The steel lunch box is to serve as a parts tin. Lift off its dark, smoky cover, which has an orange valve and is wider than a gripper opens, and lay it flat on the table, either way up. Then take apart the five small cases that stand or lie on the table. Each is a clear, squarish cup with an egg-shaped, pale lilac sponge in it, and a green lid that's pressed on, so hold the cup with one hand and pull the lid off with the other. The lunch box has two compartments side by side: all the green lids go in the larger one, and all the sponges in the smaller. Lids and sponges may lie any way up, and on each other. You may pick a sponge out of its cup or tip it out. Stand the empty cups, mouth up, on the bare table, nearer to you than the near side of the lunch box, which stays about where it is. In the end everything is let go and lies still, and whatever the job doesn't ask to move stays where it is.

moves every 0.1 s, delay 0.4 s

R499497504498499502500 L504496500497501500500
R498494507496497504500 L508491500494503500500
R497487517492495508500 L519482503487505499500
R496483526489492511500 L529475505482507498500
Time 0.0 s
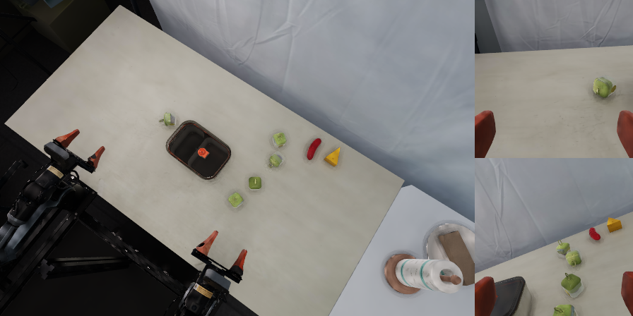C574 R498747256549509587578540452099 L379762339552524582583507445100

R496483537487491513500 L541474510478507498500
R496485545485491514500 L549476513475507499500
R495492553484491514500 L557485515474506500500
R494498557483491513500 L562492516475506501500
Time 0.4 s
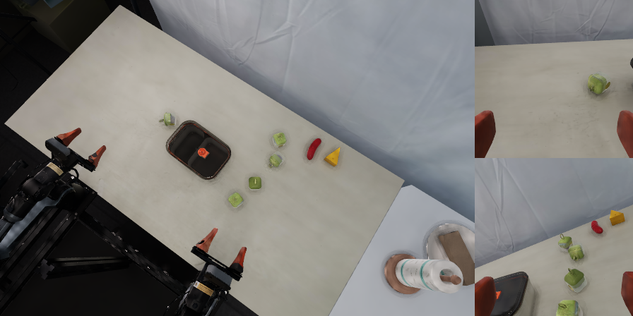C574 R497745259546517587577542452099 L382760339554532578581504442100

R492508562482492512500 L568503516475505502500
R491515565481492510500 L572510515475505503500
R488525567481493509500 L576521511476504504500
R486532568481493508500 L577529508476504505500
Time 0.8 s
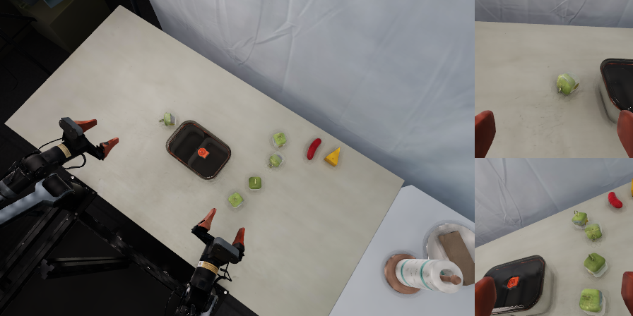C574 R496741274532538587575546452099 L398753344559552561576488437100

R482540565482494507500 L571536503479503505500
R479547561482494506500 L564538500481502505500
R478547552484495505500 L552535496485501504500
R479547545485495504500 L542531495487500504500
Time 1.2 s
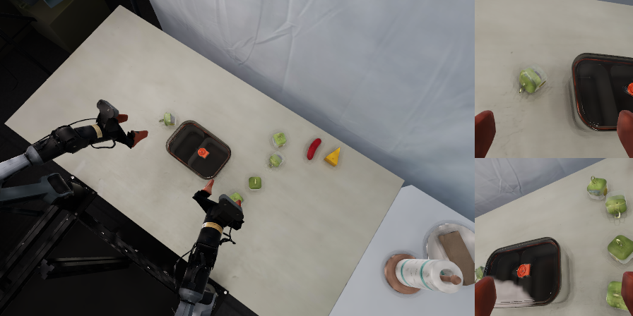C574 R492746296518559578573546449099 L421758349558570541574475437100

R482541534488496502500 L530522495491500502500
R484536527490497501500 L521515495493500501500
R488527518493498501500 L512507496496500500500
R491520513495498500500 L507502497
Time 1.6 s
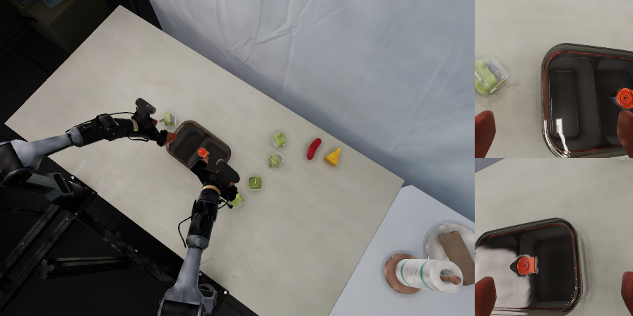C574 R485762315508575565572541444099 L441771350554581524574468441100

R495511507497498499500 L504499498
R498505504 L504498498
R499502502 L504498498
R499502502 L503499498
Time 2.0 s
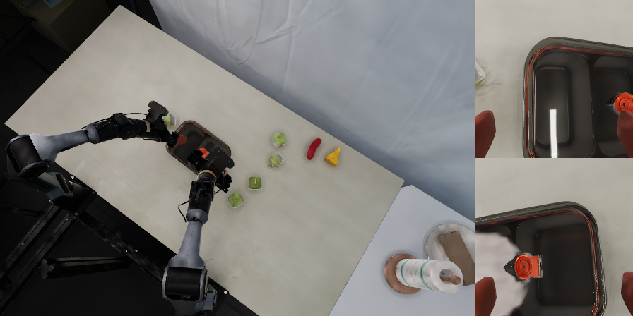C574 R480773323504582557573537442099 L447777349552584519575466443100

R499502501 L503499499
R500502501 L503499499
R500502501 L503499499
R500502501 L503499498
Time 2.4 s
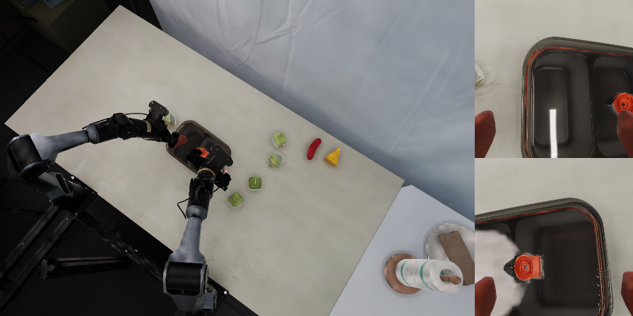C574 R479775325504582556573536442099 L447777349552583518575466443100

R499502501 L503498498
R499502501 L502499499
R499502501 L502499499
R500502501 L502499499
R500502501 L502499499
L502499499
L502499499
L502499499
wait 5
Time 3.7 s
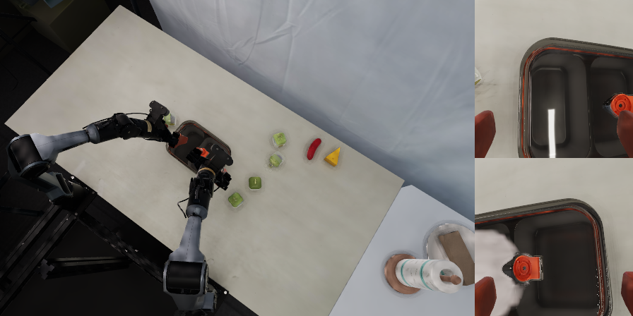C574 R480775325504583556573535442099 L448777348552583518575466443100

R505502504 L506502503
R510504507 L512504506
R510513508 L513512506
R511520507 L512520504
R507523505 L507524503
R504523504502502501500 L505523503
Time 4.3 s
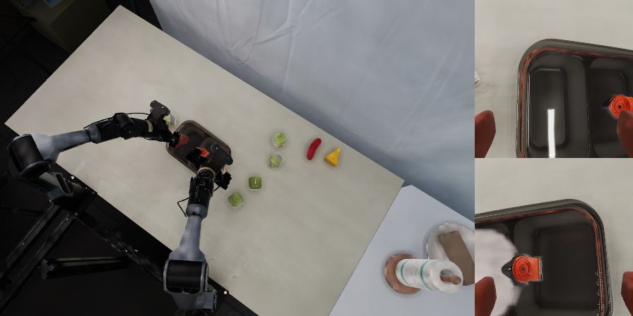C574 R480776325504583556575534443099 L449777349552583518575465443100

R502519502501502501500 L502518502
R501514501 L500514501
R498507502 L502507500
R496503504502502502500 L504503498
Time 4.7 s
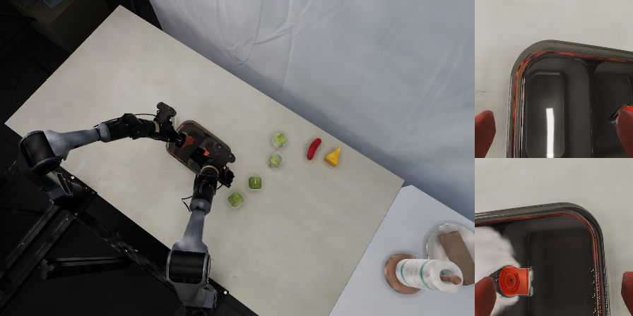C574 R482782327504584555576533444099 L452784350552584517575465444100

R494501505502502502500 L505501497
R494499506 L506499497
R496498505501501500476 L504498500502500500476
R498497504502501500476 L503497502503500499476
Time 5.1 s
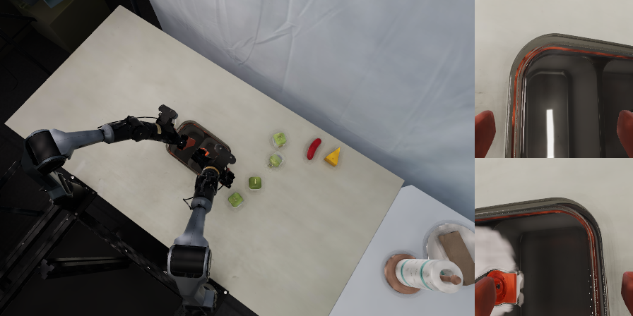C574 R482786328505584555575533443099 L453787350552584517575464444100

R499498502501501500488 L501498503502501499488
R497495505 L503497500
R497495505503501501500 L503497500
R496495505503500501500 L503498500
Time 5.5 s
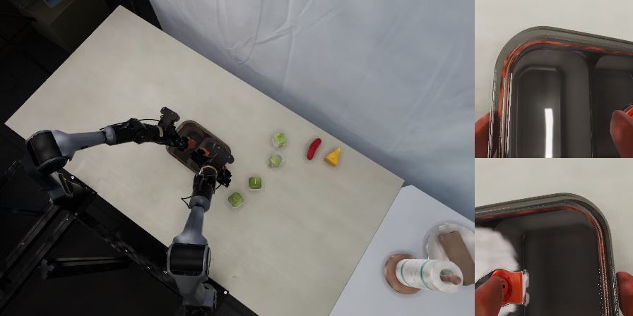C574 R481787328505584554575533442082 L454788348551584516575465445083

R497491505503500501500 L503493500
R497486504503500501500 L504488499
R498477505503500501500 L504480500
R498469505503501501500 L504472501
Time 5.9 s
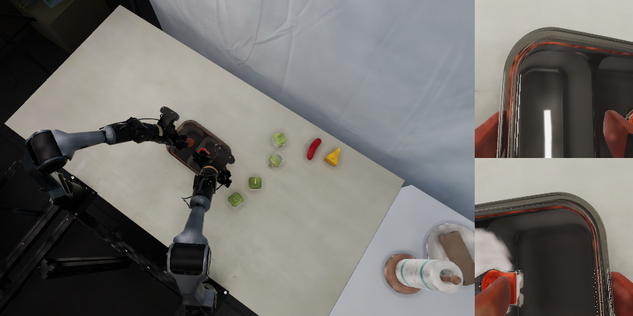C574 R481788328505584553574532441076 L454788348551584517575465444077

R504464514504501501500 L509467509503501499500
R509462523505501501500 L513465518503501498500
R516468535506500501500 L520471530503501498500
R521477542505500502500 L524481537
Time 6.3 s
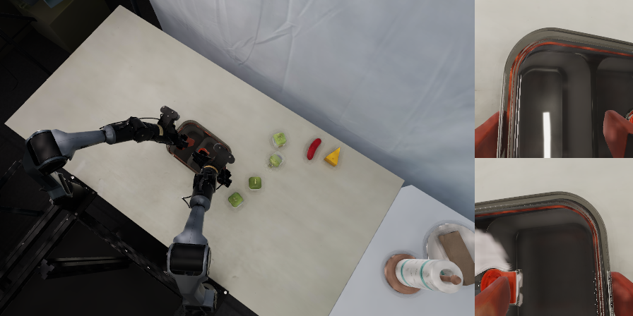C574 R481786328505585552575531441076 L454787348551585516576465445077

R525487548504501502500 L529491542
R527491550503501502500 L531495545
R528491550503501502500 L532496545
R528490549503500502500 L531495544502502500500
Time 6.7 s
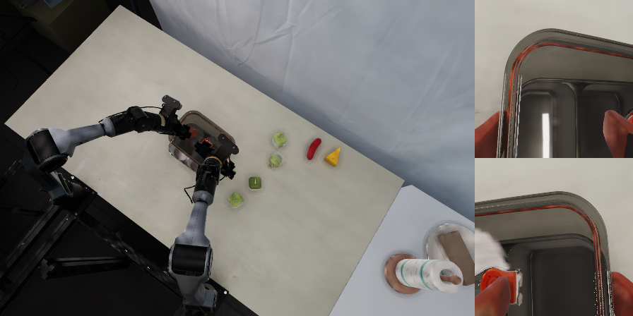C574 R486777335506584553575532442076 L459777356552584517576465445077

R525491543 L528496538
R521492538 L524496533
R515496532 L518500527
R511500528 L514504524
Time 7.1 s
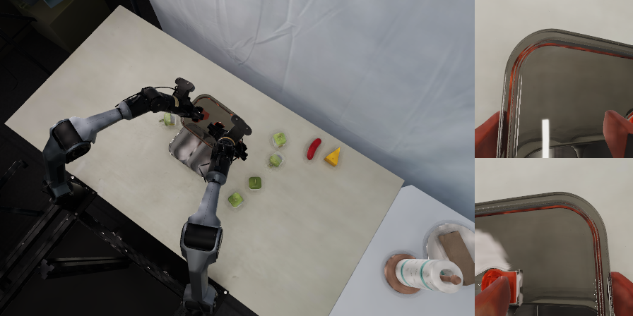C574 R496777351506584554574532442076 L469777372552584517576464445077

R506513520 L510517517
R502524515 L507528512
R499533509 L504536506
R498535508504500501500 L503538504
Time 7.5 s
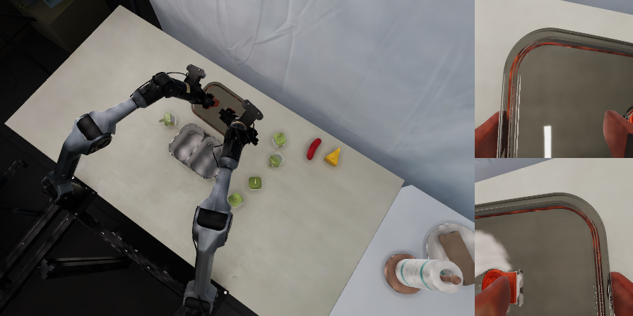C574 R505777363506584554575532442076 L477778384552584517575465444077

R497530506504500501500 L503533502503500497500
R497525505504500501500 L503527502503500497500
R497516505504501501500 L503517502503501497500
R497509505504501501500 L503509502503501498500
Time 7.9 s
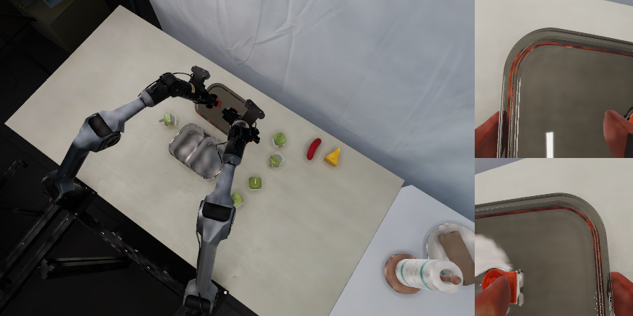C574 R506788366505585553574532442076 L478789387550585516576466445077

R497501505504501500500 L503502501503501498500
R497497505503500501500 L503498502502501498500
R499494503503500501510 L501495503502501498510
R501492502503500501510 L500494504502501498510
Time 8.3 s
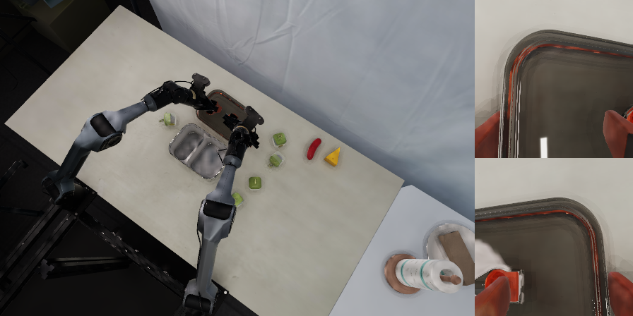C574 R506798366505585553574532442076 L478799386551585516576465445077

R503491501503501501515 L498493505502501499515
R504491499503501501510 L496493506502501499510
R505490498503501501505 L495492507502500499505
R507489498503501500500 L493492509
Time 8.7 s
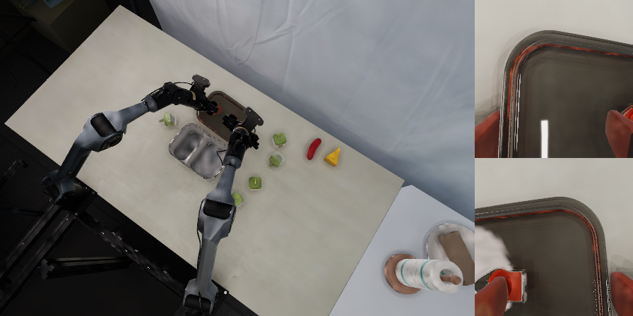C574 R506800366505584553575533442083 L478801386551584516575465444084

R508488500503502500500 L493493508
R507489501503502501500 L495493507
R506489501503502501500 L496493505
R506489501503502500500 L497493504
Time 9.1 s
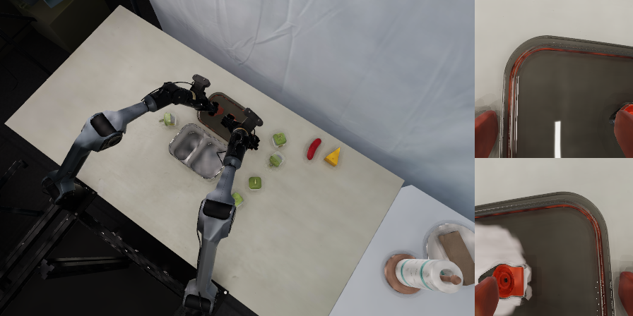C574 R505800365504585553575533443095 L478801386552584516575465444095

R505489501503502500500 L497493504
R505489501503502501500 L497493504
R505489502504502501500 L497493505
R505489502504502501500 L499493505
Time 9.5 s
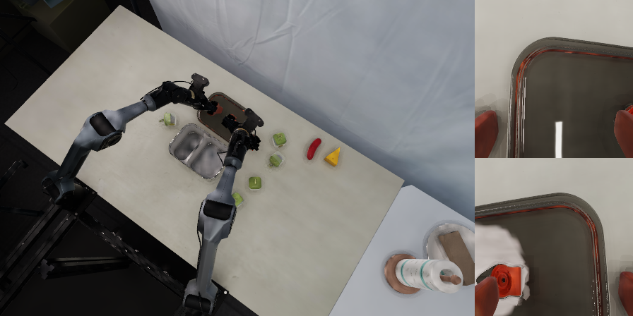C574 R506800365504585553575533443095 L477801387551584516575465444095

R505489502503502500500 L499493504
R506489502503502500500 L499493504
R505489502503502501500 L500493504
R505488502503502501500 L500493504
R505488502503502501500 L500493504
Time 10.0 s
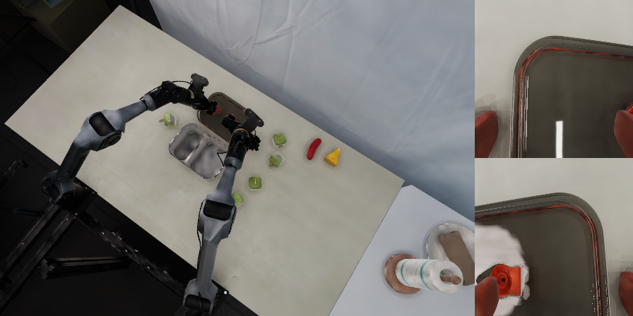C574 R506800365504585553575533443095 L476801387551584516575465444095

R507479500503502500500 L498483506
R509469499503502500500 L496472507
R513459491502499499500 L486458514506498500500
R516453484500496498500 L477449521510497501500
R520459464496485493500 L461447530519494502500
R521469445492475489500 L447450536526492504500
R517480430490467487494 L440451531533494503500
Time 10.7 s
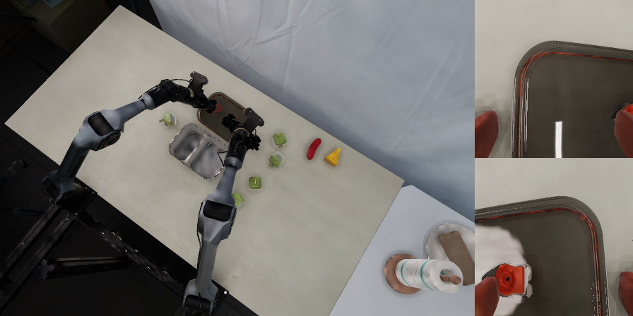C574 R506797364504584554575533443095 L476797388552584516575465444095

R513487423489462487494 L439448524537498502500
R505490421491460488487 L445448503537506499492
R499490420493459490490 L452448487535513498492
R491491421497459492485 L457455467533518497491
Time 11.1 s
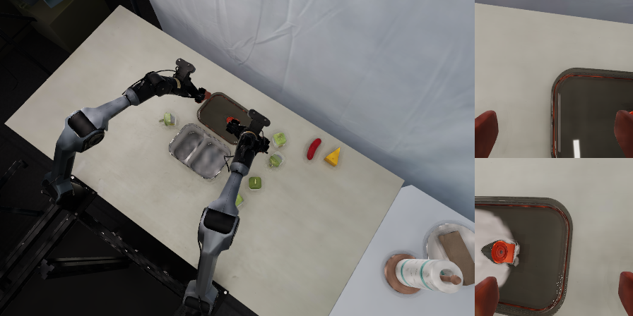C574 R512786353502587549588522457094 L464780396548580535579478442095

R486491422499459494489 L460460455532520497495
R481493429501461496487 L464469442529522496492
R478494435503464497491 L467476435527523496494
R478495447504471499495 L475486431521522495494
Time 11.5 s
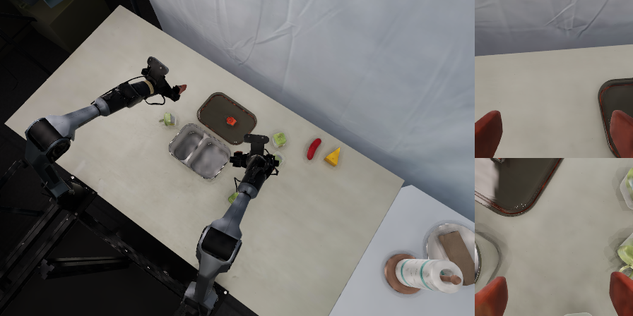C574 R514783326493592538600508500078 L444765396551562559575502433087

R480496456505476500500 L482493432515522495500
R484496470504484501500 L488498441510519495500
R488496479504489501500 L491500450507516496500
R492496488503495501500 L495501463504512497500
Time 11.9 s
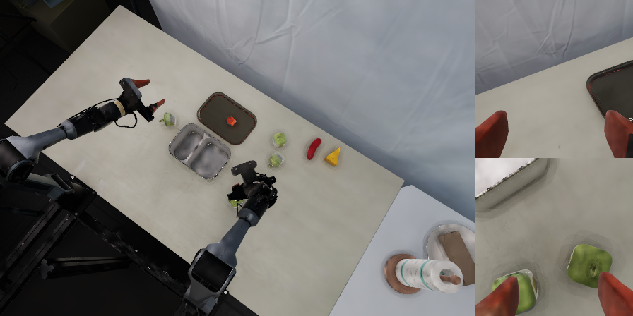C574 R508781303482593532590502543062 L431756377568542561558522421078

R495496494 L497500474502508498500
R497496497 L499500485501505498500
R498496498 L500499492500503499500
R498497498501502502500 L500499496
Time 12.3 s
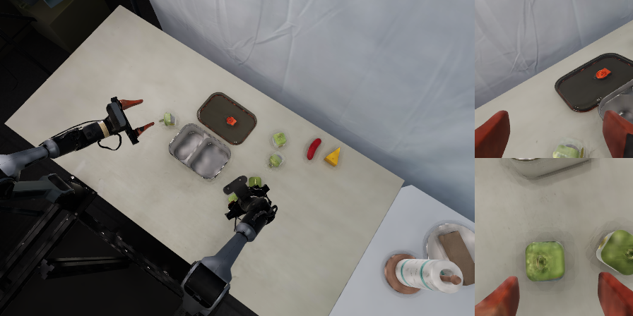C574 R504781293477592531580500561062 L427755359580532550542529414076

R497497498501502502500 L500499497
R497497498 L500499498
R497496498 L500499498
R497497498501502502500 L500500498
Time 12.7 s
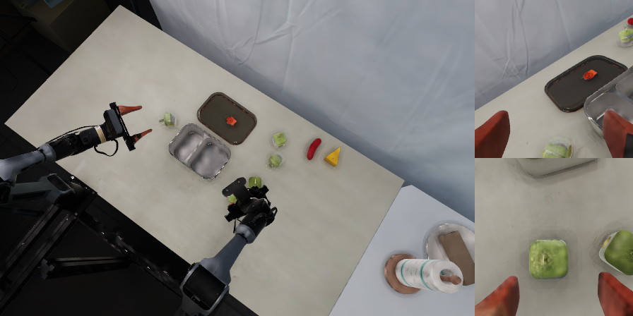C574 R503781292476592531578499562062 L426755354583530547538530413076

R497497498501502502500 L500499498
R497497498501502502500
R497497498 L500500498
R497497498501502502500
R498497499
R499498499
hold
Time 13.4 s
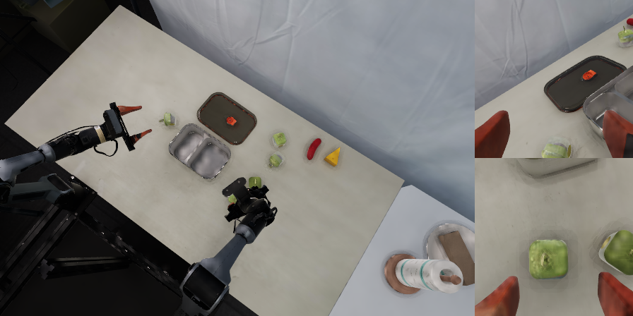C574 R503781292476592531579499562062 L426755354583530547538530412076

hold
hold
hold
hold
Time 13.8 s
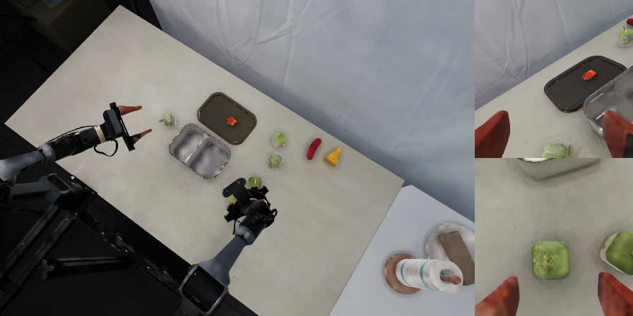C574 R503780292476591532579500561062 L426755354583530546538530412076

hold
R497507500500500500489
R494513500500500500489
R491522502500499500478
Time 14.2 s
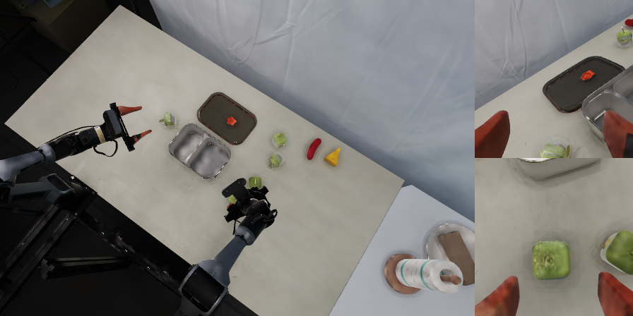C574 R503780292476591532579500561062 L426755353584530546538529412076

R491527505501499499483
R492528508501499499483
R494527509500500499490
R496521508500500499495
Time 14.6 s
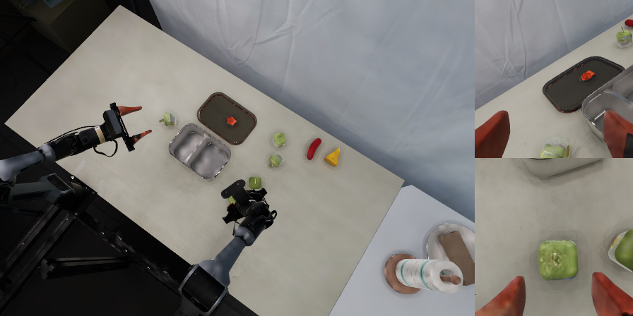C574 R501782291474591532580502560048 L426755353584530546538529412076

R497517507
R498511504
R499508503
R500506502
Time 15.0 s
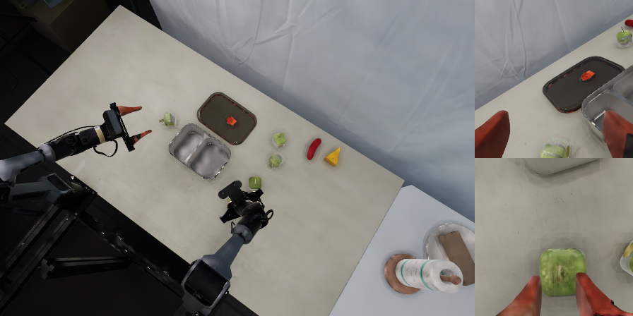C574 R499788292475591533580501560027 L426755353584530546538529412076

R500506502
R500506502
R500506502
R500505502499499499473
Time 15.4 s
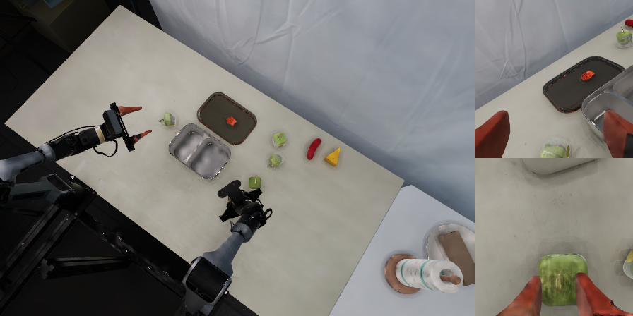C574 R498791293475591533580500560027 L426755353584530546538529412076

R500503502499499499473
R500502501500499499487
R498503498
R498503497
R498504497
R497504497
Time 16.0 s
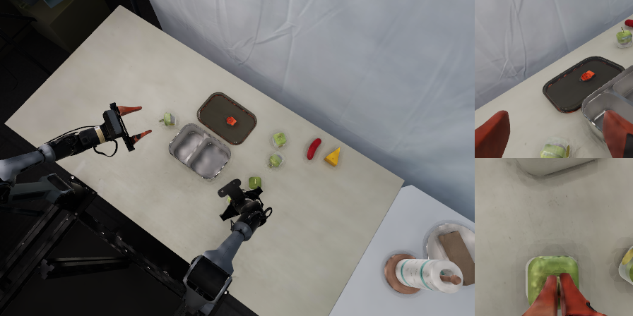C574 R499792294476591534580499560002 L426755353584530546538529412076

R497504498
R498499498
R498494498
R497486498
R498478498
R499476499
R500478500
R500485499
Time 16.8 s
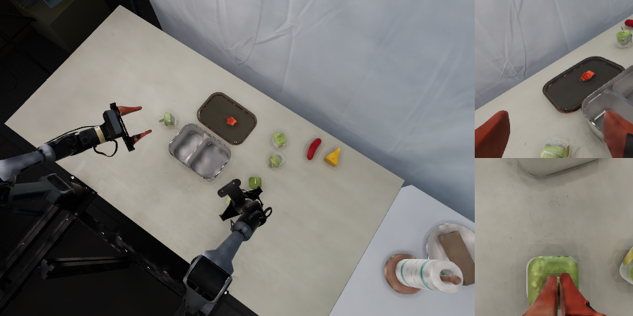C574 R499792294476591534580499560002 L426755353584530546538529412076

R500491499
R501494500
R501494500
R501494500
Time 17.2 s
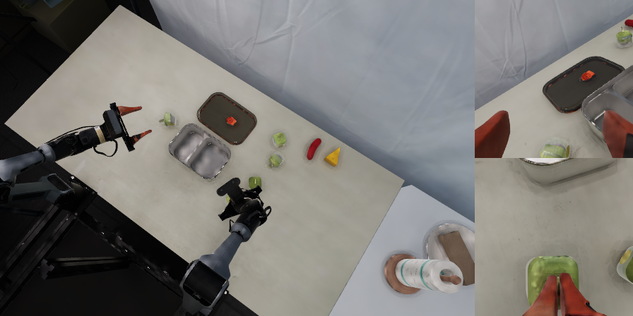C574 R498786294475591532580501561002 L426755353584530546538529412076

R501494500
R501494501
R501494501
R501496501
R500497500
R500497500
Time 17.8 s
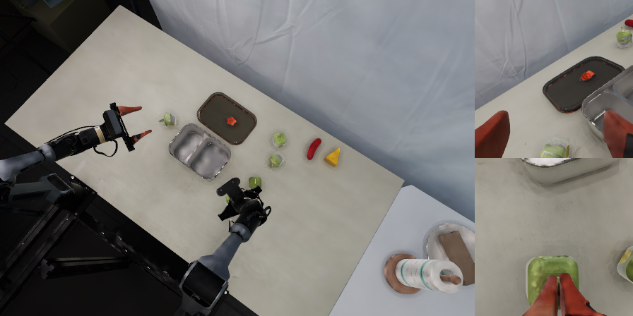C574 R498785293475591532579501561002 L426755353584530546538529412076

R501497500
R501497500
R501497500
R500497500
R500497500
R500497500
R500498500
R500498500
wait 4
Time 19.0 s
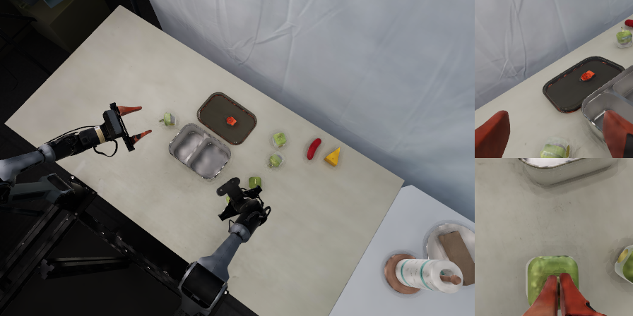C574 R498784294475591532579500561002 L426755353584530546538529412076

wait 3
R495494507502497497498 L508498493502505500500
R490488513505494494498 L515497486504511500500
R478475525511489488498 L528497468508523501500
R470466534516485484498 L538497453510532502500
R460458539521482482498 L538501443510537503500
R454455540524481482498 L533504439509538503500
R448456536526481483498 L523507446506533503500
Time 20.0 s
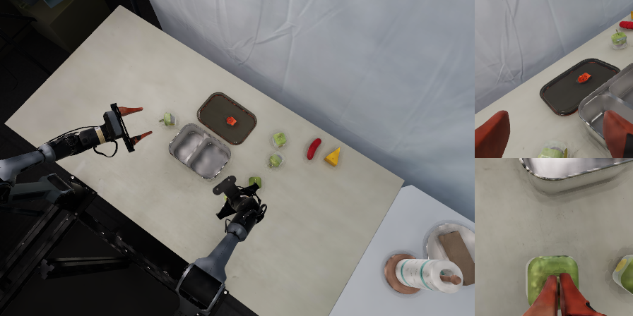C574 R496783295476591533577498564002 L427754352585529544535531412076

R444457532527481485498 L516509453505529504500
R445461525526483487498 L510508466503521503500
R447467519524484489498 L506507476501515503500
R456475512520487492498 L504505487500508502500
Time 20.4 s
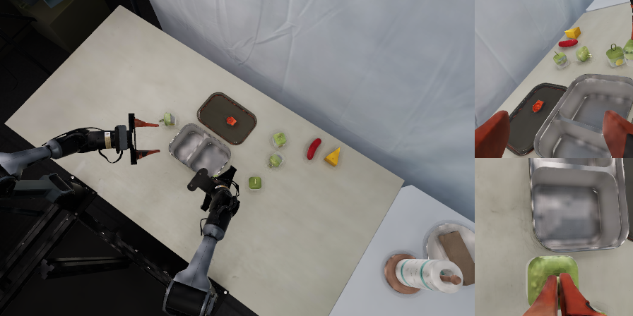C574 R480769307483586548557468576002 L439754334596528508496542410076

R463479508517489494498 L503503494499504501500
R475484505513493496498 L503502498
R483488504510496498498 L503502499
R492493503506499499498 L503502500
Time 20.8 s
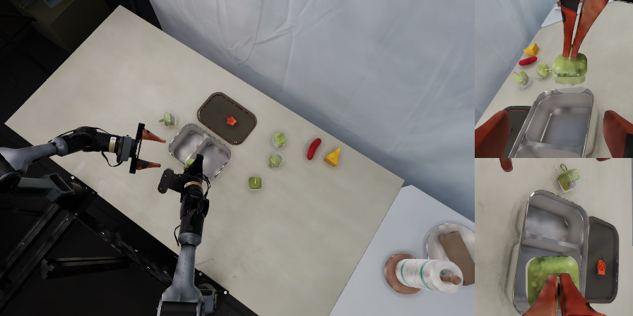C574 R460756314481572567534441573002 L442756322594531488474545415076

R498497503504501500498 L503502500
R501498502 L503502500
R503499502 L503502500
R503500502 L503502500
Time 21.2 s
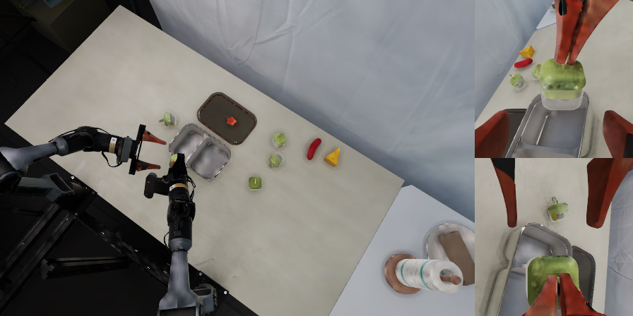C574 R451751315477564573523431568002 L442756321594531486472545415076

R503500502 L503502499
R503500502 L503501500
R503499503 L502501500
R503499503 L502501500
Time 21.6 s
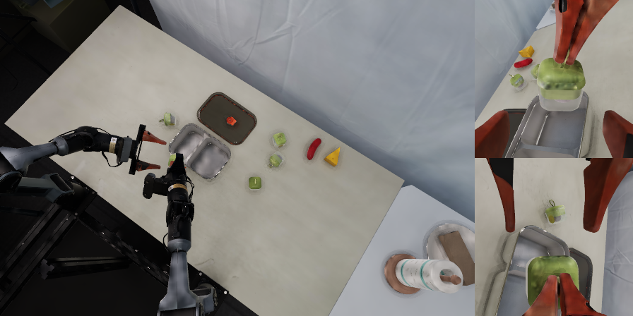C574 R450751315477563574524430567002 L442756321594531486472545415076

R502499502 L502501500
R502500502 L501501500
R502500502 L501502500
R502500502 L502502500
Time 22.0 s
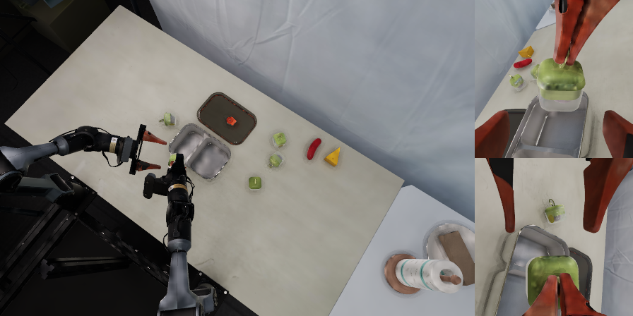C574 R450751315477563574524429567002 L442756321594531485472545415076

R502500501 L502501500
R502500501 L501501500
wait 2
L502501500
L509502498500501499500
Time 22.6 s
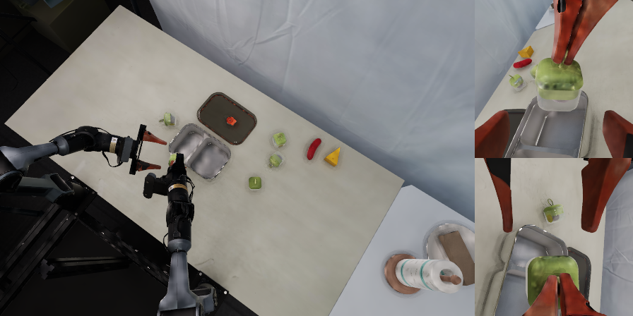C574 R450751315478562575524429566002 L442756321594531485472545415076

L516503497500502497500
L524505496501502495500
L530505496501502494500
L528505497501501494500
L525505497501500495500
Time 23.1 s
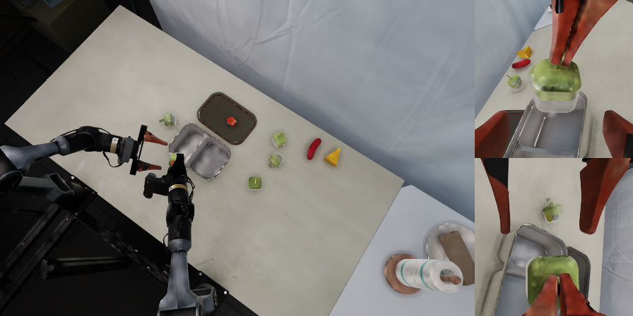C574 R451751316478562575524429566002 L443757321594531484471544415076

L518504498501500496500
L514504499
L509501500
L505500501
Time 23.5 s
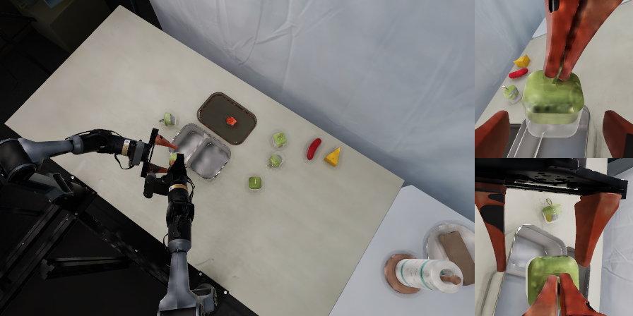C574 R451751316478562575524429566002 L451759319594527481470546416076

L503499501
L502499501
L502499501500499499460
L502499501500499499460
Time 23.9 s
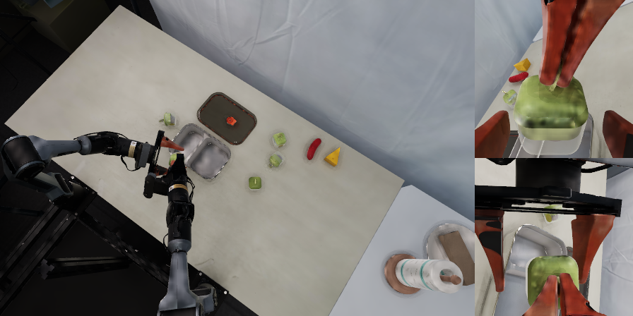C574 R451751316478562575524429566002 L455761318595525481471547417076

L502499502500499499471
L502500500501500500489
L502500500501500500490
L501500500501500500490
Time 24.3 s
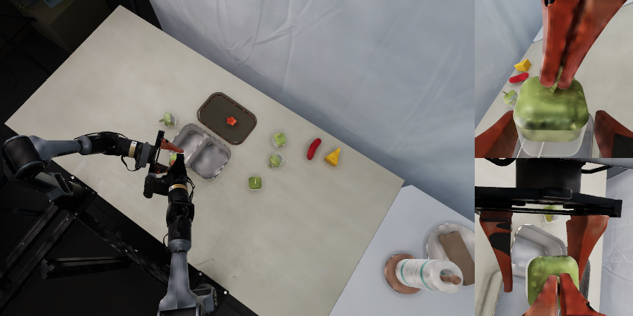C574 R451751315478562575524429566002 L456761318595525481471547416053

hold
L502500500
R499497500 L502502500
R499494498 L502503501
R498489496 L503505502
R497484493 L503508503
R496481492 L502511505
R495479491 L502512506
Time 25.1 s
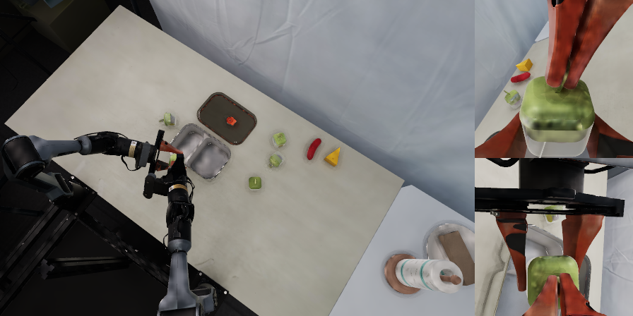C574 R451751315478562575525429566002 L456760318595525482472547416044

R496481492 L502509505
R497487491 L502506506
R497493492 L502504506
R498496494 L502502506
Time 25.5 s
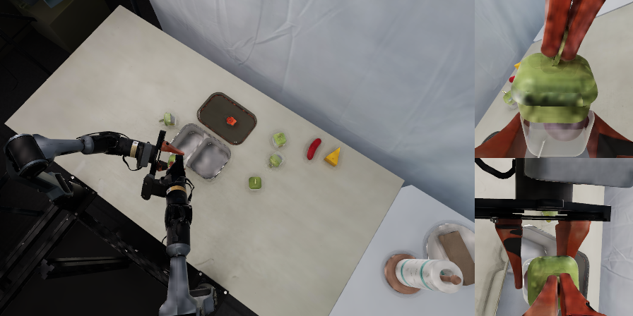C574 R450747314478562576526429565002 L456762318595525481471547417044

R499498496 L502500505
R499499497 L502499505
R499500497 L501499505
R499501498 L501499505
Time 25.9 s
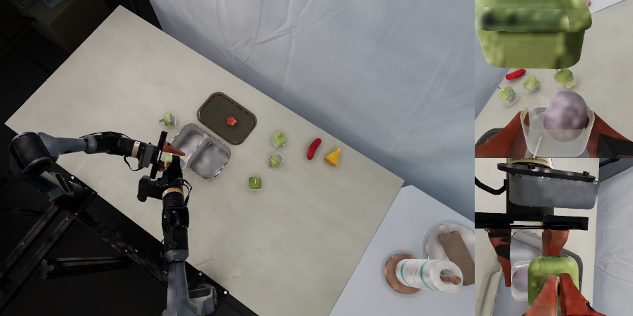C574 R449742312478561576526428564002 L457765319595526480470547417044

R500501498 L501499505
R500501498 L501499504
R500501498 L501499504
R500501498 L501499503
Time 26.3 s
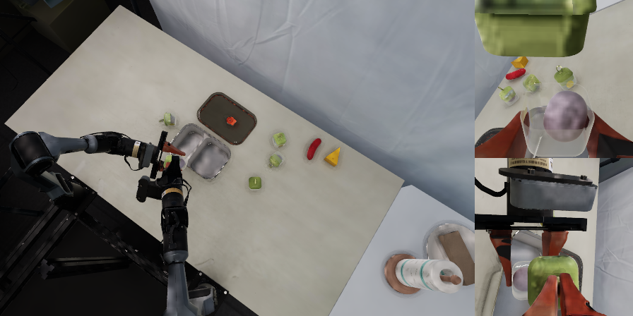C574 R449741311478561576526428565002 L457765319595526480470547417044

R500501498 L501499503
L501499503
L501499502
L501499502
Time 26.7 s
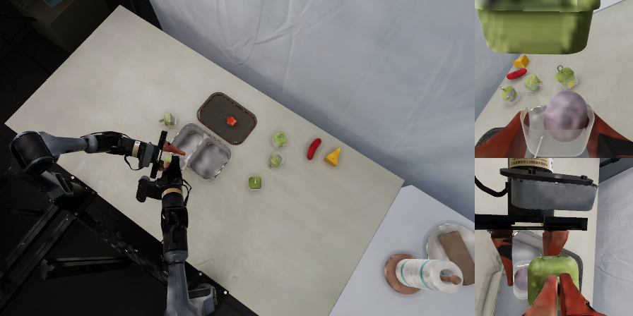C574 R449741311478561576526428565002 L457765319595525480470547417044

hold
hold
hold
hold
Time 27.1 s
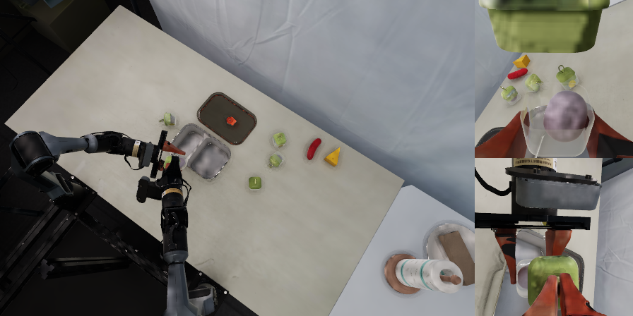C574 R449742311478562575525429566002 L457765320595525481471547417044

R503505510496502500498 L493502497505500500490
R506510520493504500498 L486505492509501501490
R516526539486508501498 L472510484517502503490
R526542552480512501498 L463513479523502505490
R536555556477516501498 L462515480523502506490
R541562553476518500498 L466516482521502506490
R543568545478518499498 L475513486515502505490
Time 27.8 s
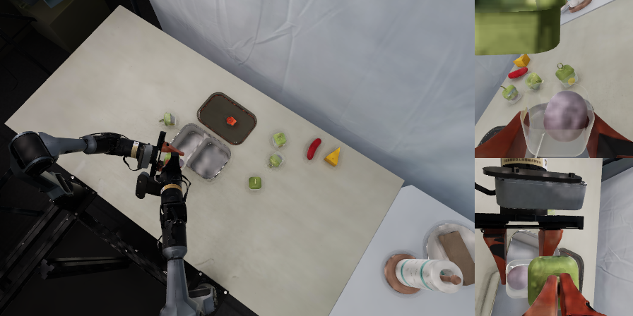C574 R449741315479564574526431567002 L454766319595526482470552420044

R544572539480517499498 L481510490511502504490
R537572527484514499498 L489506494506501502490
R529570518488511500498 L493504496503501502490
R518562509493506500498 L496503497
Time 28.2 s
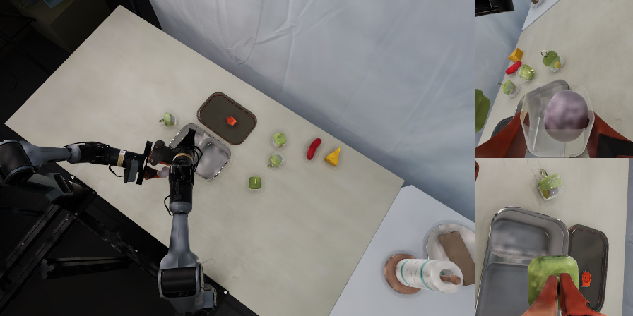C574 R457754331488578562537446576002 L444770313593534486466566433044

R510553504497503500498 L497502497
R506539502 L497503497
R505531500 L497502497
R504520499 L497502497
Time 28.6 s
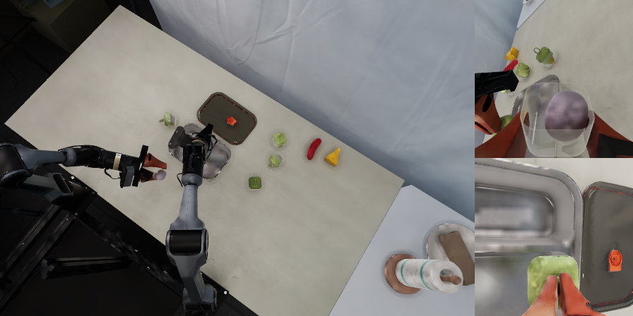C574 R469780342499589545549461578002 L440771311592537487463571440044

R504513499 L497502497
R504509499499501500514 L497503497
R503509499499501500513 L497503497
R503509498499501500509 L497503498
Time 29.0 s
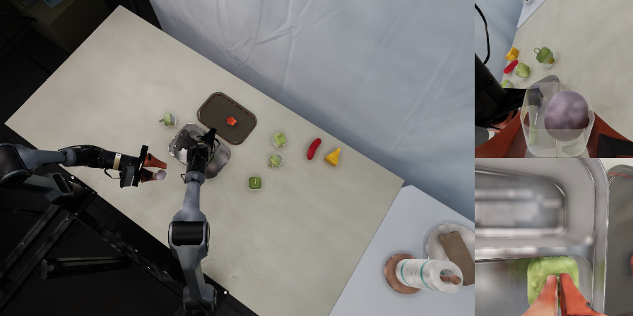C574 R470790343499589545550462577002 L440771312592537487463571440044

R504509499 L497502497
R503500499 L497502497
R503490498 L497503497
R509482495498502501500 L497503497
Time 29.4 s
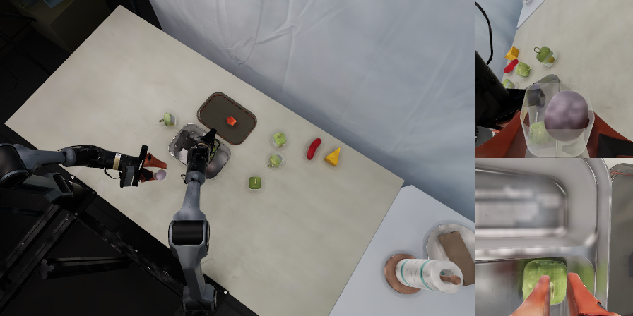C574 R470791343499589545551462577013 L440771312592537488463571440044

R515475492498505502500 L497503497
R534477483498513506500 L505503505504502501490
R550483475497521510500 L512503514508503502490
R561493464496528514515 L526505534516506503490
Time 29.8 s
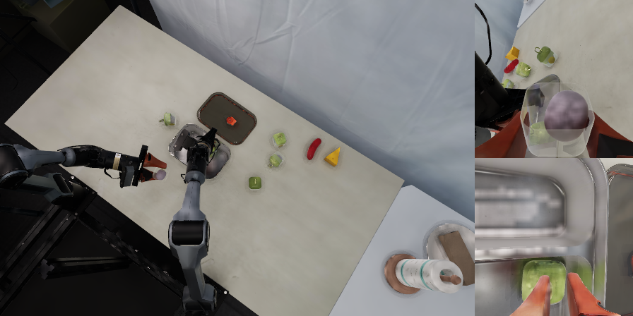C574 R471789343500590544551462577014 L440771312592537488463571440044

R565501455495532517515 L535509551522508504490
R562504449496534518525 L536515564527509505490
R559504446497536519518 L533519569529509506490
R551503447499534518522 L525522568530509506490
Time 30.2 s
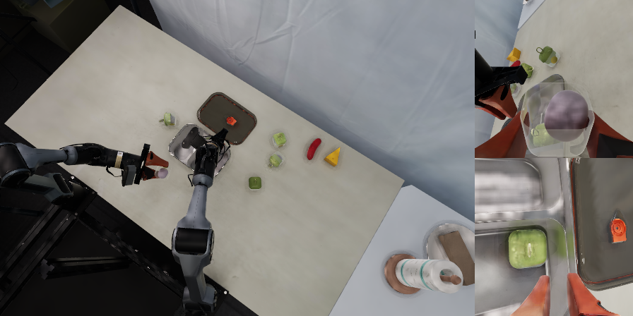C574 R482781339501590544563466569017 L443771314592537488462574445044

R544503449500533517514 L520523566531510506490
R534503456500528515509 L513520551531511505490
R526502462501524513500 L508517538532512504490
R517502472501518509500 L504511520536516502490
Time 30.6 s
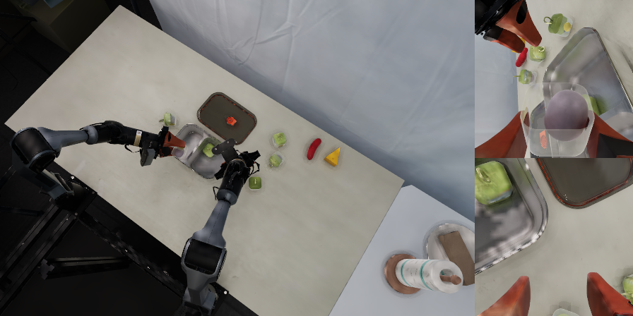C574 R503780323501592540590481540048 L455774336590543490456585471044

R511503479500513507500 L503507508540520500490
R505503488500508505500 L502505501543522499490
R502503493500504503500 L503505498543523499490
R500503496500502502500 L503506496540522499490
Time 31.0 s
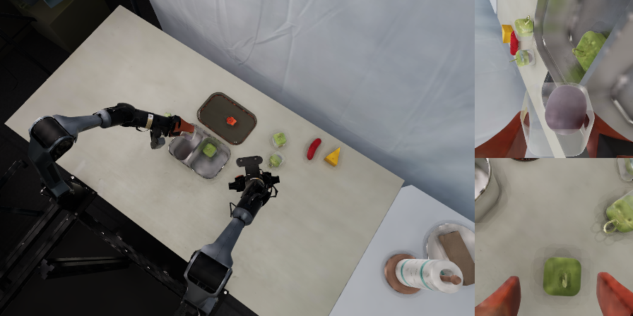C574 R515780310500591540599495511060 L460779352587549495452587507044

R499503496 L503506495537520500490
R499504496 L502507495533518500490
R499504497 L501507495530515500490
R500503497 L501507496524512500490
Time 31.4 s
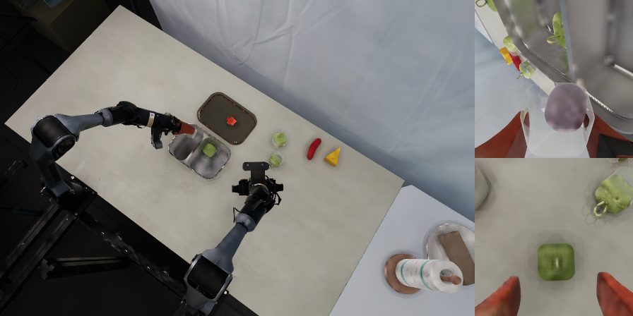C574 R517779307500591541600498503060 L461780354587549496462574556044

R500503497 L500508496520510501490
R500503498 L499507497514507501490
R500503498 L499507498510505501490
R500503497 L499506499506502501490
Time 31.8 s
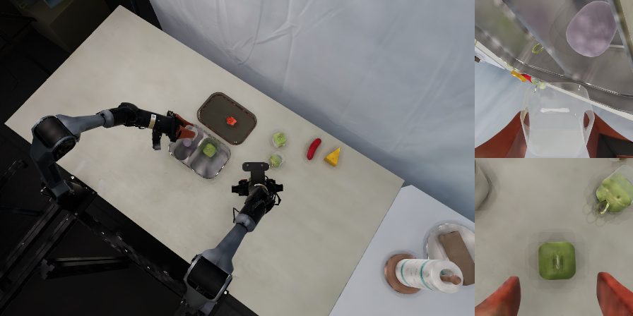C574 R517780307500591541600499503060 L462780352587548495477549584044

R500503497 L499506499503501501490
R500503498 L499506499
R500503498 L499506499
R500503497 L499506498
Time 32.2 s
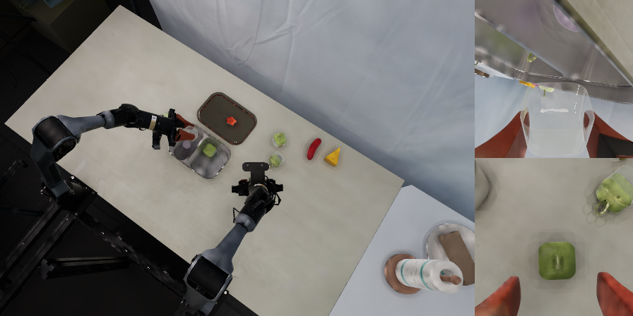C574 R517780307500591541600499503060 L462781352587548495486535592044

R500503497 L499506498
R500503497 L499506498
R500503497 L499506499
R500503497 L499506499
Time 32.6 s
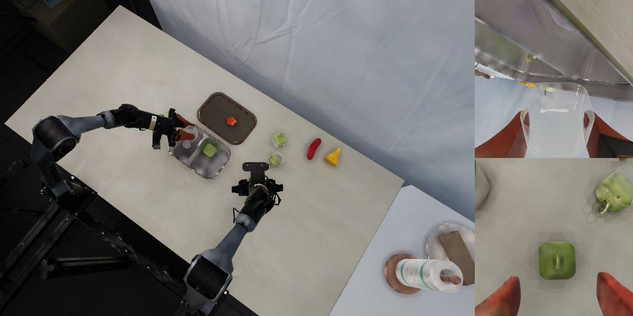C574 R517780307500591541600499503060 L462781352588548495486534593044

R500502498 L499505499
L499504499
L499504500
L499504500
L499504500
L499504500
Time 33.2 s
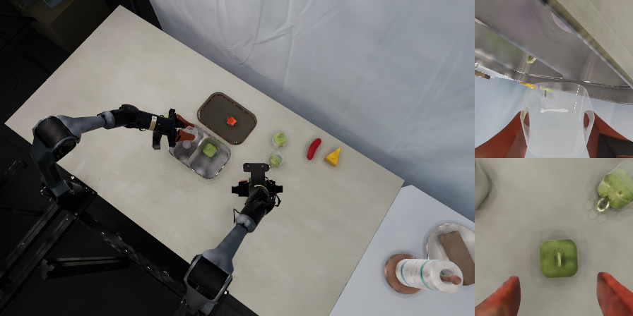C574 R517780306499592540600500502060 L462781351587548495486534593044

L499504500
L499504500
L499503500
L499502500
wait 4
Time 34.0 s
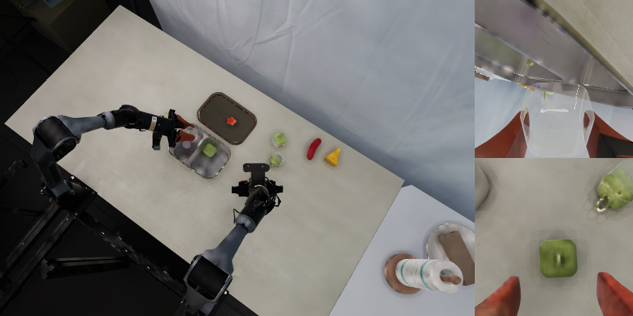C574 R517780306499591540600500501060 L462782351587549495486534593044

R501507503500500500490 L500497500494497501490
R501514507500500501490 L500494500488494501490
R501523510500499501479 L501489498476487502490
R500531511499498501484 L501483495468483503490
R499531510499498500483 L504478485460482503490
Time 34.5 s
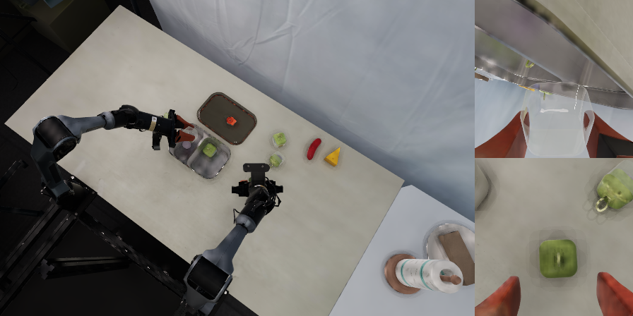C574 R517780306500591541600500501058 L462782351587549495485534593044

R498529509499498500490 L506477475456482503490
R497523507499498500495 L507480463454484504490
R496519505 L507482454452486504490
R496513503 L505486446451488505490
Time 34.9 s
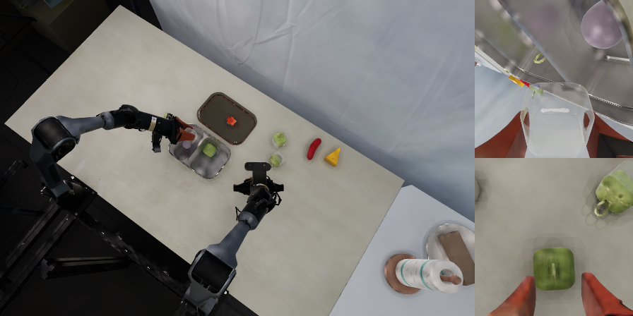C574 R519785308500591542600500500034 L462781350586551495471557577044

R495509502 L504488442450489507490
R495507501 L502492442449489508490
R495507501 L501495443449489510490
R496507500 L500501445450489511490
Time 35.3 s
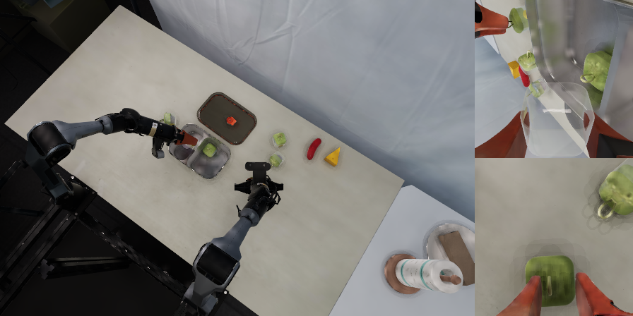C574 R519791310500591542600500501027 L464777339585551487455583533044

R496507500 L499505446450489513490
R495507500498499501473 L497512448451488514490
R495506501498499501473 L495520450451487516490
R496506500498499501487 L492524456453487518490
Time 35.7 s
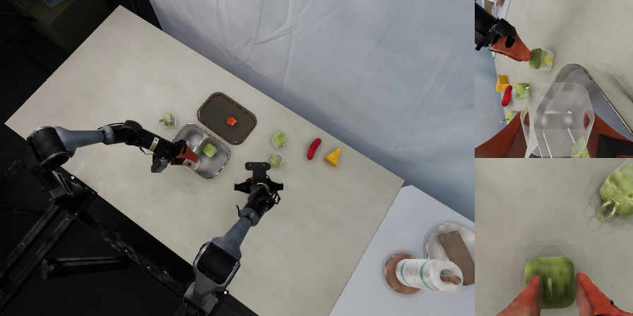C574 R519791311500591542600499501027 L464778320582549471445581480044

R496506500 L491525460456486518490
R496506500 L492526467462487516490
R496507500 L493528473467488514490
R496507500 L496528483478492509490
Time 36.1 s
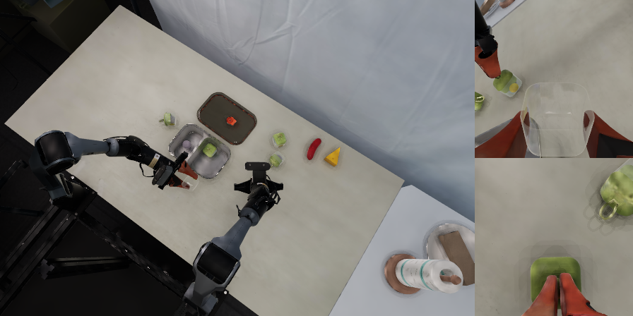C574 R519791311500591542600499501002 L463783302580545459440548436044

R496507500 L499527491487495504490
R496501501 L500520496493498500490
R496496501 L501513498497499498490
R496488501 L501504498498500497490
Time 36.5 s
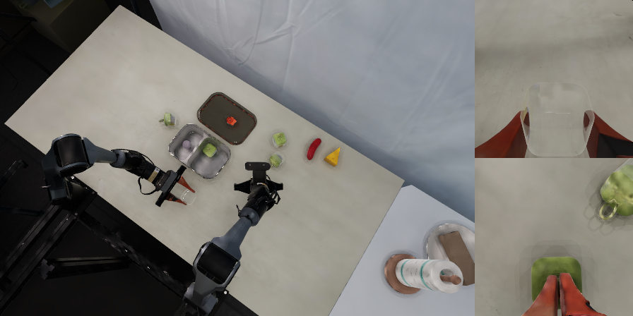C574 R519791311500591542600499501002 L460793292578543454445511417044

R497480500 L502498498498500497490
R497478500 L501497499499500498527
R498479500 L501496499499501498527
R498486500 L501496499499501498517
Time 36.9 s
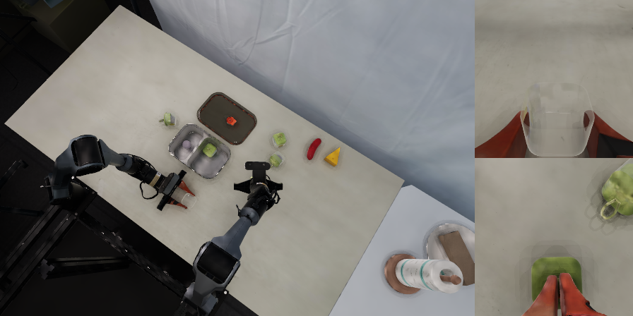C574 R519791311500591542600500500002 L459802290578543453449499414044

R498492500 L501496498
R498495501 L501496497
R498496501 L501497498
R498496501 L501496498
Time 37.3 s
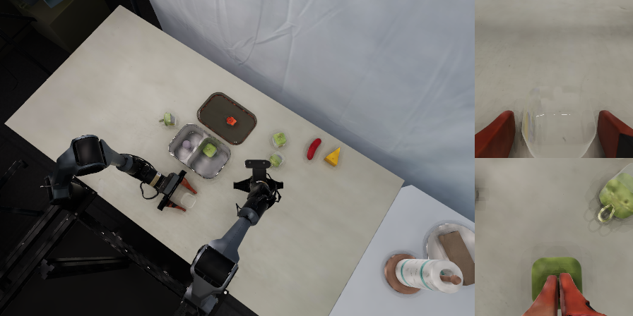C574 R518786311499591541600501501002 L459802290578542454449499414068

R498496501 L501496498
R499496501 L501496497
R499495501 L501496498
R498496501 L501496498
R498496501 L501496498
R498496501 L501496497
R499496501 L501496498
R499496501 L501496498
R499496501 L501486498
R499496501 L501477498
R491491506502494498498 L501462504500501498500
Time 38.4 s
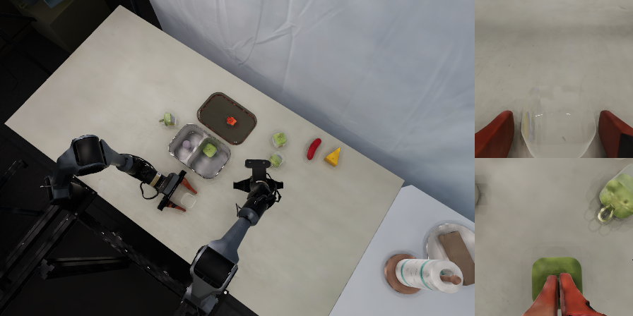C574 R518786310499591541600501501002 L459803290578542454449499414069

R482486511503489497498 L499453510502500498500
R464475520506478495498 L495450531507498495500
R449467526508470493498 L493451548511496493500
R435461528511464492498 L487455560516495492506
R428460527513461492498 L484457564519495492506
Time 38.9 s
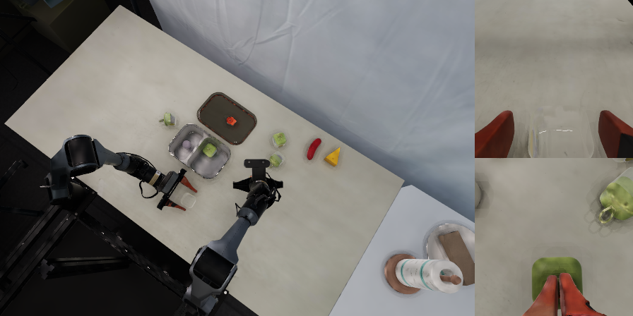C574 R517785311499591541600500503002 L460795291579540453449501414069

R424464522515459491498 L481462561520495493500
R421467518516458491498 L480465557519494495500
R423474513516461491498 L480472546516495497500
R425479509516463492498 L481477539515495498500
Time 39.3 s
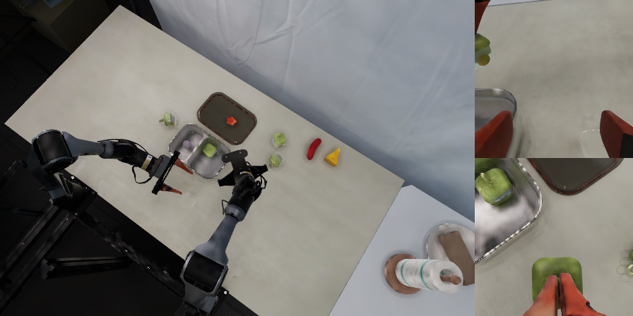C574 R501775319491587548593490535002 L457780306584539462453516413073

R437484504514469493498 L486483527511497499500
R447488502513474494498 L489487520508497499500
R464492501510483496498 L494490512505498499500
R475494501508488497498 L497493507503499500500
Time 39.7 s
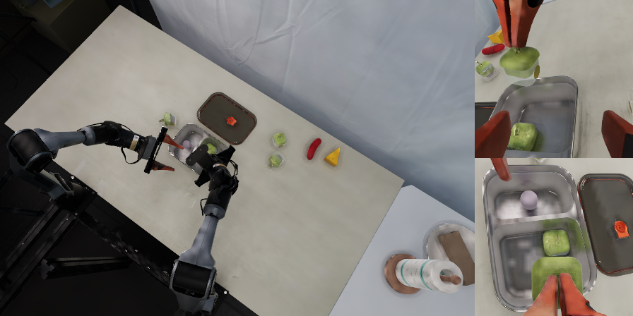C574 R475764324475580555566473570002 L451770324588540475460535415074

R487496501504494499498 L499495504
R494498501502498500498 L500495504
R498499501 L500494504
R498499501 L500494504
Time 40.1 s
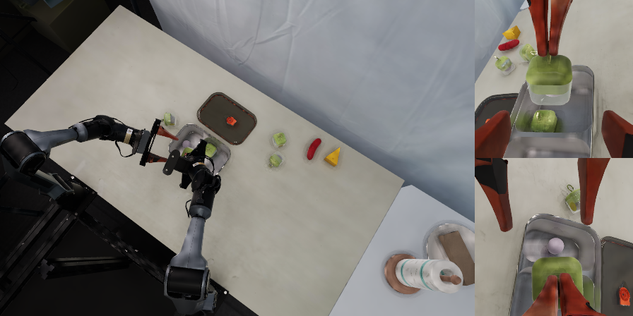C574 R459761324464575555542460581002 L448767329589541480462541417074

R498499501 L500495503
R498499501 L500495504
R499499501 L500495504
L500494503
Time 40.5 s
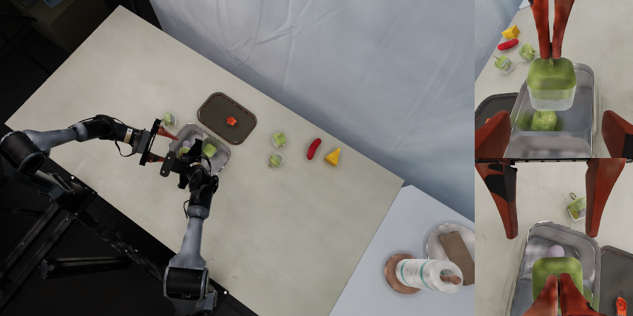C574 R456760324463574556537457582002 L448767330588542480461542418074

L500494503
L500495504
L500495503
L500495503
L500495503
L507497502501500499500
L514499501500500498500
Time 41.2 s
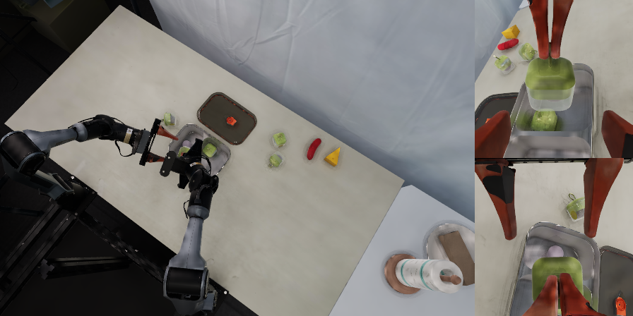C574 R456760325463574556538457582002 L448767330588542480461542418074

L522503500499500498500
L528507498498501497500
L527508498
L524507498
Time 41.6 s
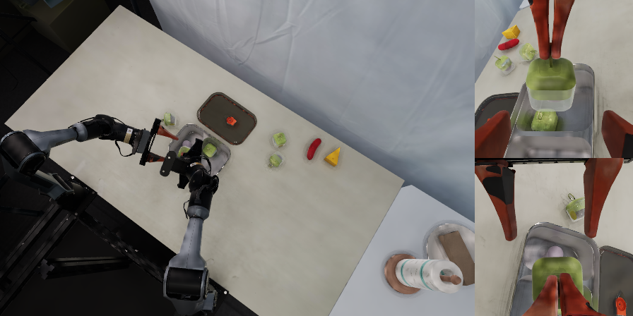C574 R456760325462573557539457582002 L448767330589542480461542418074

L518505499
L514503500499499499500
L509500502
L505498503
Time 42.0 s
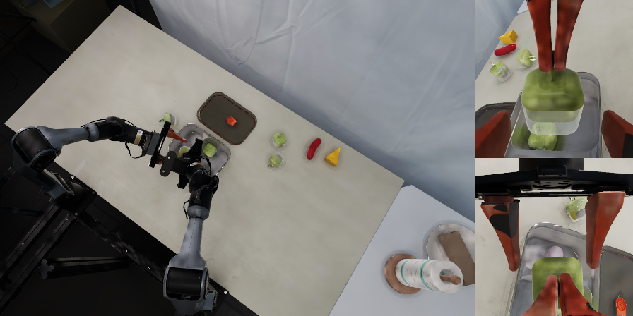C574 R456760325462573557539457582002 L456770328589540477461541418074

L503497503
L503498502
L503497502500499499460
L503497503500499499460
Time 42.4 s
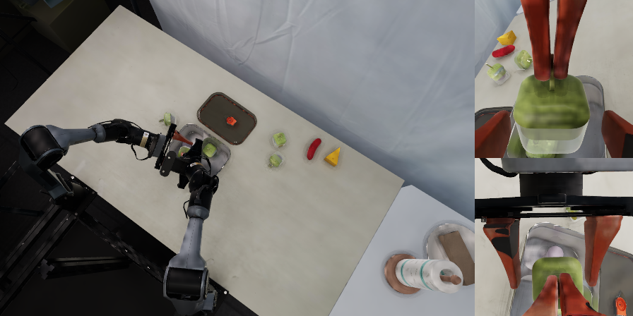C574 R456760325462573557539457582002 L460772327589539477461541418074

L502497503500499499473
L502498501500500500489
L502498501500500500490
L502498502500500500490
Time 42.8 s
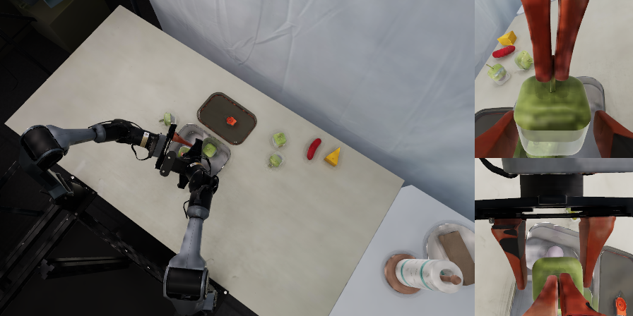C574 R456760325462574556539457582002 L460772327589539477461541417053

L502498501
L502498501
R500496499 L502500502
R500494498 L502501503
R499489495 L502503504
R498484492 L502505504
R498481491 L502508504
R498481491 L501507505
R498484491 L502504505
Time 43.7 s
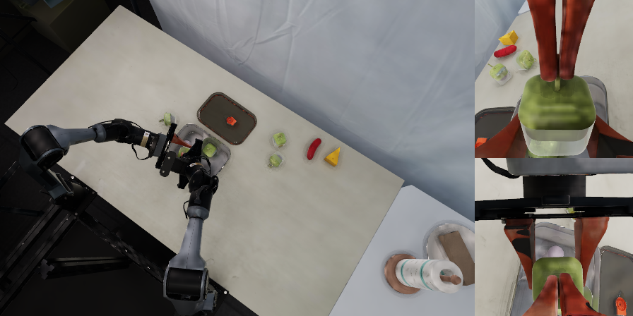C574 R456760324463574557539457582002 L460772328589539478461541417044

R499488490 L502501506
R499491492 L502499505
R499494494 L502497505499499497490
R500497496 L502495505499499497490
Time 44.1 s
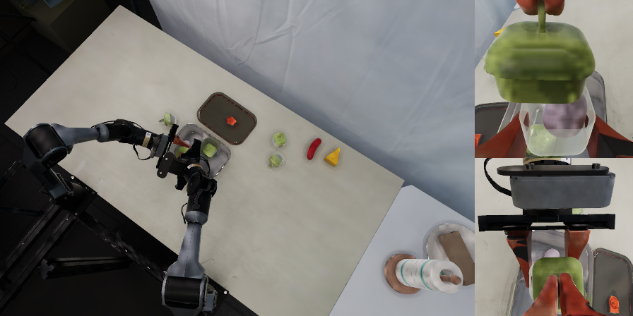C574 R455754323462572558539456581002 L460776328588541477460540418044

R500500497 L502495504
R500501497 L502495503
R500501497 L502495503
R500501497 L502495503
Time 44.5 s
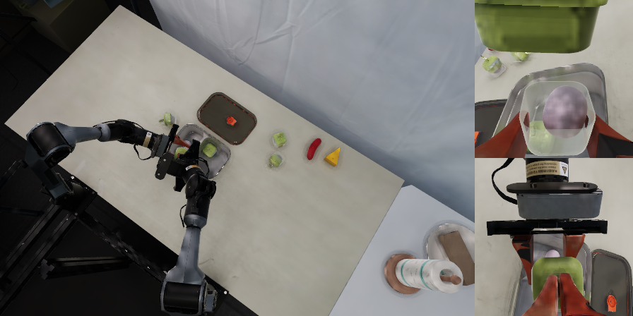C574 R455750321462572558539456581002 L460778329588541477460540418044

R500501497 L502495502
R500501497 L502495502
R500501498 L502494502
L502494502
L501495502
L501495502
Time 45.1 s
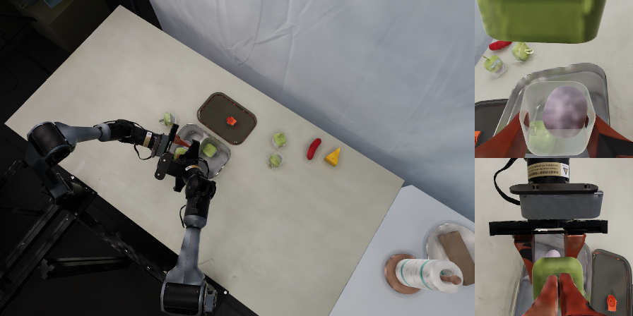C574 R455750320462573557539456581002 L460778329589541477460540418044

L502494502
L502495502
L501495502
L498495504504501498490
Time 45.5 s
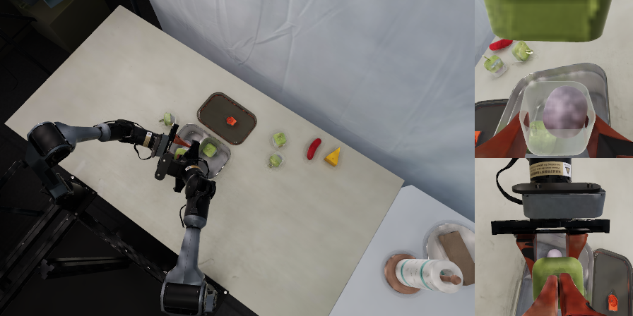C574 R455750320462573557538457581002 L460778329589541477460540418044

L494495507509502498490
R505509502495501499498 L488495510516503498490
R509518504491502499498 L482496512522504499490
R521537505481507497498 L481496512523504500490
R533554506472511495498 L482497511522503501490
R540565504470513493498 L486497508517502501490
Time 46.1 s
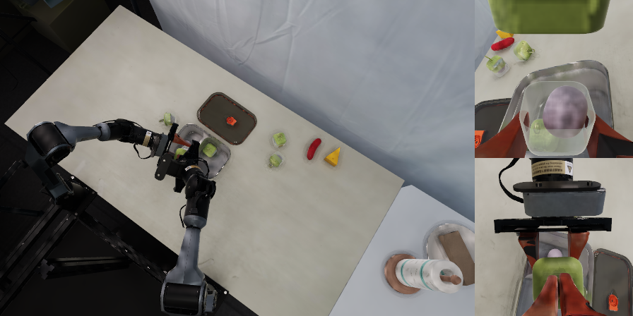C574 R455750320462573556538457582002 L460778330589541479460544420044

R543569502471514492498 L489498507512502501490
R532565500479511494498 L498499515514502500490
R523561500486508496498 L505500524518503500490
R513551499493504498498 L516502544531505500490
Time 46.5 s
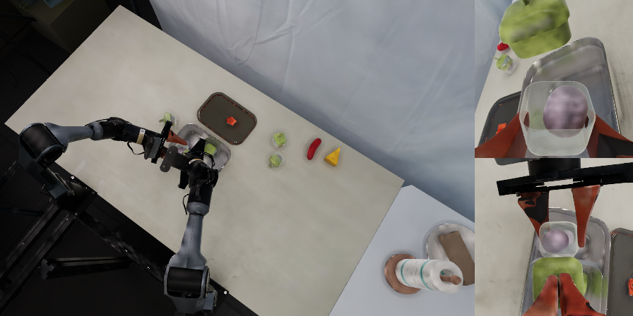C574 R461760322469585543542472586002 L454777334588545484457561434044

R508544500497503499498 L524505560541507500490
R507534499 L523507560546510501490
R505526499 L519506554548512502490
R503517499 L512503533547517502490
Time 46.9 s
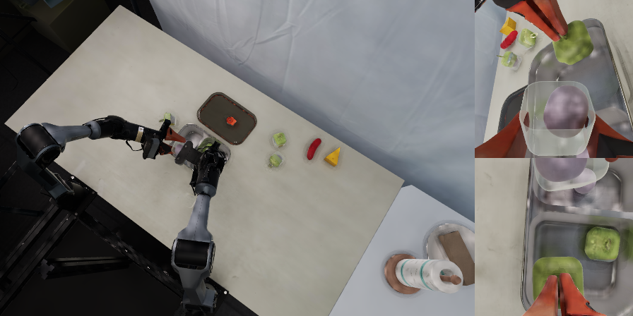C574 R470780322478594525550489586002 L454778338587548489454572447044

R503511500 L507500517547520502490
R502508499500501500514 L504499506546523502490
R502507499500501500513 L505499501546524502490
R502507499499501500509 L505499499543523502490
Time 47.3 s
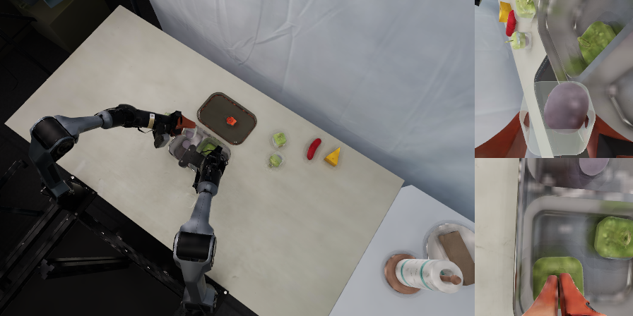C574 R471789322480595524551489585002 L461780354587550501451586487044

R502507499 L505500498540521502490
R501497499 L504500498535518502490
R501487499 L503501498531516501490
R507478499499505500500 L503501499525513501490
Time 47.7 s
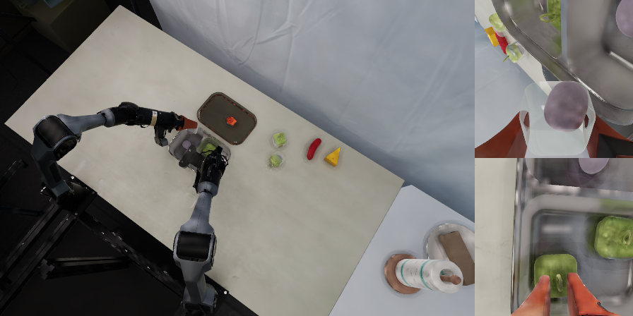C574 R471790322480595524551489585013 L463781359586550505454575548044

R512473499499509500500 L502501499520510501490
R527479500498521498500 L501502499514507501490
R540489501497532497500 L500502500510505500490
R551498501498542497500 L500502501505502500490
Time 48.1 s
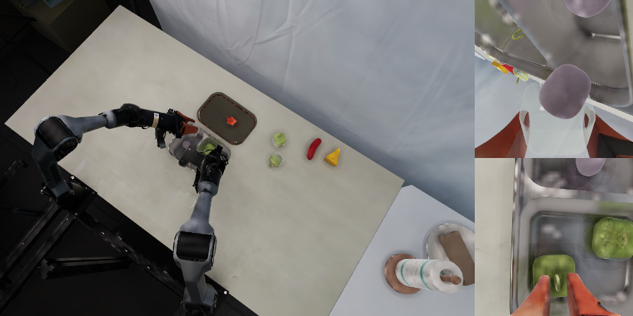C574 R471788322480595524552489585013 L464781357587550505467549581044

R557501502500547497500
R559502504504549497514
R559503504506549497514
R559506503508549498519
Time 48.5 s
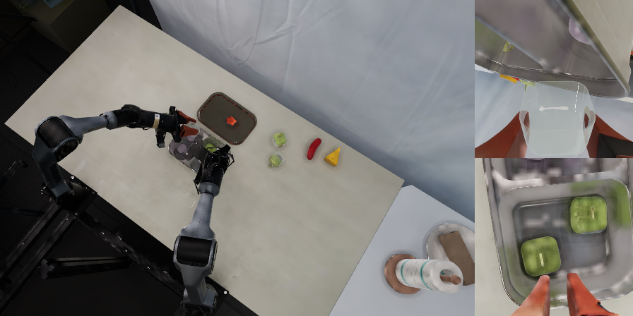C574 R479782323488596525571490570013 L464781357587550505475535590044

R559509501510548499513
R557514499512548500519
R556518498513547501513
R550520498515543503516
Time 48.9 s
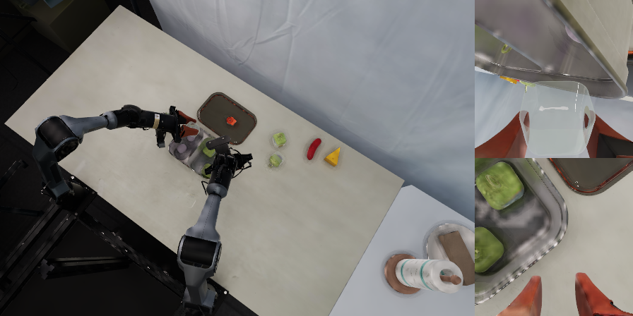C574 R497781324507595529596486523030 L465782357587549505476534591044

R546520498515539504511
R537518499514532504505
R530516499513527504500
R521514498510519503500
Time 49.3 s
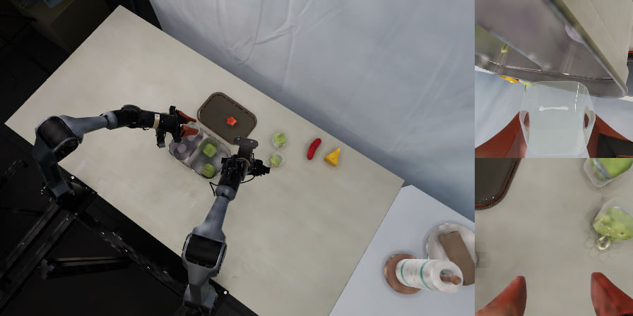C574 R513783325523592532596485475051 L465782357587549505475534591044

R515512498507513502500
R509510498503506501500
R506509498
R504508498
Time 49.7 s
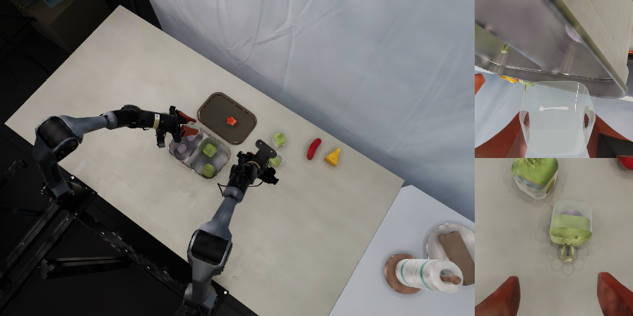C574 R527787325534587536576497435061 L465782357587549505475534591044

R503508497
R503508497
R503508498
R503508497
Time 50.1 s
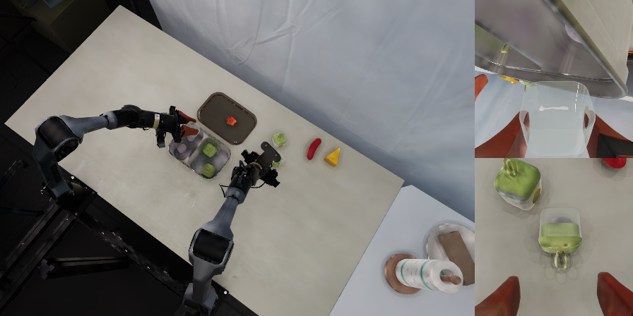C574 R529788325536586537570501428061 L465782357587549505475534591044

R503508497
R503508498
R502508498
R502508497
R503508498
R503508498
R505514500499500500490 L500497499495497500490
R508519503499500500490 L500494499489494500490
R510526507499501500478 L499488497476487500490
R513529509500501500483 L499482495466483499490
R512527509500501500483 L497479485459481499490
R511524508500501500491 L496480476455481499490
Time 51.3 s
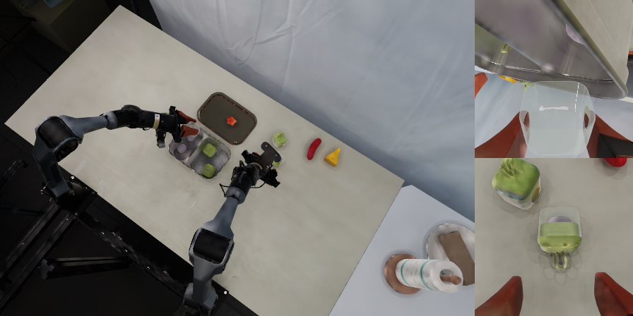C574 R529789325536586536570501428054 L465782357587550505474536589044

R509518506500500500495 L492484465453483501490
R508514504 L489488456451485502490
R506509502 L487492450450486503490
R505506501 L485494447450487503490
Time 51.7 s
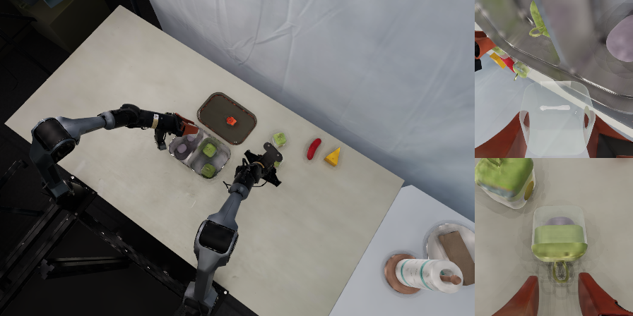C574 R532797327536587534568500427029 L464779355586551504458565563044

R504505501 L484499447450487505490
R504505500 L483503448450487506490
R503505500 L483507450450486508490
R503505500 L482510451450486509490
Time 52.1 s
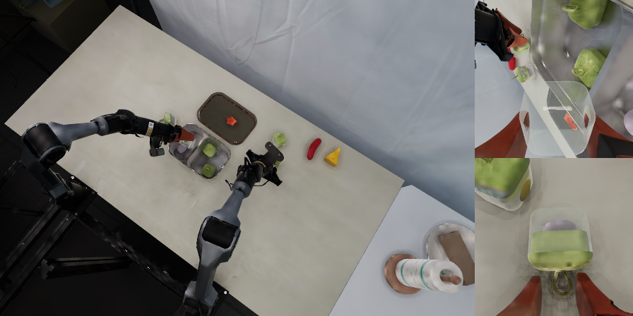C574 R533800328536587534568500427027 L460777341584553493447584512044

R503505500500500500473 L481514453451485509490
R503504500500500500473 L481517456452484510490
R503505500500500500486 L481518461455483510490
R503505499500499500487 L481519467458483511490
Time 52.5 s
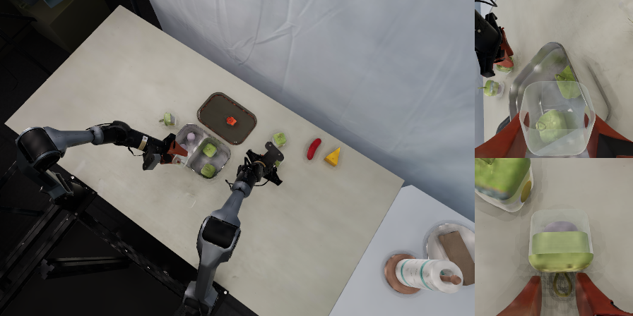C574 R533800328537586534568500427027 L454781324581554478442570459044

R503505499500499500487 L483520474464484509490
R503505499 L485522478469486508490
R503500499 L492524486480491504490
R503495499 L497524493488494501490
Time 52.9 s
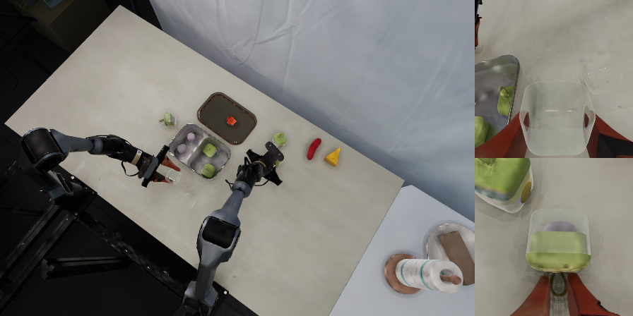C574 R533800328537586535568501427013 L446788310580550468448532421044

R503487499 L501518498495497499490
R502479499 L501512499
R502477499 L501504499
R502479499 L501499498499501497490
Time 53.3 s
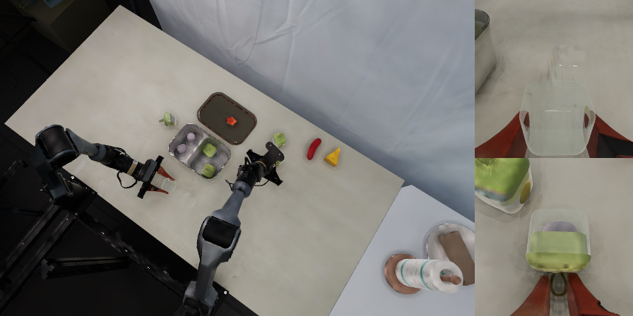C574 R533800328537586535568500427013 L441797303580549465459501409044

R502486499 L502496498499501497527
R501492499 L502495498499501497527
R501495499 L502495498499501498518
R502496499 L502495498
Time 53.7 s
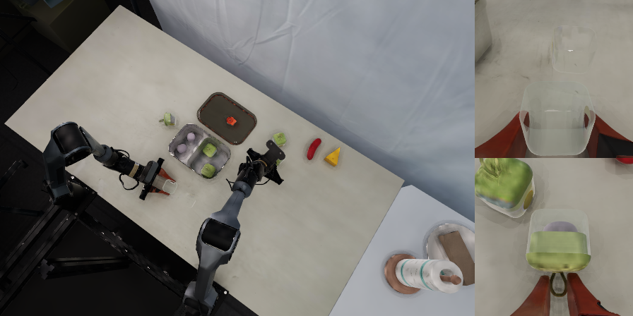C574 R533796328536587535569500427013 L441803303580549466461499408044

R502496499 L502495498
R502495499 L502495498
R502495499 L501495498
R502496500 L501495498
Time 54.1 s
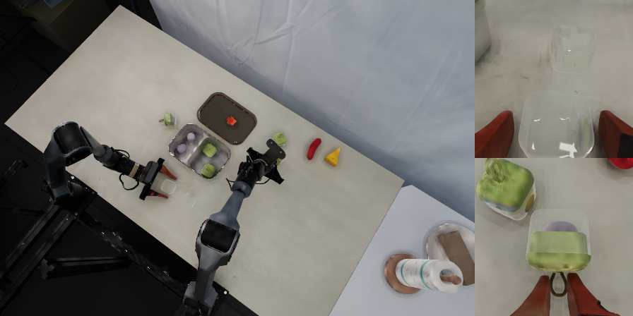C574 R533794328536587534569500427013 L441803303580549465461499408070

R501496499 L502495499
R501496499 L502495499
R502496499 L501495498
R502496499 L502495498
R501496499 L502495498
R502496499 L502495498
R502496499 L502495499
R502485500 L502485498
R503474500 L503475498
R498463498501502502490 L505457505501501496500
R493458497501504505490 L507445510503501494500
R471467495503508516490 L512436526510500490500
R452477493504511527490 L516432542516498487500
R429486495505514538490 L515438552521497486505
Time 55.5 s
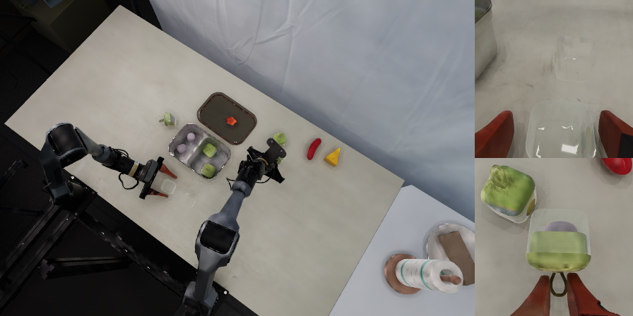C574 R534792328536587534569500427013 L442800304581548466462499408070

R416490497506514544490 L512445555523496486505
R409484500506513546490 L507458550522497488500
R408479502506512547490 L504467545521497489500
R411470503505511546490 L501477533517498492500
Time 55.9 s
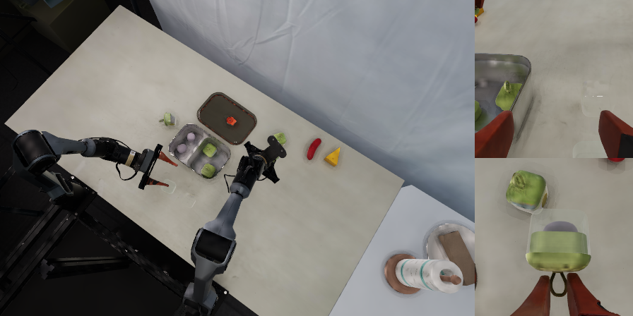C574 R525780327523591534559515420013 L446779313586542472463516408071

R413462503505509546490 L500482524514499494500
R419453503505507545490 L500487513508500496500
R423446502505505544490 L501489506504501497500
R434446501505503541490 L501491502502501498500
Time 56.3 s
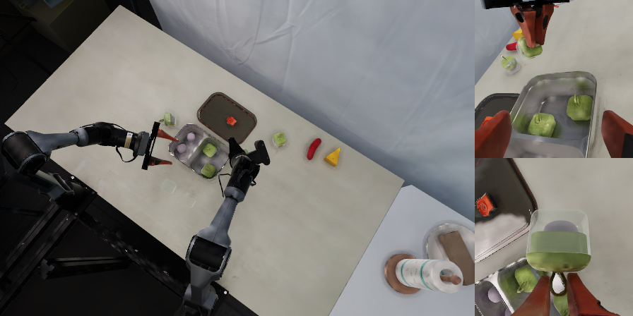C574 R502776327488591539535540415013 L449768328592537484470537412074

R442448500505502538490 L501492501502501498500
R454462500505501532490 L500493501
R464474500505500527490 L500493501
R477499499504500517490 L500493501
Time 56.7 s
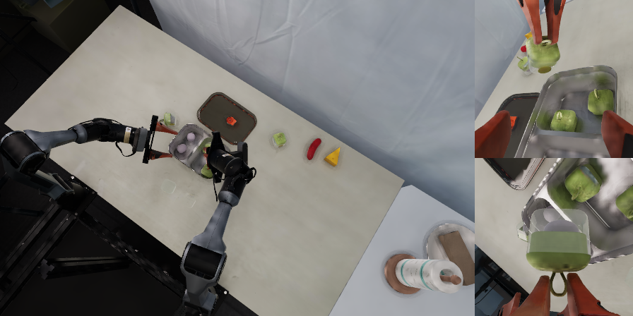C574 R473761329448571548498555417013 L449765334593535489473547416074

R486518498502499509490 L500493501
R492524498501499504490 L500493501
R496524500 L500493500
R498516501 L500494499
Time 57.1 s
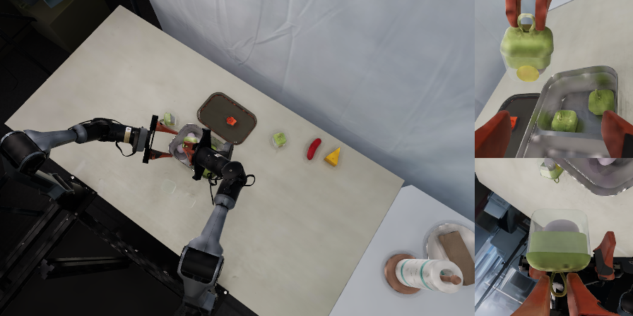C574 R460750330430548553476555420013 L449765334593535489473548416074

R498509501 L500496499
R498505500 L500497499
R498504500 L501497499
R498503500 L501497499
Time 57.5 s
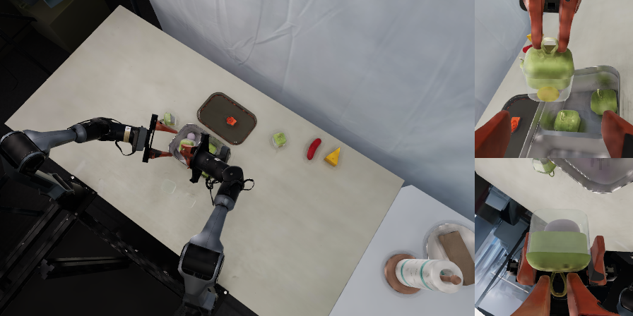C574 R457755329428544553475555420013 L449764334593534490473549417074

R498503500 L501497499
R498503500 L500498498
R499503500 L500498498
R499503500 L500498498
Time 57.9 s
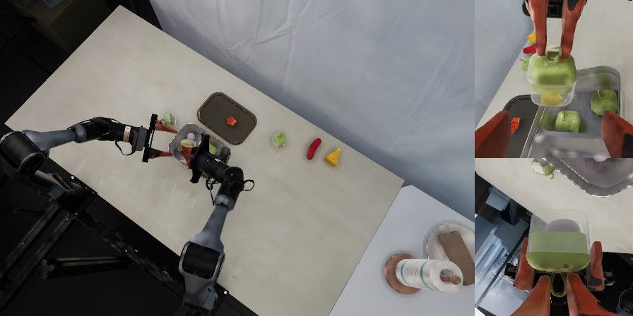C574 R457756329428543554474555421013 L449764335593534490473549417074

R498503500 L500498498
R498502500 L500498498
R498502500
R499502500
R499502500
R499502500
R498502500
R498502500 L508502500499501500500
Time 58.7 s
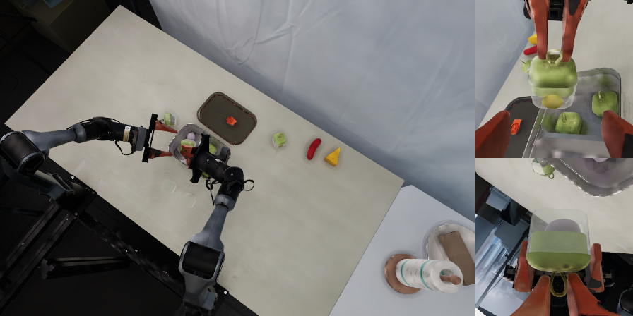C574 R457757329428543554474555421013 L449763334594533489473549417074

R499502500 L516503500
R499502500 L525506499498502499500
R499502500 L531511498497503500500
R499501500 L530512499497502500500
R499501499 L526511500
L519510500
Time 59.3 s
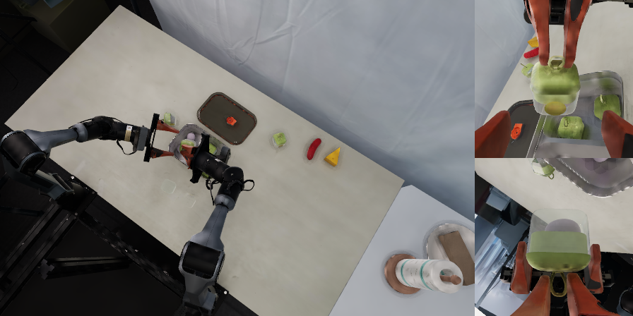C574 R457757329428543554474555421013 L452763334594533488472550418074

L515510501499499501500
L509509503
L506507504
L503506504
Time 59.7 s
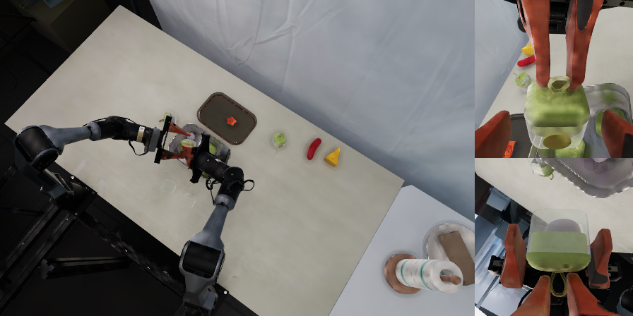C574 R457757329427543554473555420013 L460765332594531483469548418074

L503506504
L502506504500498501460
L502505504500498501460
L502506503500498501473
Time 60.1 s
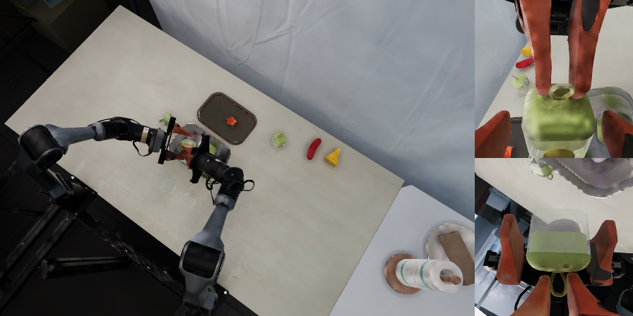C574 R457757329427543554473554420013 L463766332593531482469548418074

L502506503500498501489
L502506504500498501489
L502506504499498501489
L502506504
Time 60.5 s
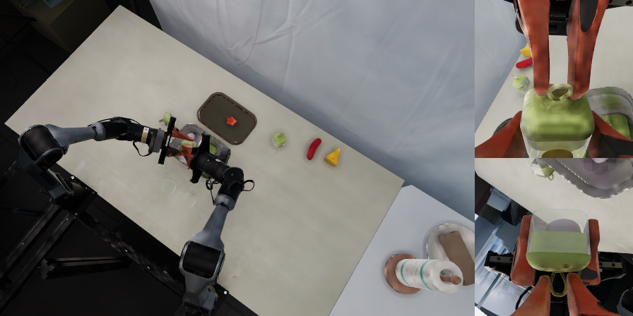C574 R458757329428543554473555421013 L463766332593531482469548418045

L502506503
R499497498 L502507504
R499495497 L502509505
R498490494 L503511506
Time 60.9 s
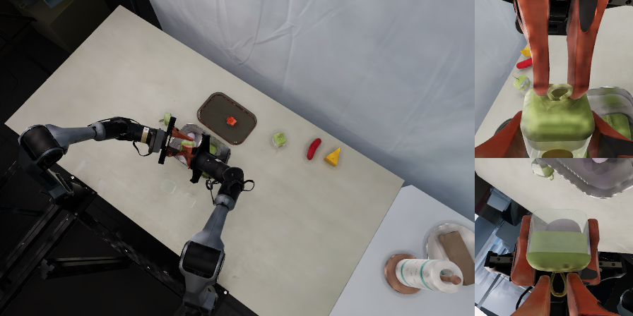C574 R458757330428543554473555421013 L463766332594531482469549419045

R497485491 L503512506
R497480489 L503513508
R497479489 L503513509
R498481490 L503511508
R498484490 L503509508
R498488492 L502506507
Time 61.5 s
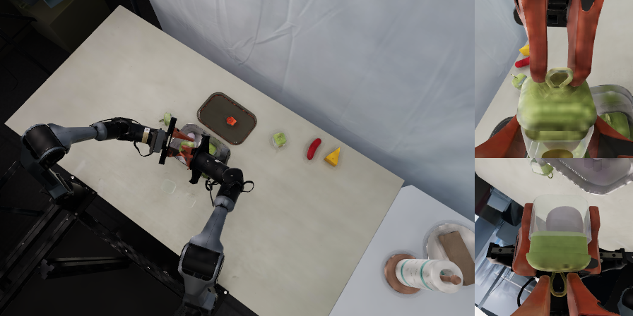C574 R457755328428543554473554420013 L463768332593531482468548418045

R499491493 L502505507
R500494495 L502504506
R501496496 L502503505
R501497497 L502503504
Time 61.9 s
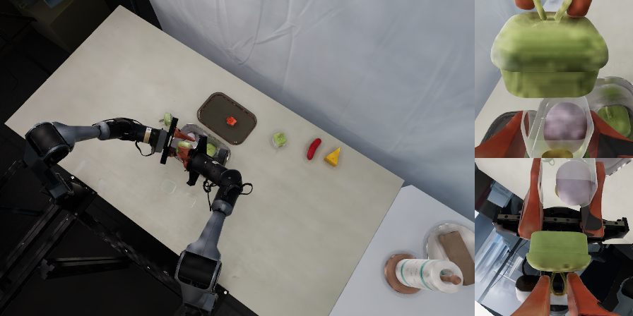C574 R456750326427542554473555421013 L463771333593532482468548418045

R501498498 L502502504
R501498498 L501502503
R501497498 L501502503
R501497498 L501501503
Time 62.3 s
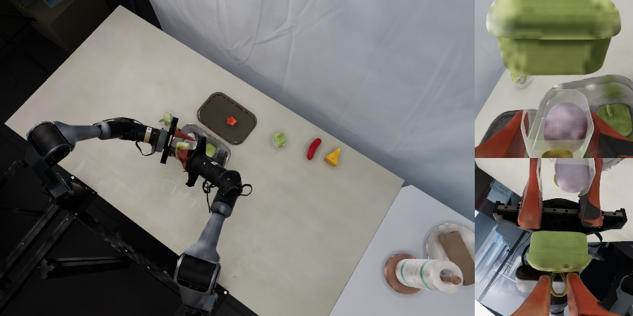C574 R456748325427542554473554420013 L463771334593532483468548418045

R501498498 L501502503
R501497498 L501502503
R501497498 L501502503
R501497498 L501501503
R501497498 L501501502
R501498498 L501501502
R501498498 L501501502
R502498499
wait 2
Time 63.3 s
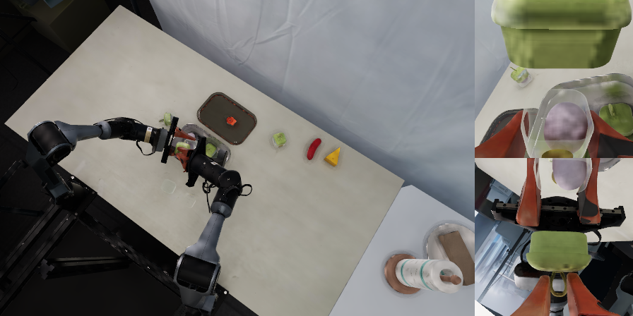C574 R456748325427543554473554420013 L464772334593532483469548418045

hold
R502499500
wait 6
R501508500499497495490 L493500505505501501490
R502515501497494490490 L486500509509503501490
R508531503495489479490 L473501515517505502490
R513547505492485470490 L463500517523507502490
R525557509490483462490 L461499514523508503490
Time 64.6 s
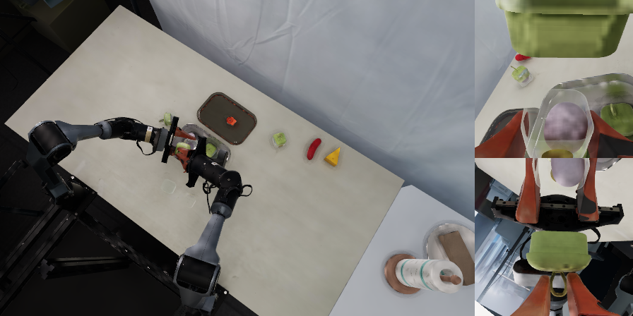C574 R456748324427543553474554420013 L464772335593531484470548418045

R534560511490483457490 L463500510521508503490
R544555515492485456490 L472501504515507503490
R548550518494487457490 L479502500511506502490
R542548519496490466490 L494505501513506502490
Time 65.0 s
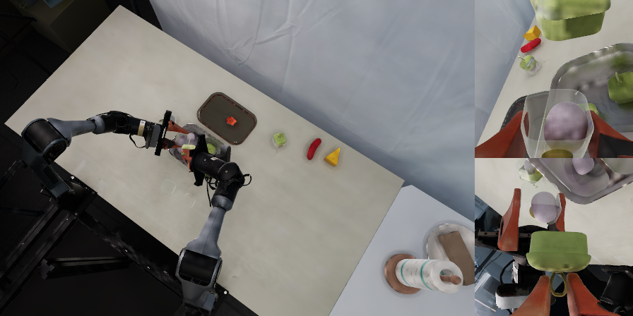C574 R460756325434562543497555416013 L456772342592536487466560428045

R533548518498493474490 L505508504516507502490
R519546513499496485490 L520514512528509504490
R508543510501498492490 L530522519538511505490
R501533506501499497490 L532525518546515506490
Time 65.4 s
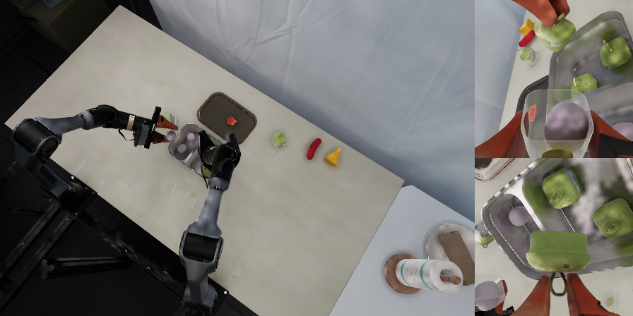C574 R473773329464590526535539415013 L447773346591540487461571441045

R498527504 L529523517549518505490
R498518503 L520514510548520502490
R497511504 L511509503548523500490
R496508504501499499514 L506506497547524499490
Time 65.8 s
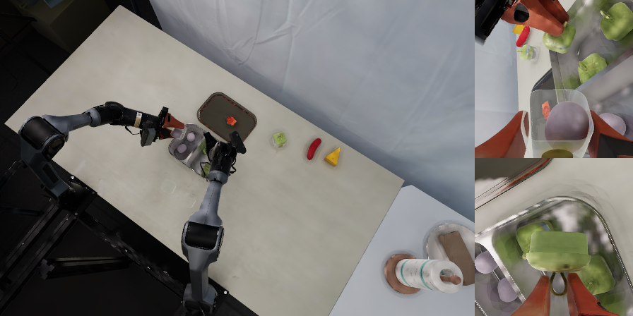C574 R480784332479595523544531416013 L452775350589544490456582464045

R496506504501499499513 L504504495546524499490
R496507503501499500510 L504504495542522499490
R497507503 L503504495539520499490
R497497503 L502505495533517499490
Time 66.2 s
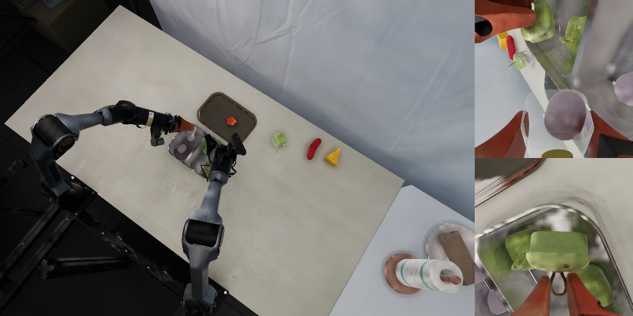C574 R481789331480595523545530416014 L460780354587549495454584528045

R497487504 L502505495530515499490
R502480504500500498500 L501506495524512500490
R507475503500501495500 L499508494520510501490
R528482505500505487500 L499508495514507502490
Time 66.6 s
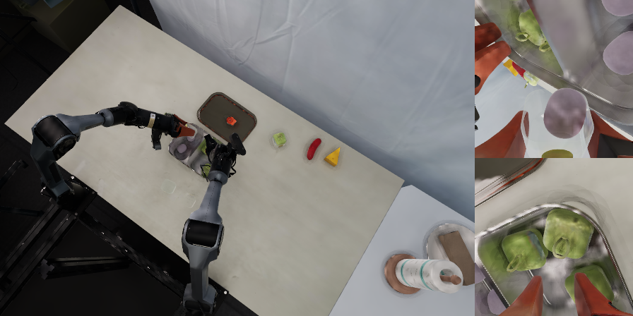C574 R481790332480595523545530416025 L461781353587549495470561573045

R546491508499509480500 L498507496510505502490
R565498512501512473511 L498506497506503502490
R577502514501515468511 L498506497503501502490
R582505518504515466518 L498506497
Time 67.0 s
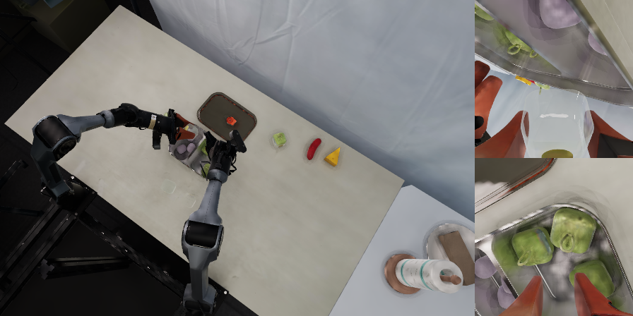C574 R482784332482596523545528416025 L462781352588548495483540590045

R584504522507514464514 L498506497
R577501527510510466517 L498505498
R570500530512507467511 L498505498
R555500530512502472508 L499504498
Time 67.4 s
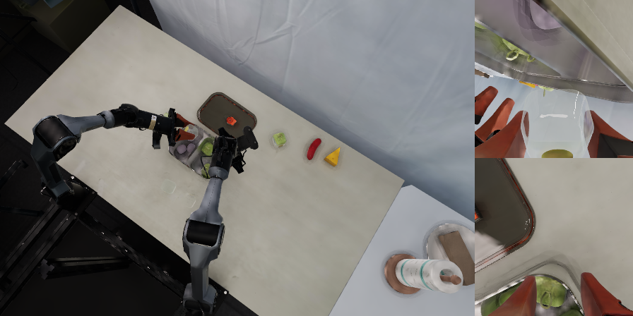C574 R502781335514596523541515410038 L462781352588548495486534593045

R543500530512499476500 L499503498
R527501525509497483500 L499503498
R517501521507496488500 L499503499
R508501515504497494500 L499503499
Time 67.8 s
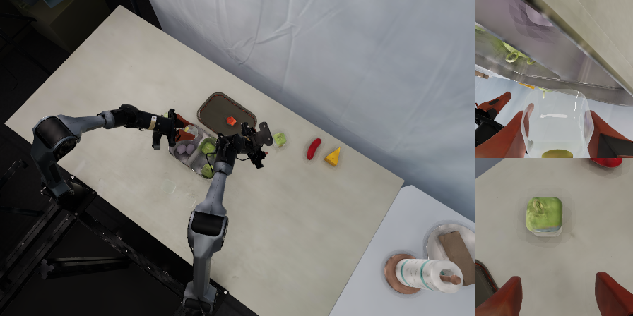C574 R527782342551582526533509406058 L462781352587549496486534593045

R503502510502497497500 L499502499
R501502507501497499500 L499502499
R500503506 L499502499
R500504506 L499502499
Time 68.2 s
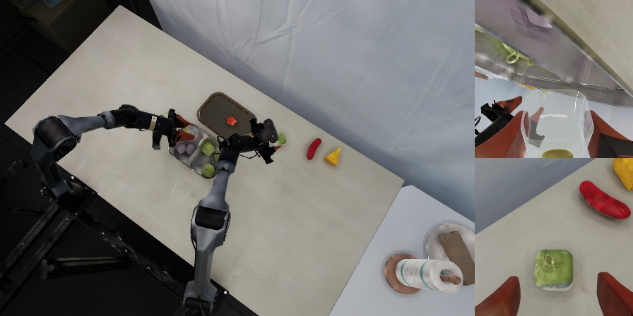C574 R536782348565568533536511407060 L462782352587549496485534593045

R499504505 L499502499
R499504505 L499502499
R499504505 L499502499
R499504505
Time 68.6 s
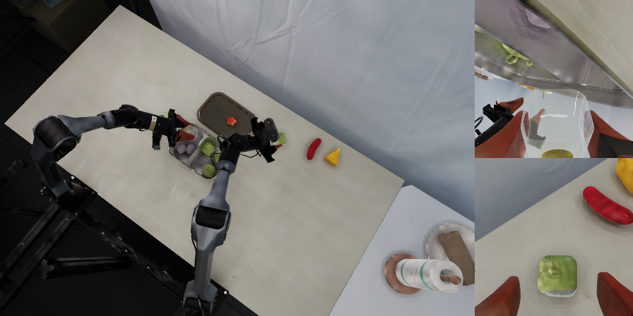C574 R537781348566567534536512408060 L462782352587549496485534593045

R499504505
R499504504
R499504503
R499504503
R499504503
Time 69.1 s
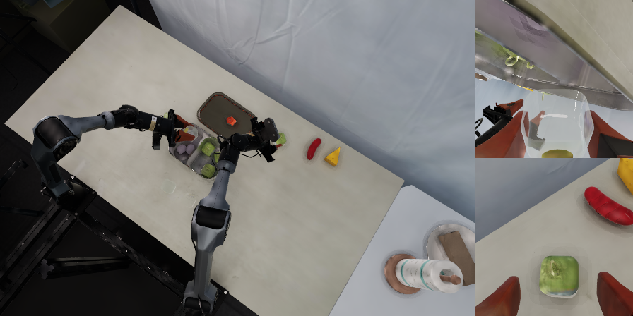C574 R537781349566567535537512408060 L462782352587550496485534593045

R499504503
R499504503
R500503503
R500502502
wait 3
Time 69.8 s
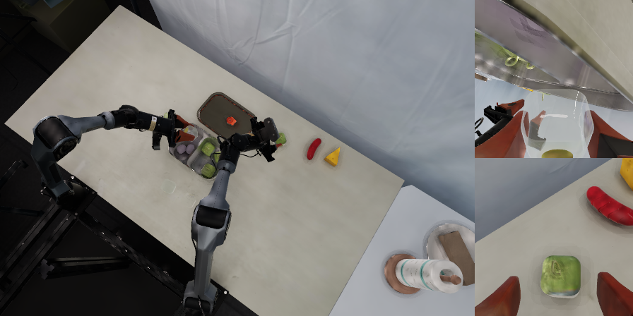C574 R537782349565567536538512408060 L462782352587550496485534593045

R500498501
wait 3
R503505503499498502490 L500497500494497500490
R506511505498496504490 L500494500488494501490
R510518508497493507479 L502488498477488501490
R511523509496492509483 L504481497469483501490
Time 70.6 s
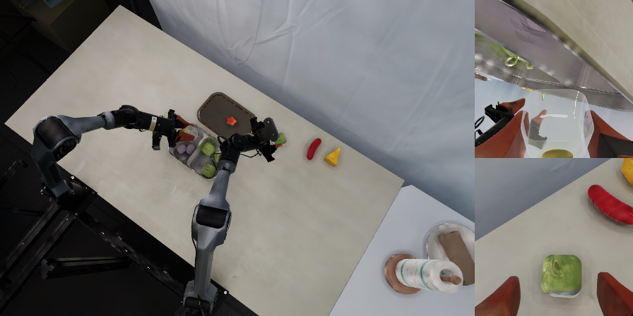C574 R537782350565567536538512408060 L462782352587550496485534593045

R510521509497492508483 L519473490462480497490
R508517508498492507490 L533469484458478494490
R505512507500494506495 L546467473455478490490
R503508507501495504500 L553465468453477487490
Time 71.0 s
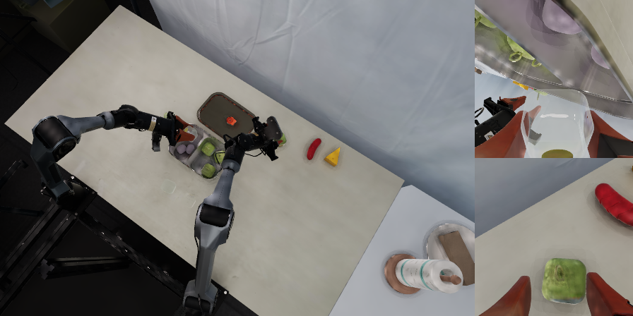C574 R539786352561570538543512410040 L462782351586550495477548585045

R500504505501497503500 L554468463452478487490
R498502503 L553473461450479488490
R498501502 L547483458449480490490
R498501502 L543490457448481491490
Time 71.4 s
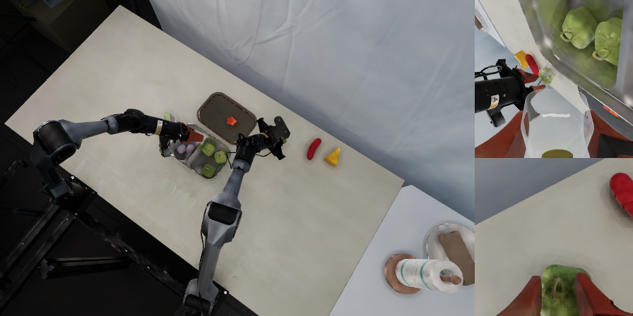C574 R543791354553575540549512413027 L472774344590544495464580549045

R498500502 L536498455448482494490
R498500501 L532503454448483495490
R498500501501501501473 L526511452447483497490
R498500501501501501473 L523517450447482498490
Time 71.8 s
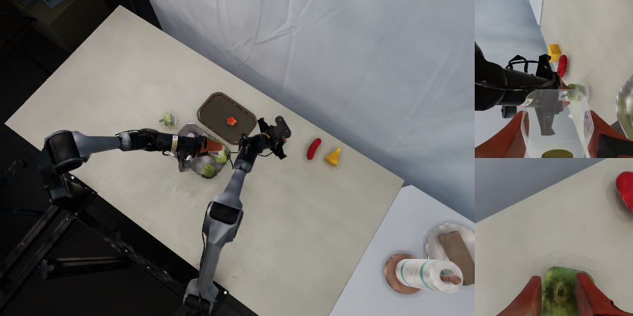C574 R543792354551575541550513415027 L489767328595530498470595494045

R498500501501501502487 L516526449448481501490
R497505500 L510532448449481502490
R497505499 L503538449451480504490
R497505499 L498541450453480505490
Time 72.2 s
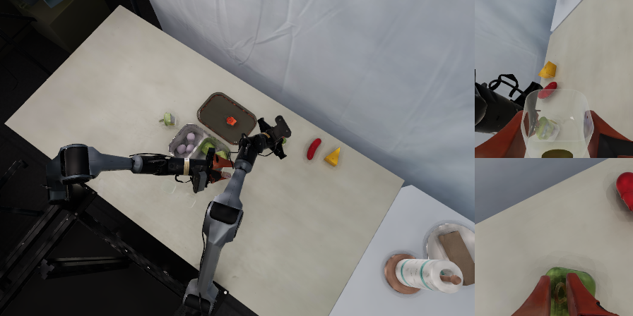C574 R543791355551575542551513415007 L499770311597526501480577440045

R497505499 L494542459461481505490
R497505499 L493542466468484504490
R497500499 L496538481479488502490
R498495499 L500533493488492500490
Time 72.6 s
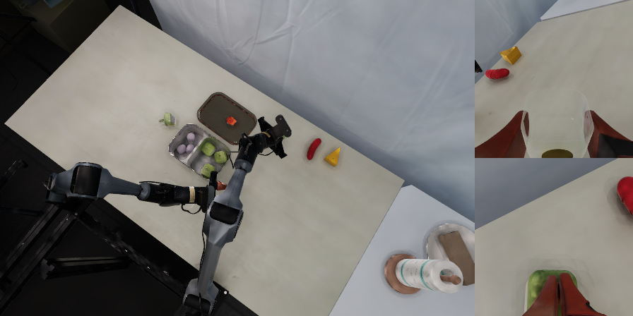C574 R543790355551575542551513415002 L501781291594533506494534406045

R498486499 L503521501494495497490
R499478498 L505512503497497496490
R499476498 L505502502498498496490
R500476499 L504501501
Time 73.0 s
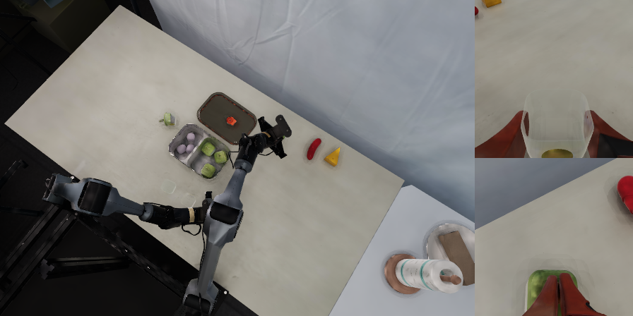C574 R543791355551575542550514415002 L497797279590543509508504400045

R500479500 L503501500500500498526
R500484500 L503500500500500498526
R500487500 L503500500500500498517
R500488500 L503497500
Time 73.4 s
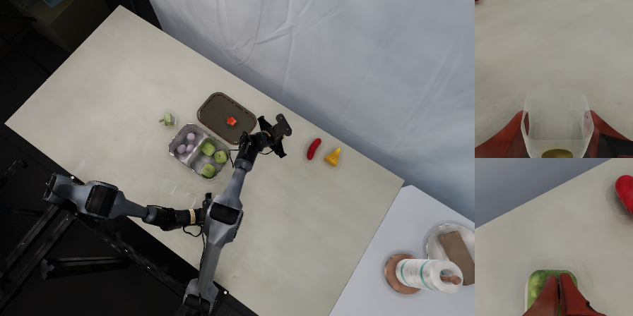C574 R543788355550577541550513414002 L498801279590542511512500401045

R500488500 L503496500
R501488500 L504496500
R500488500 L503496500
R500490500 L503496500
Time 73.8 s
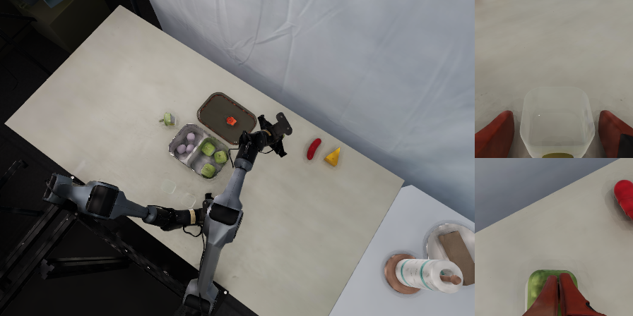C574 R543787355550577541550513414002 L497803279590542511512500401069

R501491500 L503496500
R500493500 L503497500
R501493500 L503496500
R501493500 L503497500
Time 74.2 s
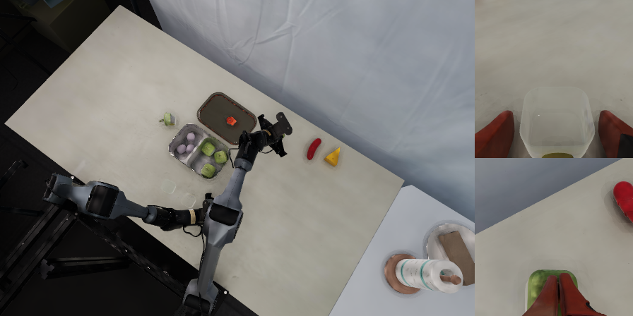C574 R543786355550576541550513414002 L497803279590542511512500401069

R501493500 L503498500
R500493500 L503497501
R500493500 L503497500
R501494500 L503497501
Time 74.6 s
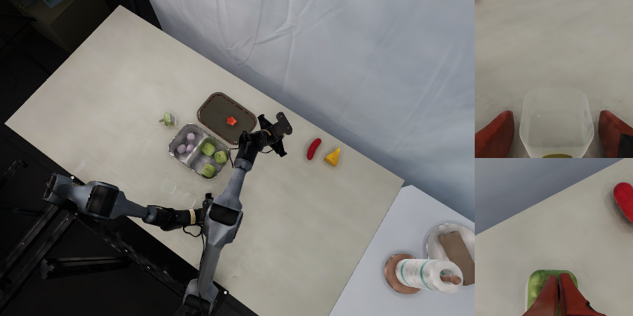C574 R543785355550576541550514414002 L497802279590542511512500401069

R501495500 L503497501
R500495500 L503497501
R500495500 L503497501
R501495500 L503497501
R500495500 L503497501
R500495500 L502497501
R501495500 L501498501
R501495500
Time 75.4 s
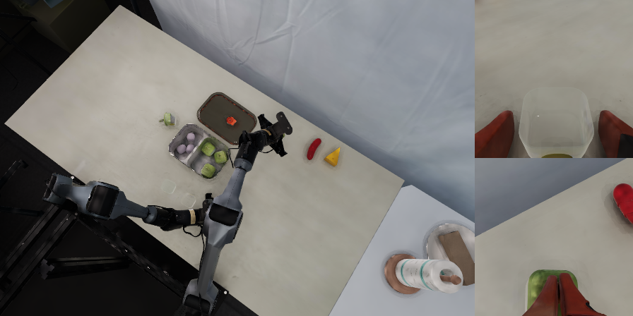C574 R543785355550576541550514414002 L498802279590541511512500401069

R500496500
R500496500
R500496500
R500496499
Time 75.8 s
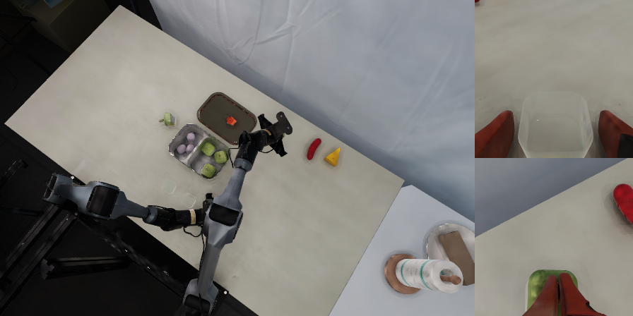C574 R543784355550576541550514414002 L498802279591540511512500401069

R500496500
R500496500
R501496500
R500497500
R500496500
R500497499
R500497499
R500497499 L500488500
R500497500 L501477500
R500497500 L501456511501500497500
R500498499 L501440522501500495500
R500498499 L498432539503500491500
R500498499 L496431547504502488500
R492496498497494499498 L489433550505504486500
R484493496494489499498 L484433550505505485500
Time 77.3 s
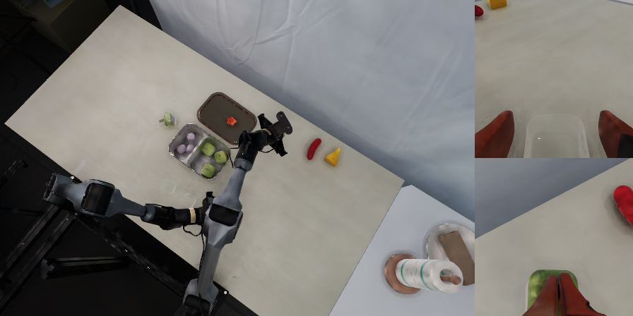C574 R543784355550576541550514414002 L499793281592537511512499401069

R467486492488477499498 L475433547506507484505
R451480490485467499498 L468433544507509485505
R437476485483458498498 L455438537508512487500
R430474483484453497498 L446444531508515490500
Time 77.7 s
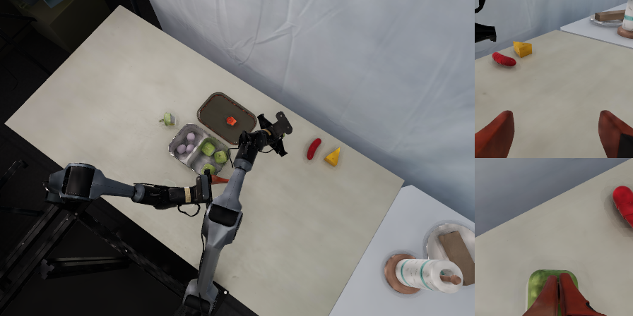C574 R542783354549577541552512415002 L498770297596524511511502401069

R426474481487451496498 L433459520508517496500
R426475479490450496498 L424473511508518501500
R426474476494449496498 L421493500507517508500
R427474474496449496498 L422508493506516513500
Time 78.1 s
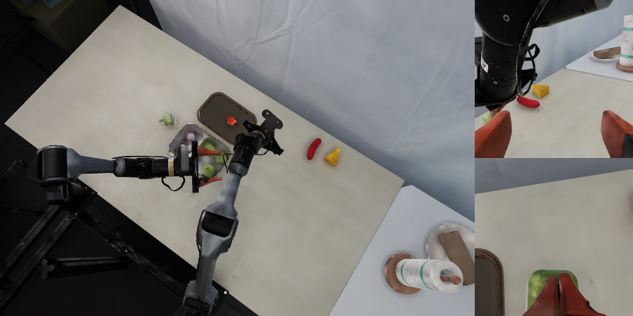C574 R528776350535583544578500438002 L488748313600507503502508400073

R427472473500449496498 L435518489504512515500
R428472471504449496498 L446522489503509515500
R429471469508450495498 L462519492501505512500
R429470468511450495498 L473514494500503509500
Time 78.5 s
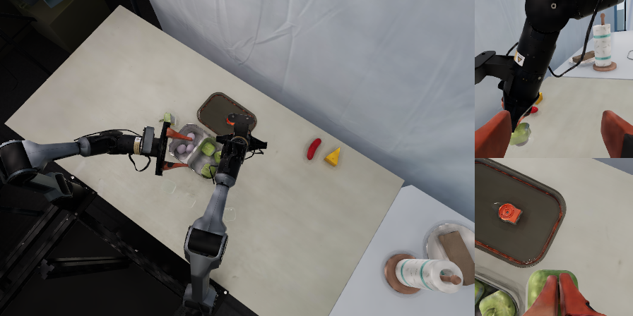C574 R505766342512587549599492490002 L463738319599508485484517403073

R431469466514452494498 L486508496500501505500
R433468465517453494498 L493504498
R438469465519456495498 L497502499
R443471467520460495498
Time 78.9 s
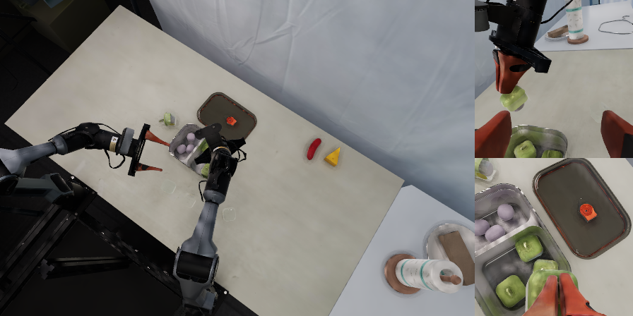C574 R483755332487584553589487544002 L446743316594522475471517406073

R453476471519467496498
R461480475517473497498
R471487482512481499498
R478491487508486500498
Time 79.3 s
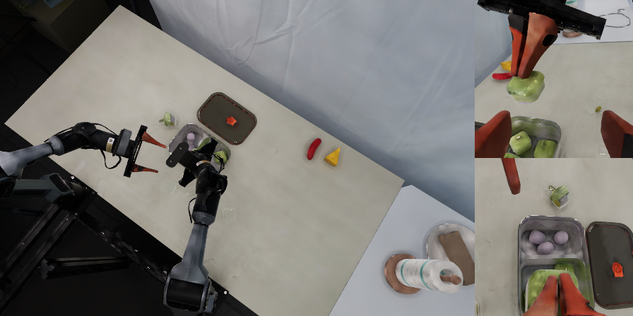C574 R463744320464575556555469577002 L444745315593525474470516406073

R486496493504492501498
R491499496501496501498
R493501497
R494501498 L501499502
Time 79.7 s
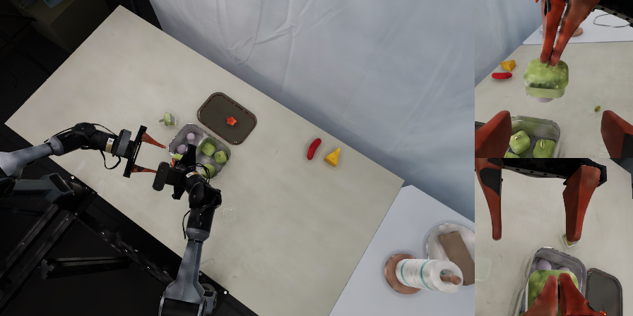C574 R452737313451566557531452582002 L443745314593525474470516406073

R494501498
R494502498
R494501498
R495501499
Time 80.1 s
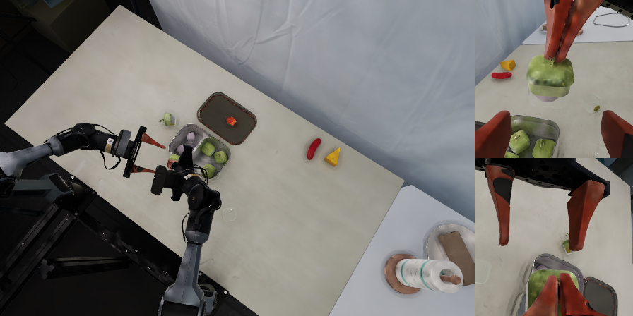C574 R451736312449564557527449582002 L443745314593525474470516406073

R495502499
R495502499
R495501499
R495502499
R495502499
R495502499
R495502499 L508500499501501499500
R495501499 L516500498501502497500
R496502499 L526503496503503496500
R497501499 L531507493504504496500
R497501499 L530508492504503497500
R497501499 L526509492503503497500
R497501499 L519508494503502498500
R498501499 L514507495502502499500
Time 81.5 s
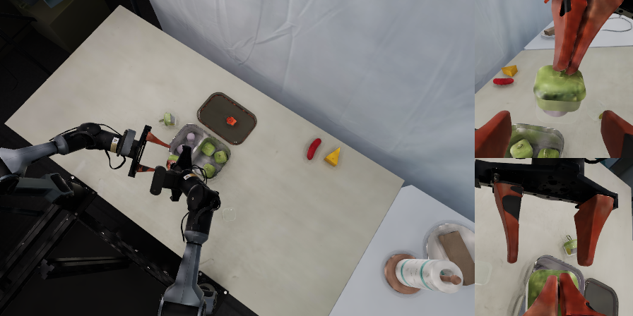C574 R450736311449564557527449582002 L449744315594522474470517406073

R498501499 L508505496
R498501500 L505504496
L502504497
L502504497
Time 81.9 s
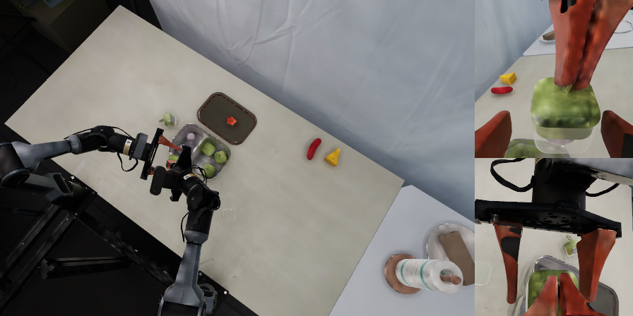C574 R450736311449564557527449582002 L456746313594520473468521407073

L501504497501501500460
L501504497501501500460
L501504497501501500474
R497502498 L501503499500501501489
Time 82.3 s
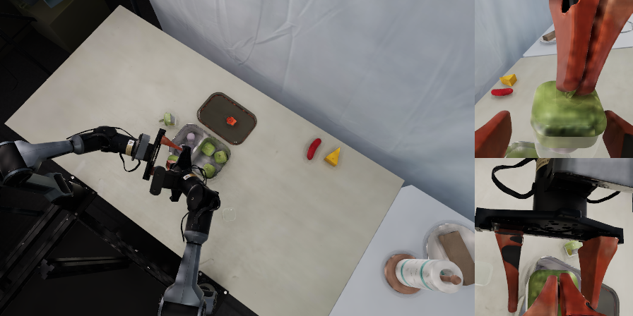C574 R450736311448564556527449582002 L458746313594520472468522408073

R498502498 L501504498500501501489
R498502498 L501504499500501501489
R498502498 L501504499
R498502498 L501504499
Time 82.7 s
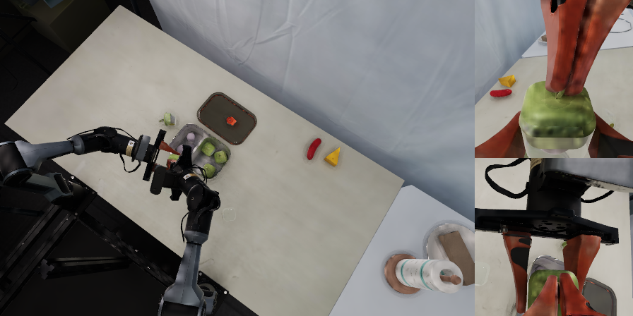C574 R450736312449564558527449581002 L458746312594520472468522408045

R497499498 L501505499
R497496497 L501507499
R496490496 L502509500
R495485495 L502511501
R494480495 L502514502
R493477494 L502514502
R494477495 L502512501
R499480497 L501510500
R503484500503501498498 L500508498
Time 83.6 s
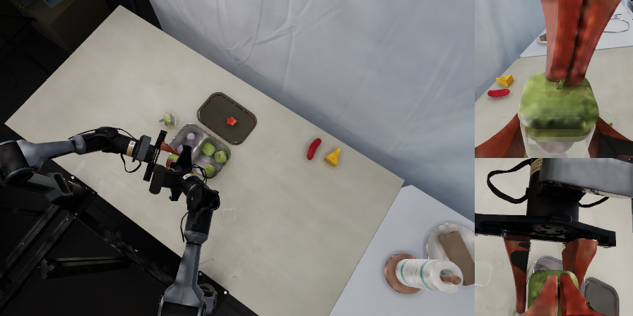C574 R450734311449565556528451582002 L458748312593520471467522408045

R504488500503501497498 L499507497
R504491501503501497498 L498505496
R504494501503501497498 L498504496
R504495502503501497498 L498503496
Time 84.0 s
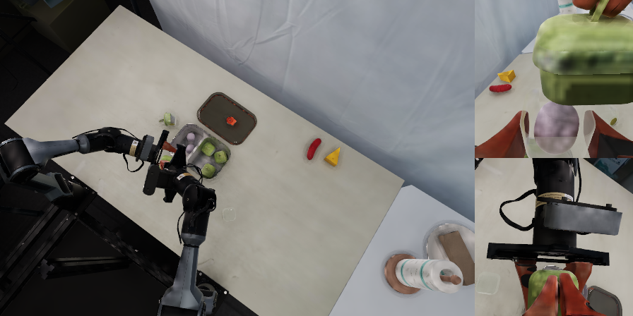C574 R447728309446564554528453584002 L459751313594521472468522408045

R505495502503501498498 L498502496
R505495502502501498498 L498502496
R505495502502501497498 L498502496
R504495502503501498498 L498502496
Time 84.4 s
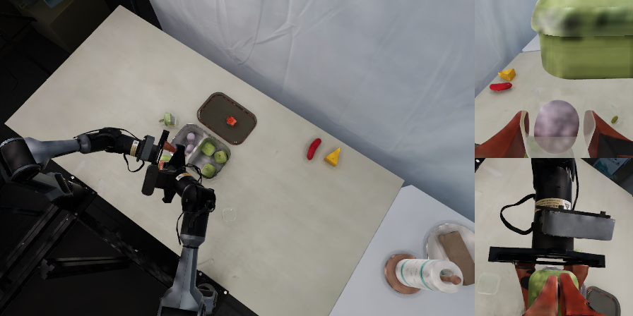C574 R447727309446564554527453584002 L459752314594522472468522408045

R505496503503501498498 L498502496
R505497503503501497498 L498502496
R504496503503501497498 L499502497
R504497503503501498498 L499502498
R505496503503501498498
R506496503503501497498
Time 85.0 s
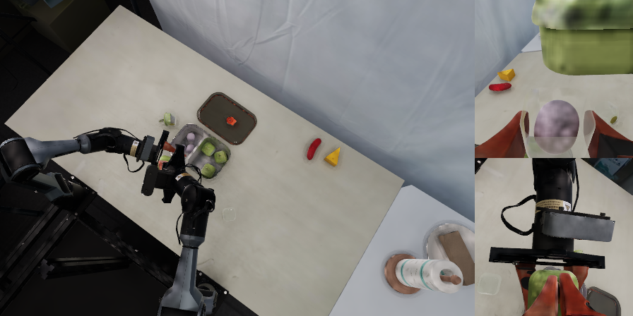C574 R446727308445564554527453584002 L459752313594521472467522408045

R505497503503501497498
R504497503503501497498
R504487504505499497498 L493502495506500500490
R503477505507498497498 L487503490512501501490
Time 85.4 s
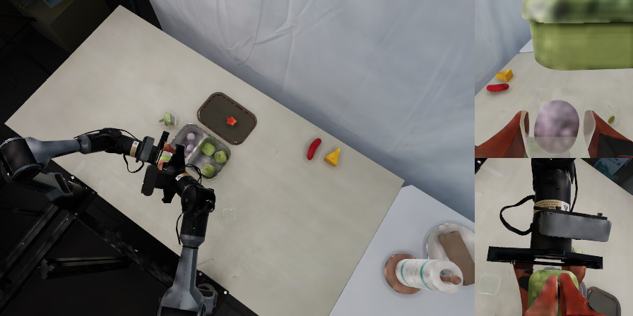C574 R446727308445564554527453584002 L459752313593521471467522408045

R505480512505499497498 L474506483522502502490
R508490518503501497498 L465507478529503503490
R515519529496507499498 L464511478531504504490
R521544536490512500498 L466513482529504504490
R526563540486515500498 L475510489522502503490
R529573541485517499498 L482508493516502502490
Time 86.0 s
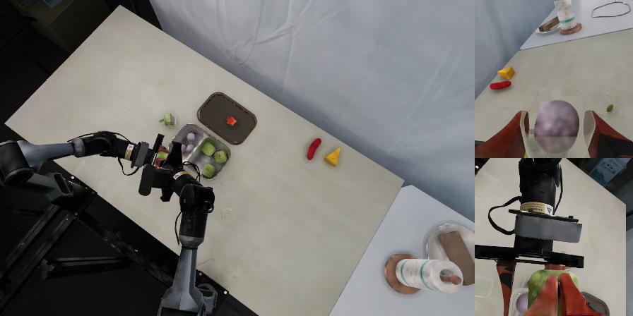C574 R446721309444562555524449582002 L453754310593525474466533412045

R529579536485518498498 L490504496510501501490
R529581532485518497498 L495502498506501501490
R527581525487516496498 L498500499504500501490
R524581521488514496498 L499500499503500501490
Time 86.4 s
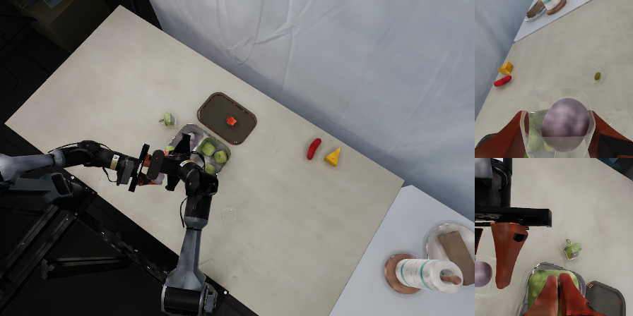C574 R450734319448568552533461586002 L443757304591535478461555426045

R519576515492510496498
R515570511495507496498
R512557508498504496498
R509546507501503497498 L499499499
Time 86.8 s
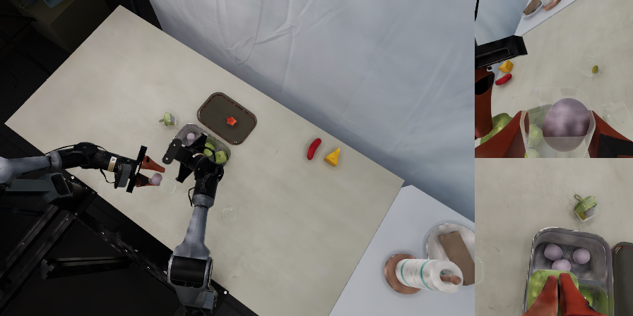C574 R457761327457578546549477584002 L442758304591537480460558429045

R507532505502502497498
R507523504503501497498
R506513504503500497498
R506507504502500497498
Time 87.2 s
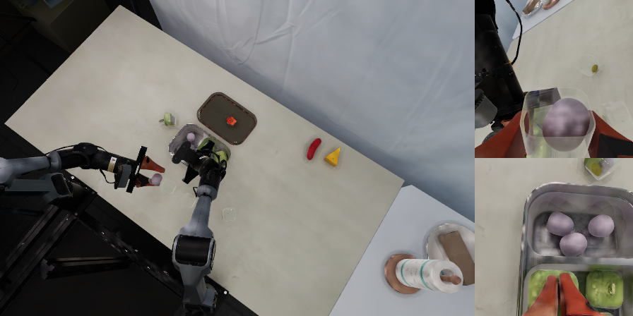C574 R460783329462583541555485582002 L442758304591537480460559429045

R505503504502500497514
R505502503502500497513
R506502503502500497509
R506502503501500497500
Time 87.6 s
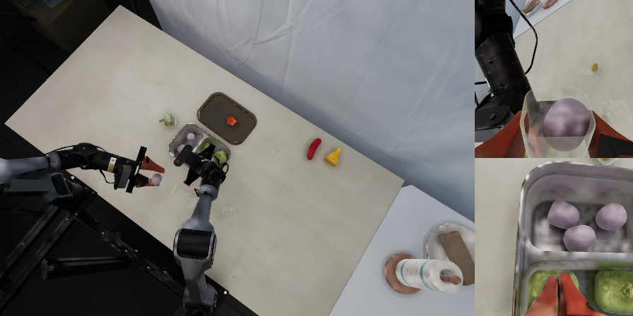C574 R460790329462583542555484582002 L441758303590538480460559430045

R505493503501500497500
R505483504
R512475503502503496500
R518469501502505495500
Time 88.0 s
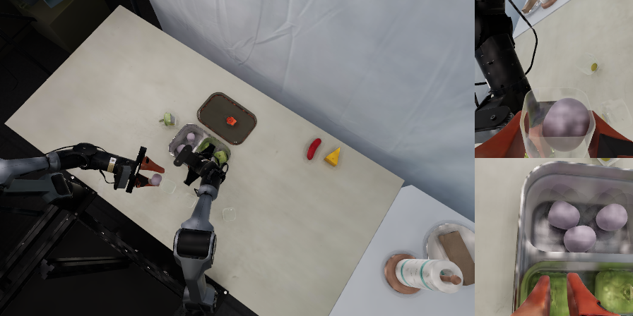C574 R460790329462582542555484582013 L441758303590538480460559430045

R540475497502513491500
R560483494501520487500
R579489490502527484500 L507500510504500499490
R588492488504531482500 L513502519508500499490
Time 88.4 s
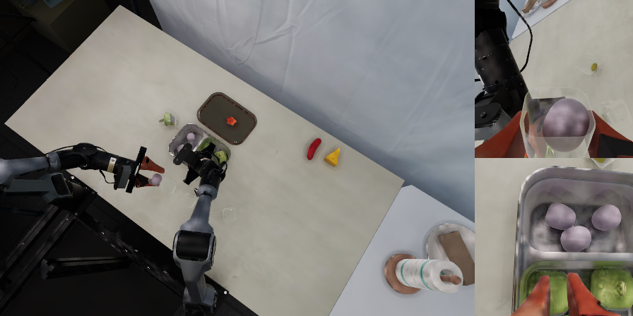C574 R461787329464583542557484581013 L441758303590538480460559430045

R591487485509533483509 L525508539517501500490
R590482483513533483508 L534515556524501501490
R586472480518531485520 L536522569528502502490
R583465478522530486516 L535528574530502503490
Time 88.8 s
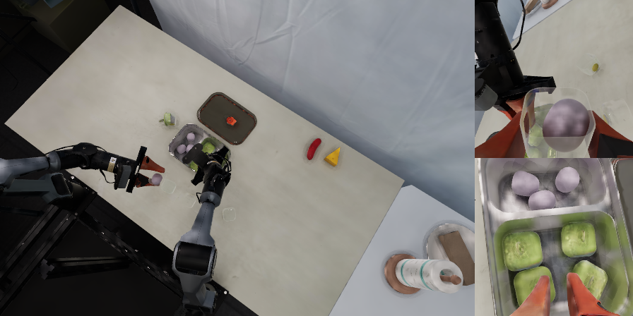C574 R476782326482587546571479567013 L442757304591538481460561431045

R575456473528527488523 L529533575529503504490
R568450469533526490516 L524536575528503505490
R554447464536521492521 L518538570528504505490
R544446462537518493514 L513538564528505505490
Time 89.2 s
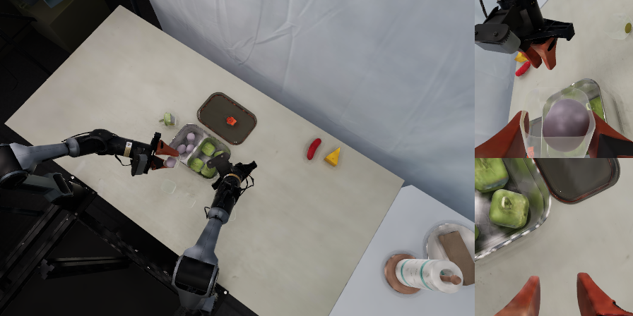C574 R503778319514582555586462534033 L453761322590542489459576449045

R521451466536511497516 L508532550529508504490
R504456470533504500510 L505526539529511504490
R486467478528497504505 L504516522534516503490
R476475483524492507500 L503510510539520503490
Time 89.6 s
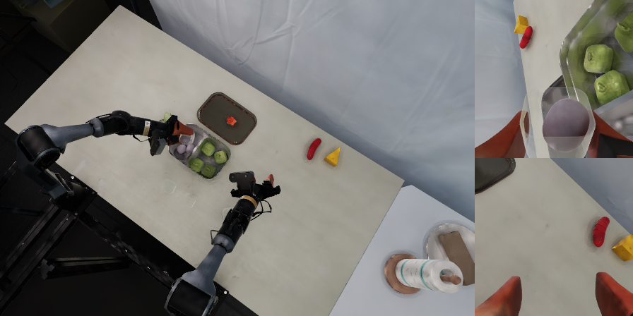C574 R524766307540560569587451493061 L461772346588548499454585476045

R475482490517491506500 L503506502542522502490
R477486494512491505500 L503506499543523502490
R485489498508494502500 L503507498540522502490
R492491500505496499500 L503507497538520502490
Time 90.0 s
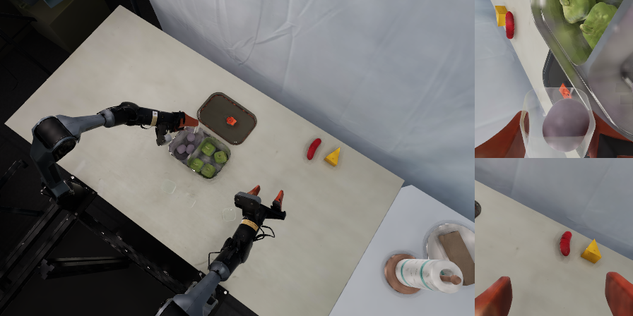C574 R527756296545537581587461470074 L464779358587550504450586513045

R496492501503497498500 L503508497533517502490
R497492502503497497500 L502508497529515502490
R497492502503497497500 L501509497522512502490
R498492502503497497500 L500509498518510502490
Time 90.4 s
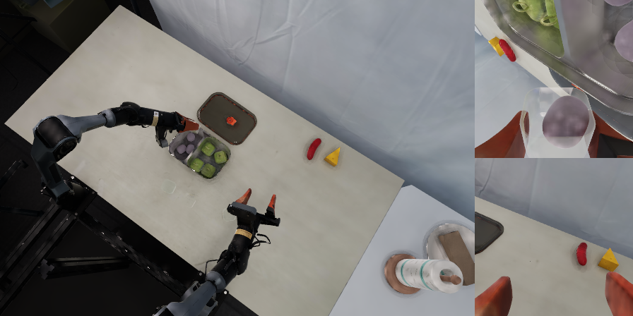C574 R521753293537531587591472471074 L464779358587549505459567561045

R498492501502497497500 L499509498513507502490
R498493501502497497500 L499510499510505502490
R498493502502498497500 L499510499505502501490
R498492502502498496500 L498509500
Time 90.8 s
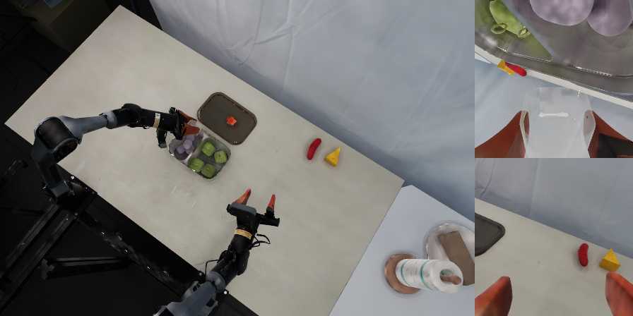C574 R521753293537531588592472471074 L466779357587549504471543585045

R498492502502498497500 L498509500
R498492502502498497500 L498508500
R498493502502498497500 L498508500
R498493502502498497500 L498508500
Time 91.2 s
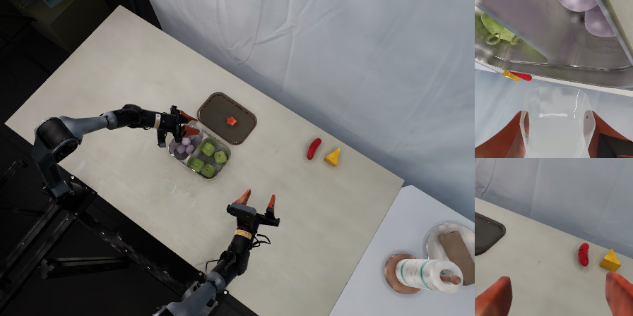C574 R521753293537531588592472471074 L466779356587549505477533591045

R498493501502498497500 L498508500
R498493501502498497500 L498508500
R498493502502498497500 L498507500
R497493502502497497500 L499504500
R498493502502498497500
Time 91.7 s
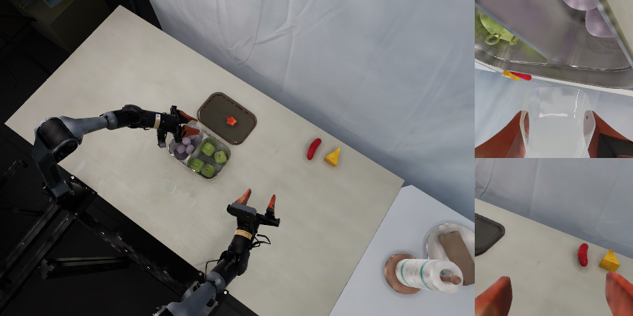C574 R521753293537531588592472471074 L466779356587548505476533591045

R497493502502498497500
R497493502502497497500
R498493502502498497500
R498493502502498497500
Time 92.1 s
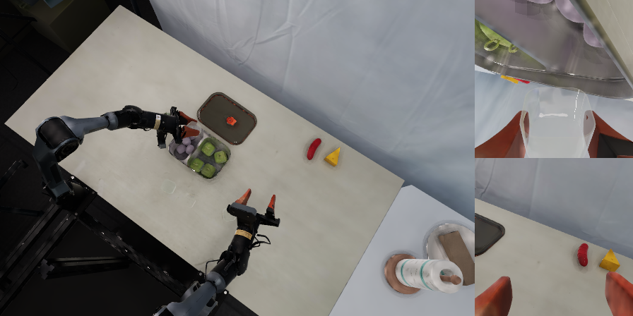C574 R521753293537531588592472471074 L466781356587549505476534591045

R497493502502497497500 L500498500494497500490
R498493502502498497500 L500495500488494500490
R497493502502497497500 L502489497477489500490
R497493502502497497500 L504484494470485499490
R497493502502497497500 L515478478462484495490
R497493502502498497500 L526473463458484491490
R497493502502498497500 L537472444453486488490
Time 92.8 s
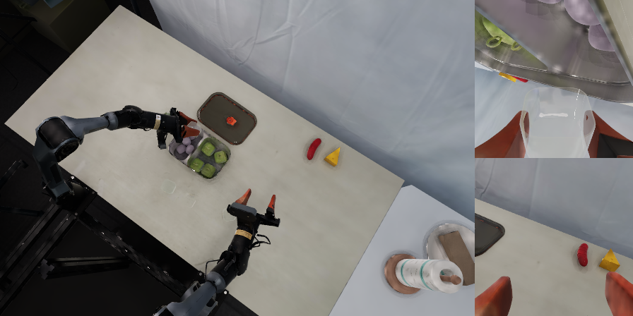C574 R521753293537531588592472471074 L465781356587550505473538588045

R497493502502497497500 L541472433450487486490
R498493501502498497500 L539474425448488486490
R498493502502498497500 L536476422448488487490
R497493502502497496500 L529481424447487489490
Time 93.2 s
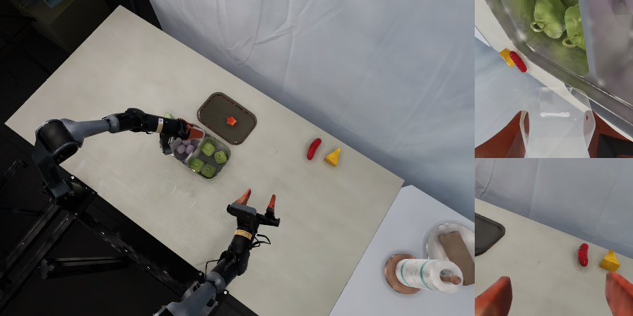C574 R521753293537531588592472471074 L470778348588548501460572556045

R497493502502497497500 L524486426447487491490
R497493502502497497500 L515494431447485494490
R497493502502497497500 L509499435447484496490
R497493502502498497500 L499506440447482498490
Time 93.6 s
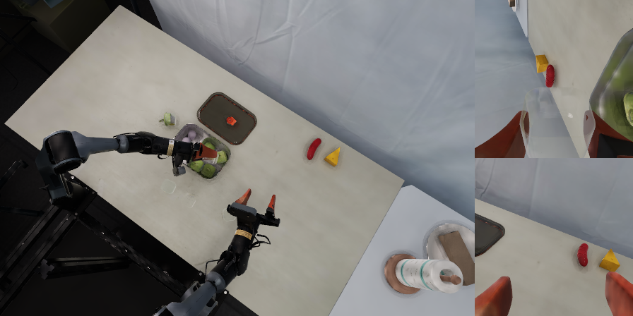C574 R521753293537531588592472471074 L484772323594534492466594504045

R498493502502498497500 L493511443448481500490
R498493502502497497500 L482518448449477502490
R498493502502498497500 L474524452450475503490
R497493502502498497500 L462531460454473505490
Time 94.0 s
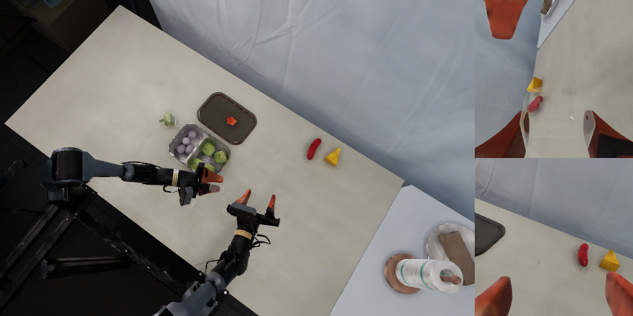C574 R521753293537531588592472471074 L489772298596525493475581447045

R497493502502497497500 L454534466457471506490
R498493502502498497500 L454536476466473505490
R498493502502498497500 L458535485473476504490
R497493502502497496500 L472533495484484501490
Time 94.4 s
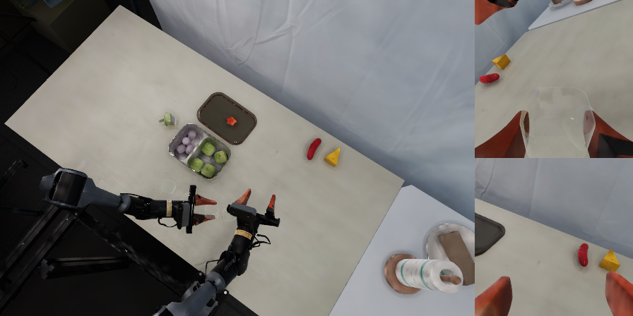C574 R521753293537531588592472471074 L482780278596529503491540409045

R498493502502498497500 L485531499491490499490
R497493502502498497500 L495522502496495497490
R497493502502497497500 L500514501498498497490
R498493502502498497500 L502504500499499496490
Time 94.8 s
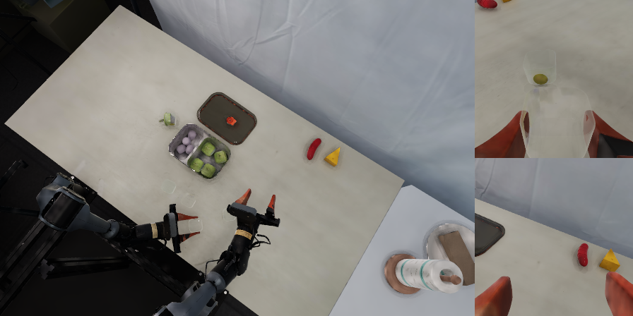C574 R521753293537531588592472471074 L467793269589541518517506402045

R498493502502498497500 L503499499499500497490
R497493502502497497500 L503499498
R498493502502498497500 L503499498
R497493502502497497500 L503499498
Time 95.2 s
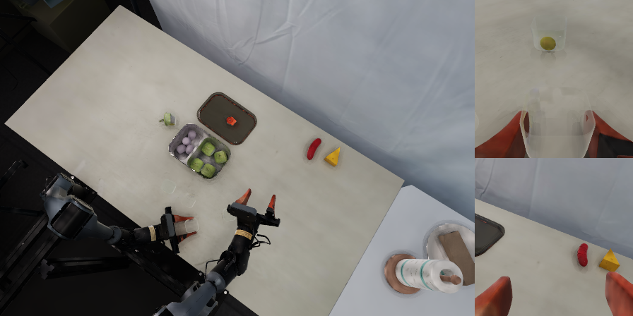C574 R521753293537531588592472471074 L464802270588542522524501403045

R497493502502497497500 L503499498
R497493502502497497500 L502499498
R497493502502497497500 L502499499
R497493502502497497500
R498493502502498497500
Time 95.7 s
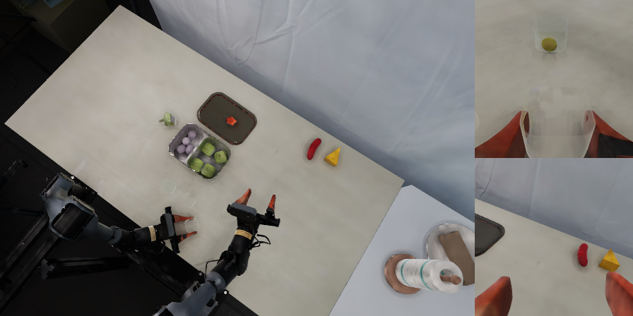C574 R521753293537531588592472471074 L464802270588541522524501403045

R498493502502498497500
R498493502502498497500
R498493502502498497500
R498493502502498497500
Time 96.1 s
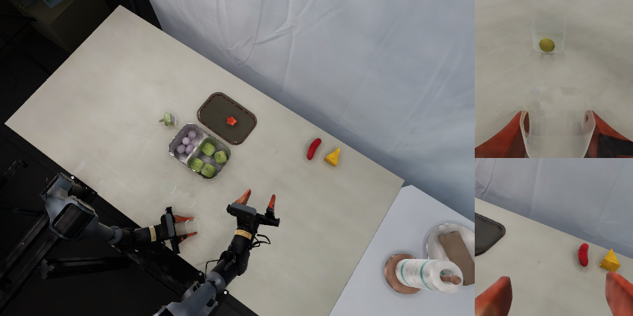C574 R521753293537531588592472471074 L464802269589541521523500403044

R498493502502498497500
R498493502502498497500 L500499500500500499526
R498493502502498497500 L500498500500500499526
R498493502502498497500 L500498500500500499518
R498494502502498498500 L500497500
R499496501 L500497500
R499497501 L500497500
R499498500 L501486500
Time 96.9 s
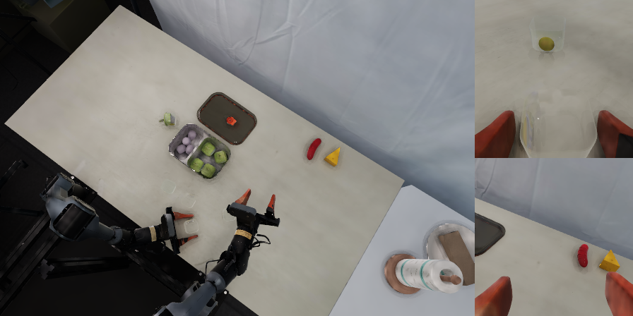C574 R520753293537530588591471472074 L464802269589541521523500403068

R499498500 L501476501
R499498500 L501456501501499500500
L499443502
L499444506
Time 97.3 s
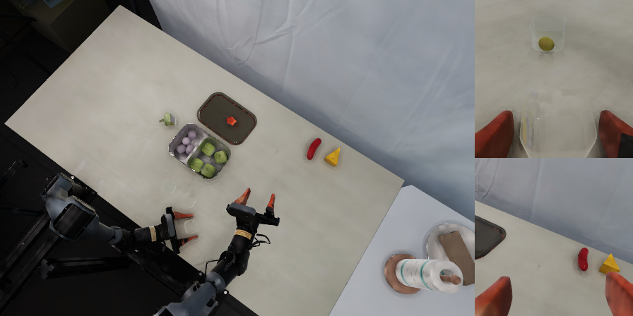C574 R520752293536529589591471472074 L464802269589541521523500403070

L501449507
L510463521499501505500
L519474533499502508500
L524487553498502511500
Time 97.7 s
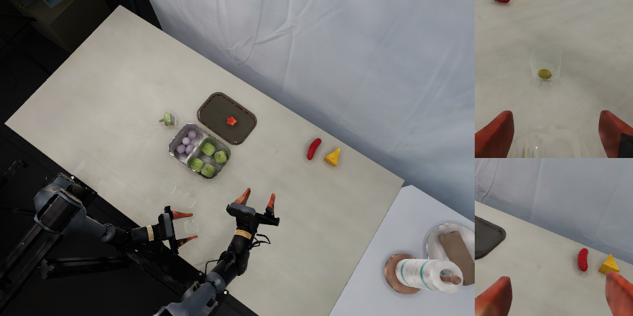C574 R520752293536529589591471472074 L465788269589539521523500403070

L526495564499504513500
L519498572500505514500
L512499574501506514500
L500498574501506513500
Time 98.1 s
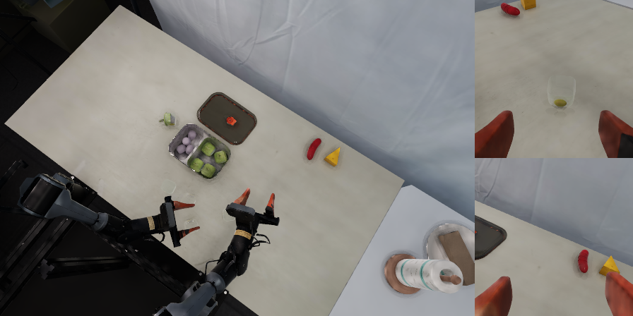C574 R520751293536528589591470473074 L469777278587544522525500403070

L492497574501505513500
L483496573500506512500
L477494571500507511500
L469492567499507510496
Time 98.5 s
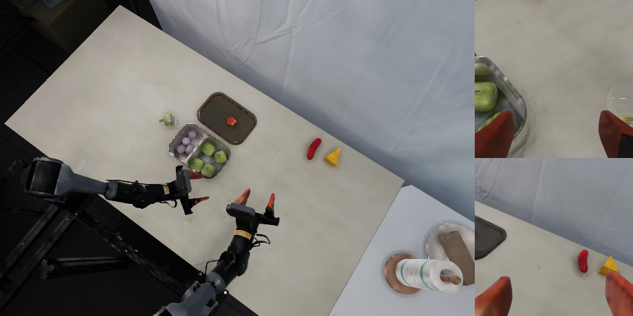C574 R520751293536528589591470473074 L475779304579558520523502403070

L463490564500507510500
L455489559498506509500
L449490556498506510500
L442491550497506510500
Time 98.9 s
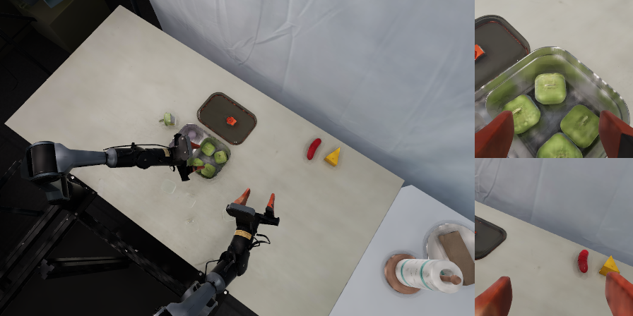C574 R520751293536528589591470473074 L469780330570569518520505402069

L438492545497505510500
L436494536496505510500
L437496530496504510500
L448505520496504508500
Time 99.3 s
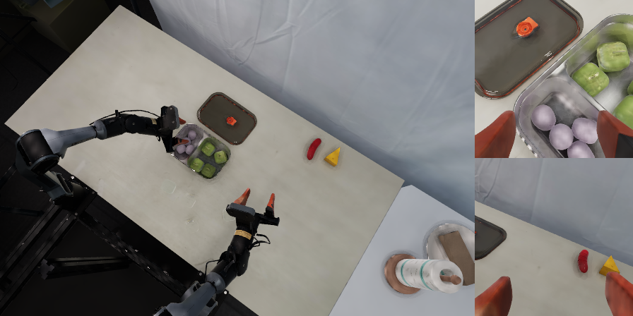C574 R520751293536528589591470473074 L453778353562577513517504401066

L458512513497504505500
L476523505498504503500
L488534498497503502500
L497533494497502500500
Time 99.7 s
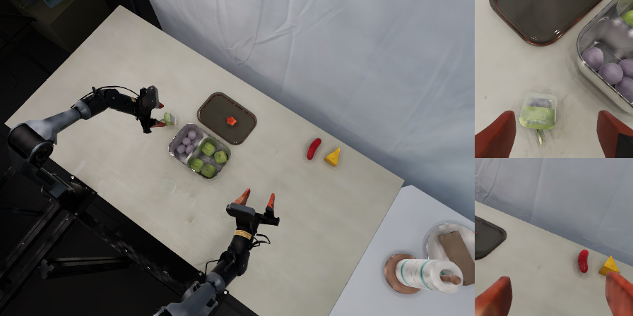C574 R520751293536528589591470473074 L432779367553584509515500401066

L500525495
L502512497
L502504498
L502500498
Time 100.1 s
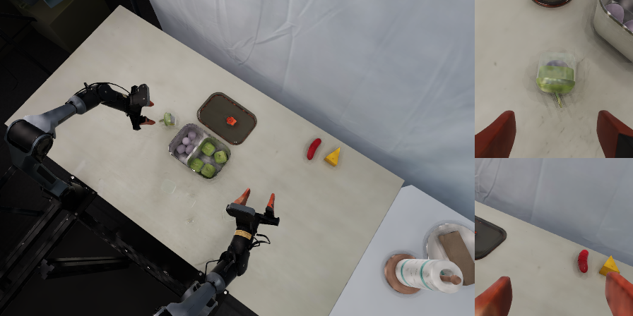C574 R520751293536528589591470473074 L423786370549587506512500401066

L501500497
L501500497
L501500497
L501500497
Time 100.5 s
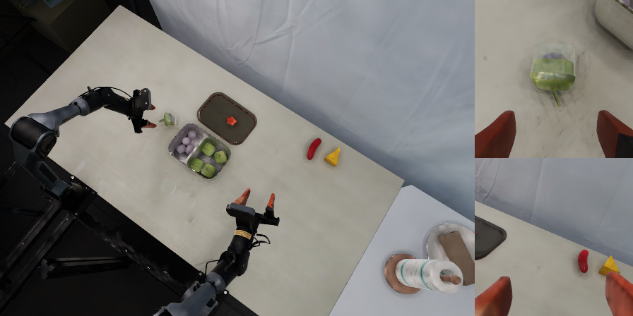C574 R520751293536528589591470473074 L423791370550587506512500401066

L501500497
L501500497
L501500497
hold
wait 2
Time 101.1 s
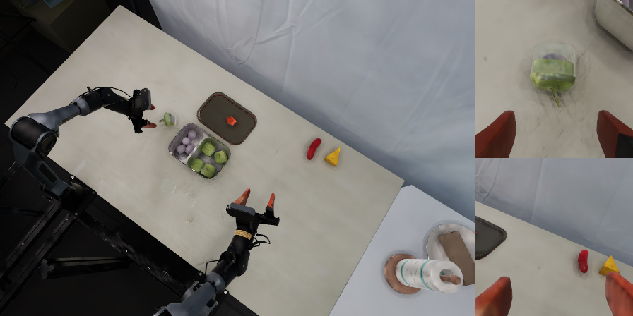C574 R520751293536528589591470473074 L423791369550586506512499401066

L503505501500501501485
L506511502500503501485
L511518503500505501476
L514521504501506501483
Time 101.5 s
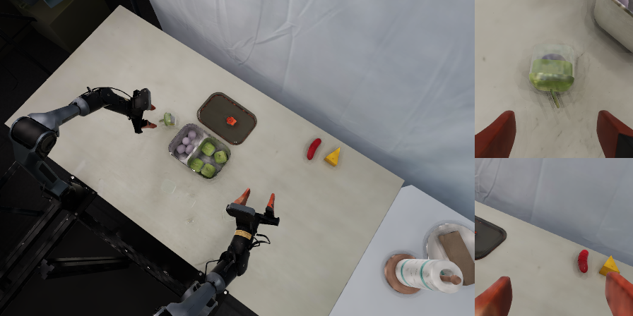C574 R520751293536528589591470473074 L423791369551586505512499401066

L514518504502505501483
L513516504502505500491
L511511504502504500495
L509508504502503500500
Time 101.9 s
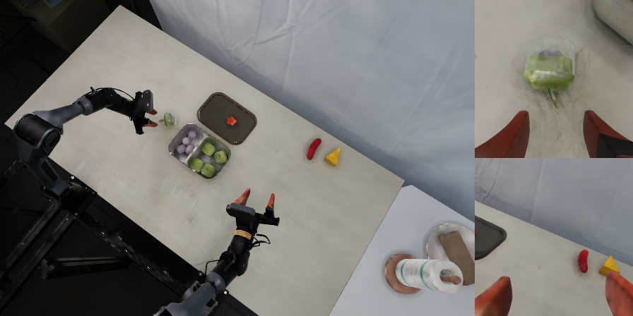C574 R520751293536528589591470473074 L424795369549587502509497400040

L507503504
L505500503
L504498503
L504498503
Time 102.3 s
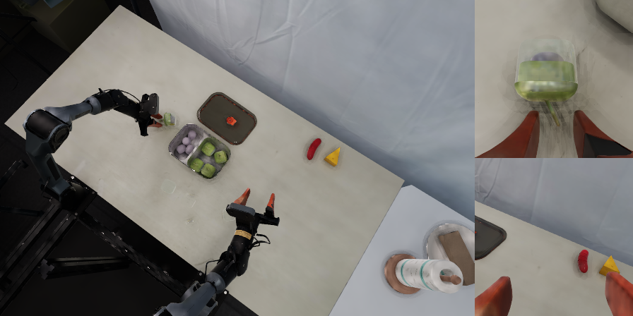C574 R520751293536528589591470473074 L426801369549587500505497400028

L504498503
L504498503
L504497503501500499472
L504497503501500499472
L503498502501500500487
L502499501
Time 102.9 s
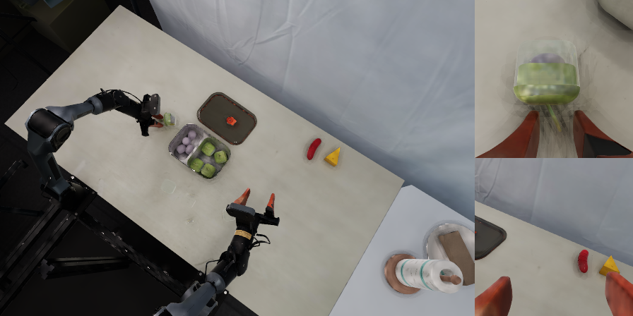C574 R520751293536528589591470473074 L427802369548587500504497400028

L502499501
L502499501
L502499501
L502499501
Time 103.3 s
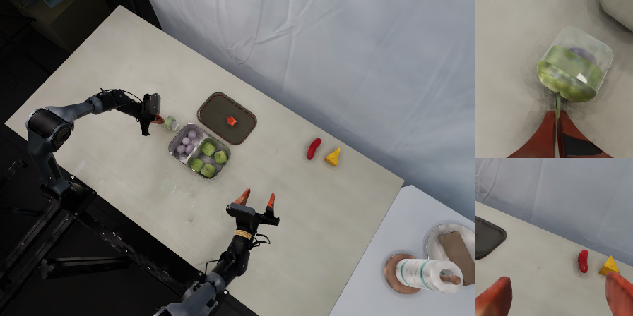C574 R520751293536528589591470473074 L427802370549587500504498400002

L501494501
L501489501
L500482501
L500474500
L500474498
L499478497
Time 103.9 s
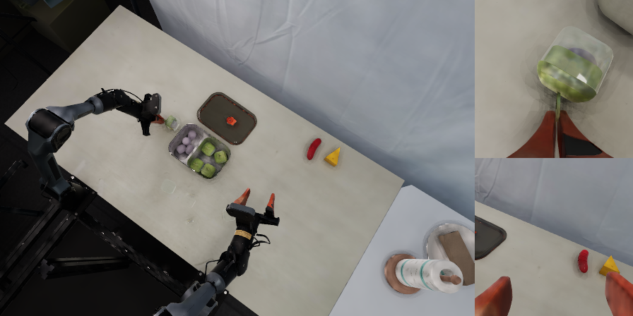C574 R520751293536528589591470473074 L428802370549587500504498400002

L499486497
L499491497
L499494498
L499494498
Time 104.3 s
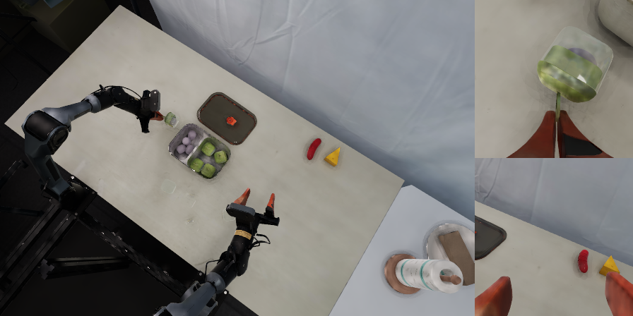C574 R520751293536528589591470473074 L428796371548587502505499400002

L499494498
L500494498
L500494498
L500494498
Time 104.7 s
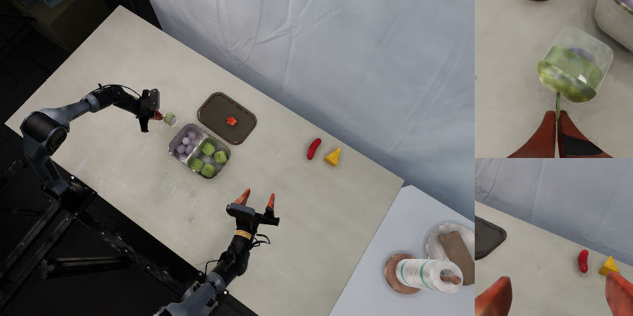C574 R520751293536528589591470473074 L428795371548588501505499400002

L500494498
L500494498
L499495498
L499497499
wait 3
R492500504499495496500 L500490499
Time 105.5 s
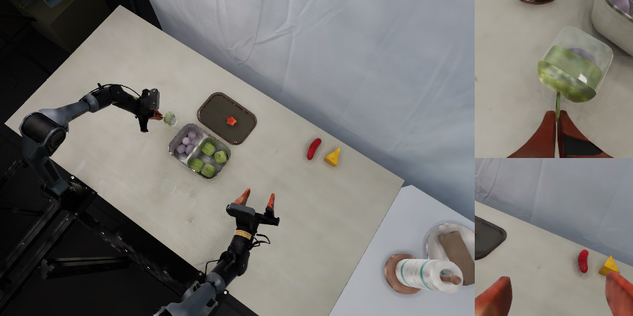C574 R520751293536528589591470473074 L428793370549587501504499400002

R484500508499490492500 L501479499
R464501515498480483500 L510472489492493497499
R447503520497471475500 L519470480485486494499
R432506519498464471500 L530472464474476493499
R425508516499461469500 L538472453466470492499
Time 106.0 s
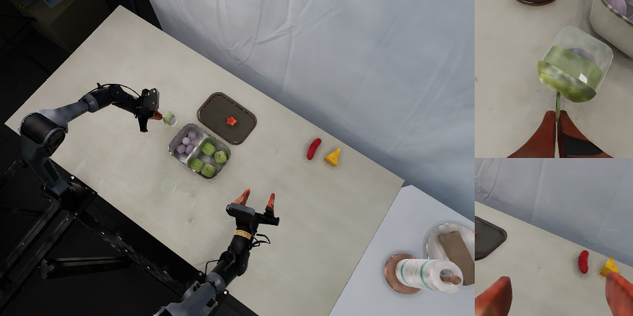C574 R519751294535527590591469474074 L428792370549587501504499400002

R424509509501461471500 L542471446460467492499
R426509503503462473500 L541470444457467493499
R436509498504468479500 L537469443455468496499
R444509495504472483500 L534469442454469498499
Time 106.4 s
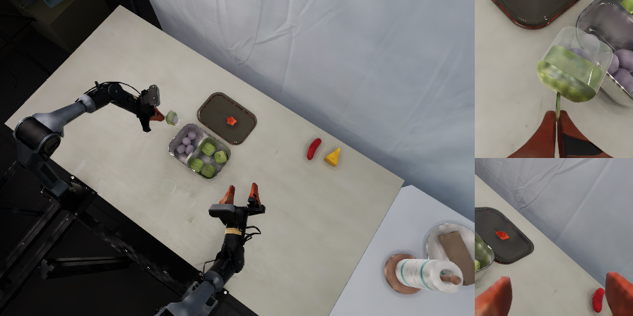C574 R503750299512522597583445502074 L434782363553585495520481404002

R460508494503480488500 L530468440453471502499
R472507495502486492500 L527467439452473504499
R484507497500492496500 L523466437451475507499
R491507499499496499500 L520465437451477508499
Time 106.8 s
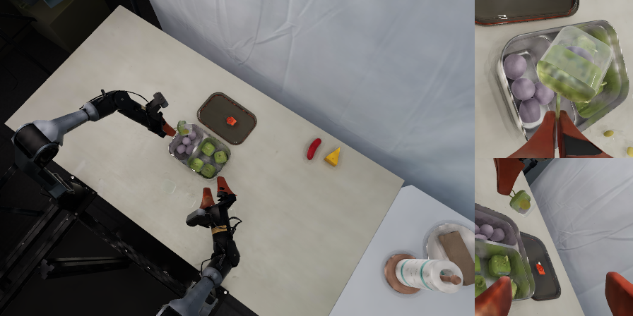C574 R480751300478518596557423528074 L447773345562575479549442435002

R495507500 L515466439453480510499
R497506500 L512467442454483512499
R498506500 L507473451460487512499
R498506500 L504477458466490512499
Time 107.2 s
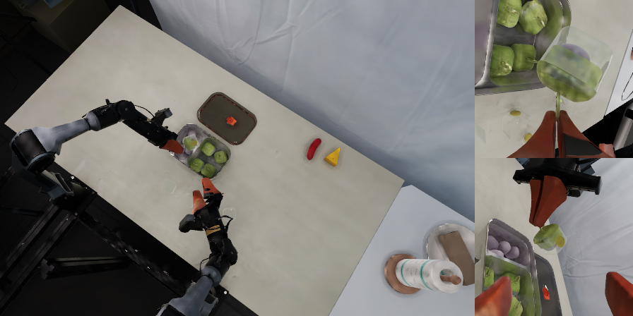C574 R471751298466518592544416532074 L456762325567564463565425489002

R498506500 L502483470476493509499
R498506500 L501488479483495507499
R498506500 L501493489490497503499
R498506500 L501497495494498501499
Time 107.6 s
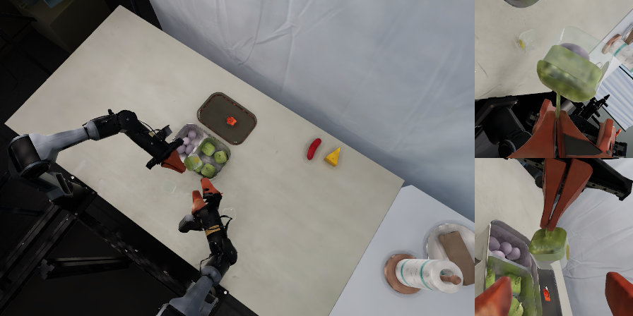C574 R471752298466518592544416532074 L460752307568552448572440534002

R498506500 L501498497497499500499
R498506500 L501499498
R498506500
R498506500
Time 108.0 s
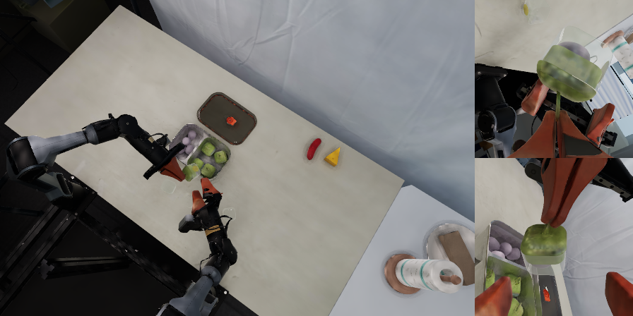C574 R471752298465517592544416532074 L461748301568547444574452548002

R498505500
R498503500
R499502500
hold
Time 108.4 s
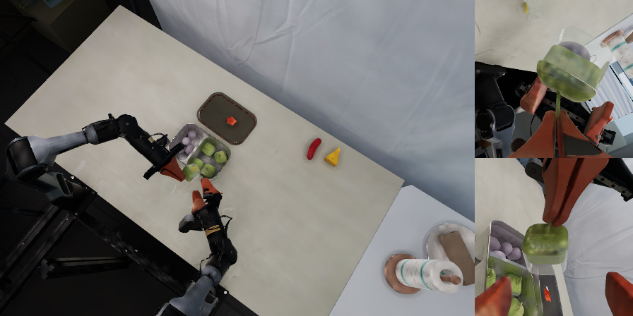C574 R471752298465518592544416533074 L461748301568547443573452548002

hold
hold
hold
R497500507502500501500
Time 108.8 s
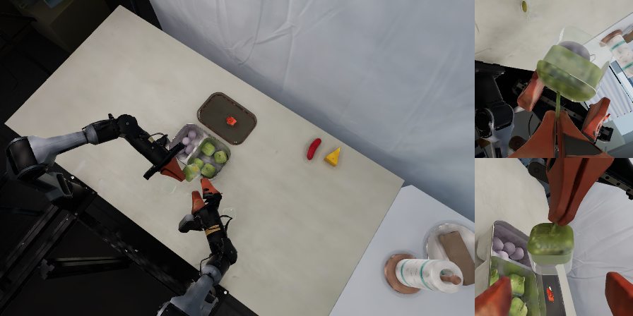C574 R471753298465519592544417534074 L461747301568546443573452549002

R494500514503500501500
R492501523505500502500
R493501530507502502500
R494500529507503501500
R496500526506504500500
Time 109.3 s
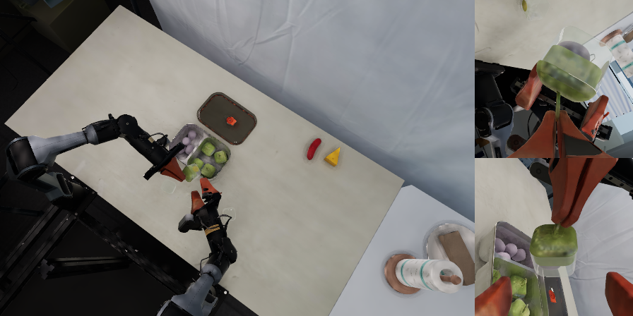C574 R469754299464519591545417535074 L461748301568546443573453549002

R498500520504503500500
R499499515503503500500
R501497510503502500500
R502496506
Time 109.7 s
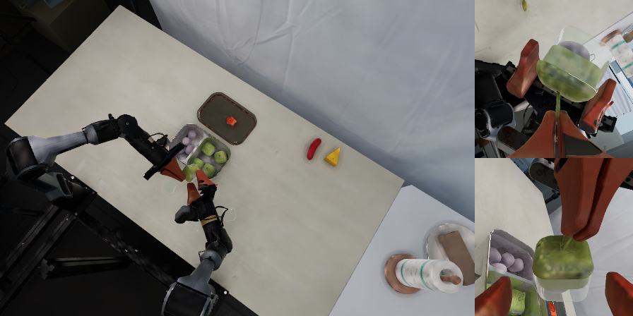C574 R466757306463514592546417531074 L461748301568546443573453549002

R502494504
R502494504
R503494504502501500460
R502494504502501500460
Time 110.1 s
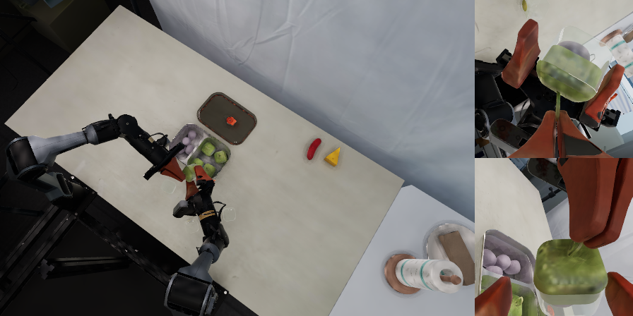C574 R464758310465513593546416529074 L461748301568546443573453549002

R502494504502501500473
R501497502501501500489
R501497502501501500489
R501497502501501500489
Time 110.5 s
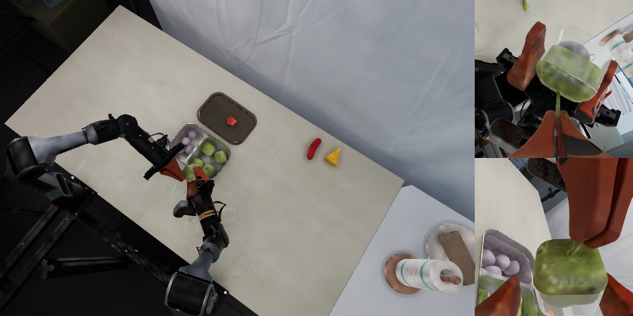C574 R465758310465512593546416528052 L461748300568546443573453550002

R501497502
R501497502
R502498502 L498497499
R502499502 L495496497
R503500503 L490492493
R504501504 L486489490
R505503504 L483488488
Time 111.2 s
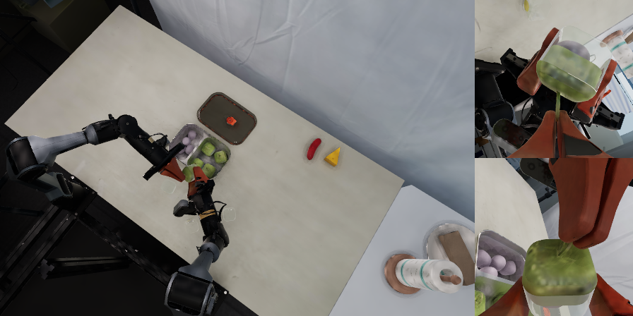C574 R465757310466512593546416527044 L461748300568546443573454550002

R506504504 L481488486
R506504504 L482489487
R506501504 L483494488
R506499504 L486498491499501503499
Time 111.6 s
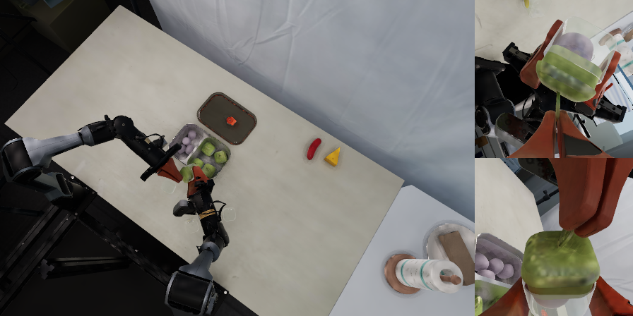C574 R465757311465510593547416527044 L459745299569546444572452550002

R505498503 L488501493499501503499
R505498502 L491504495499501503499
R504498502 L493505496499500503499
R503497502 L495506497499500503499
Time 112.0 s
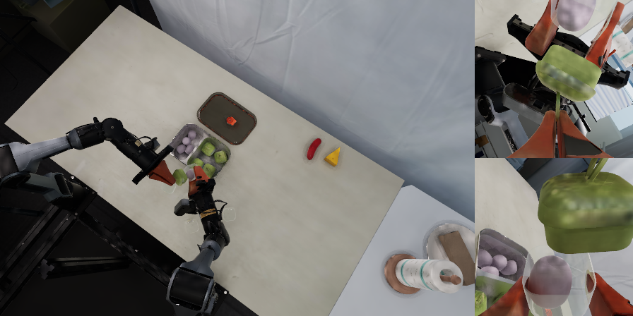C574 R465759311465512593547416528044 L455740296570544444571450549002

R503497502 L495506498500500503499
R503496502 L496505498500500503499
R503496502 L496505499500500503499
R503496502 L496505499
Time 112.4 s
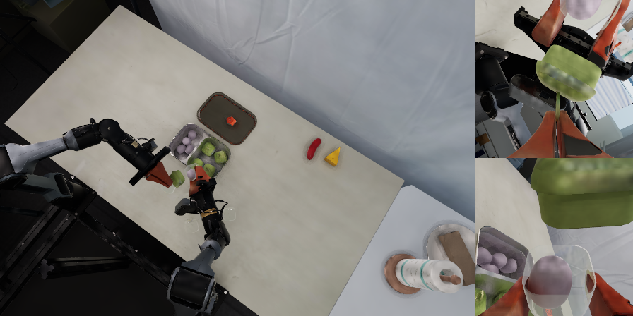C574 R466759311466512593547416528044 L453739294570544443572451549002

R503496502 L496505499
R503496502 L496505499
R502497502 L497505499
R501498501 L497505499
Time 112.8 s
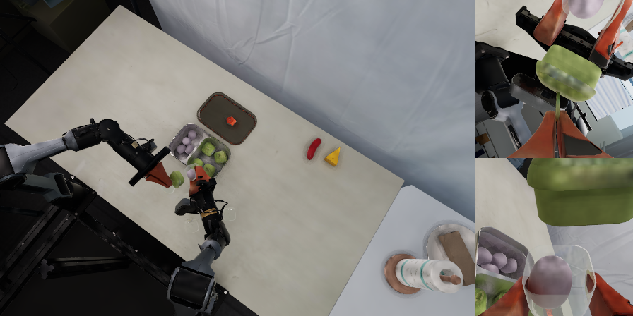C574 R466759311466512593547416528044 L453739294569544443572451549002

L497505499
L497505499
L497505500
L497504500
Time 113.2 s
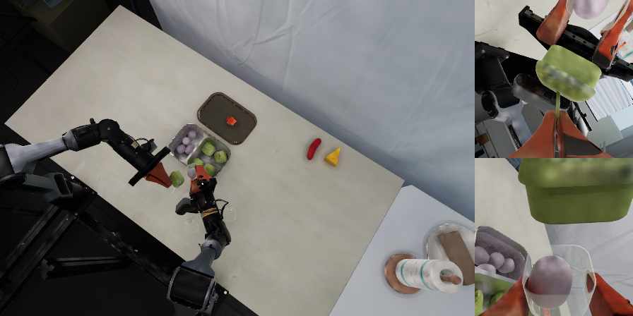C574 R466758312466511593547416527044 L453739294569544443572451549002

L497503500
L498503499
L498503499
L498502500
L498502500
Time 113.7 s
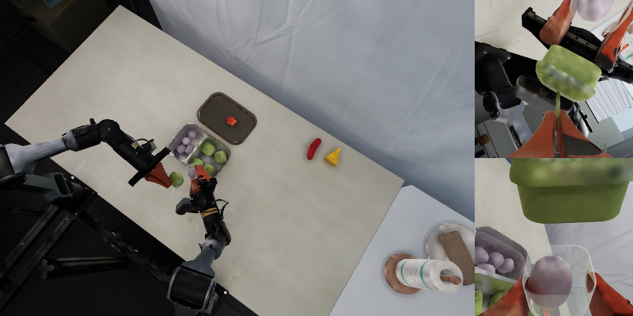C574 R467758312466511593547416527044 L453740294569545443572452549002

L498502500
L498502500
L498502500
L498502500
L499502499
L499501499
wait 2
R512498500500503500490 L504508505506503500499
R524497501500507500490 L508516510512505501499
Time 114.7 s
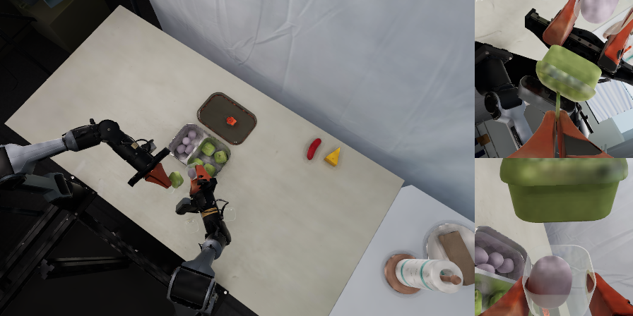C574 R467758312466511593547416527044 L452740294568546443573452549002

R549493499500514500490 L517533523525512501499
R567489496500519500490 L524547534535517501499
R577488490500522500490 L529556544543522500499
R577488485500523500490 L531560550546524500499
R566490483500520500490 L532558554546526500499
R555492483500517501490 L532557555545527501499
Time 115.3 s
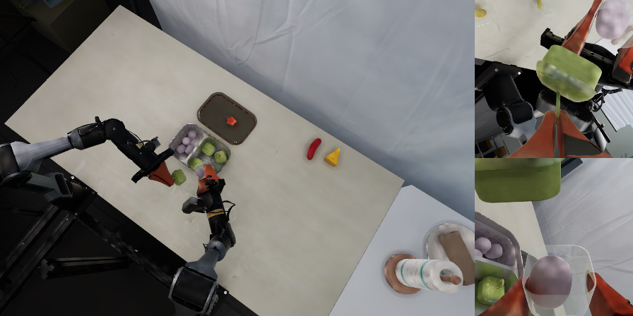C574 R477757312475510596549416522044 L454746297563555445577447535002

R538494487499512501490 L528556549538525501499
R526496490499509500490 L525555542532522501499
R514498494499505500490 L517549527520514500499
R507499497 L511544516511508499499
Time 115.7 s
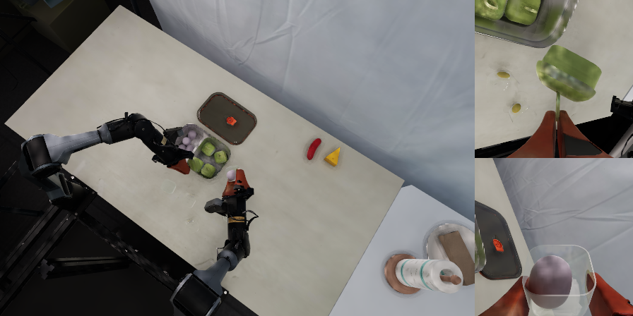C574 R502753308500509600553415508044 L462766312548579462581444485002

R503499498 L507533508505503498499
L505526504503501498499
L505515502
L505508501
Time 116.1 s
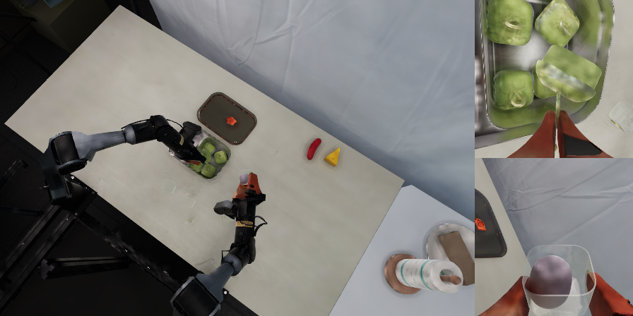C574 R510752306508509599554416503044 L468783323538590478576456452002

L505504501500500499514
L504503501500500499513
L504503501500500499509
L504503501
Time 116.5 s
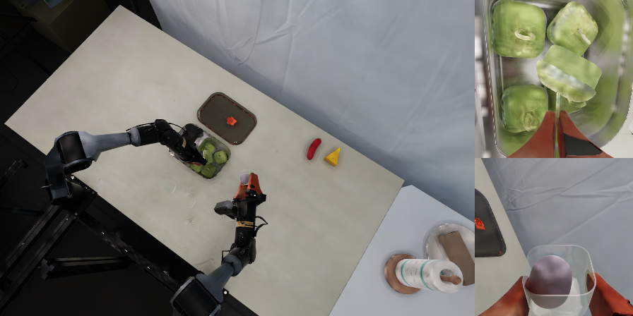C574 R510752306509509599554416503044 L468790325538590480574457449002

R496504509497497499490 L504491500
R491508518495494499490 L505480500
R479516536490488496490 L498468509502499498500
R469527550485484495490 L490460519505498498500
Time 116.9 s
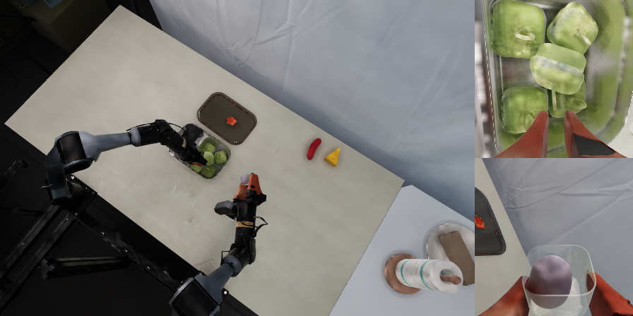C574 R510752305509510599554416503044 L468791325538590480574457449013

R460534558481482492490 L473460538510495497500
R455537561480482490490 L460463556514492496500
R451537559481483488490 L448470563516491496500
R448536558483484486490 L442475564518491497500
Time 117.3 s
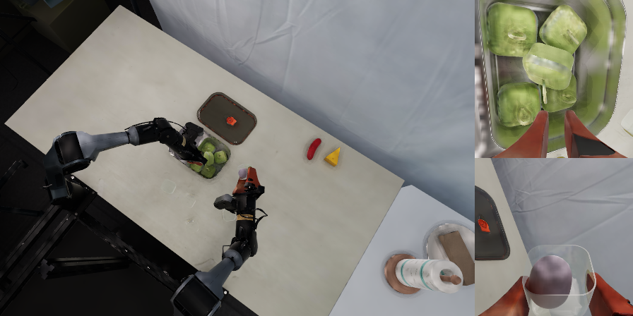C574 R507753312502515599550414512044 L468785325539590480574457448013

R445534555485486484490 L438477559520492498516
R444532552487488483490 L435477555520492498516
R445527546491489481490 L430478549521492500524
R448524541493490481490 L427479545521492501517
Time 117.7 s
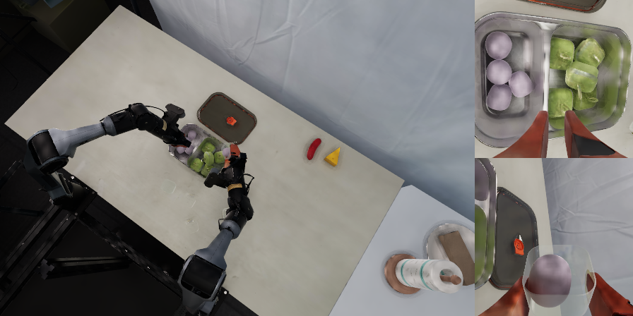C574 R493763332486535593534414538044 L454773340542591495577461449013

R455519532497489478490 L424482537521492502525
R462515526499488476490 L421484533522492504517
R475512517502485471490 L422487525521492505522
R486509511504482467490 L425489519521493506515
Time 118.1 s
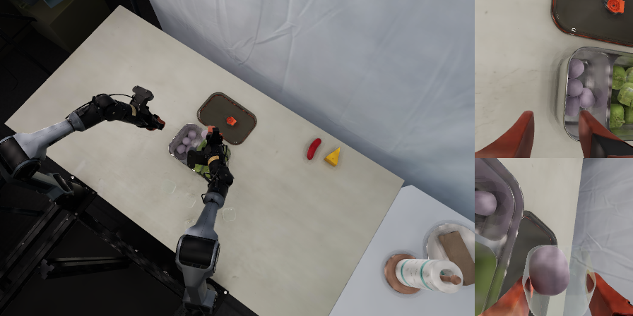C574 R474771350481549585510415551044 L431766356542589517582471451040

R492508506506478462490 L436492513518494506508
R494508504507475460490 L446493509516495506500
R492508503507475459490 L463495506512496505500
R490508503507475460490 L474495505509498504500
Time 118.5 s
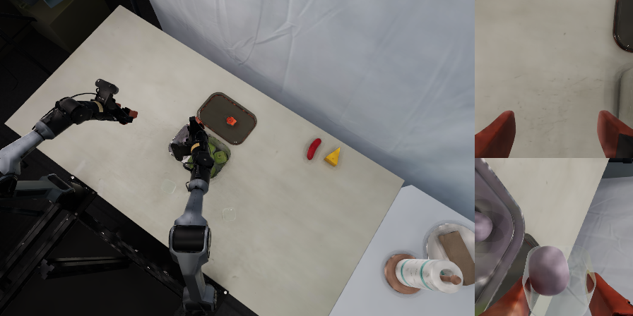C574 R463774358482553583479416549044 L404762365535585539588485455070

R490508502506477464490 L486496505506499502500
R490508501505479467490 L494496506505500501500
R491508501504483472490 L499496506504500500500
R491508501504485474490 L500496506503500500500
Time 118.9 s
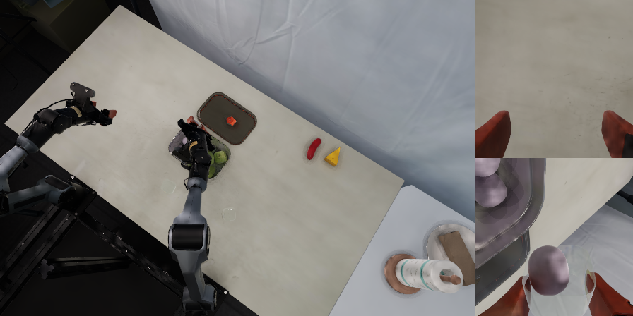C574 R463774359483553583434431530044 L387761366527581552591496458075

R493509501503487479490 L500496505503500500500
R493508500502489482490 L500496505
R494508500501493488490 L500496505
R494507500501494491490 L501496505
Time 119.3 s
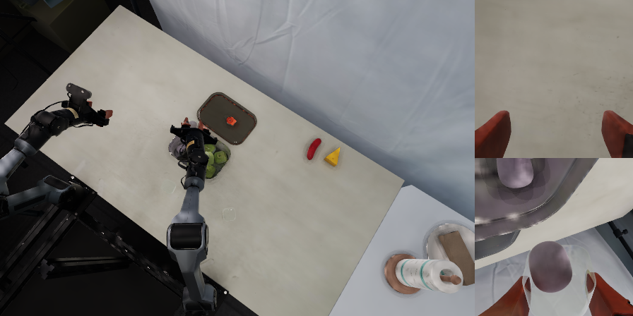C574 R460775359482553583410457508044 L385761366526580554591499459075

R495507500500496494490 L501496505
R495508500499498497490 L501496505
R496508499 L501496505
R496508499 L501496505
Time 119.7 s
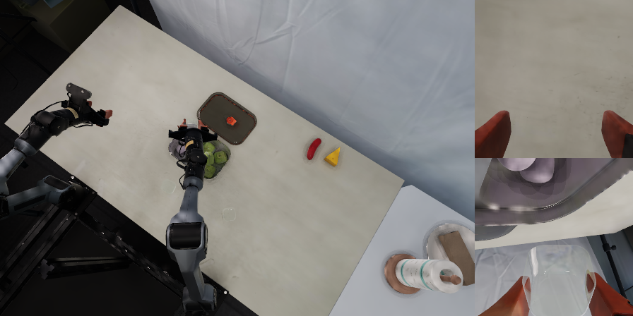C574 R460775360482553583403474496044 L385761366525580554591499459075

R496508500 L501497504
R496508500 L501498503
R496508500 L500498502
R496507500 L500499502
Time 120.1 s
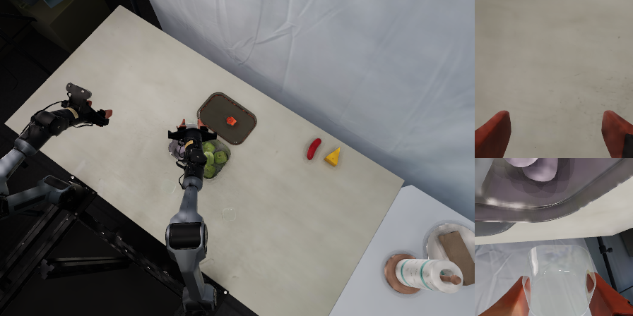C574 R460775360482553583403477494044 L385760366525580555591500459075

R496507499 L500499502
R497506499 L500499502
R497505499 L500499502
R498505499 L500499502
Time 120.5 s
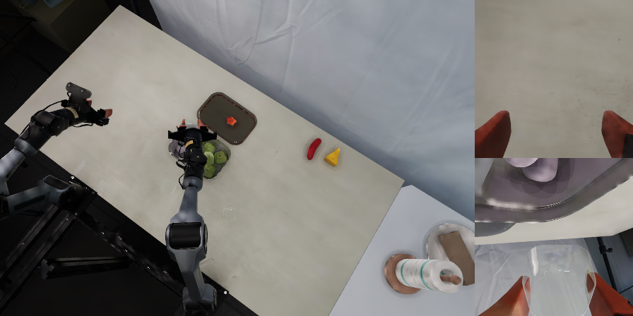C574 R460775360482553583403477494044 L385760367525579555591500458075

R498505499 L500499502
R498505499
R498505499
R498505500
R498505500
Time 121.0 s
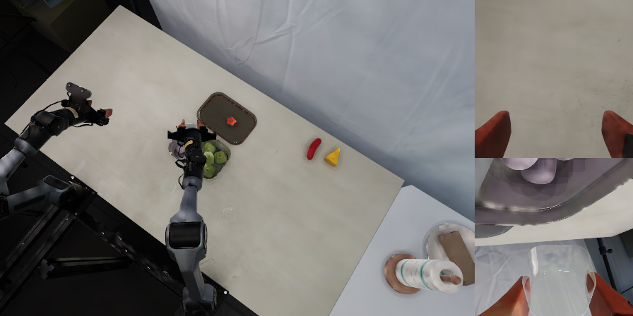C574 R459775360482553583403477494044 L385760367525579556591500458075

R498505499
R498503500
R498503500
R499503500
R499503500
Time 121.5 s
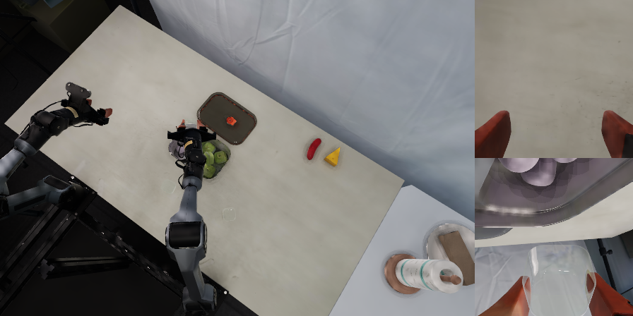C574 R459776360482554582403477494044 L385760367526579556591500459075

R499503500
R499503500
R499503500
R499503500
R499502500
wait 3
R500496501500504506490
R500491502500508511490
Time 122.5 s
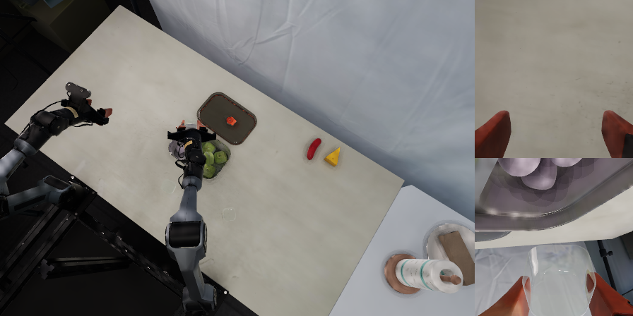C574 R459777360482554582403478494044 L385760367526579556591500459075

R500484503499514522490
R499477504499519531490
R485476502497520541490
R472478498496520546490
R457484494493518550490
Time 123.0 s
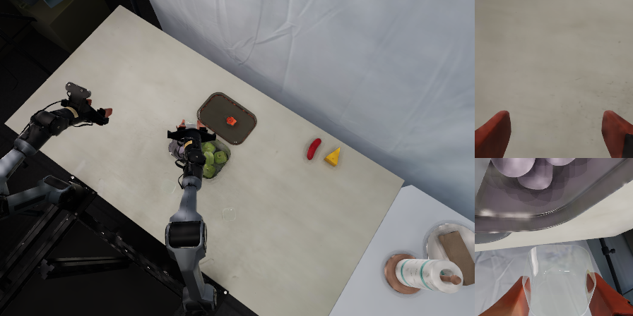C574 R459777360483554582403475496044 L385760367526579556591500459075

R445490490492515552490
R441495485490514553490
R440498482489513553490
R443498482488514553490
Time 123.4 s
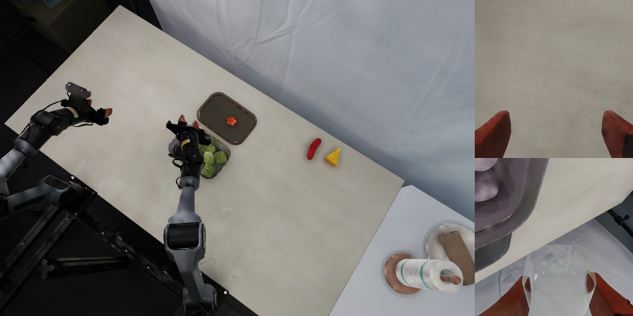C574 R454772360481551584425437522044 L385760367526579556591500459075

R446497482488514552490
R451499482487516551490
R456501482486517551490
R463506482485519550490
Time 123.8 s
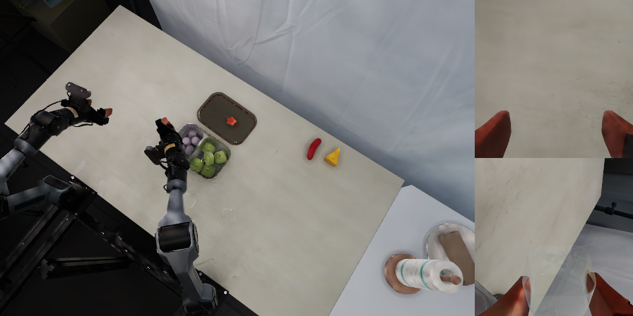C574 R435773356469548582473413541044 L385760367526579556591500459075

R468511483484521549490
R477518483484523547490
R484522484484526546490
R495525483485528542490
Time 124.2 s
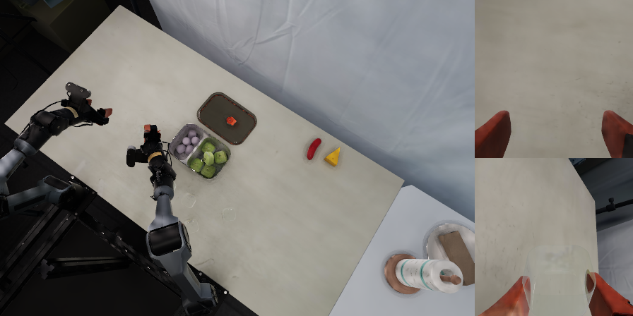C574 R418774350460542582529421554044 L385760367526579556591500459075

R503527483486530540490
R510530484489530533490
R515533485491528528490
R514534490495520518490
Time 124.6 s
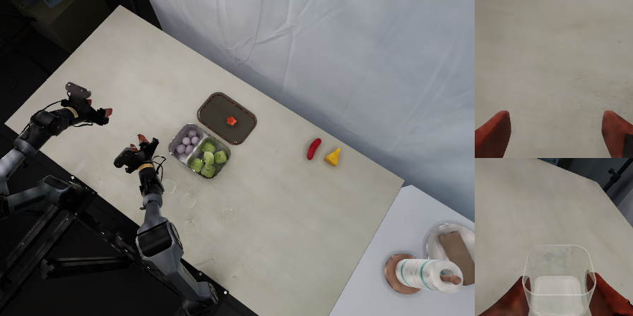C574 R409780343462538584574458553044 L385760367526579556591500459075

R512533495498513510490
R508525498501507504490
R506517499502504502490
R505507500502502501490
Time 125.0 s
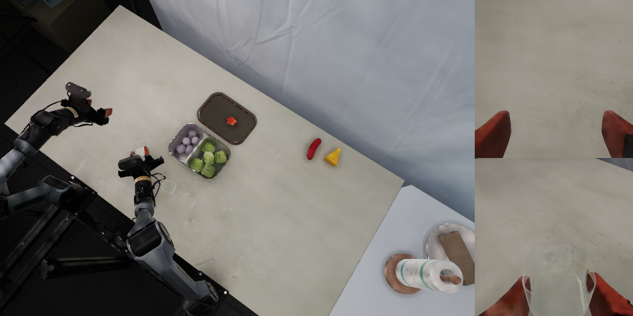C574 R411791338475540588596495529044 L385760367526579556591500459075

R504500501
R504497501502501500526
R504496501502501500526
R503496501502501500517
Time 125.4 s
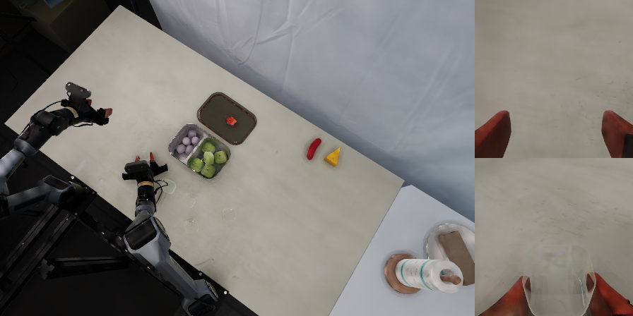C574 R413800336480541589598500522044 L385760367526579556591500459075

R503496501
R503496501
R504496501
R503486502
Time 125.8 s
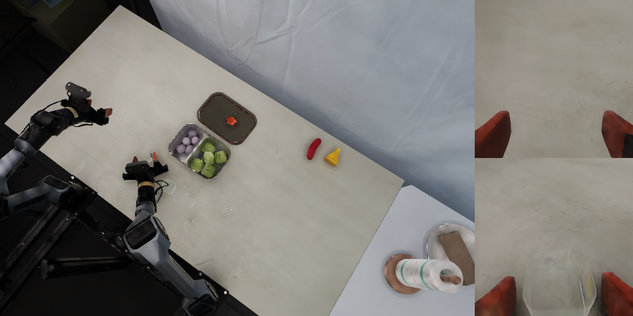C574 R413801336480541589598501521068 L385760367526579556591500459075

R503476502
R504460501
R505447500
R512450500501502500500
R519456500501503500500
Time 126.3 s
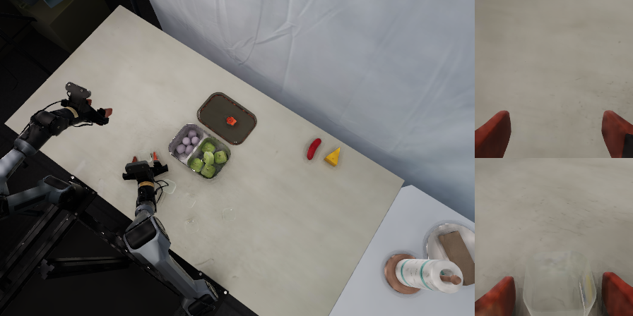C574 R412800337480540589598501522068 L385760367525579556591500459075

R542466501501507500500
R561471501501510501500
R576474498501513502500
R581475495502514502500
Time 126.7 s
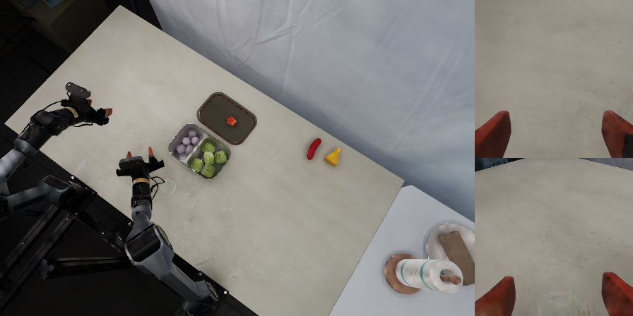C574 R412784337479538590598502522068 L385760367525579556591500459075

R581475489502514502500
R580475484503514502500
R579477478503514503500
R577479473503514503500
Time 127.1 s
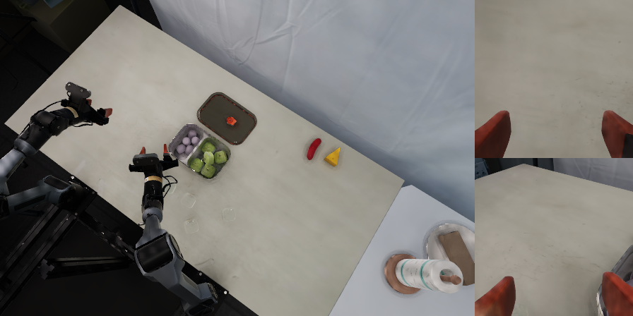C574 R431775337489538592599502511068 L385760367525579556591500459075

R575480467504514502500
R573481462504514502500
R566484459504514502500
R560485458504513502500
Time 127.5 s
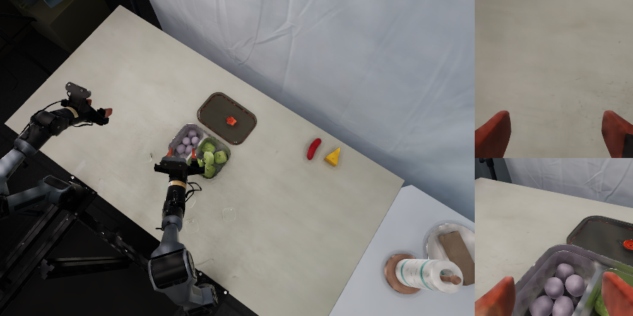C574 R457768332503536593600505495068 L385760367525579556591500459075

R548489462504511501500
R539491466504510501500
R526493474503507501500
R519493481503505500500
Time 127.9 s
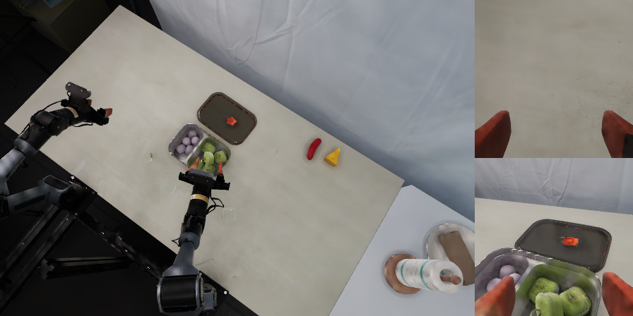C574 R481764320517535592597509479068 L385760367525579556591500459075

R511494489503503500500
R506496494
R504495497
R503495498
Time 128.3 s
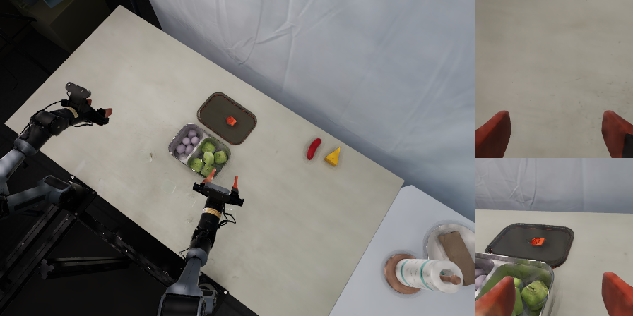C574 R492762310526533591594511469068 L385760367525579556591500459075

R503495498
R503495498
R503495498
R503495498
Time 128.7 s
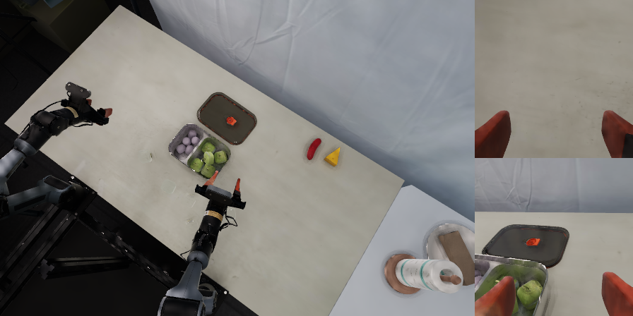C574 R494762308527533590594512468068 L385760367525579556591500459075

R503495498
R503496498
R502498498
hold
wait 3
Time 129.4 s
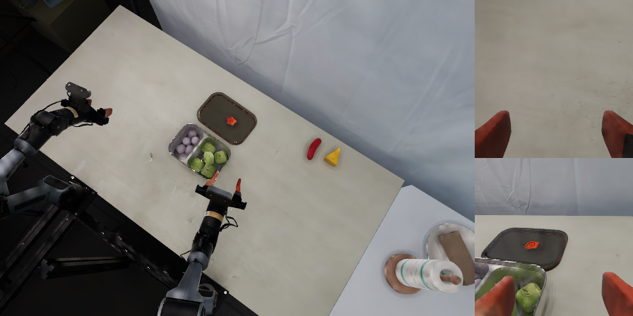C574 R495761308528532591594512467068 L385760367525579556591500459075

hold
hold
hold
hold
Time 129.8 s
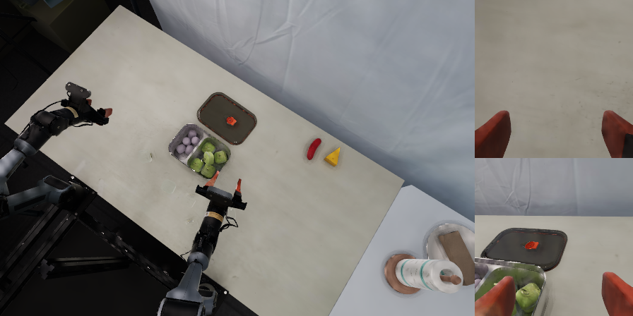C574 R495761308528531591594512467068 L385760367525579556591500459075

hold
hold
hold
hold
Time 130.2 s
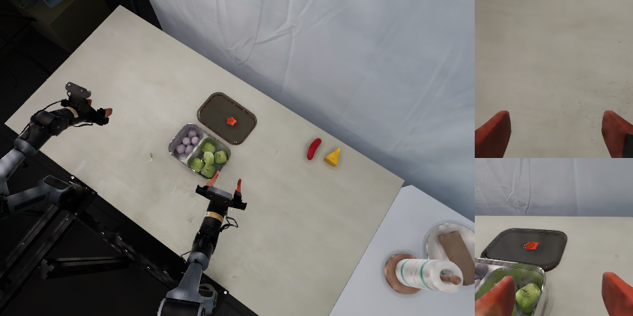C574 R495761308528531591594512467068 L385760367525579556591500459075

hold
hold
hold
hold
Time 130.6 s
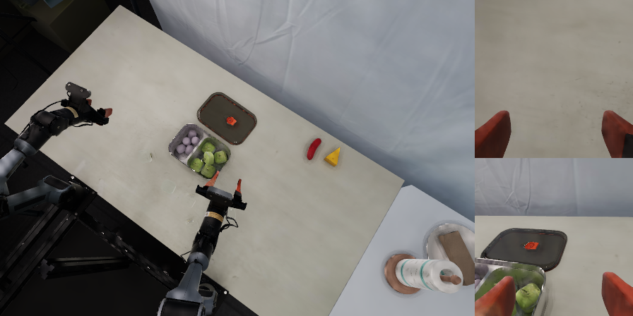C574 R495761308528531591594512467068 L385760367525579556591500459075

done
